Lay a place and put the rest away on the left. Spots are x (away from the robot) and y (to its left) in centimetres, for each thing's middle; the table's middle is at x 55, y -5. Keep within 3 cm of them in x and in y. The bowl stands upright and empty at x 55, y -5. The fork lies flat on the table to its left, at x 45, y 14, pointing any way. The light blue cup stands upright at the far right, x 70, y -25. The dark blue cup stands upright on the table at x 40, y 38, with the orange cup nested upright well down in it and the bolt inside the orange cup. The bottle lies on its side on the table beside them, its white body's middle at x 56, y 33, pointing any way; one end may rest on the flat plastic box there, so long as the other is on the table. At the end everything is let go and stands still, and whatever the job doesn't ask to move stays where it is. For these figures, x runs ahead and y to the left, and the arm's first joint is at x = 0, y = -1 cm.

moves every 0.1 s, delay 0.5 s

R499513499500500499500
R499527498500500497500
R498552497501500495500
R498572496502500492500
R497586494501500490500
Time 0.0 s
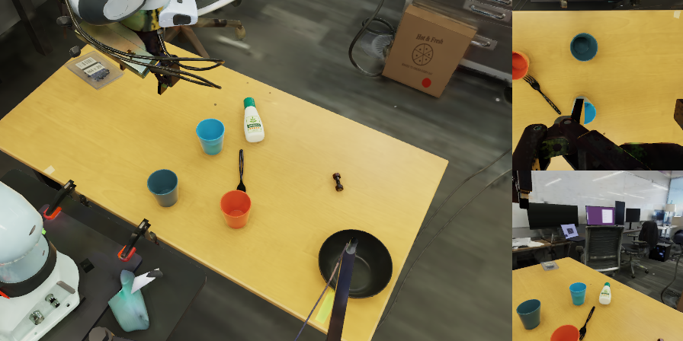C556 R443675419480598507417480552088e378587326

R496592492501499490500
R496593492501499489500
R497592492501499489500
R498592493501499490500
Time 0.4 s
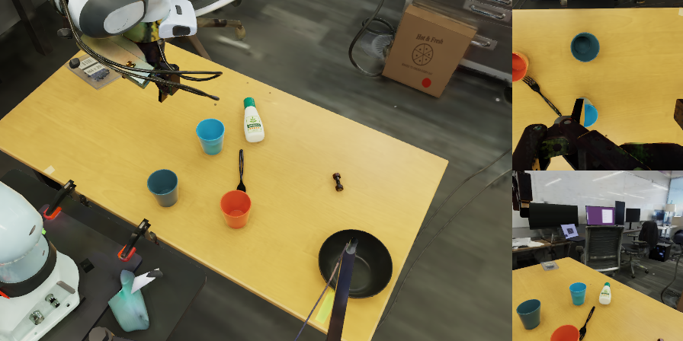C556 R443686419483598508417481553088e379587327

R498593494501499490500
R498591495501499491500
R497591496501499491500
R501575497499499493500
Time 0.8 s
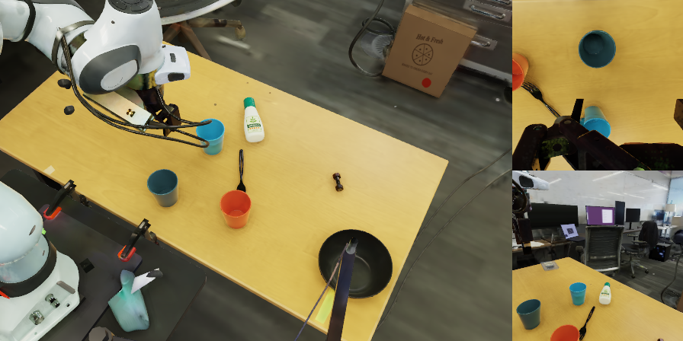C556 R441710417491599509416488553088e382586332

R504561498499499493500e550529582
R505543500498499495500e542524556
R505528502499499497500e534518534
R506516503
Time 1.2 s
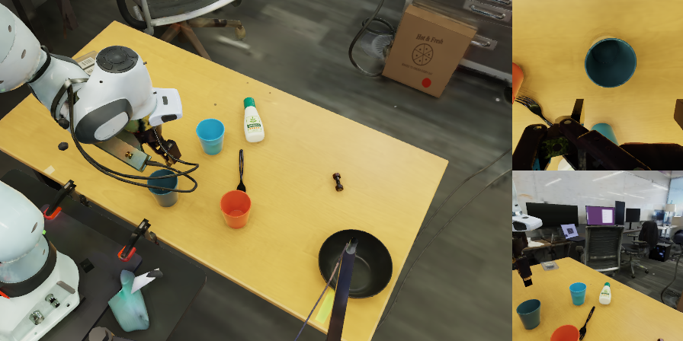C556 R439739415501599513416494553088e393586352

R507506504
R507501505
R506499504
R506499504
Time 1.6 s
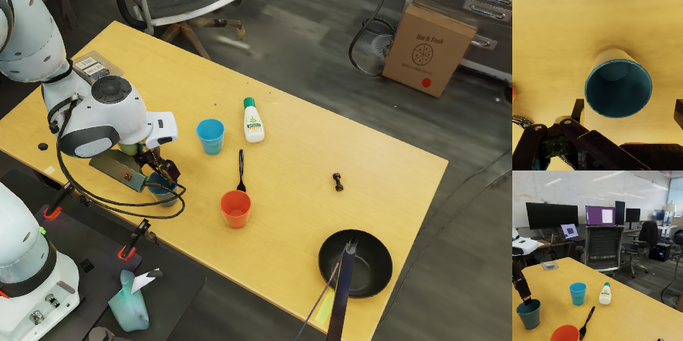C556 R438751413506599511415499553088e401590369

R504500502
R503500501
hold
hold
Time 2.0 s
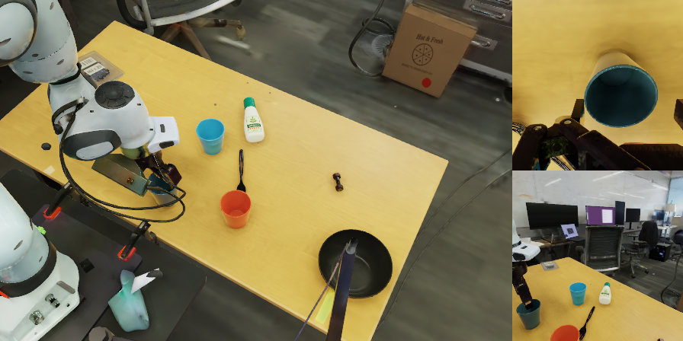C556 R439754414506599511415500553088e406592373

hold
hold
hold
R503506502500497500500
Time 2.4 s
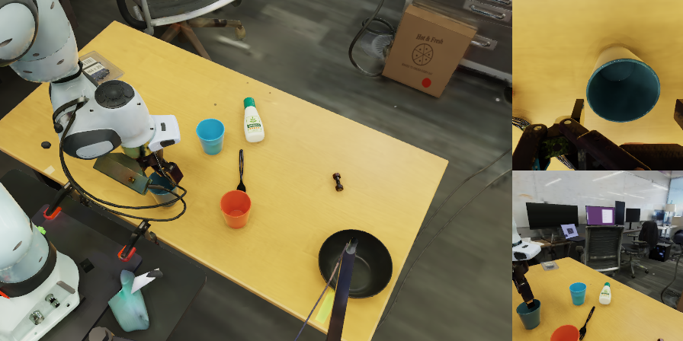C556 R440754414507599512415500552088e406592373

R506512504500493500500
R505521503500490500500
R503527503500489501500
R501528502500492501500
R499526502500495501500
R498519504500497501500
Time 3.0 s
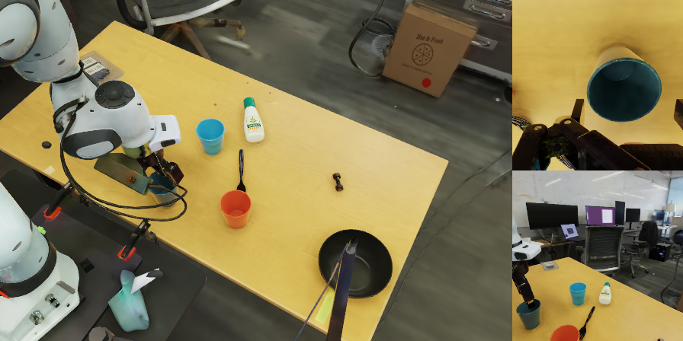C556 R440754415508599512414500551088e408593374

R498513505
R498505504501498501460
R498500502501498500460
R497497500501498500460
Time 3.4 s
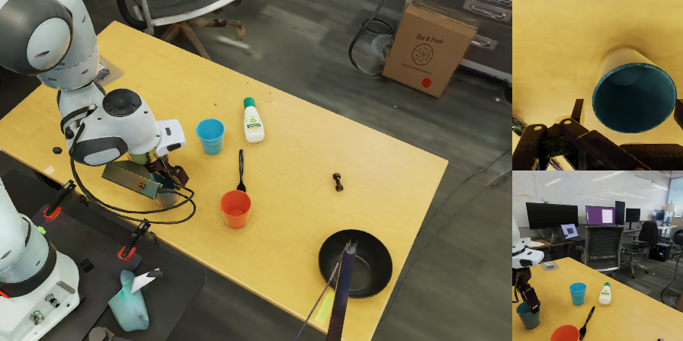C556 R442760414507599512410501544088e416597376

R496496499501498500460
R496489498500498500460
R497481497500499500460
R497476497
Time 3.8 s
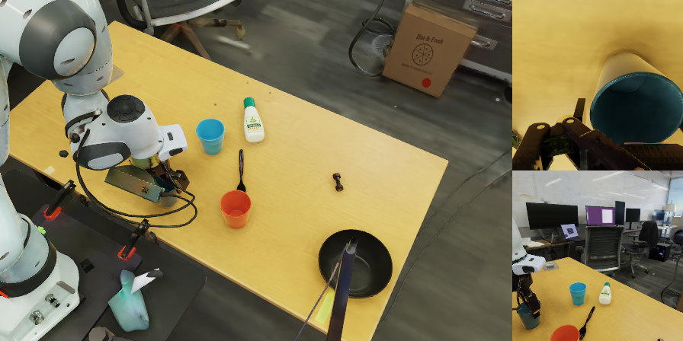C556 R441765415506599512410500543081e421601378

R495471496
R494475496
R493480495
R493486494
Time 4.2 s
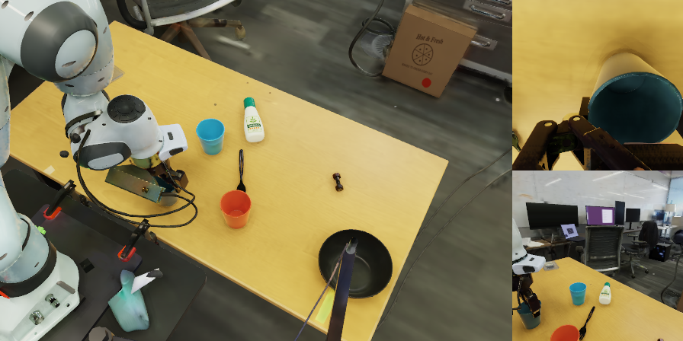C556 R441764415506599513410500543077e421601378

R493491493
R493493493
R493494494
R495494495
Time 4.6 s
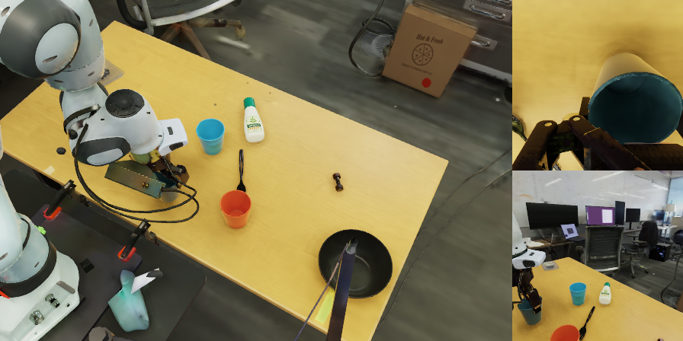C556 R442760416507599514409500542077e417598375

R496494498
R498496499
R499498500
hold
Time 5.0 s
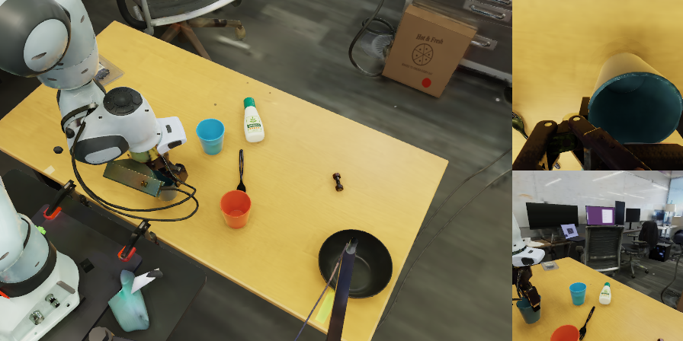C556 R442758416506599513409500541077e415596374

hold
R501502500
R500502500
R500502501
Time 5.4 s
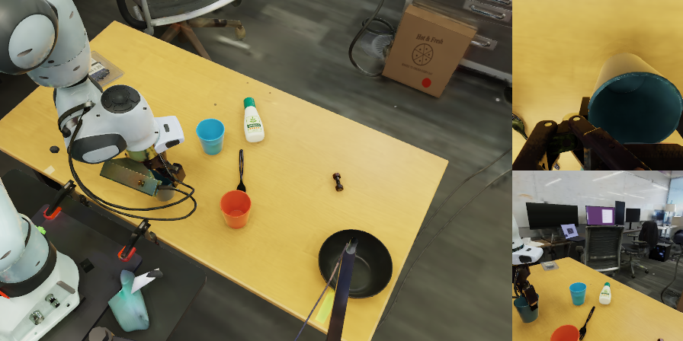C556 R440756415506599513409500542077e412594373

R500502501
R500502501
R500502501
R500502501
R490499509500496500490
R480495517500492500490
R460493533500487500490
R446491547500483500490
R435489556501481499490
R430489561502480499490
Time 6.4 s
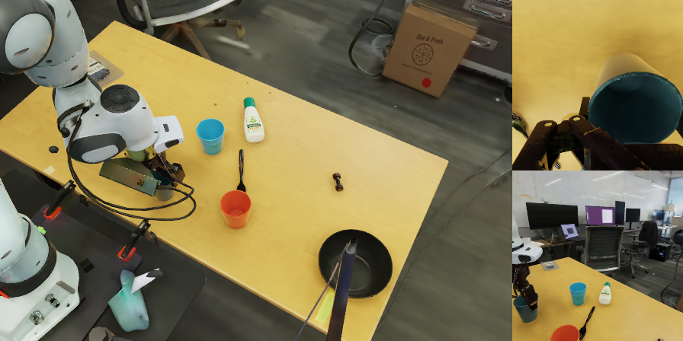C556 R440756415506599512409500542077e410594373

R429490561502480500490
R431493559501480500490
R434495558500481500490
R435498559500481500490
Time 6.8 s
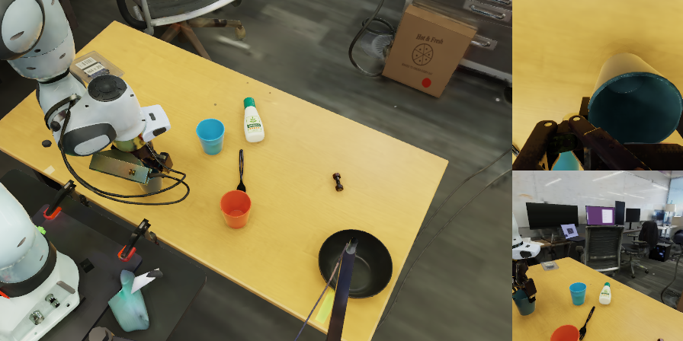C556 R429756423503599512404500530077e404594377

R435502560500481499490
R436506561500481499490
R436510561499481499490
R436513562499480499490
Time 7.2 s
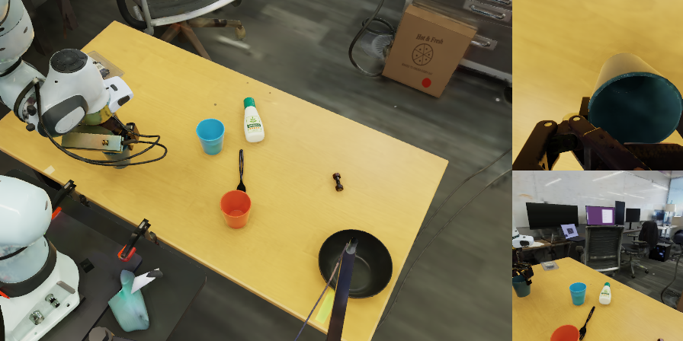C556 R406754441501599514400500508077e391594382

R436517563499480499490
R436521564500479499490
R449528553500482499490
R460534542499484499490
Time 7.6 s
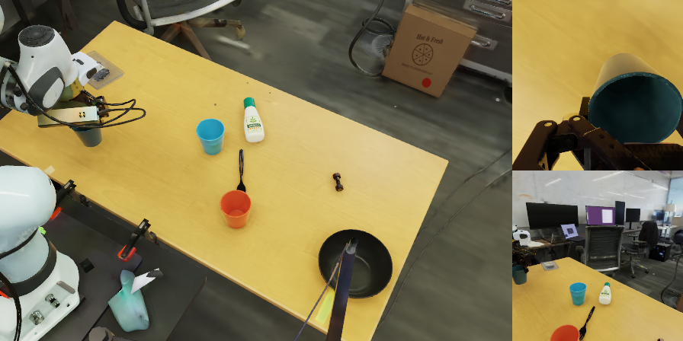C556 R384752457497599514401499487077e381596386

R477535527499489499490
R489533517499493500490
R495524511500496500490
R497515508500497501490
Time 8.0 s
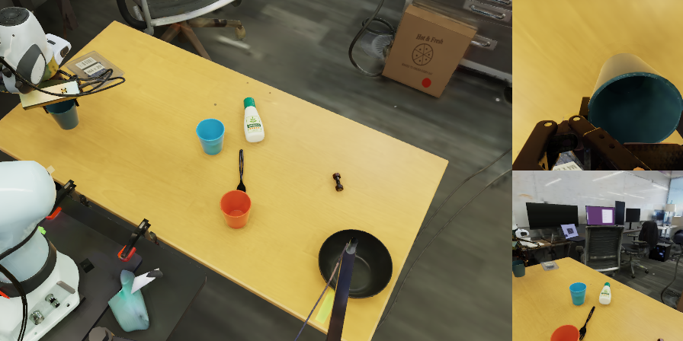C556 R364754474495599514406500466077e373602394

R497508507501497501490
R496506506502498501490
R497506503
R496506503
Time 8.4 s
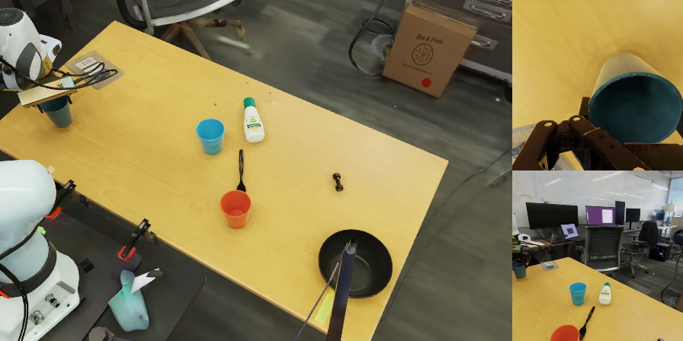C556 R357763480495599511409500458077e369610402

R496506503501498501514
R496506503501498501511
R496506503501498501511
R497506503501498501505
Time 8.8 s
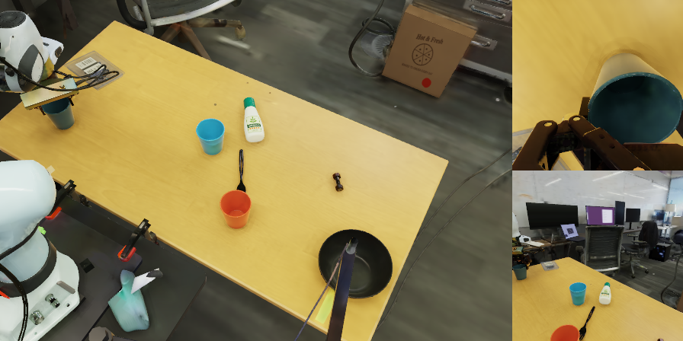C556 R357764481495599511410500457077e369612403

R498504504
R499502505
R499501504
R499500502
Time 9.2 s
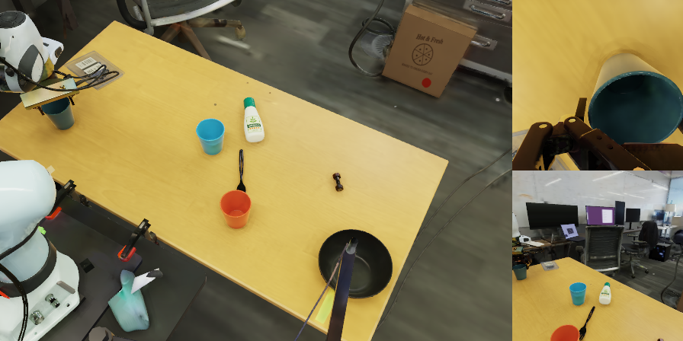C556 R357764481495599511410500457085e369612403

hold
hold
hold
hold
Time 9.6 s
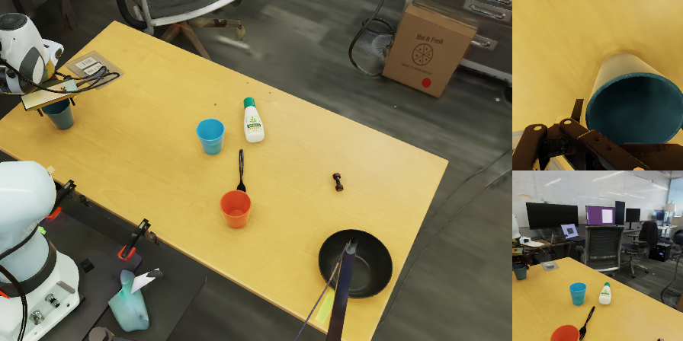C556 R356766481494599511410500455088e370613404

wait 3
R500487499
R500474499
R505461497
R510451493499502499500
R533453479497504499500
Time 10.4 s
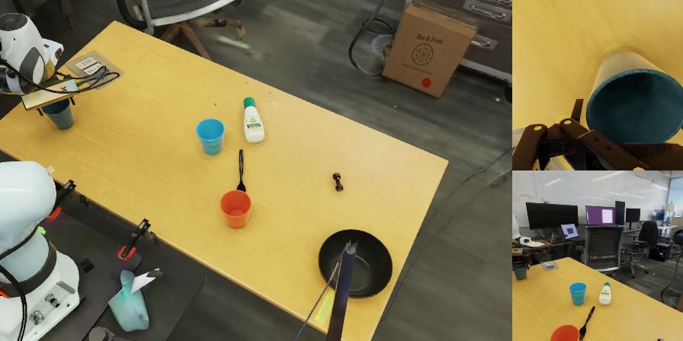C556 R356766482494599512410500455088e370613404

R553459467496506498500
R572471457495507498490
R582480452494507499490
R584487450494506499490
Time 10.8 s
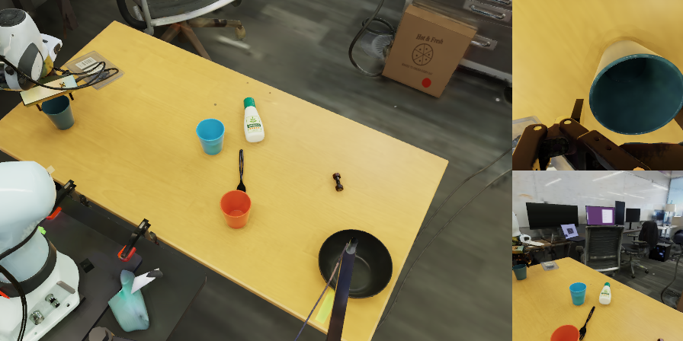C556 R356761484493599514410500456088e371611402

R583490451494506500500
R579491453495506500494
R576491454496506501500
R575491456496506501493
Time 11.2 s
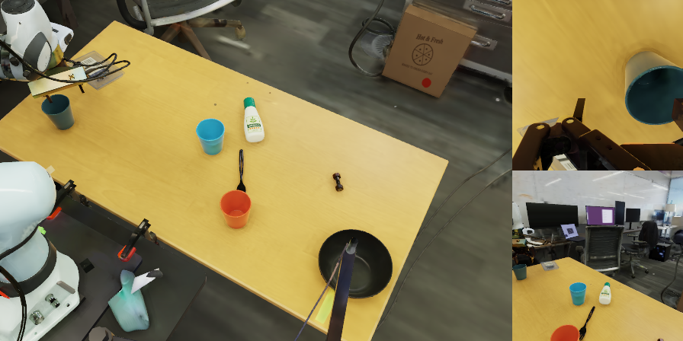C556 R371752480496599514408501461081e376603395

R574491457496506501500
R574492457496506501494
R573493458496506502500
R572494459496507502493
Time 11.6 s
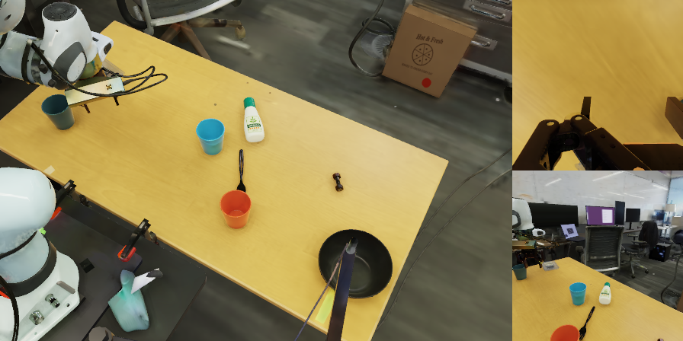C556 R398751469498599511405502468073e386599391

R572496460496507502500
R572498462496507502493
R573500465496507502500
R574506467496507502493
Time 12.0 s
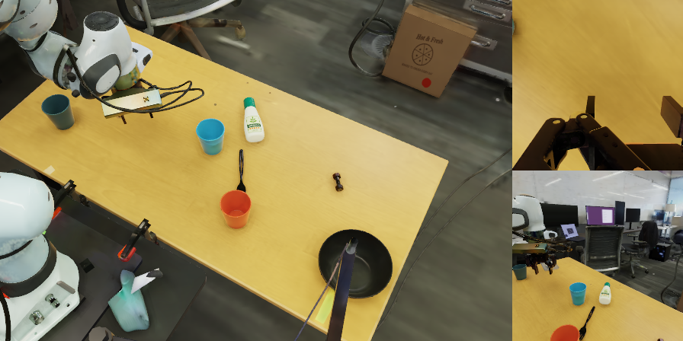C556 R426751457500600509403502475064e395597387

R575512469496507502500
R574522470496507503493
R574530471495508503495
R566542476495508503500
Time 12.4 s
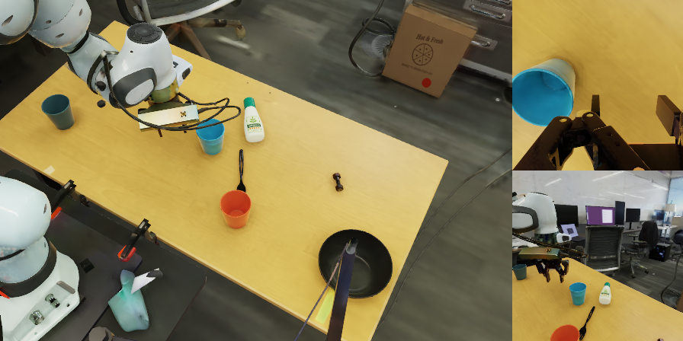C556 R447750447501600507402503482058e402597385

R558552480495508503500
R537551489496506503500
R520546498497504503500
R508530505498502502500
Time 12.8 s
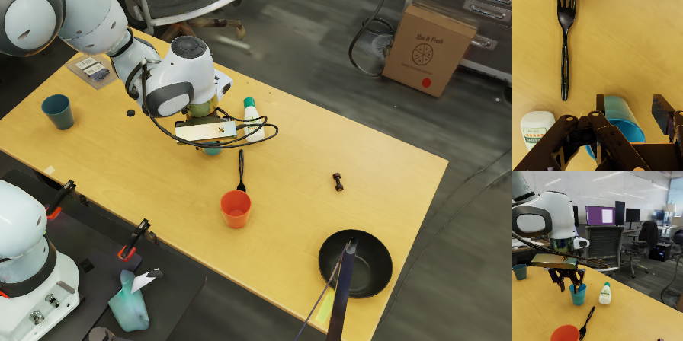C556 R471753436502600505401502490050e412601386

R503515508
R502505507
R502499505
R502498503
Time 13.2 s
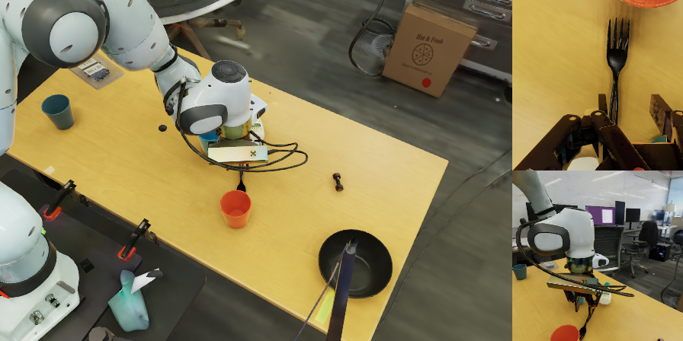C556 R488767428501600500400501498048e423611392

hold
hold
R498500499
R498500499
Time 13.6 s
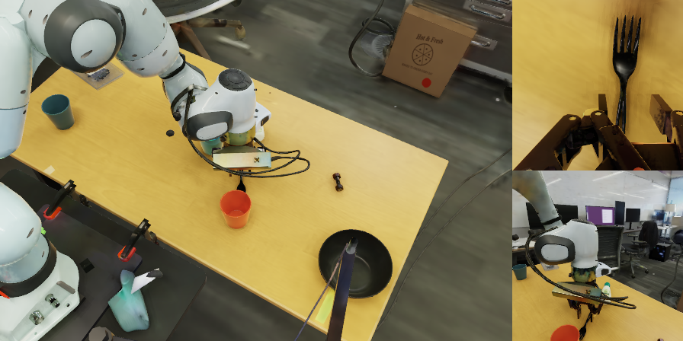C556 R488771429500600500400500498048e426616395

R498500499
R498500499
R498500499
hold
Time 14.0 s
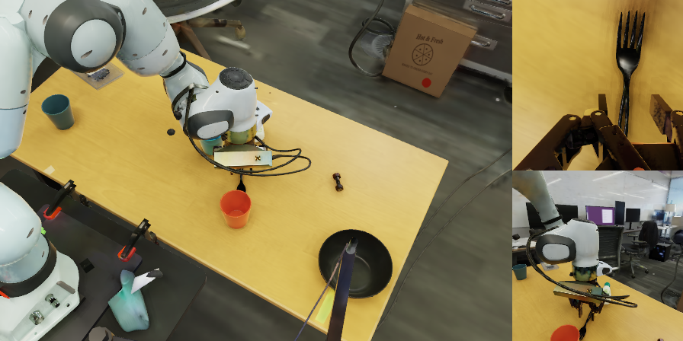C556 R489771430501600500400501498048e426616395

hold
hold
hold
hold
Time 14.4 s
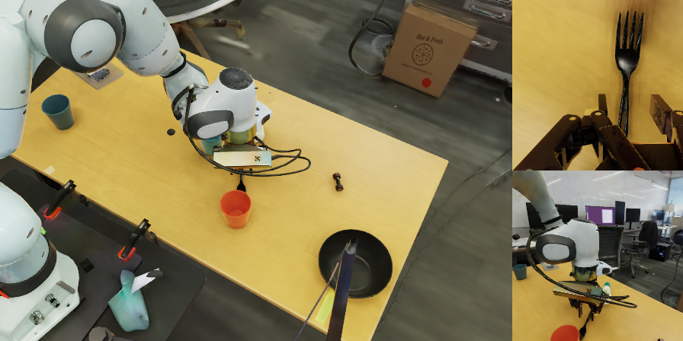C556 R489771430500600500400500499048e426616395

R501505499
R501511499
R501515499500500500492
R501517500500500500492
R502515502501500499490
R504513503
R505509503502500499491
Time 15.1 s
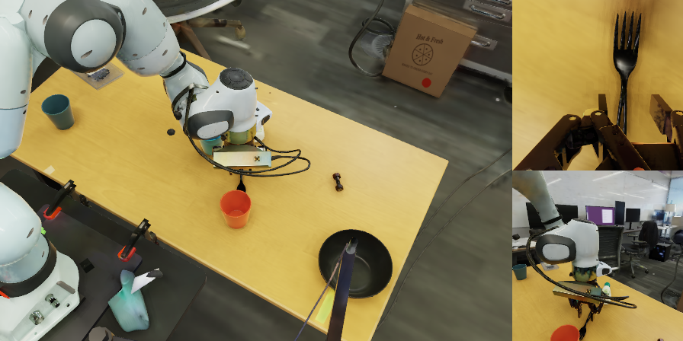C556 R488771430500600500400500499048e426617395

R506506503
R506504503502500498493
R505504503
R504503503502500498492
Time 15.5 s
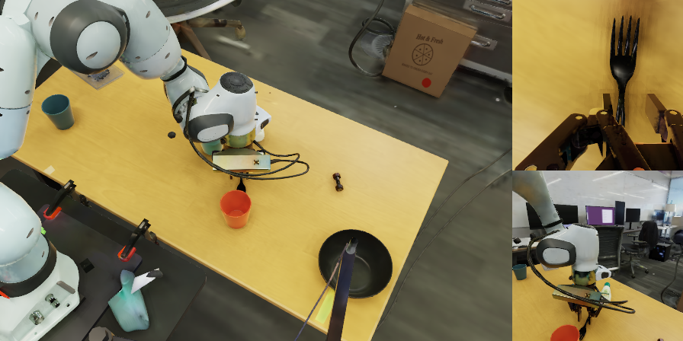C556 R487775429498600498400498499035e427618396

R504503502502500498495
R503503501501499499492
R502501500
R501500500500499499479
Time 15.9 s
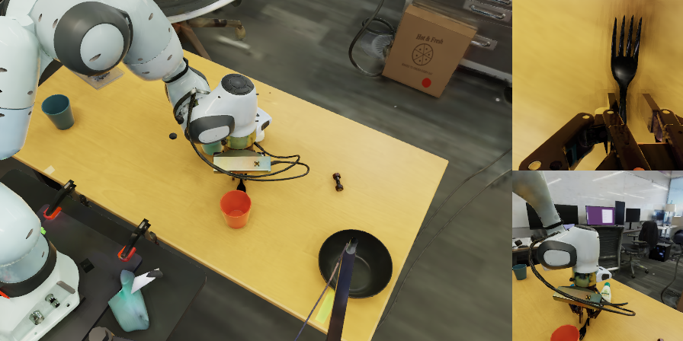C556 R488776429498600498400498499027e428619396

R501499501500500500483
R500499501500500500486
R499499500500500500493
R499491500500500500493
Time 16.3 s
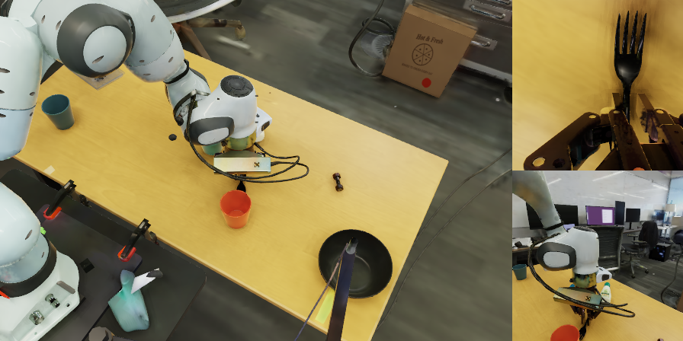C556 R489777429499600500400499500019e429620396

R499484500500500500493
R499478500
R498473499
R496476497
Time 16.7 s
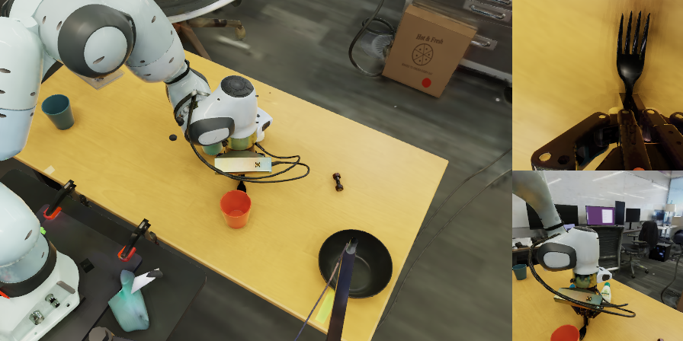C556 R489777430500600500400500499007e429620396

R494481493
R491487491498500502493
R490490490497500502493
R490492490497500502493
R491491491497500502493
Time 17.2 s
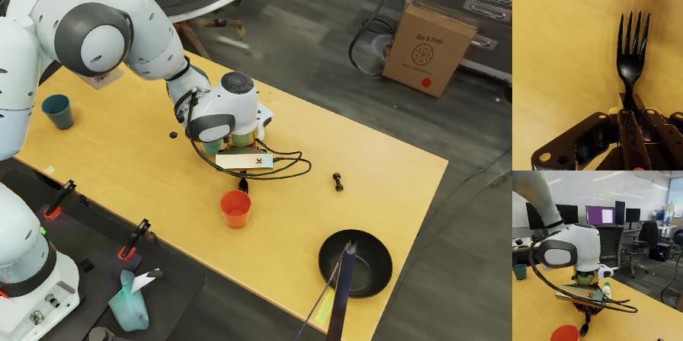C556 R491773432501600502400501499007e428619396

R493491493
R495493496
R497496498
R499499499
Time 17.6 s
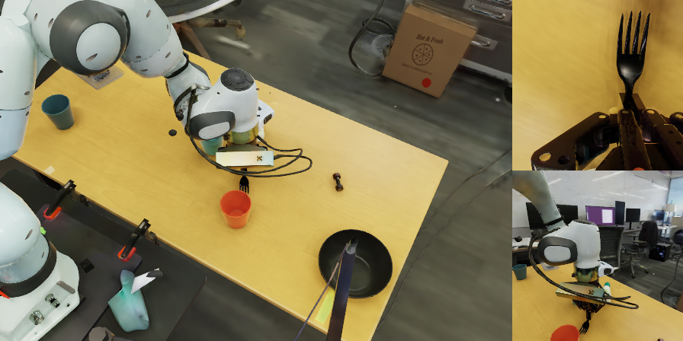C556 R491772432502600502400502499007e427617395

hold
R501502500
R501502500
R502502501
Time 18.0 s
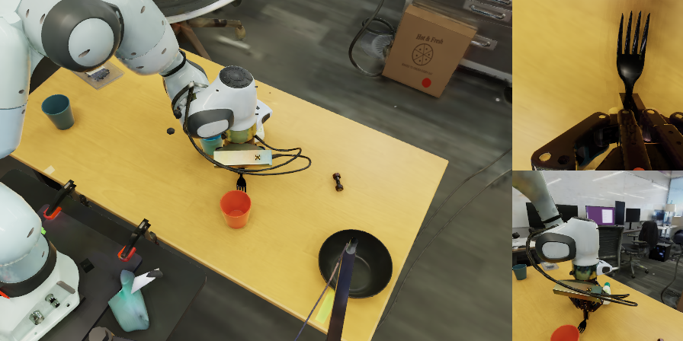C556 R489769430500600500400500499007e426615394

R502502501
R502502501
R502502501
R502502501
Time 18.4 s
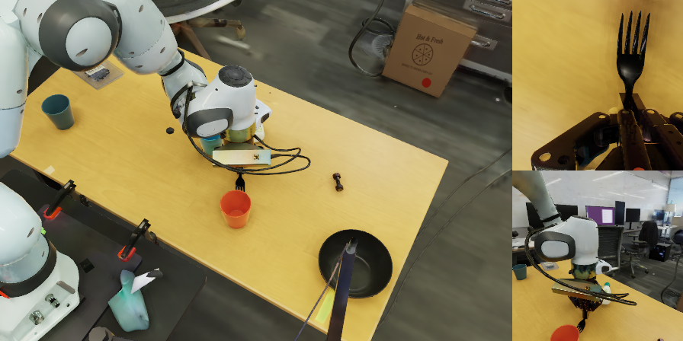C556 R488769429500600500400500499007e425614394

R502502501
R502488501
R501475501
R498448502
R493425504
R481426507
R470436507
R449460511
R433480515
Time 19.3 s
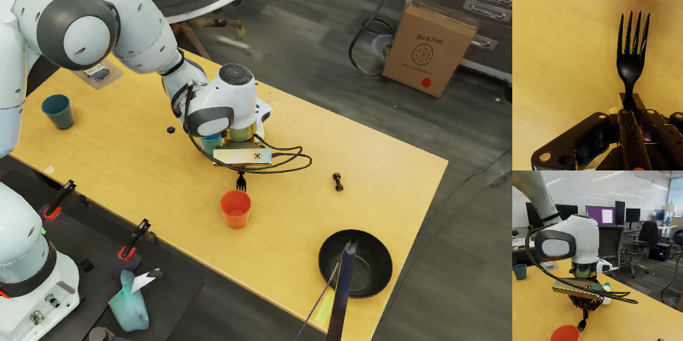C556 R490766429501600498400501499007e423612392

R419494521
R411499526
R410501529
R411502531503500499493
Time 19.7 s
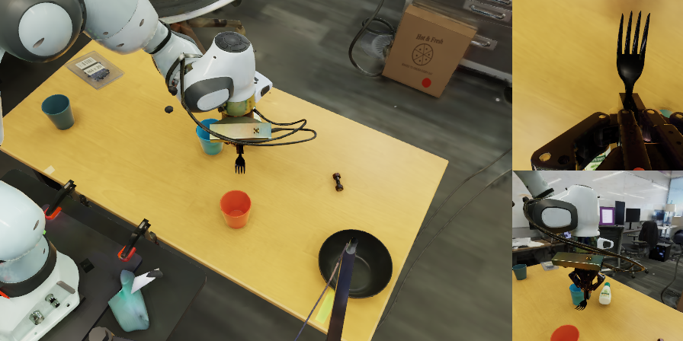C556 R488748433501600499400501499007e415603387

R413506531503500499493
R415510530504500499493
R419520529503500499493
R423529529503500499493
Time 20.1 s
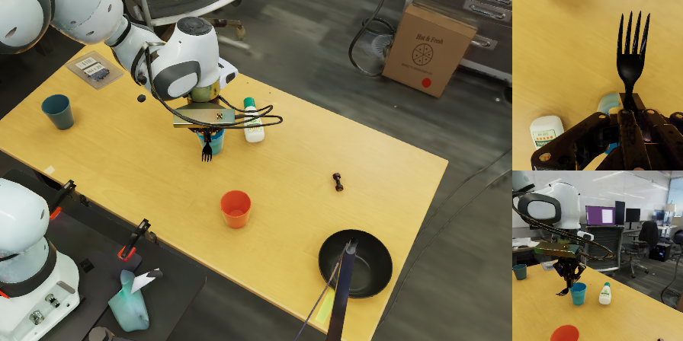C556 R461746441499600497400499499007e405598384

R435547525503500499493
R447563523503501499493
R468565516
R485562513
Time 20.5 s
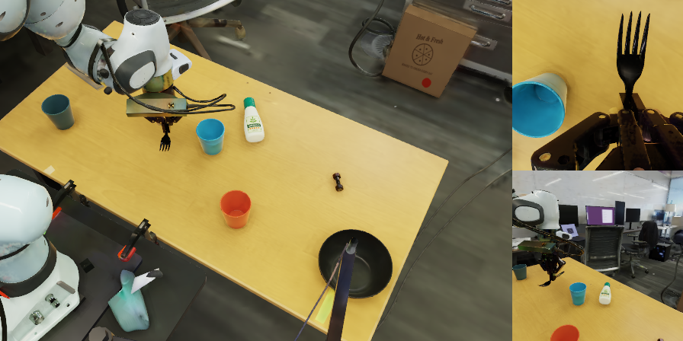C556 R434750451499600497400499499007e397598387

R498548511
R503536511
R503522511
R502511511503501500493
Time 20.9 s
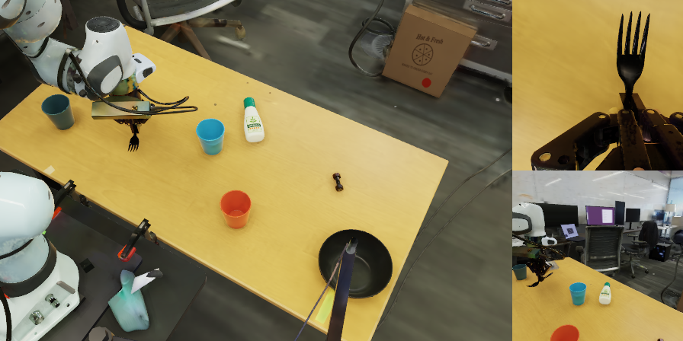C556 R416760456499600498400499498007e393602394

R500505509503500500493
R499502508503500500493
R498501505503500500493
R498502504
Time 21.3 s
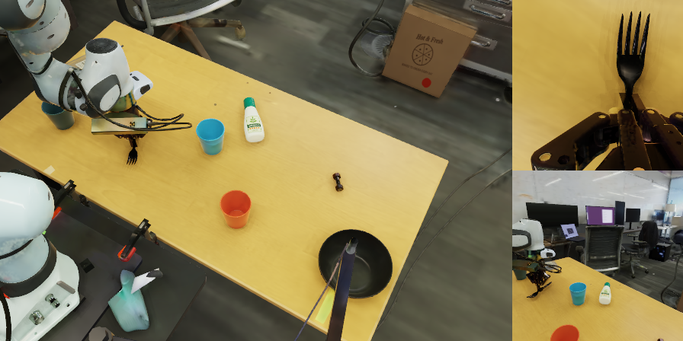C556 R414775456500600497400500499007e393611405

R498502503502500501523
R499502502502500501523
R499502502502500501521
R500502502502500500512
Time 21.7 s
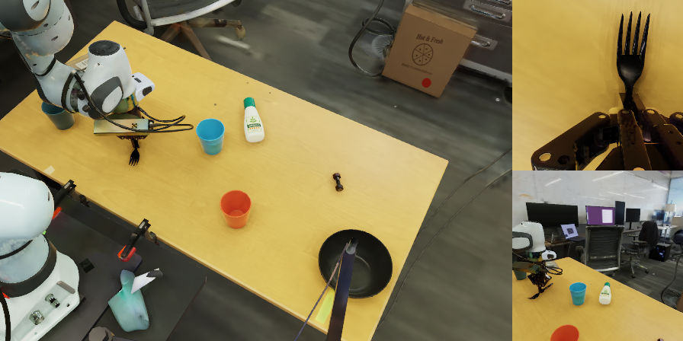C556 R414776457500600497400500499007e393613406

R500502502
hold
hold
hold
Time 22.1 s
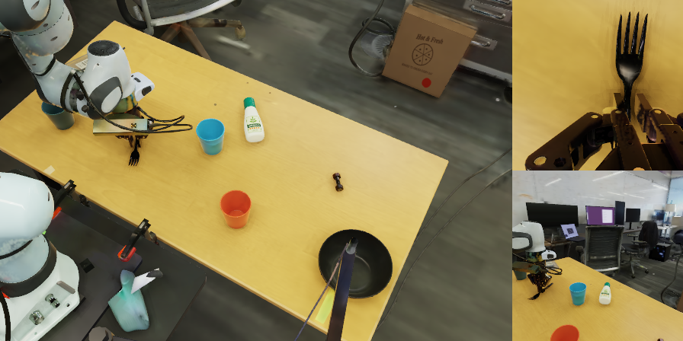C556 R414776457500600498400500500022e393613406

hold
hold
hold
hold
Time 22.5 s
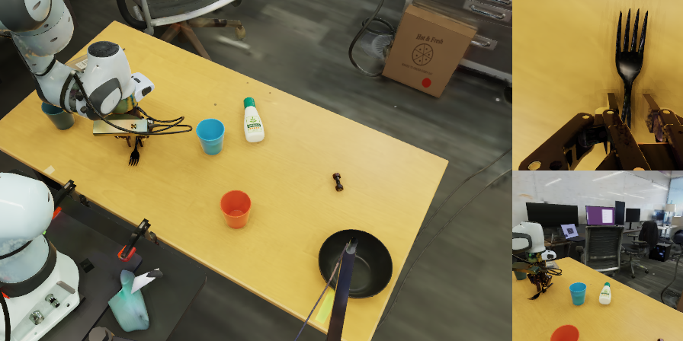C556 R414776458500600500400500500030e394613406

hold
hold
hold
hold
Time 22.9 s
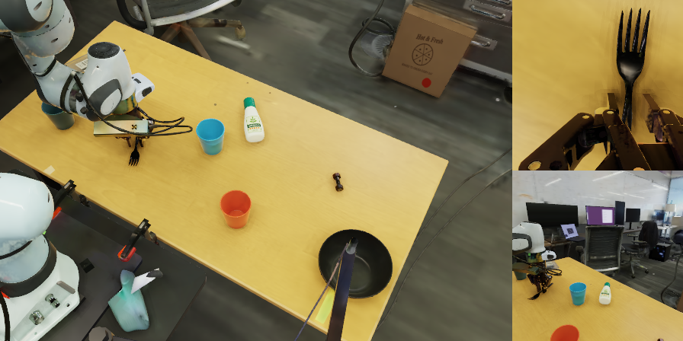C556 R414776458500600500400500499030e394613406

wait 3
R500486499
R500474499
R512451501500498500500
R523433501
R544430502498496501517
R560435502498496501517
R574451503497496501523
R582467505497496501515
R587482509496496501514
R588492512496495500507
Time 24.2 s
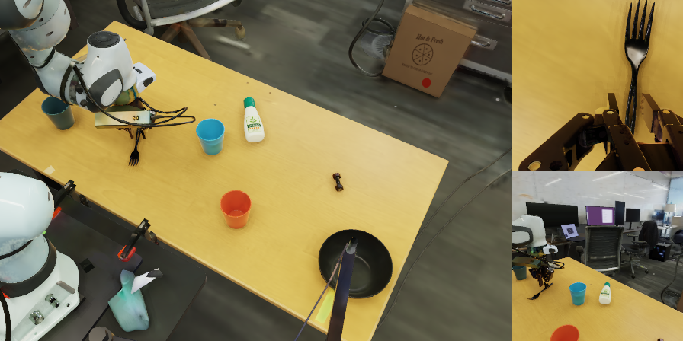C556 R419764461501600502400501498033e395607400

R589500515496495500512
R590507517496495500507
R590513518495496500513
R591516519496496500508
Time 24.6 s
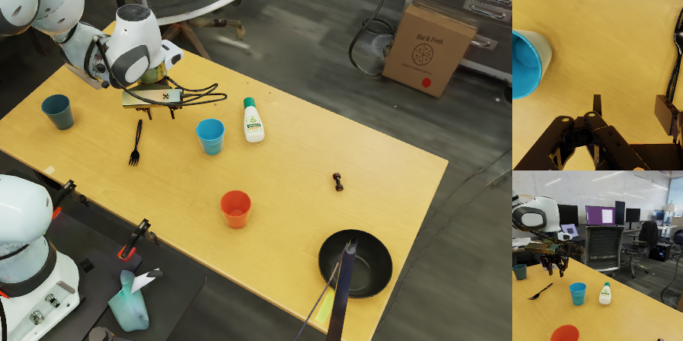C556 R442750463500600503400500495058e401602393

R586524519496496501511
R582530519496495501505
R559534517496496501500
R539536515497497501500
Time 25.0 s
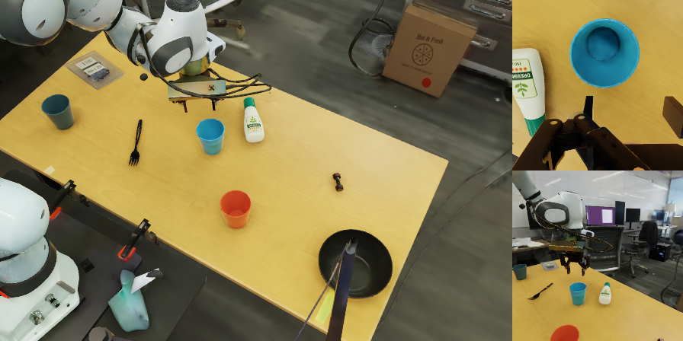C556 R465748466500600504400501492072e409606394

R519527513497498502500
R508516510497498502500
R504506508498498502500
R503500505
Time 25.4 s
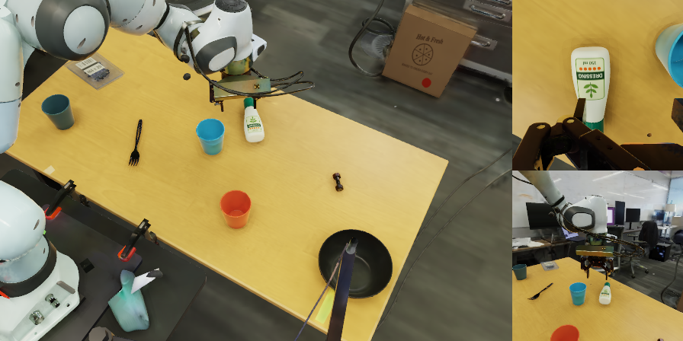C556 R492754469501600502401502489084e421618400

R503498502
R503499501
R503500500
R502502500
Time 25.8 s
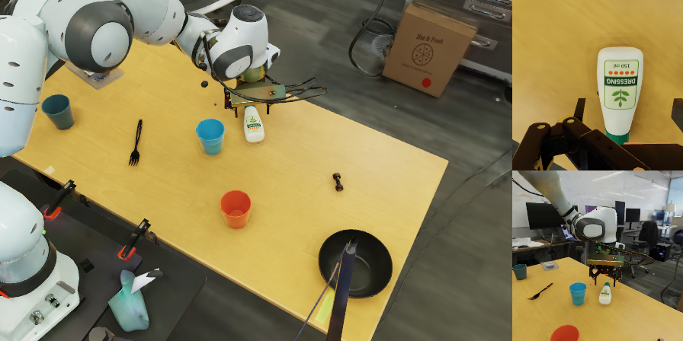C556 R496761471501600501401501488084e426626404

R501503500
R500502500
hold
hold
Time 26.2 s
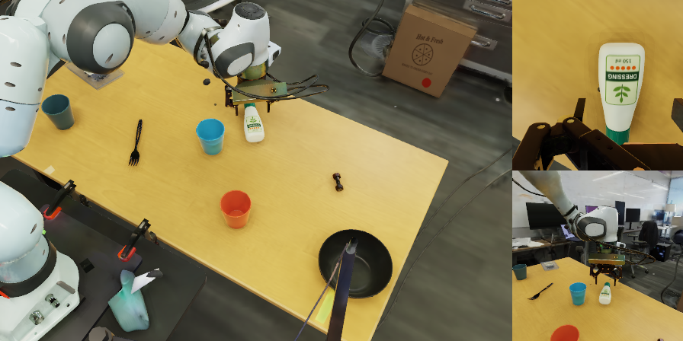C556 R497760472500600501401500487084e426627404

hold
hold
hold
hold
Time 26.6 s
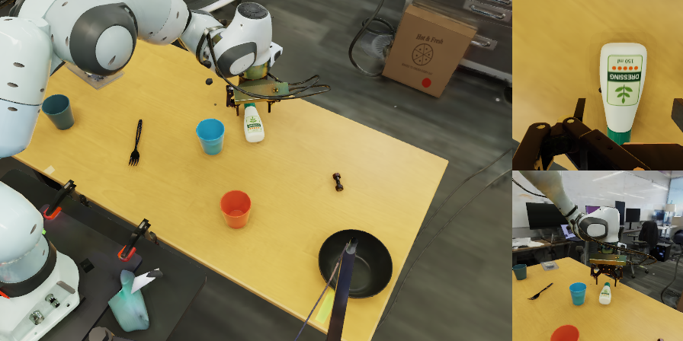C556 R497761472499600500401499487084e427628404

R501505500500501500492
R503512502500501500492
R502522502500501500494
R502532503
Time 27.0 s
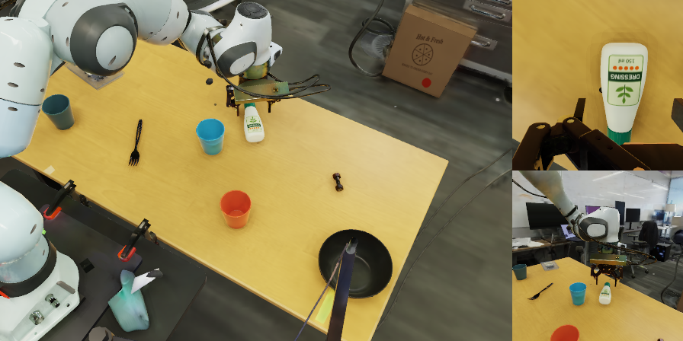C556 R497761472500600500401500486084e427629404

R502536503
R504538504
R506532506
R506527507502501497500
R506519508503501497500
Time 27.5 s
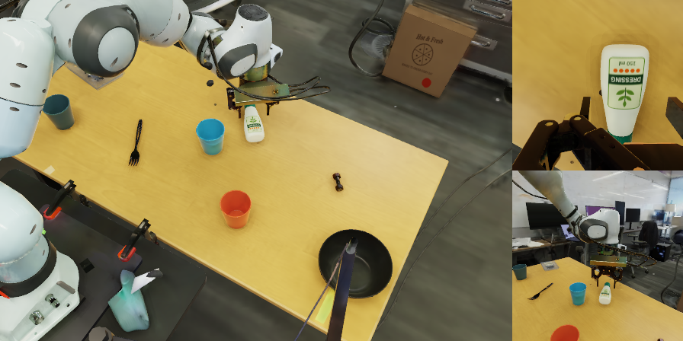C556 R497763472499600499401499486076e427630405

R506513508503501498500
R505507507503501498500
R504503506503501498500
R504502505502501498460
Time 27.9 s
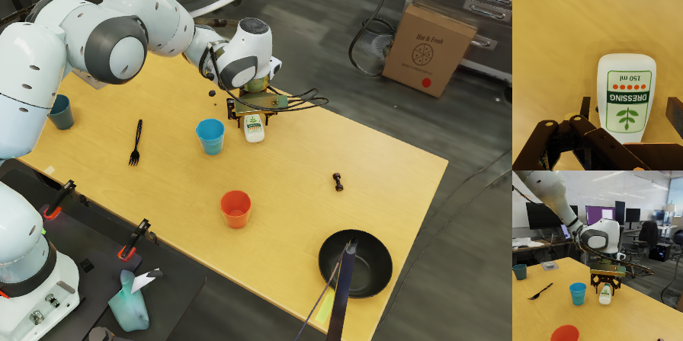C556 R496773471498600497401497486076e429636407

R503502505502501498460
R502502504502501498460
R502501503502501498460
R501501502502501498460
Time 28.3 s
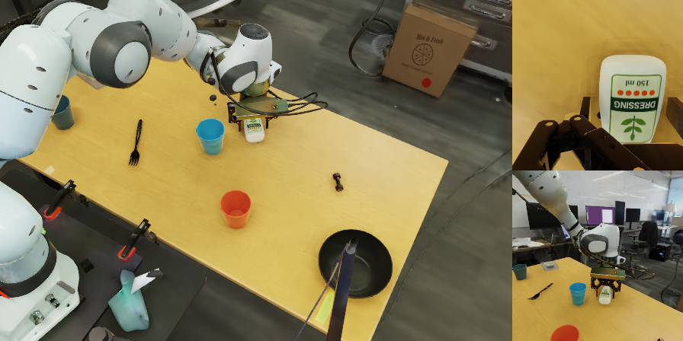C556 R497776471498600498401498486076e430639407

R500501501502501498460
R500493501502501498460
R499486500502501498460
R499480500
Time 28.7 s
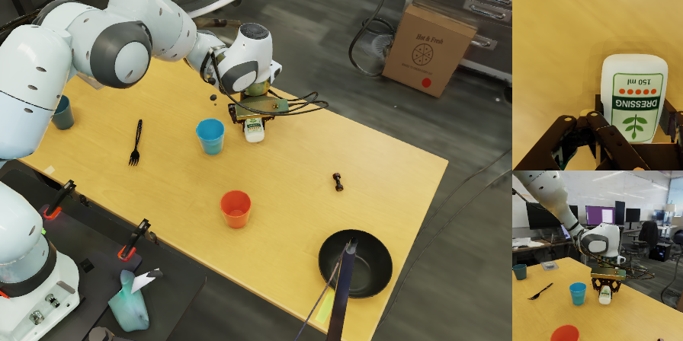C556 R497776472498600498401498486052e430639407

R498475499
R497479497
R495484494
R494490493
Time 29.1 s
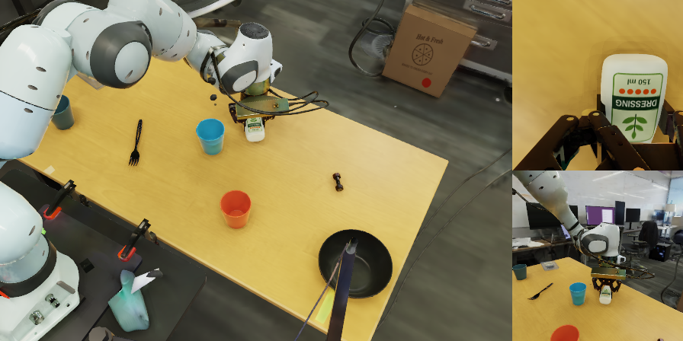C556 R498776472499600499401499486051e430638407

R494494492
R494495493
R495495493
R496494495
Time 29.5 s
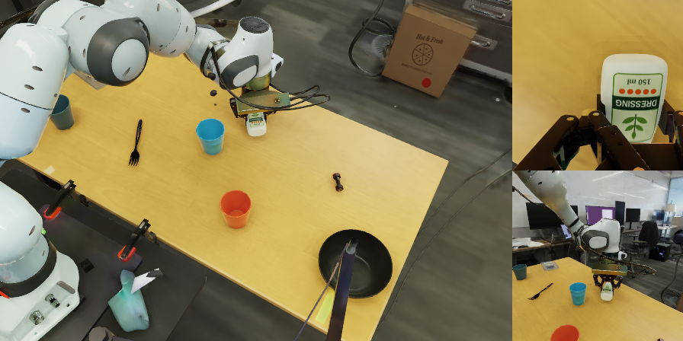C556 R499771474500600500401500486051e430637407

R497495497
R499497499
hold
R502501500
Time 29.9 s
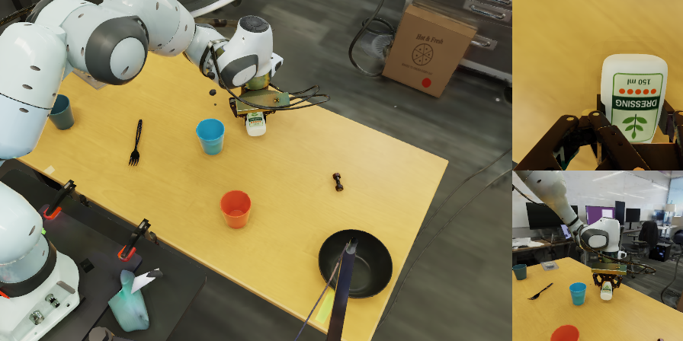C556 R498771473500600500401500486051e429635406

R502502500
R502502501
R502501501
R502501502
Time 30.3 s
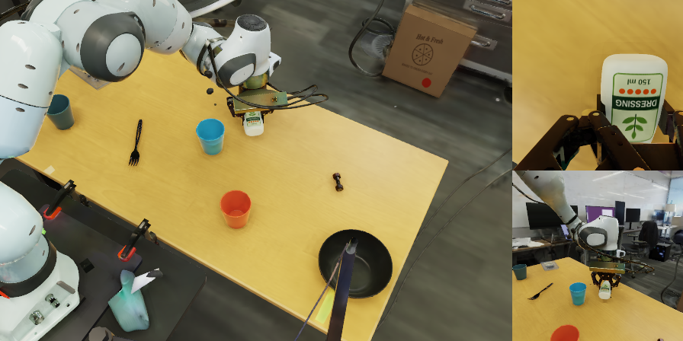C556 R497769472499600500401499486051e429633406

R501501502
R501501502
R501501502
R501501502
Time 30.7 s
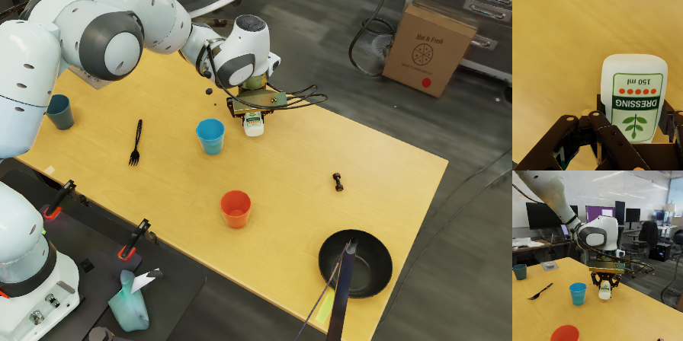C556 R497769472500600500401500487051e428632406

R500489502500501501490
R498476503500502501490
R484455506500505501490
R469438508499507501490
R442441510498508502490
R422451511498508503490
R408470509497508503490
R405485507497507502490
R407495506497507501490
R412498507498507500490
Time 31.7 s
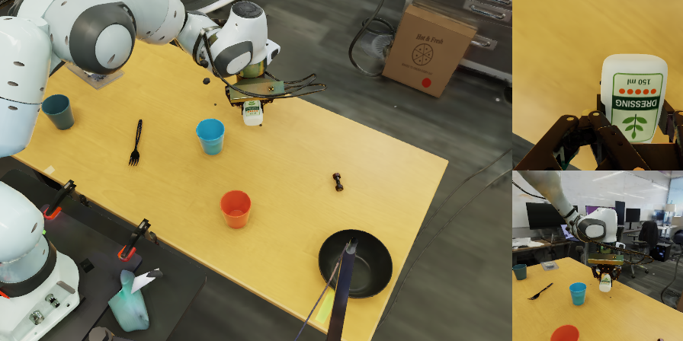C556 R495759476502600502400502492051e424627405

R416499509498507500490
R418499511499507500490
R419500513499507499490
R419502514499507499490
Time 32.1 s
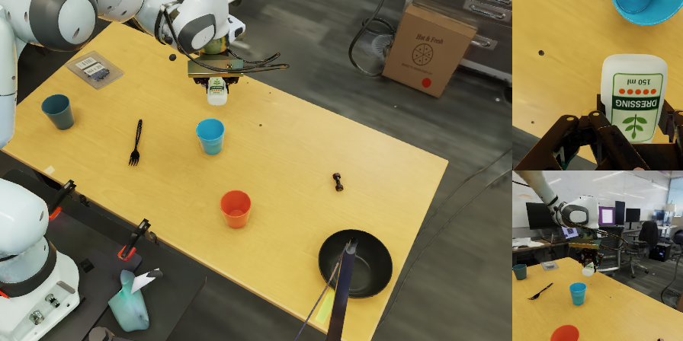C556 R465750485500600501400500501051e410617404

R418505515500507499490
R419509516500508499490
R420515517500508500490
R422522518499508500490
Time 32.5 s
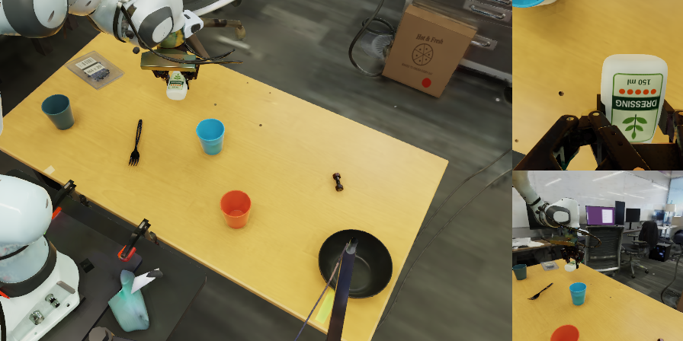C556 R438751491499600500400499509051e399614406

R429536519499509500490
R435548521500509499490
R456554518500508499490
R474555515500506500490
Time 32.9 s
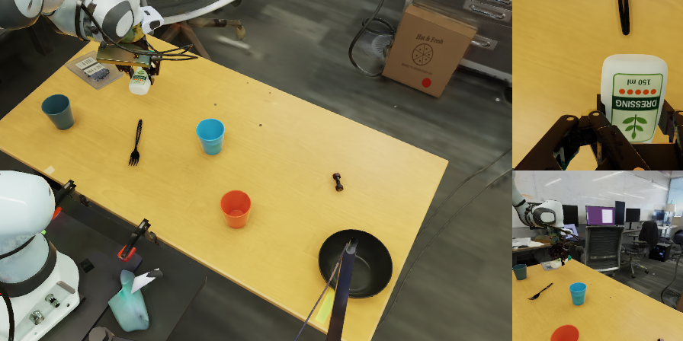C556 R415752496500600500401500516051e390614407

R491546511500504501490
R499536510
R501522508
R499513507
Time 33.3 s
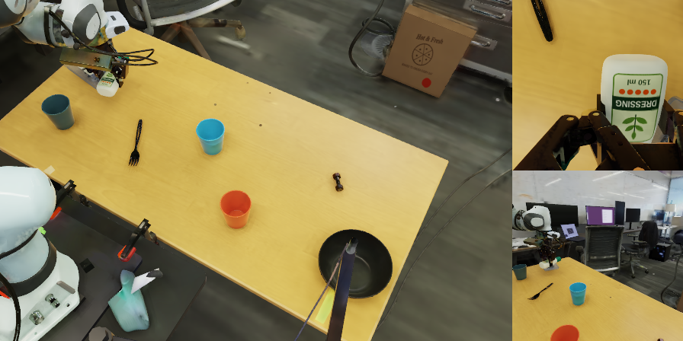C556 R392760500500600500403500524051e381619411

R497509505
R496509503
R496509501
R496508500
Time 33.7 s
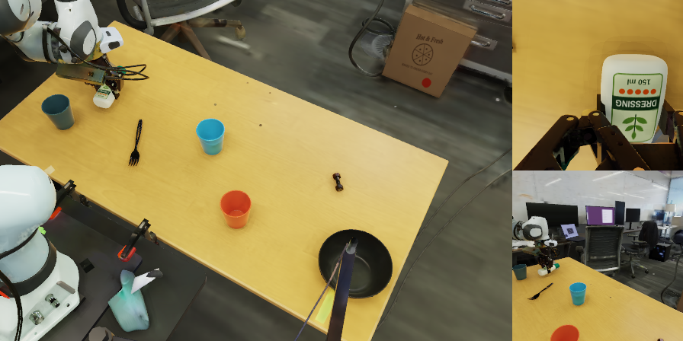C556 R388773501502600500404502528051e377628416

R496508500499500502515
R496508500499500502515
R496508500499500502515
R496507501499500502509
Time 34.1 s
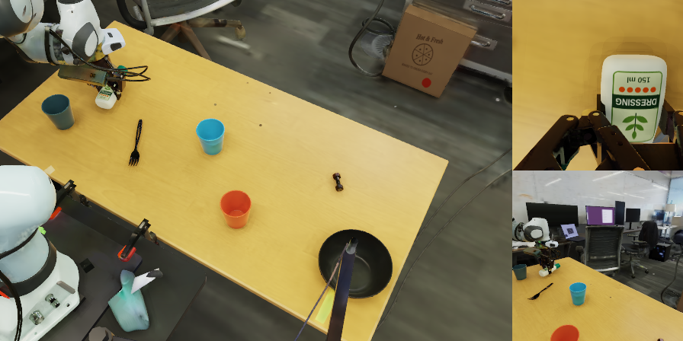C556 R389774502502600500404502528051e377629417

R496506501
R496505502
R498503502
R499502501
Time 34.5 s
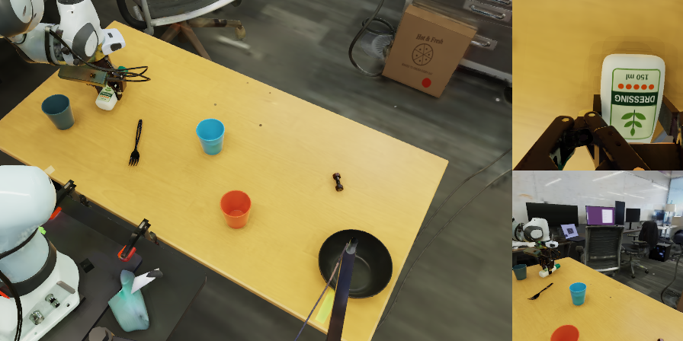C556 R389774502502600500404502528065e377629417

hold
hold
hold
R499499498
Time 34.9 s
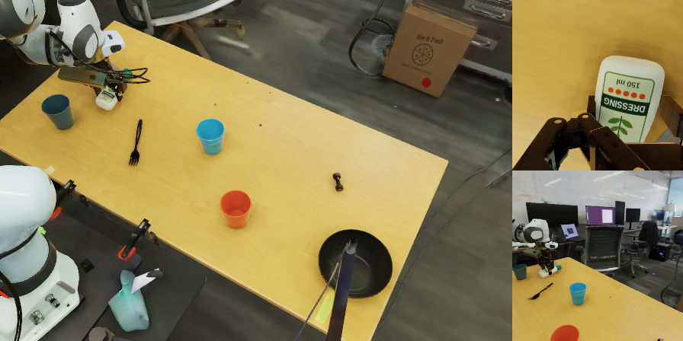C556 R388776502501600500404501528066e378630418

R500499498
R500499498
R500499498
R500499498
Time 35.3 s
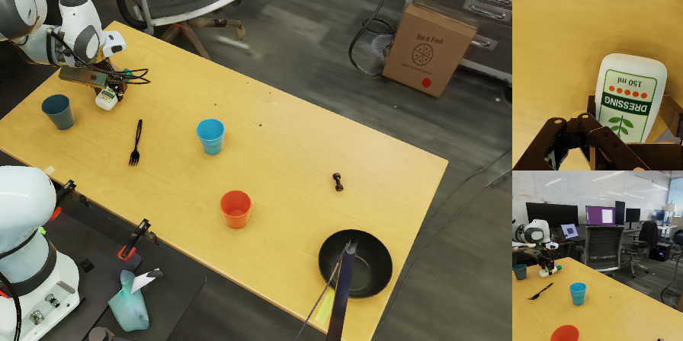C556 R388776503500600500404500529066e378631418

hold
hold
hold
hold
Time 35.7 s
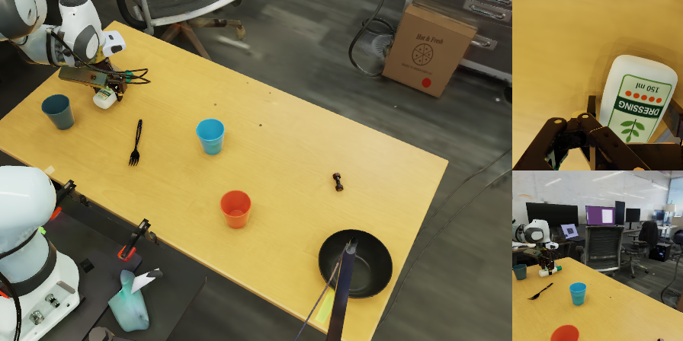C556 R388776503500600500404500528066e378631418

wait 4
R501486500500501500518
R501473500500501500518
R503453498500502500515
R505437495500503500506
R522432482500506499500
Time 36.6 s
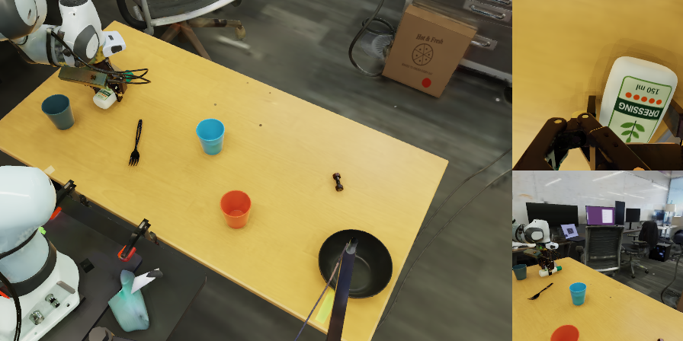C556 R387776502500600499404500528066e378630418

R538433469500508499500
R556447455499510499500
R567461446499511499500
R573475442499511499500
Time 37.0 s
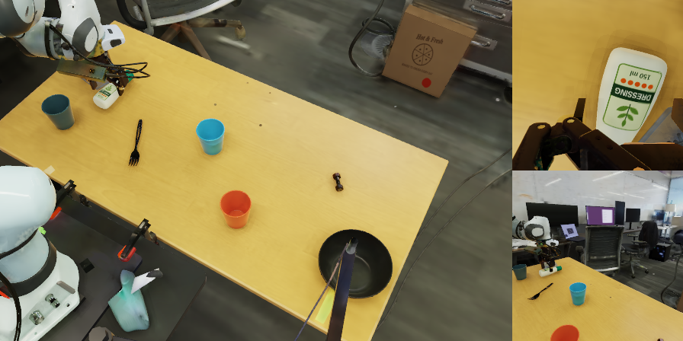C556 R388770504499600500404499529084e379627416

R574484441500509499500
R573491443500508499500
R572495446501508499500
R572498450502508499500
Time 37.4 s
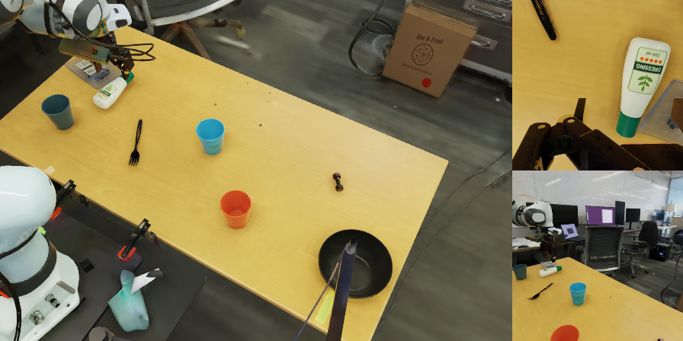C556 R399751500499600500407499536084e382614407

R573500452503508499500
R573502454503508498500
R573503455503508498500
R570508457503508498500
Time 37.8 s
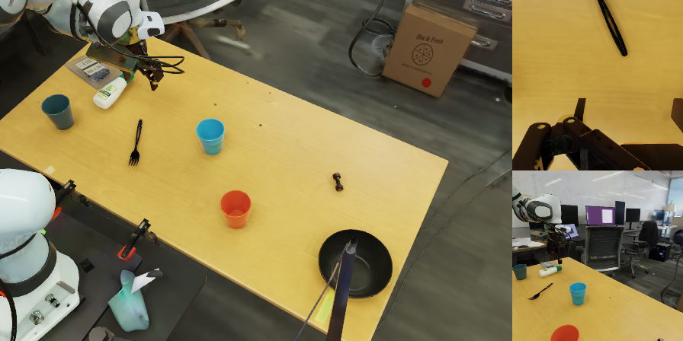C556 R423746484499600497411500545084e390607400

R567513460503508498500
R551518471503506497500
R536523481502505497500
R518520493502502497500
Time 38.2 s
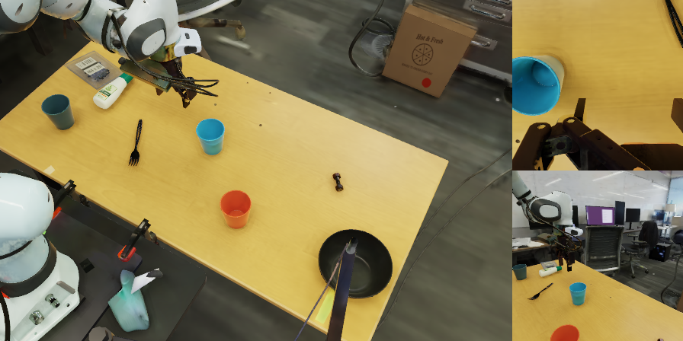C556 R446746469498600497415500553084e399604396

R507516501502501497500
R503510506502500497500
R503507507502500497500
R505505506502500497500
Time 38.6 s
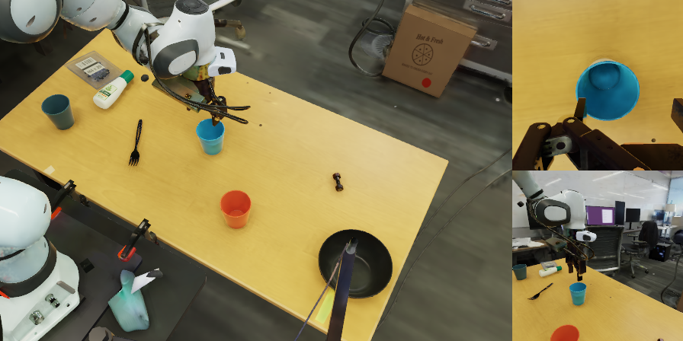C556 R465748456497600498420499560084e406605394

R506505505502500497500
R505505503501500497500
R503504501
R502503500
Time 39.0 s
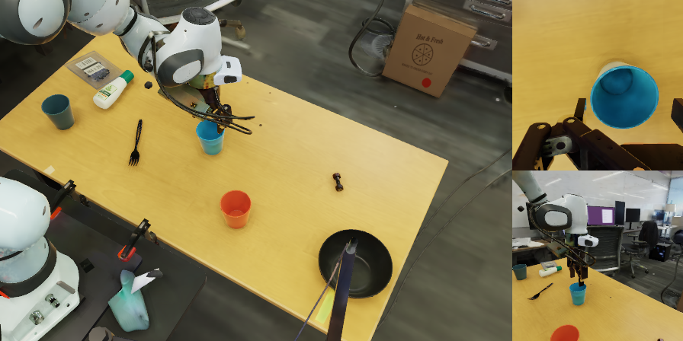C556 R467752454497600498421499561084e408606395

hold
hold
hold
hold
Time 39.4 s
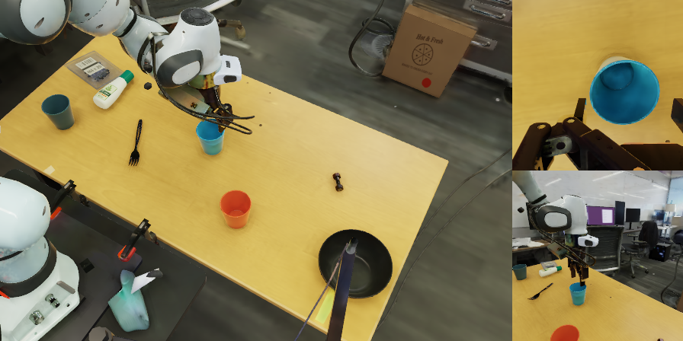C556 R468752456499600500421500561084e408607396

R501506502
R502512504
R502521504
R502529503
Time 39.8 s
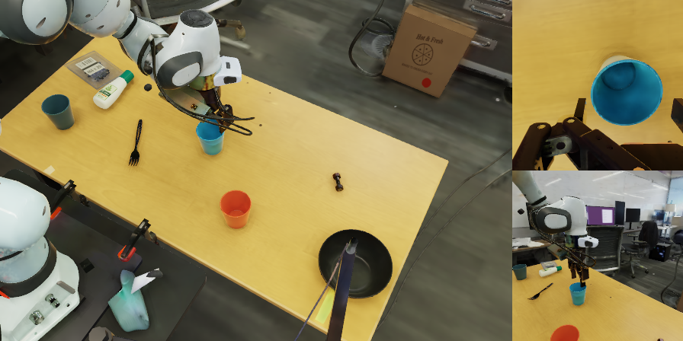C556 R469753456500600500420500561084e408608397

R502529503
R502527503
R502519503
R502512503
R502505503501500501460
R501501502501499501460
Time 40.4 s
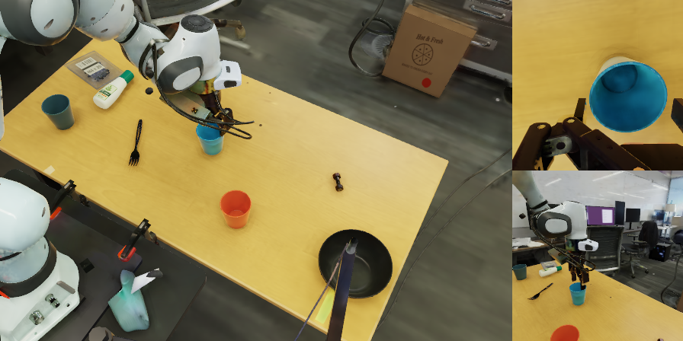C556 R468758456500600500421500561084e410610399

R500498500501499501460
R498498499501499500460
R498490499501499500460
R498482499501499501460
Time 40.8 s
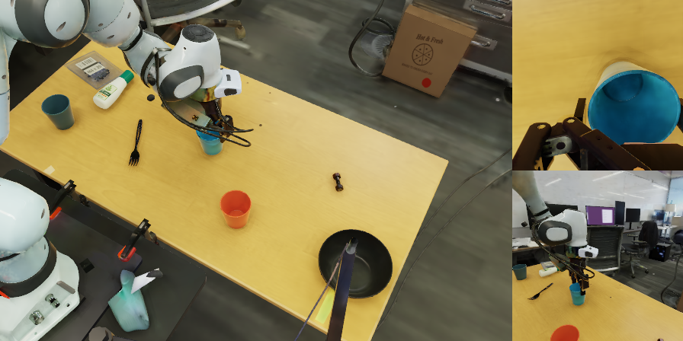C556 R469764456500600499421501561082e411614402

R497477499
R497472498
R496476495
R494482491
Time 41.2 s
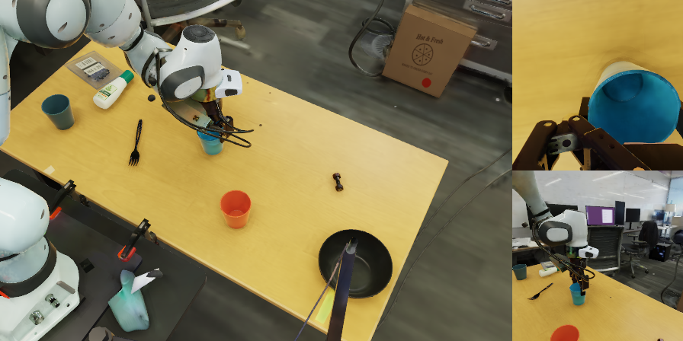C556 R469764456500600499421501562077e412614401

R493488489497499502490
R493492488497498502490
R493493489497498501490
R493493490497498501490
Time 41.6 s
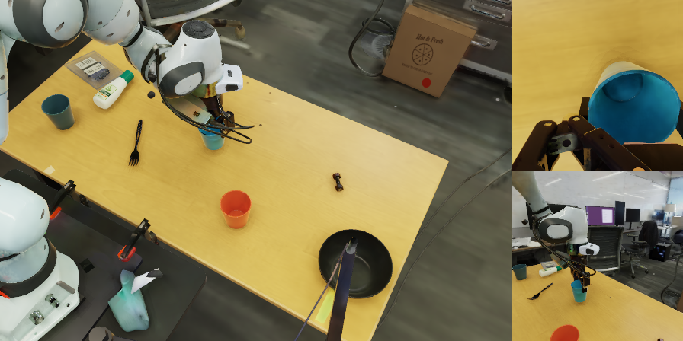C556 R470760458501600502421500562077e411612400

R494492492
R496493495
R498495497
R500498498
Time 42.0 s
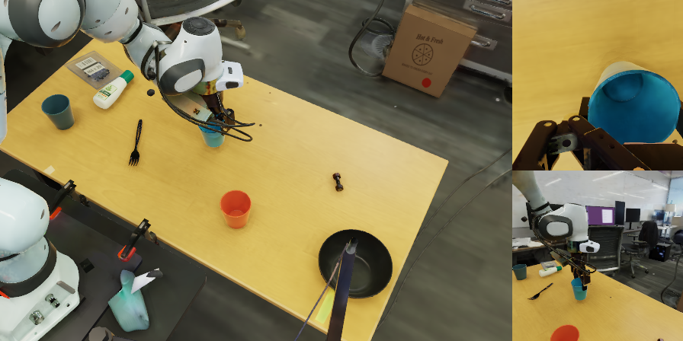C556 R470759458501600502422500562077e411611399

hold
R501502500
R501502501
R501502502
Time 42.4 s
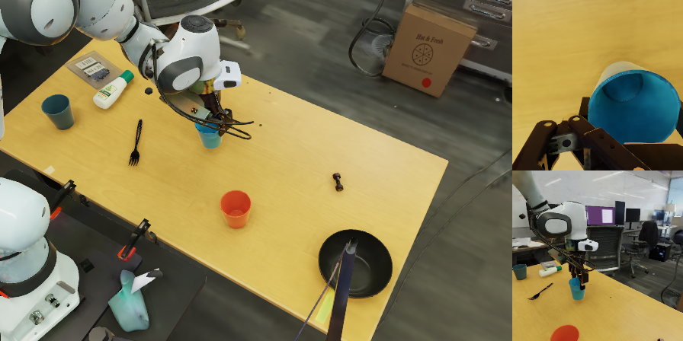C556 R468757456500600500421500561077e409609398

R501502502
R501502502
R501502502
R501502502
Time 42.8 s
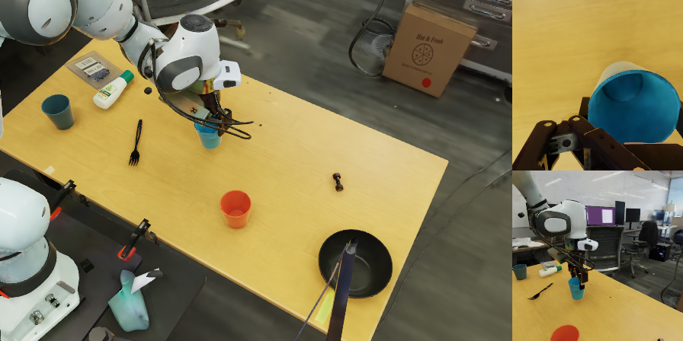C556 R468756455500600500421500561077e410609398

R501502502
R512497503
R523491504
R548490506
R570490507
R587495508
R595500509
R597507511
R595512514
R593519517499498501490
R591524518
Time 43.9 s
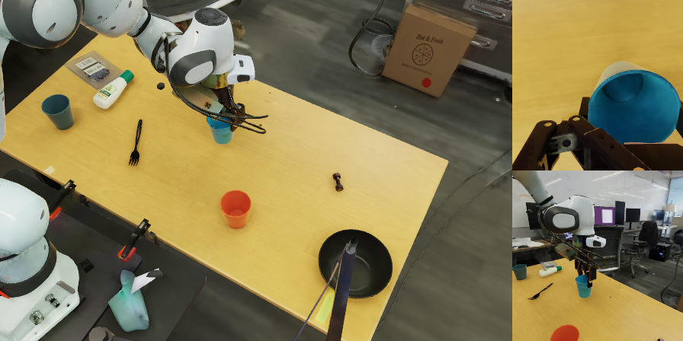C556 R483751457501600501421500561077e415612398

R573532518
R555539517
R533539515
R517535514
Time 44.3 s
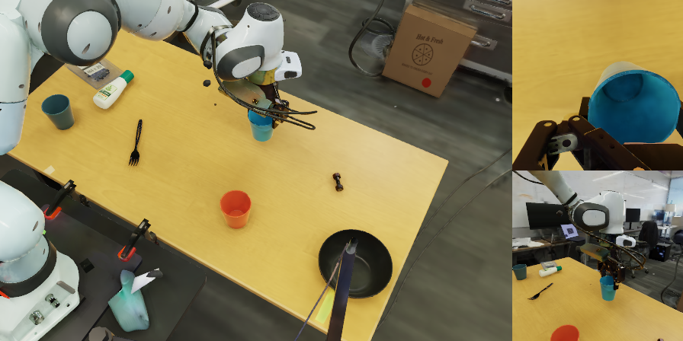C556 R507750457501600500421500561077e425620399

R509523512
R505513510
R504506507
R503504505
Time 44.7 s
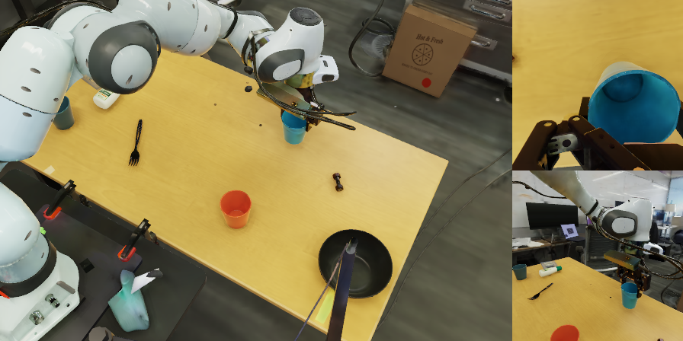C556 R528758459500600498420501561077e437638401

R502503503
R501504502
R501504502502501501514
R501504502502501501511
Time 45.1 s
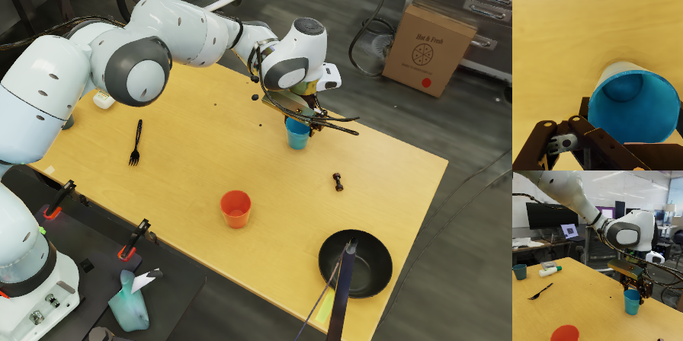C556 R529764460501600498420502559077e439645402

R501504502502501501511
R501504502502501501505
R501504502
R501503502
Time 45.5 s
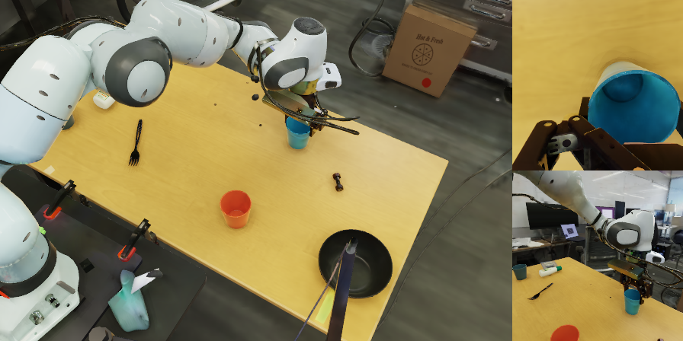C556 R530764461501600498420502559077e439645403

R502502502
R502502503
R502501503
R501501503
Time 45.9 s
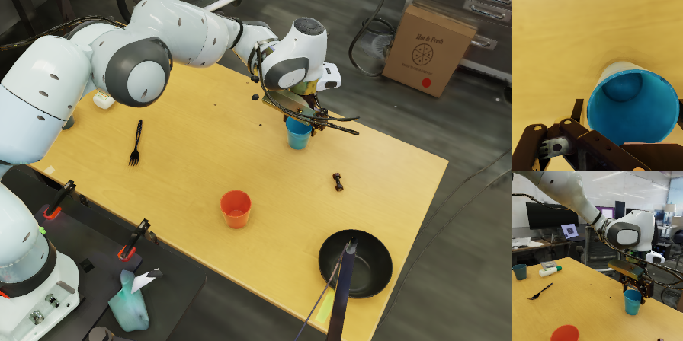C556 R529764461500600498420501560088e440645402

R501500502
hold
hold
hold
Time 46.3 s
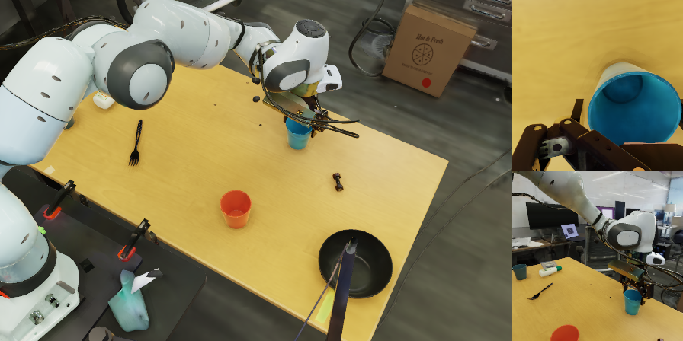C556 R530765461500600499420500560088e440646402

hold
R500489500
R500477500
R502463496500496500500
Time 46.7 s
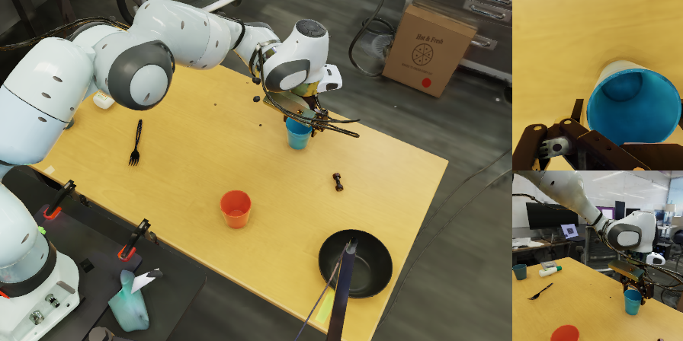C556 R530765461500600500420500560088e440646402

R503451491500492501500
R512456469499485501500
R520465448497480502500
R528482429496476502482
R531494419496473503482
R530508420497469503468
R529518425497467503478
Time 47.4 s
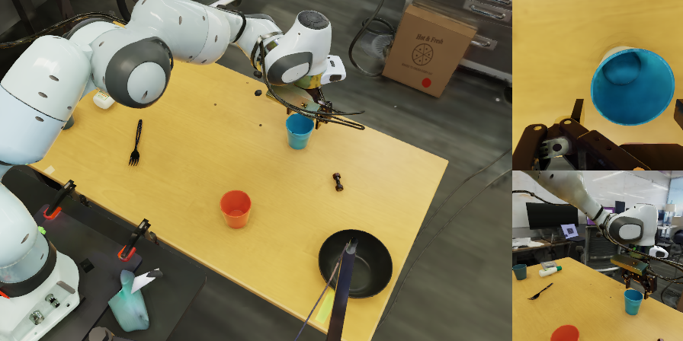C556 R533757463502600502417500556088e441643400

R522533441498466502481
R518547456498466501491
R511547477498473500500
R507542492499479499500
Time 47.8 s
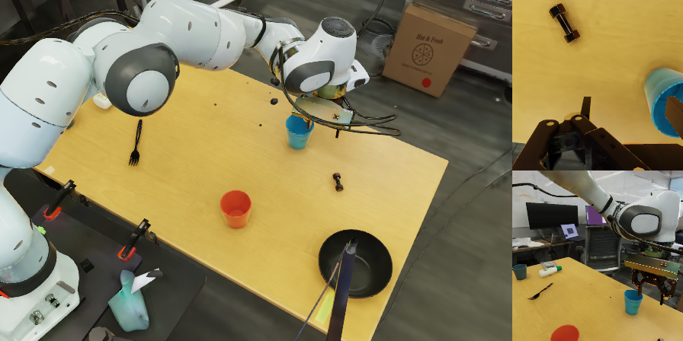C556 R545752445502600502407502536071e445640393

R504525502499487499500
R503511505499492499500
R504500504499495498500
R504496502499497498500
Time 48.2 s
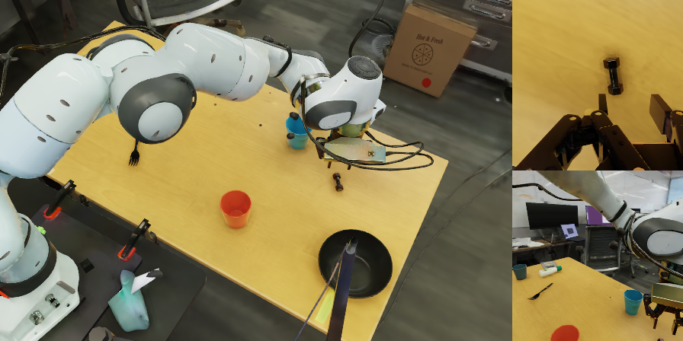C556 R553763424499600501400499501047e453644385

R503496500498497499500
R501498499498498499500
hold
hold
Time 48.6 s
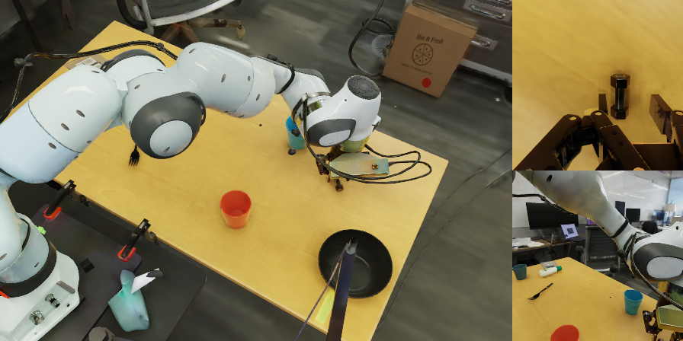C556 R553771424499600501400499492047e455650384

hold
hold
hold
R499507500
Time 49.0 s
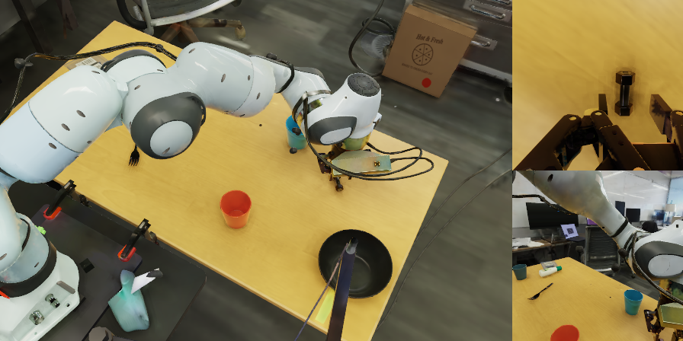C556 R554770424500600500400500491047e455650384

R499514500
R500519500500500500493
R501521500500500500493
R504517501500500499492
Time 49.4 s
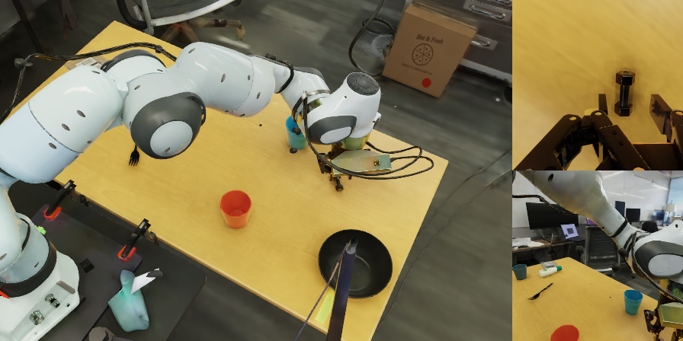C556 R554770424500600500401500490047e455650384

R505513501
R506508502501501499495
R506504502
R506502502501501499495
R505501502
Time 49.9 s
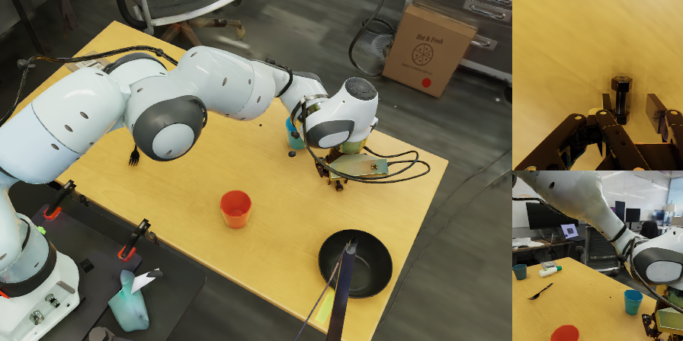C556 R553774424499600499401499490040e456652384

R504501502501501499495
R503501502
R502502501501501500495
hold
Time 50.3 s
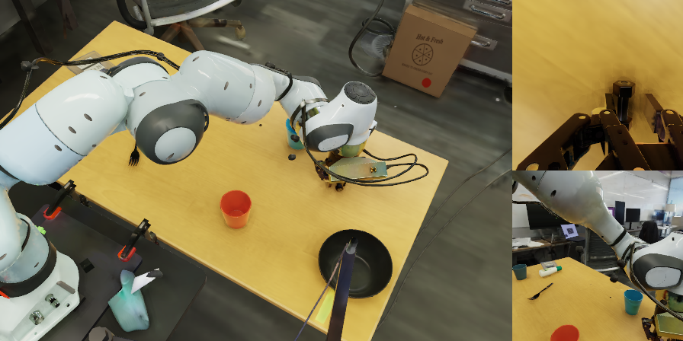C556 R553777424499600499401499489034e456654384

R500501501500500500472
R500500501500500500474
R499499501500500500477
R499499500500500500486
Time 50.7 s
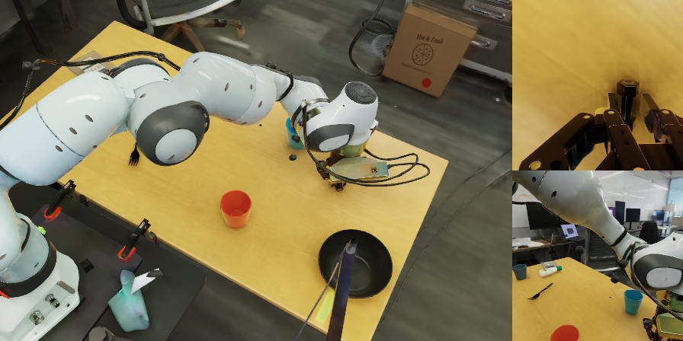C556 R554777424500600500401500490029e456655384

R499499500500500500490
R499499500500500500490
R499485500500502500490
R498472500500504500490
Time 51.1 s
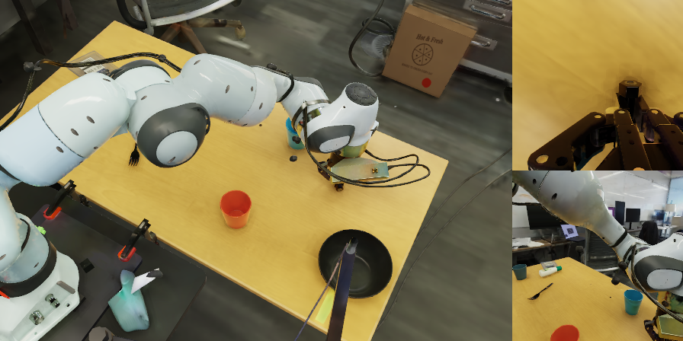C556 R554777424500600500401500490012e457656384

R488448495500512500490
R475428490499520501490
R450423479499526502490
R428426470499530502490
R408441462499531503490
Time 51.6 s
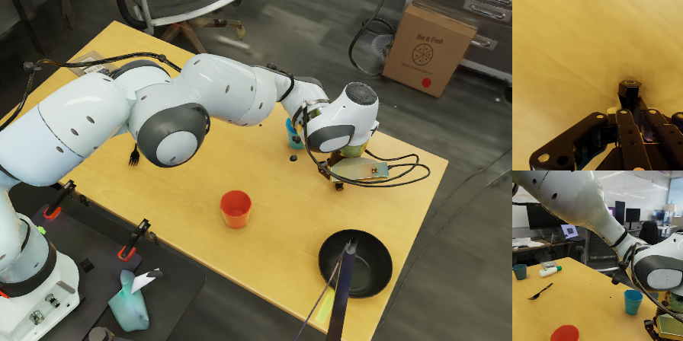C556 R555776425500600500400500491010e456654384

R394456455499531503490
R385472450500529503490
R381481448500528503490
R382486449501527502490
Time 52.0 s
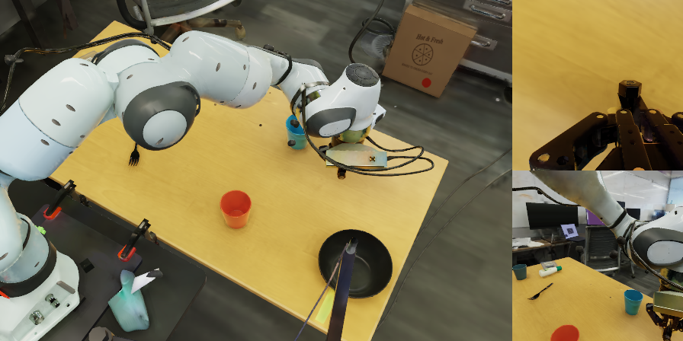C556 R552758424502600501401502513010e450638384

R384488451501526502490
R390495455502525501490
R396501458502525501490
R420509467502521501490
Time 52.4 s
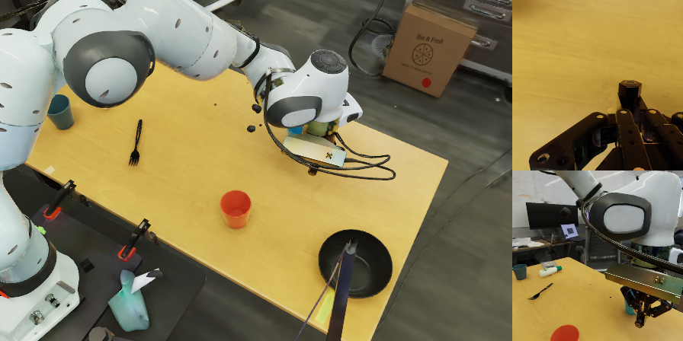C556 R532749416502600499408502539010e438617383

R443515476502517501490
R466510485501511501490
R481504491501506500490
R488500495501503500490
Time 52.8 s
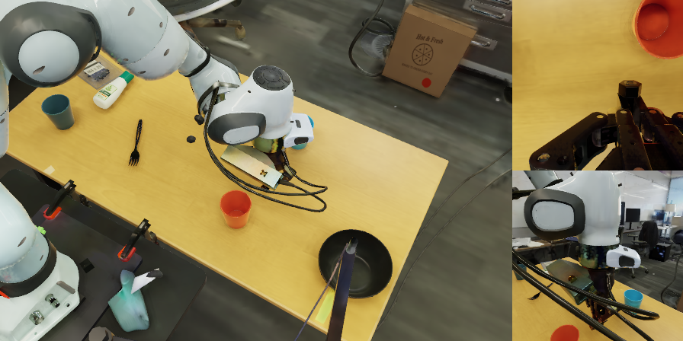C556 R504749405501600498421502561010e425603378

R490498497
R490498497
R489498497
R490498497
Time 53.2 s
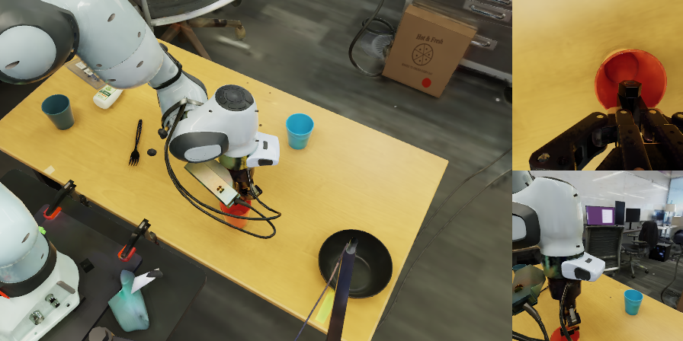C556 R489753398500600499432501573010e420599375

R492497498
R495496499
R498496500
R501498500
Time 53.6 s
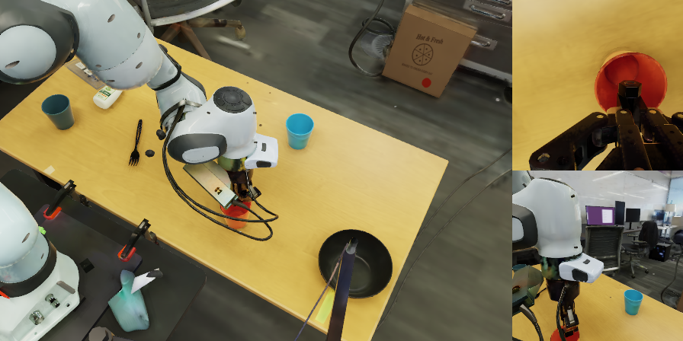C556 R489753398500600499433501574010e420599375

R502499499
R502501498
R501502498
R501502499
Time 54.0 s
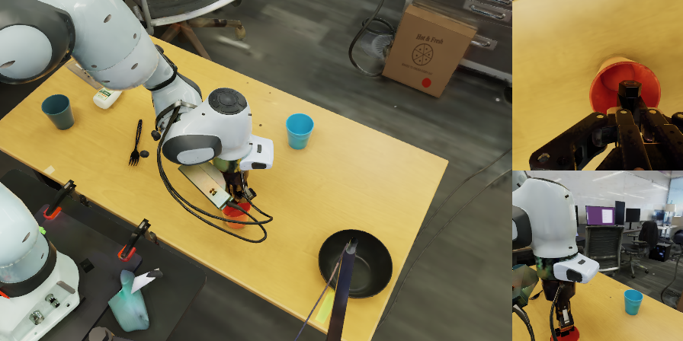C556 R486753397500600500433500574010e419598374

hold
hold
hold
hold
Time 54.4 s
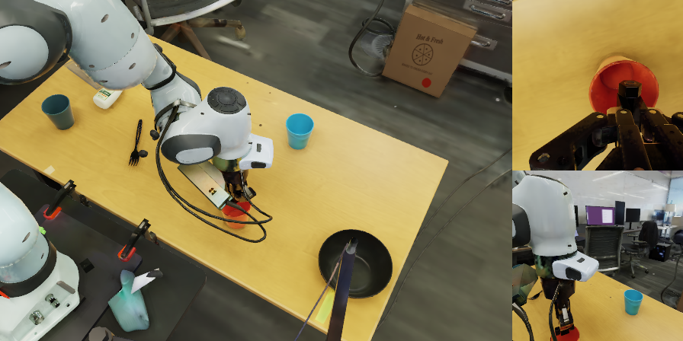C556 R486752397500600500433500575010e418597374

hold
R502507500
R504512501
R504521502
R506528503
R506533504
R507535504
R507531504
R507526504
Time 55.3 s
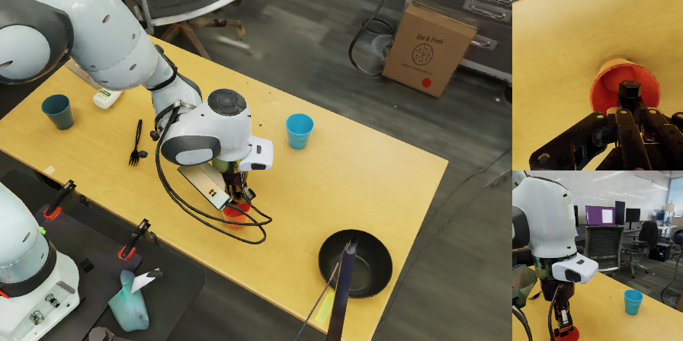C556 R486753397500600500433500574010e419598375

R506518504
R505510504
R504505504
R503502505
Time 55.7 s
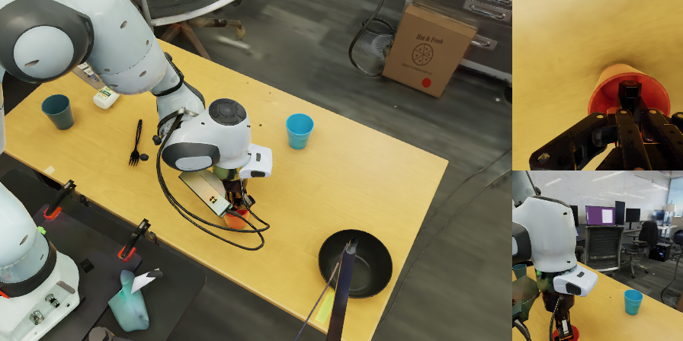C556 R486762397499600499433500574010e424603379

R503502505502501499514
R503502505502501500508
R503502504502501500508
R503501504
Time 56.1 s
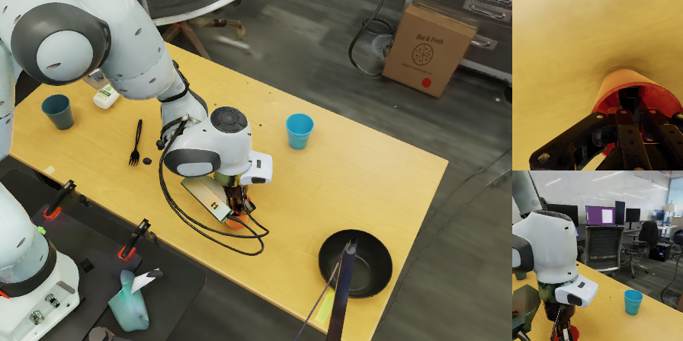C556 R486766396499600498433501574010e427606381

R503501504
R503501504
R502501503
R501501501
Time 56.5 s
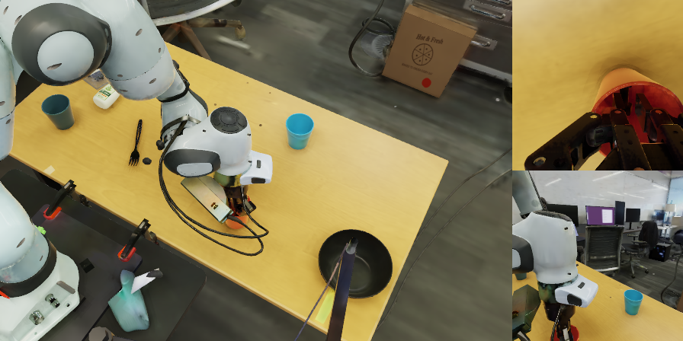C556 R486766396499600499433501574018e427606381

hold
hold
hold
hold
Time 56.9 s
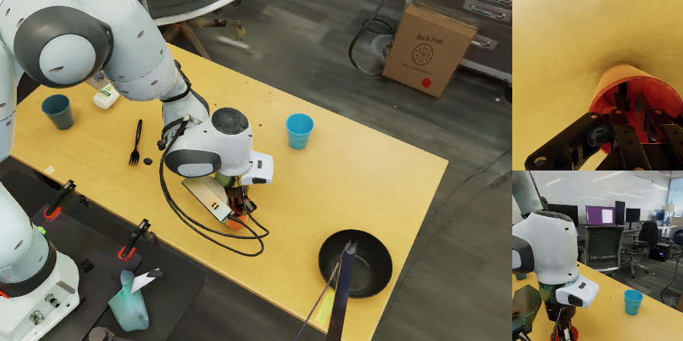C556 R486766397499600500434500575018e428606380

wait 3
R500488500
R500477500
R500459500499500499500
R499444499
R507442494496502499500
R515446488494504498500
R534462479492505496511
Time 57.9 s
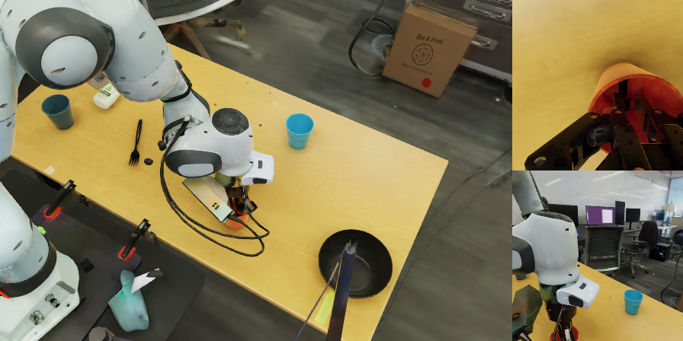C556 R487766397500600500434500575018e427606380

R550478473491506496511
R564491470489506496513
R572500468488506495505
R578507468486507495509
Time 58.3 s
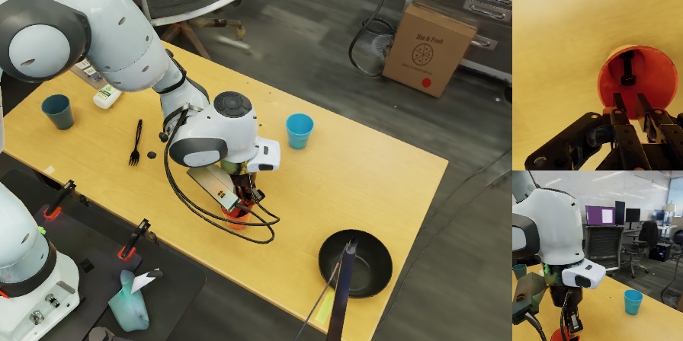C556 R494753397505600498433505574018e422601378

R580512468485507495505
R577518470485507495508
R574522472485506494500
R555524478487505496500
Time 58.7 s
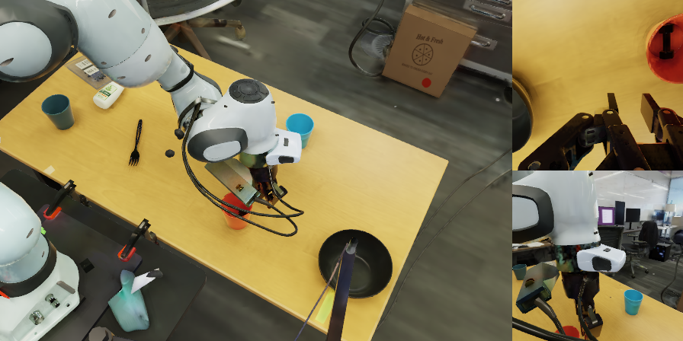C556 R511746390512599492437514576035e422602378

R538525484488505497500
R521516490491504499500
R511507493494503500500
R506498494496503500500
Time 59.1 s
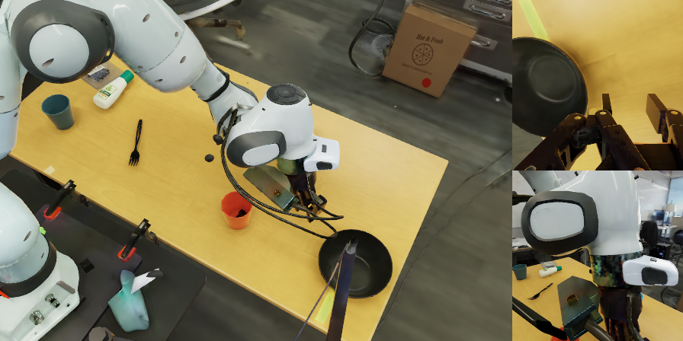C556 R530748383518597482442525577042e430611384

R503493494496503500500
R502492493497503501500
R500493493497503501500
R499494495497502501500
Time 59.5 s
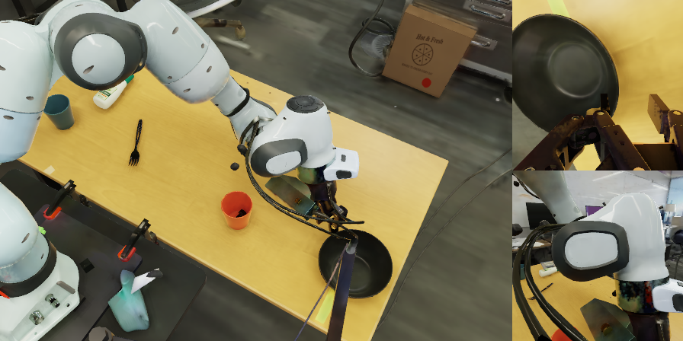C556 R541756380521594474445533576044e437622390

R498496497
R497498499
R498499501
hold
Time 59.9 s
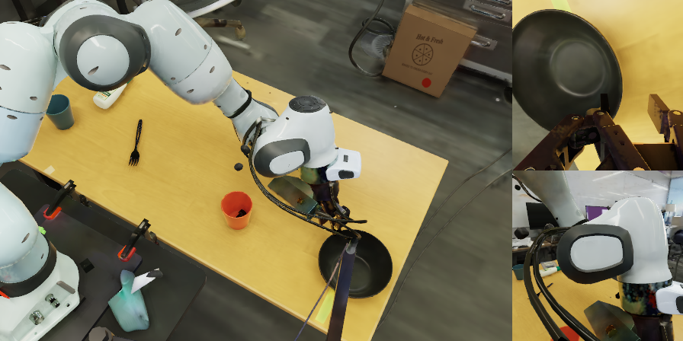C556 R543756380521594473445535576044e438623391

hold
hold
hold
R502508498500500500490
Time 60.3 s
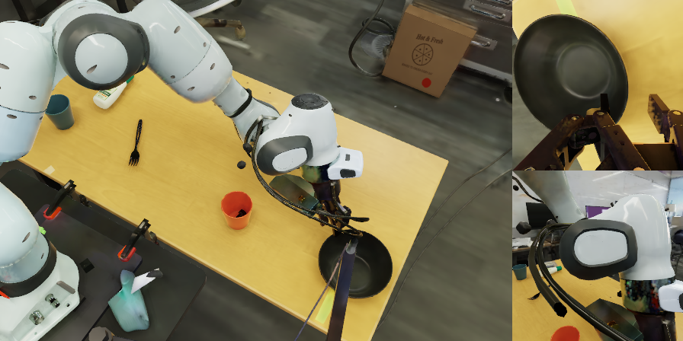C556 R543755379520593470446536576044e438623391

R505515497501500500490
R507525494501500500493
R510533492
R512535494
R514534496
R513527500502499498500
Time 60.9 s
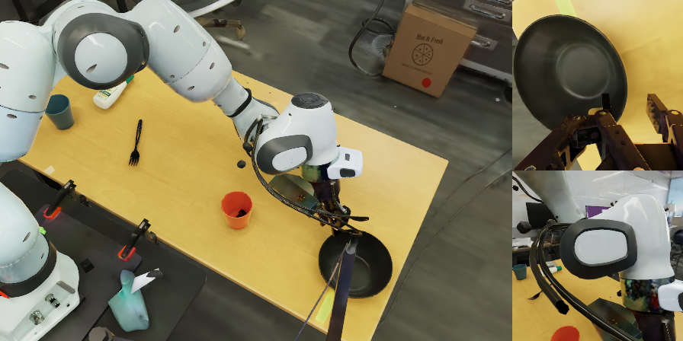C556 R543755378520593470446536576037e438624391

R512520502503499498500
R510513505503499497466
R508508506504499497466
R506506506504500497469
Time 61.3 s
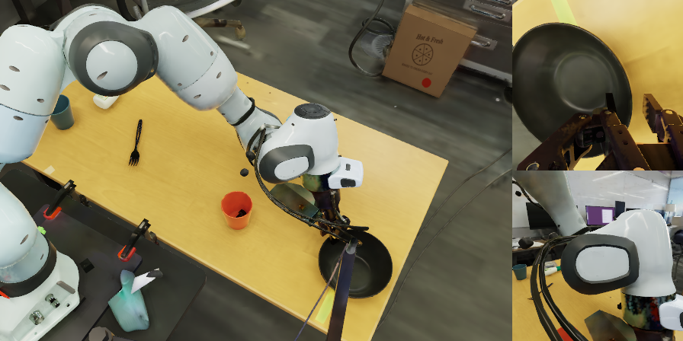C556 R543762375518593468446536576034e440627391

R505505505504500498479
R504505505504500498488
R503504505504500498493
R502504505504500498493
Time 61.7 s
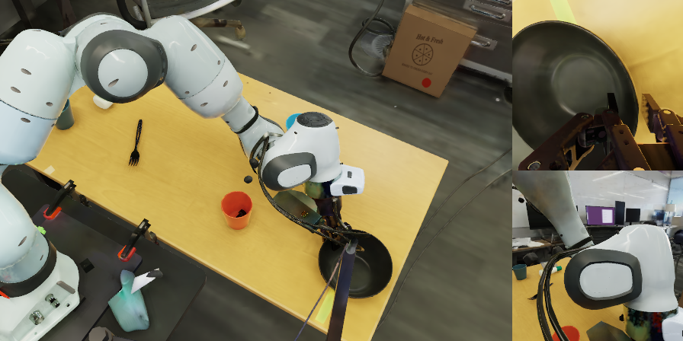C556 R544766374518593467446537575026e443631391

R502503505504500498494
R502496505504500498494
R502488505504500498494
R502482505504500498494
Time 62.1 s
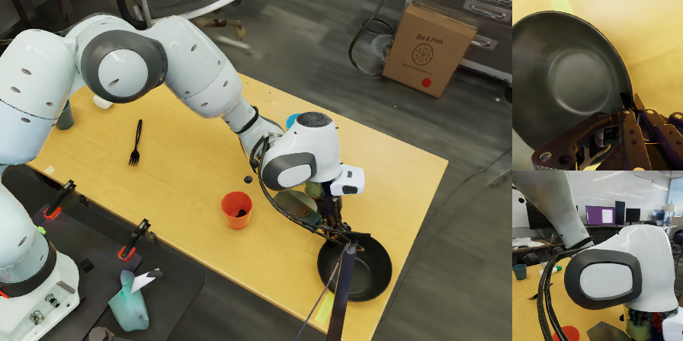C556 R544766374519593467446537575006e443631391

R501478504503500498494
R499482502503500499494
R495488501
R493494501
R493497500
R493498500
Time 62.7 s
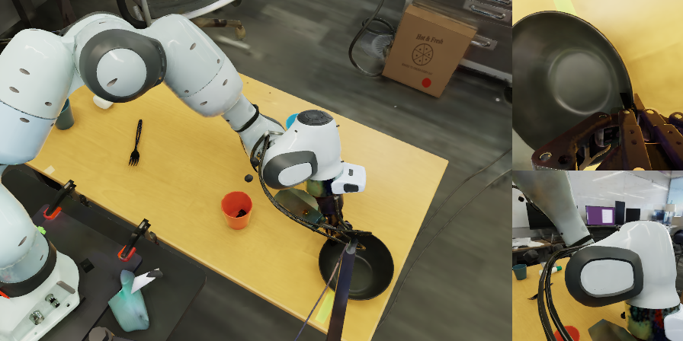C556 R546764375520593468447537576006e442630391

R493497501
R495497501
R496497502
R498498502
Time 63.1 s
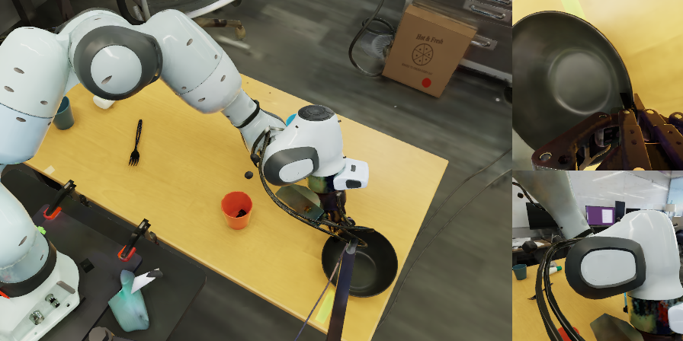C556 R547761375521593469447537576006e442628390

hold
hold
R502501500
R502502500
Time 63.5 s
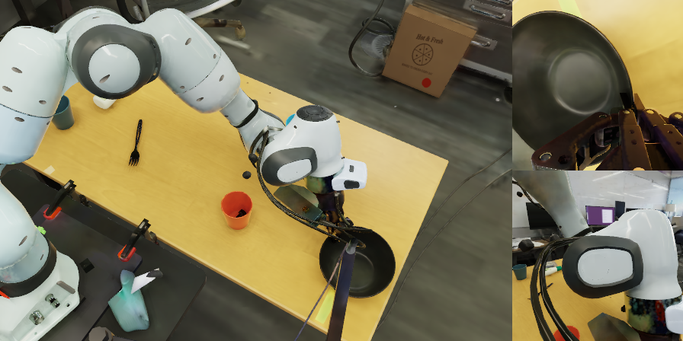C556 R545760375520593470447536577006e441627390

R502501500
R502501500
R502501500
R502501500
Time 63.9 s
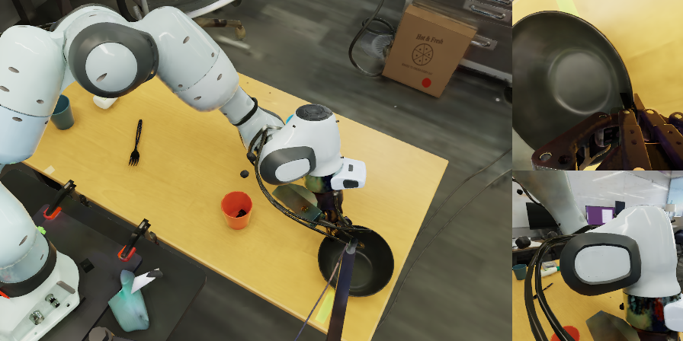C556 R544760375520594470447535577006e440626390

R502501500
R500489503
R497477505
R483462520
R467451533500499500494
R448453548
R435459556
R428469559499501503494
R427477557498501502494
R429483554498502502494
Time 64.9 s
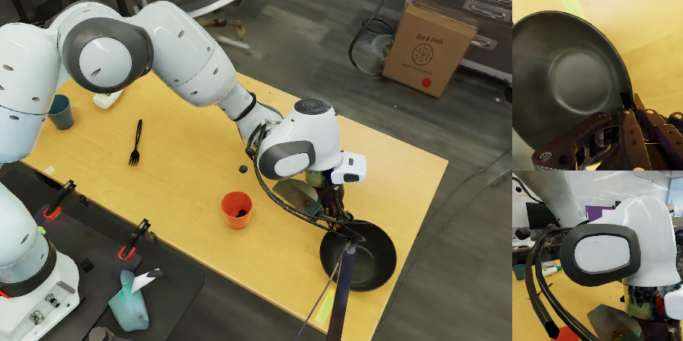C556 R545754378522593471446536576006e437623391

R432487552498502501494
R434489552498502501494
R436490552497502501494
R438492552497502500494
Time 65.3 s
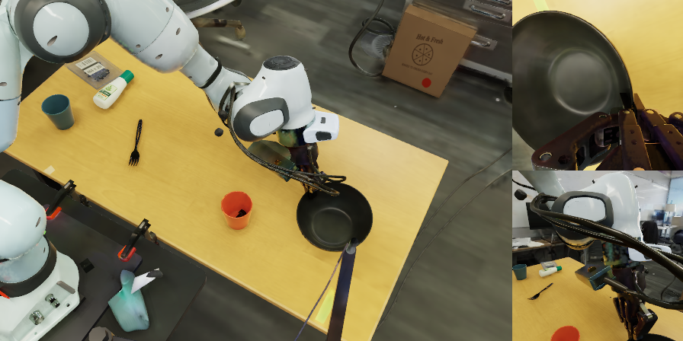C556 R529744398523594473444535575006e423613394

R440493553497502500494
R441495553497502500494
R441497554497502500494
R443501556497502499494
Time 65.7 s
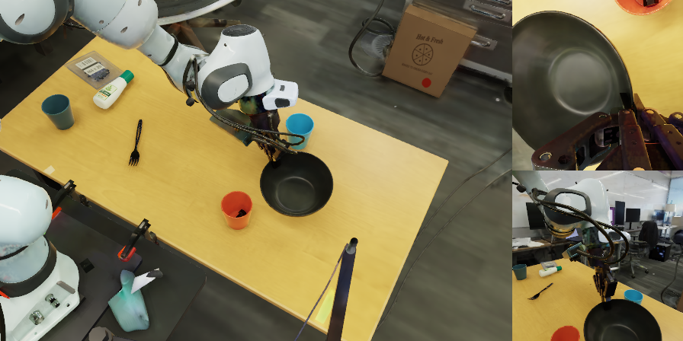C556 R508742418522594474443534575006e409608397

R444504559497502499494
R447512559497503499494e485517519
R449520559497503499494e486525525
R456535554496503498494
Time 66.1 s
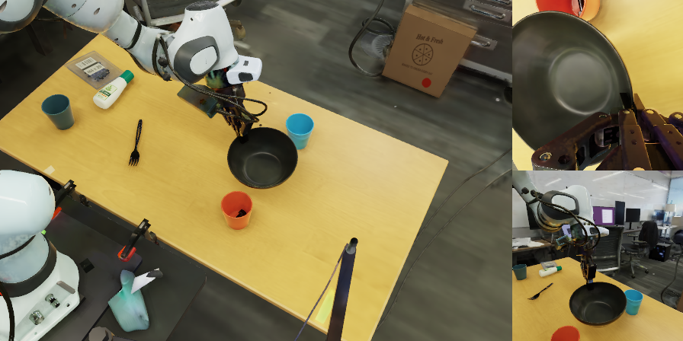C556 R486742438521594474442534574006e398607400

R462547550496502498494
R477553535495502497494
R489554522495503497494
R501544511496503497494
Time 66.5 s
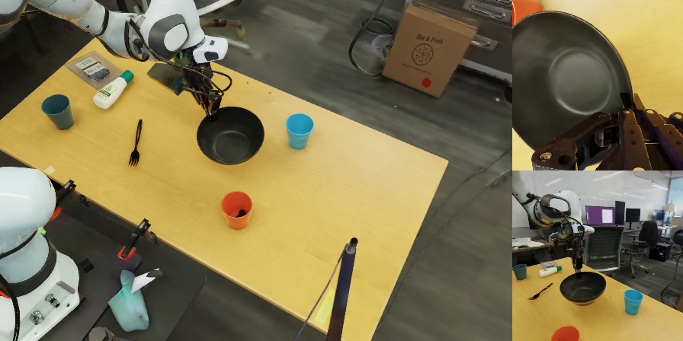C556 R469743455521595475441532574006e392609402

R507534507498503498494
R508521507499503498494
R507513507500503499494
R505508506
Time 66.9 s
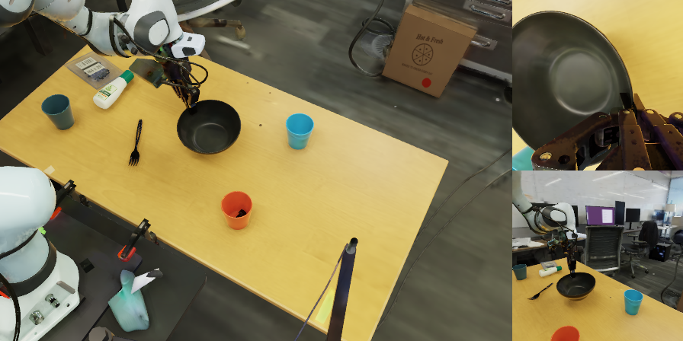C556 R455755468521594475440533573006e389617409

R503507505
R502506504
R501506503
R501506503500502499528
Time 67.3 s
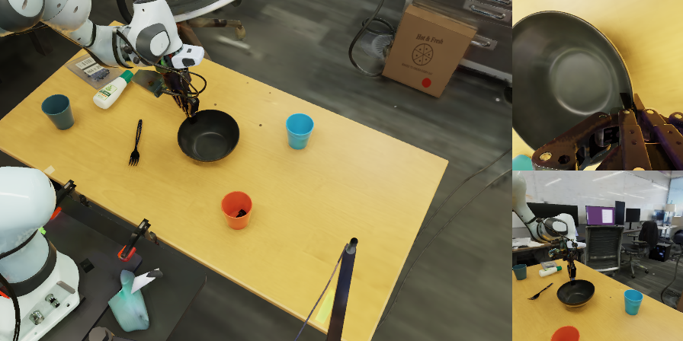C556 R455764469522593472441536572006e388625415

R501506503500502499528
R501506503500502499526
R501506503500502499517
R501506503500502499508
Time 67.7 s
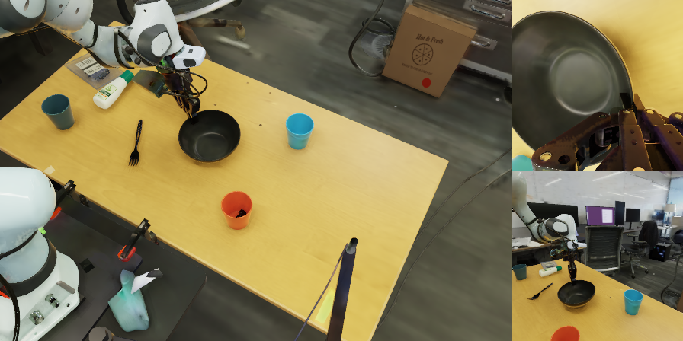C556 R455765469522593472441536573006e388625415

R502506503
R503504502
R503503502
R502501501
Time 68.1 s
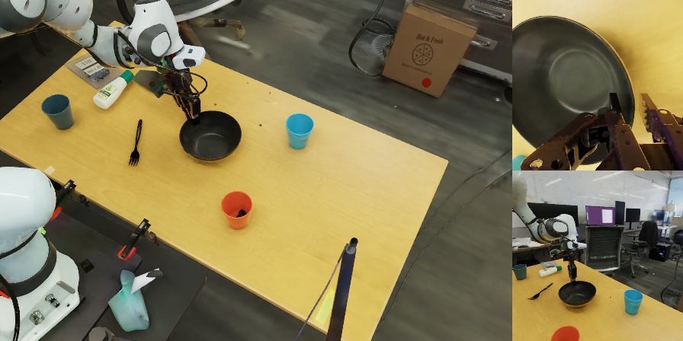C556 R455765469522593472441536573030e388625415

hold
hold
R500498499
R500498499
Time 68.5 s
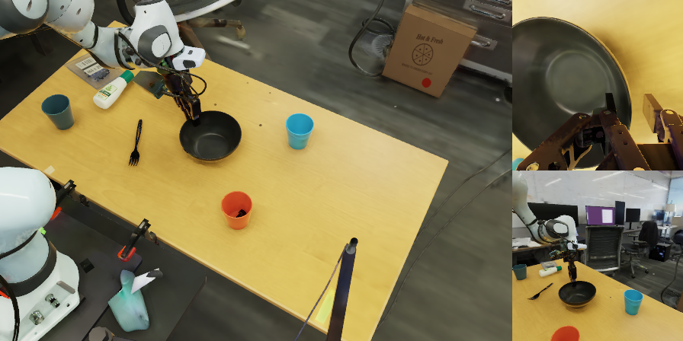C556 R455766469522593472443536574034e389626416

R500498499
R500498499
hold
hold
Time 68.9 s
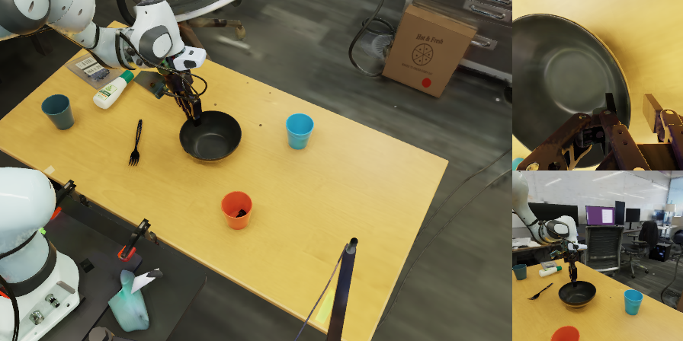C556 R456767470522593472443536574034e389627416

hold
hold
hold
hold
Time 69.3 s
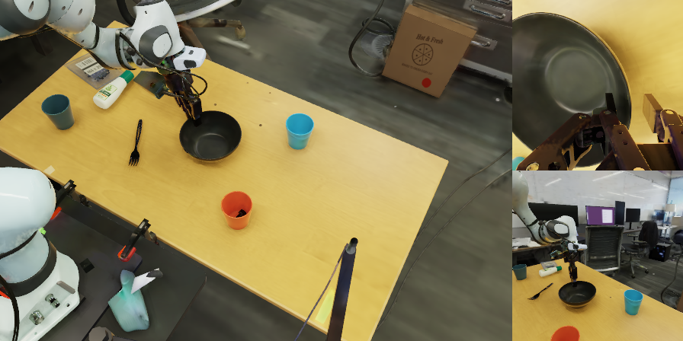C556 R456767470522593472443536574034e389626416

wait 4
R496487502
R494475506
R493464504501500501500
R494457501
R504454477505499501500
R514455453508498502500
R522465428510497502517
R526474414512496503517
R525484407512495504526
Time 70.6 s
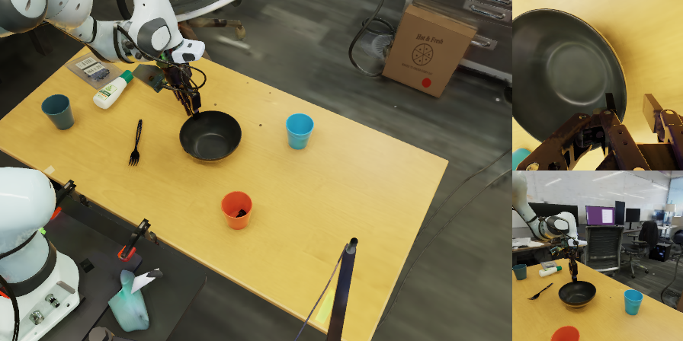C556 R455761473522594473442535574034e389623414

R524490407513494505517
R524494409513494504517
R526495412513494504509
R527497414513495503516
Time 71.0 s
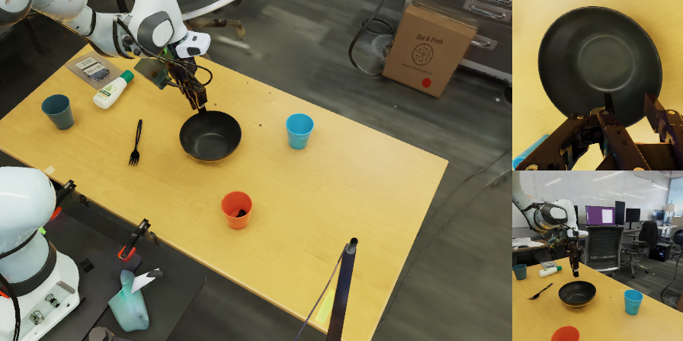C556 R464748460523595481443529577046e392610403

R526498420514495503508
R517498445511496502507
R515501454510496501508
R510501469508497500508
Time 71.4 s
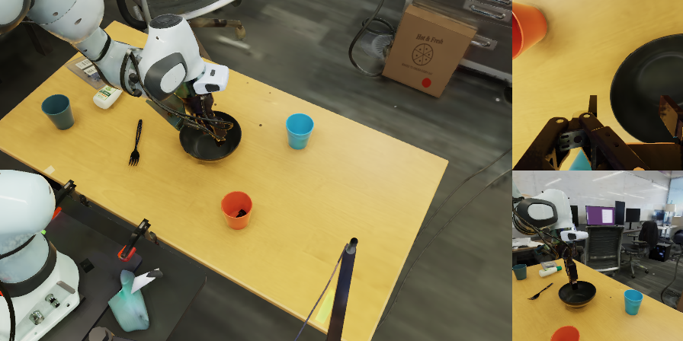C556 R474747436520597491439520577068e399600391

R511506468507497500507
R512507467506497499500
R512512469506497499500
R511517473505497499500
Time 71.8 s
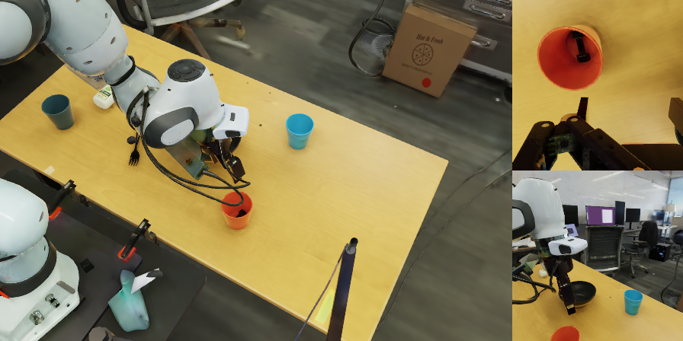C556 R482747412517599502437509577080e410596377

R507516482503498499500
R503514490
R500511497
R500509500
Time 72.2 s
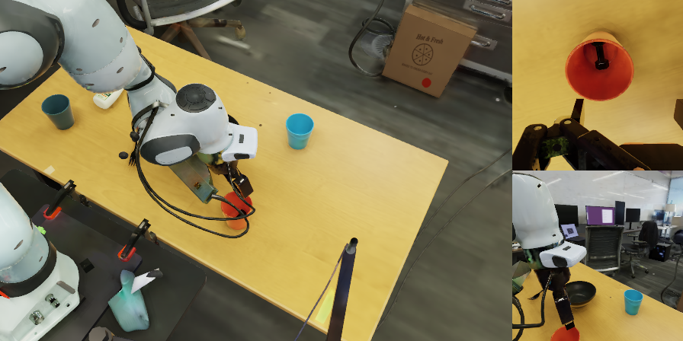C556 R486749403515598511435502576088e418595369

R501507500
R502507497
R502507496
R501506497
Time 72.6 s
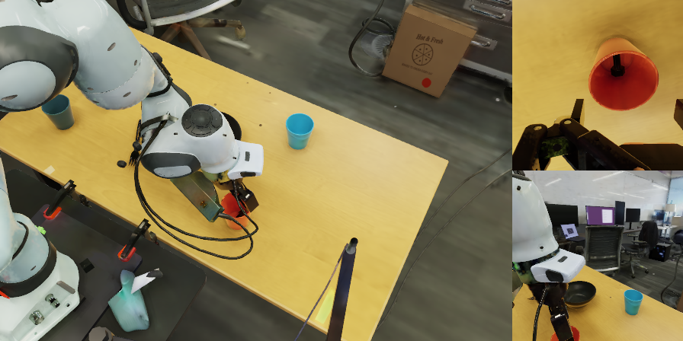C556 R488751398514598514434499575088e423596364

R501503499
hold
R502499502
R502498502
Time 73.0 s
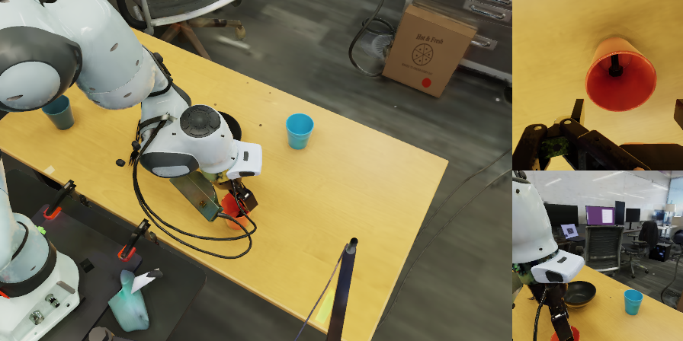C556 R488752398515598514434500575088e423597364

hold
hold
hold
hold
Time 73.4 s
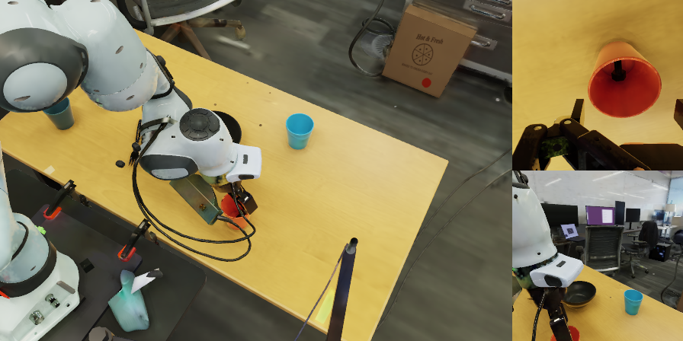C556 R488753398515598513434500575088e425597365

hold
hold
hold
R501507501
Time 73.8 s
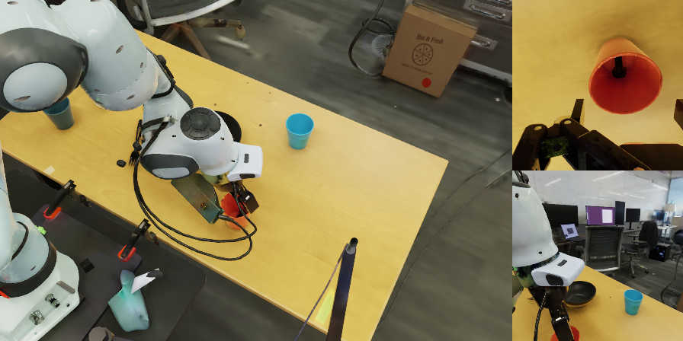C556 R488753398516598514434500575088e425598365

R503514501
R504522501
R505529501
R505530499
R505528499
R505521500
R505514501
R505507501
R504502501
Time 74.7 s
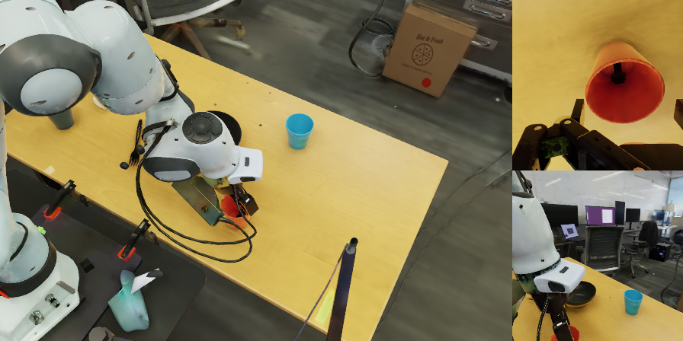C556 R488759398515598513434500575088e430601366

R502499499501500499460
R500497498500500499460
R500497498500500499460
R500497498500499499460
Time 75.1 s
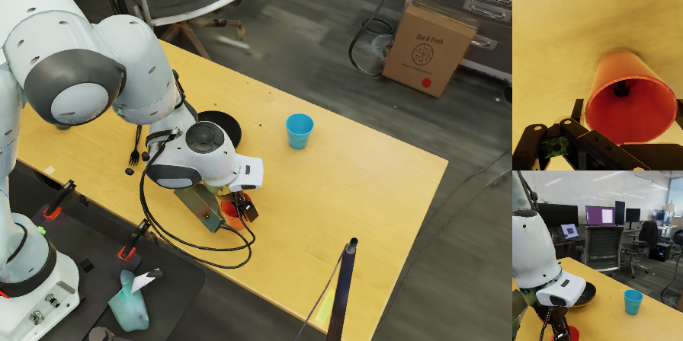C556 R488764398514598513434499575088e435605366

R500497498500499499460
R500498498500500499460
R500498498
R500498498
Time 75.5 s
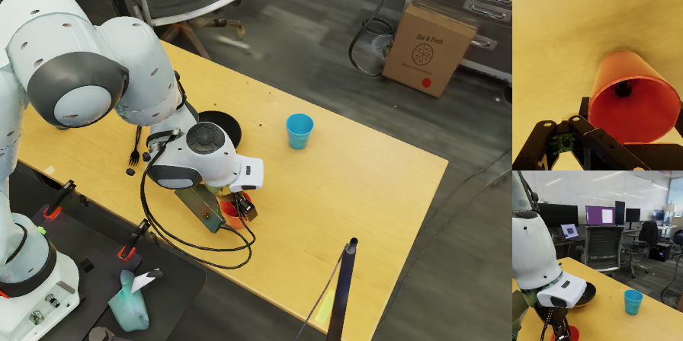C556 R488764398514598514434499575077e436605366

R500498498
R500498498
R499498498
R499498499
R499498499
R500498500
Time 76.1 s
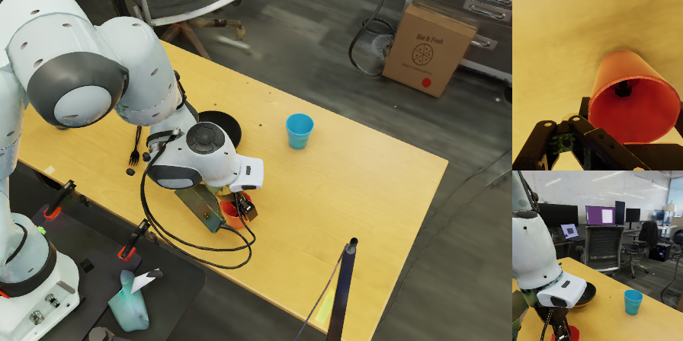C556 R488764398514598514434499575077e436605366

R500498500
R500498500
hold
hold
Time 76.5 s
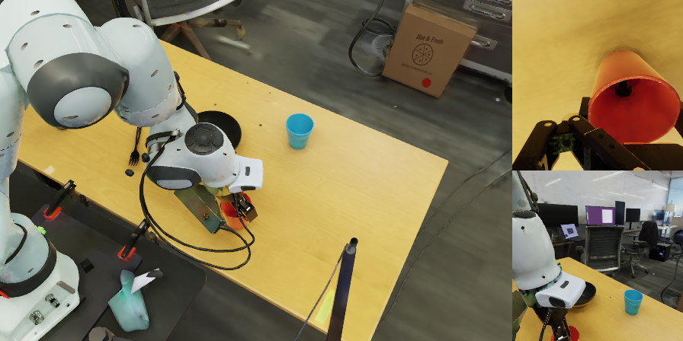C556 R488764398515598514434500575077e436605366

hold
hold
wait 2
R499488500500498500490
R499475501500497500490
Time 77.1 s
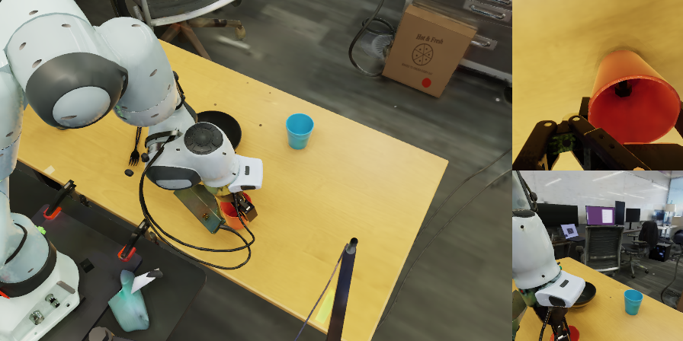C556 R488763398515598514434500575077e435605365

R485456509500490500490
R470442517500484501490
R450440527500480501490
R435443535499478501490
R424454539499477501490
R420464541499477501490
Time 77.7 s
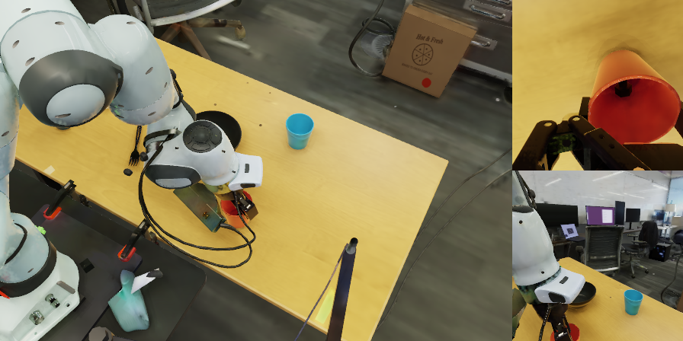C556 R489761398516598514432500574077e432602365

R419473542499479501490
R421478542500480501490
R422482544500482502490
R422484545500483502490
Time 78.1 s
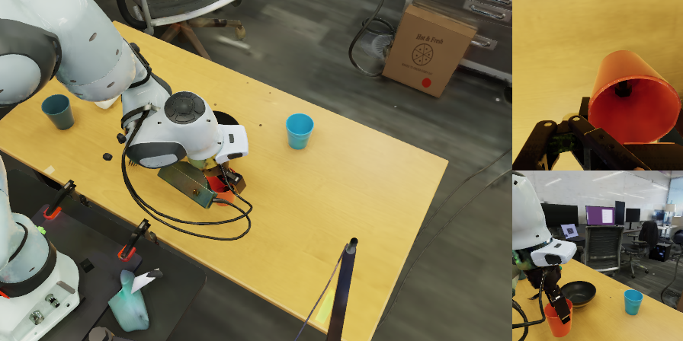C556 R477745407513598517419500559077e415592362

R422486547500483502490
R422488547500483502490
R422490547500484502490
R423492548500484502490
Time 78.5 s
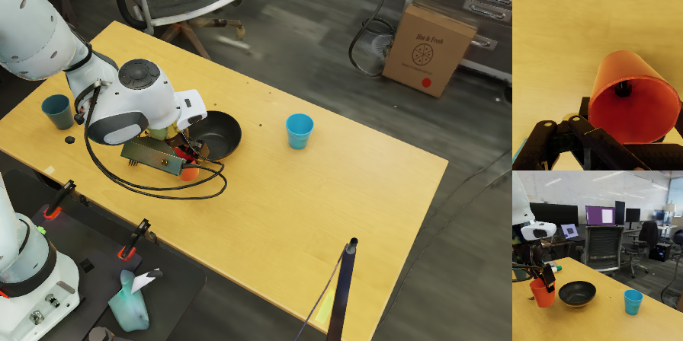C556 R454738421509598519407502537077e398587361

R423494549500484502490
R423495552500484502490
R422497554499484503490
R421500556499485504490
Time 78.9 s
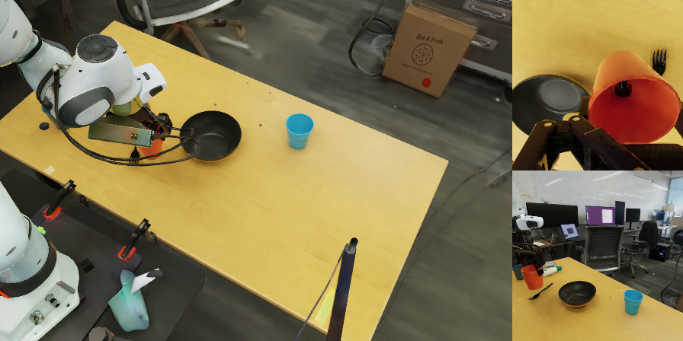C556 R430734434505598520402502518077e388586359

R420502557498485505490
R420504558498485505490
R419507558498485505490
R419509558498485505490
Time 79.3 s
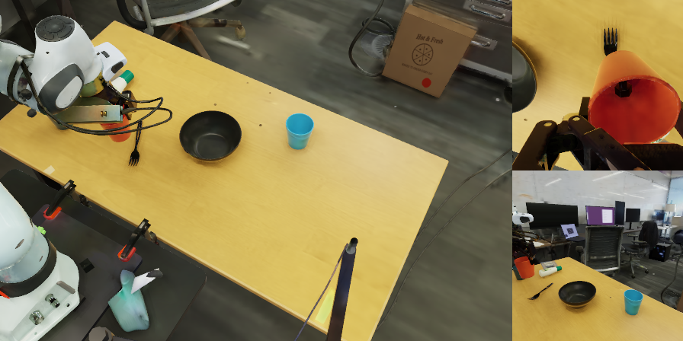C556 R405732448503598522400504496077e385586361

R424516556497485504490e528528563
R429522555496484503490e523533567
R448528544496488503490
R464533535496491503490
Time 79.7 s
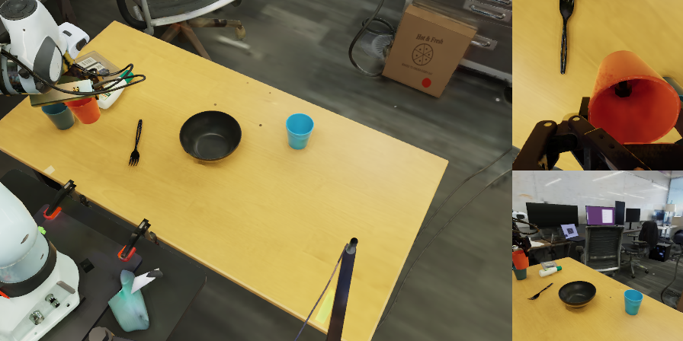C556 R385731461500597522402504480077e387588367

R482528523497496502490
R492520516497499502490
R496512513
R496506512
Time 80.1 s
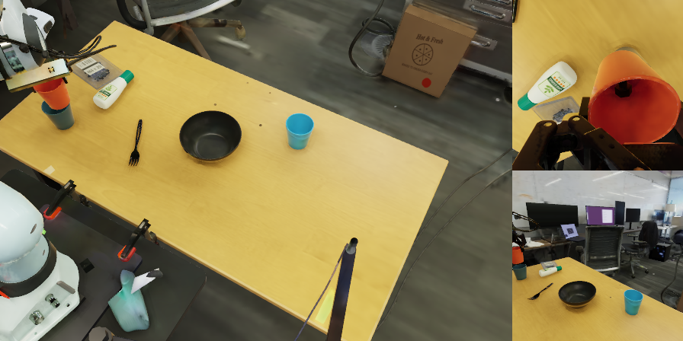C556 R361733475494597522408503460077e392593380

R497504510
R497504509
R498505507
R498504505
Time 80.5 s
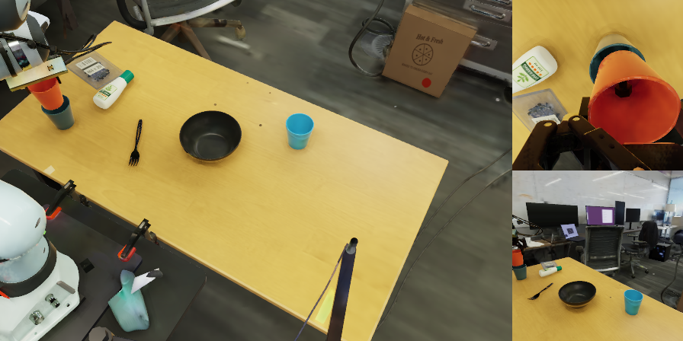C556 R357739478491598519410500456077e395598388

R498503502
hold
hold
hold
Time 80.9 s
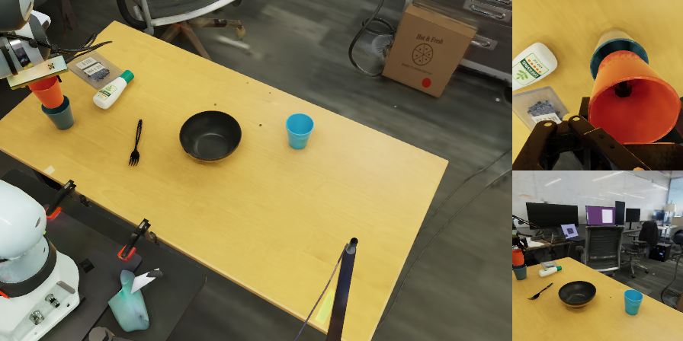C556 R357739480491598519410500456077e395599390

R501499499
R501499499
R501499499
R501499499
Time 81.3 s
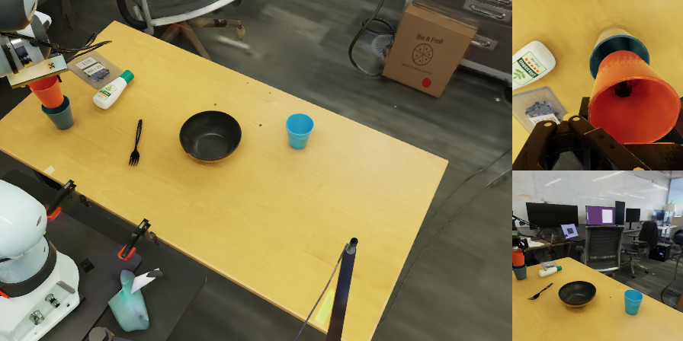C556 R356740481490598518410499456077e395600391

R501499499
R501499499
R501499499
R501504501
R500509503
R499516504
R497522505
R495528507
R494531508
R493532509502499503490
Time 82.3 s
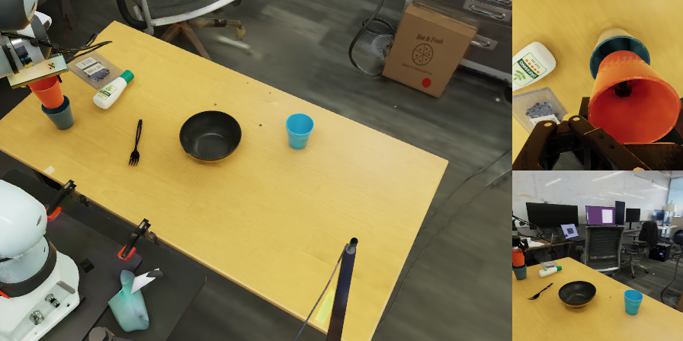C556 R357741481491598518410500457077e395600392

R493532509502499503490
R493528508502500503490
R493523507502500503490
R493515505502500503490
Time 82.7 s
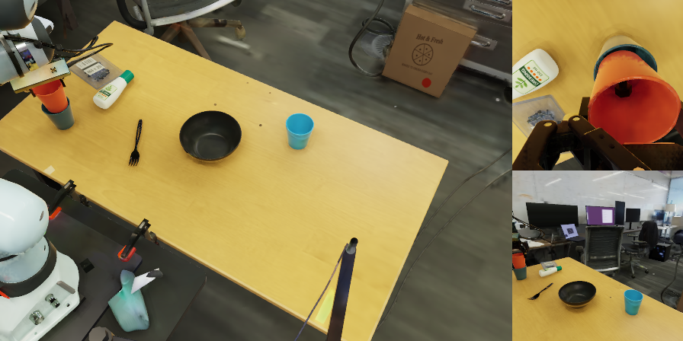C556 R358746481494598517410502457077e394602395

R494509503502500503490
R495506501502500503490
R496506499501500503490
R496506499501500503514
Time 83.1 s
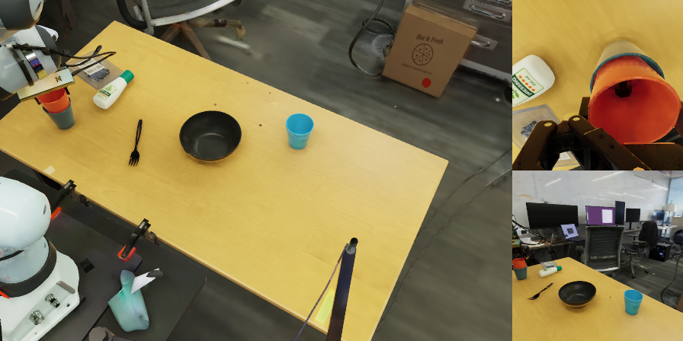C556 R358754481494598517410502457077e393607400

R496506499501500503511
R496506499501500503511
R495506499501500503505
R495506499501500503500
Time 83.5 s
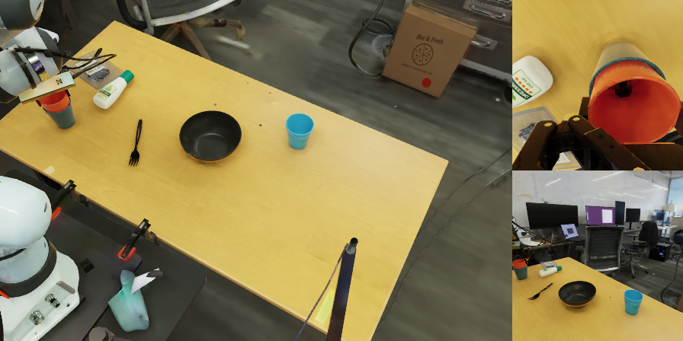C556 R357755482494598518410502457077e393608401

R495505498501499503500
R497504498
R499502499
hold
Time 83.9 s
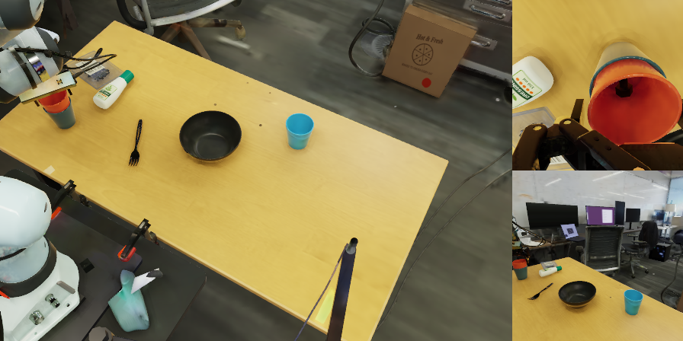C556 R358755482494598518410502457088e393608401

hold
hold
hold
hold
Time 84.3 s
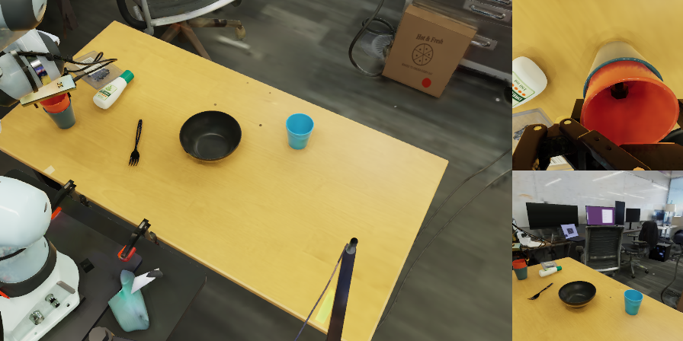C556 R356757481491598518410500456088e393609402

hold
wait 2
R499498499
R499498499
R499499499
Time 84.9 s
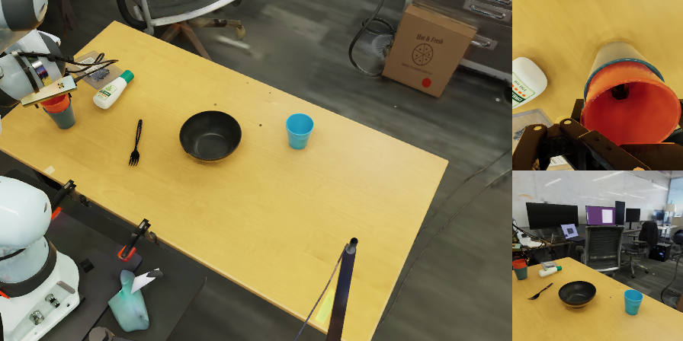C556 R357757481491598519410500457088e393609403

hold
hold
hold
hold
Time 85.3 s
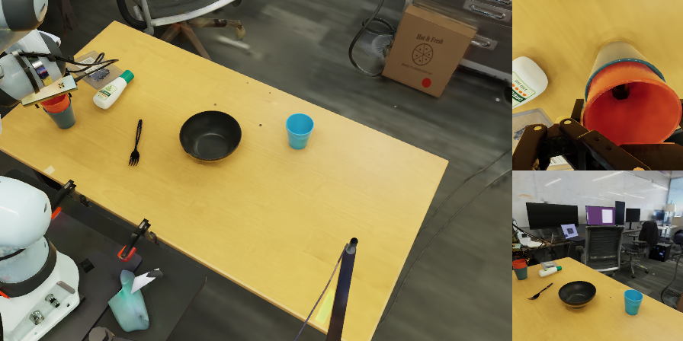C556 R357757481491598519410500456088e393609403

hold
R500488500
R500477500
R502459498
R504445494
R508438481498501498500
R510436470498501497500
R512450465498501496500
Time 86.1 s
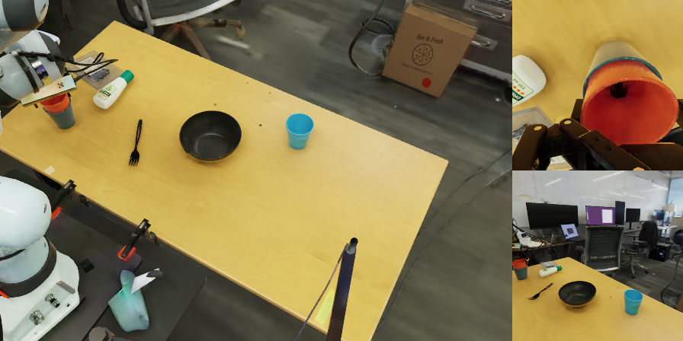C556 R356756482490598519410499456088e394608401

R513465466498501496500
R511481474498501496500
R508491483497501497500
R505496491497500498500
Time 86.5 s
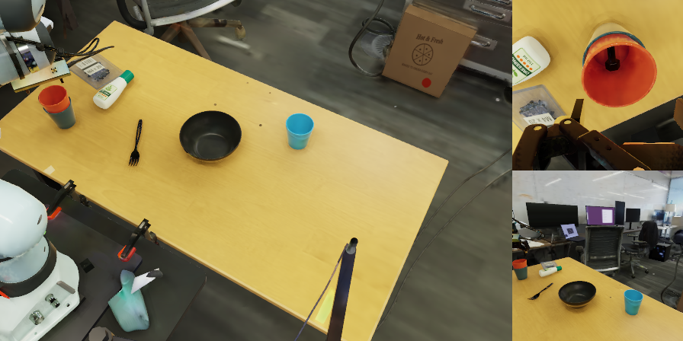C556 R355741482487597520410498456088e396601393

R502498496
R501498498
R500498499
R500498500
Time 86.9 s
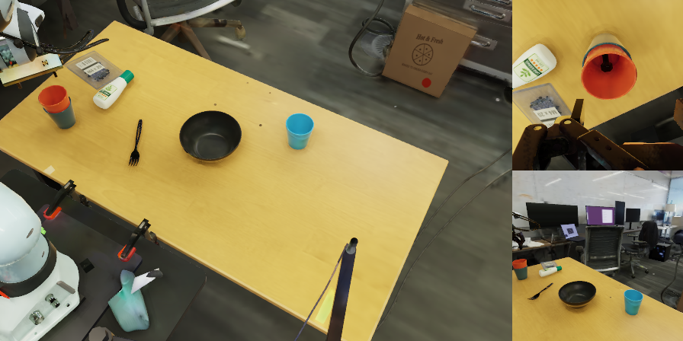C556 R357730474490597521410500456088e393593380

R500497501
R500497502
R499498503
R499499502
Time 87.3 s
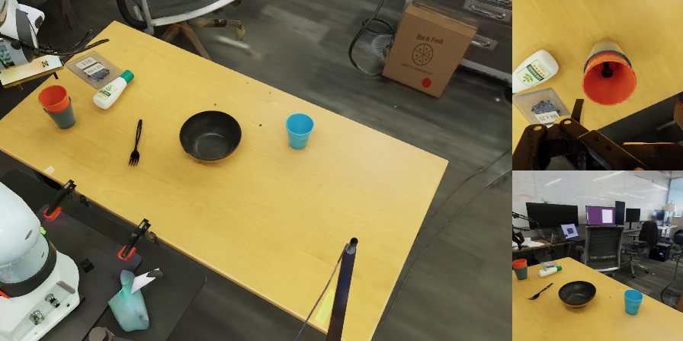C556 R358730473490598519410500456088e392592378

hold
hold
hold
hold
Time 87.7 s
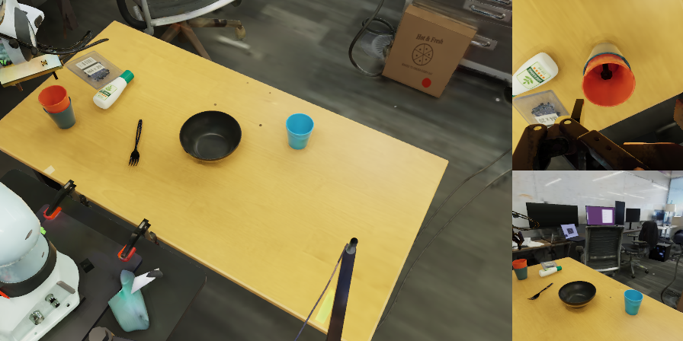C556 R358730472491598518410500456088e392592377

hold
hold
hold
hold
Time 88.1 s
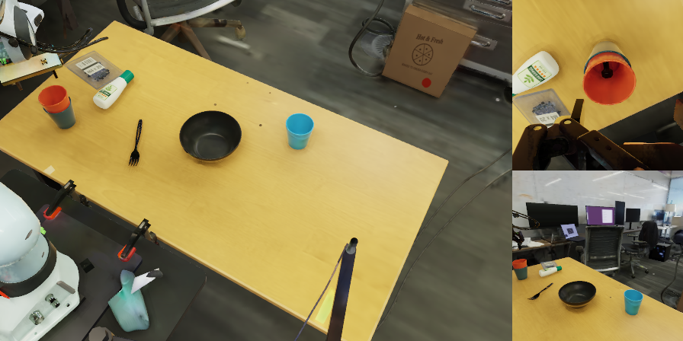C556 R358729473491598518410500456088e392592377

hold
hold
hold
hold
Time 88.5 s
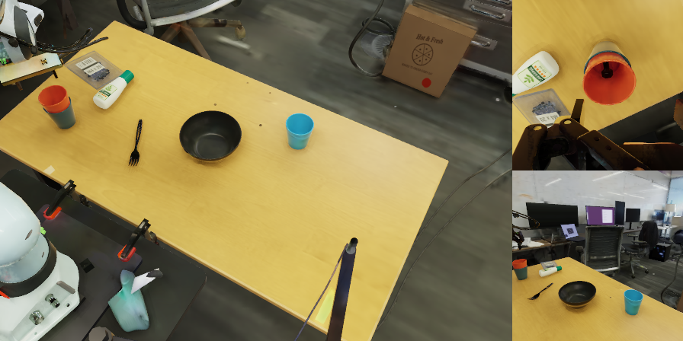C556 R358729473491598518410500456088e392592377

hold
hold
hold
hold
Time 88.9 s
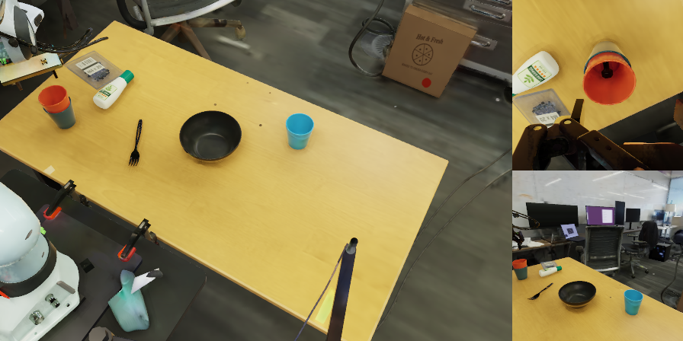C556 R358729473491598518410500456088e392592377

done
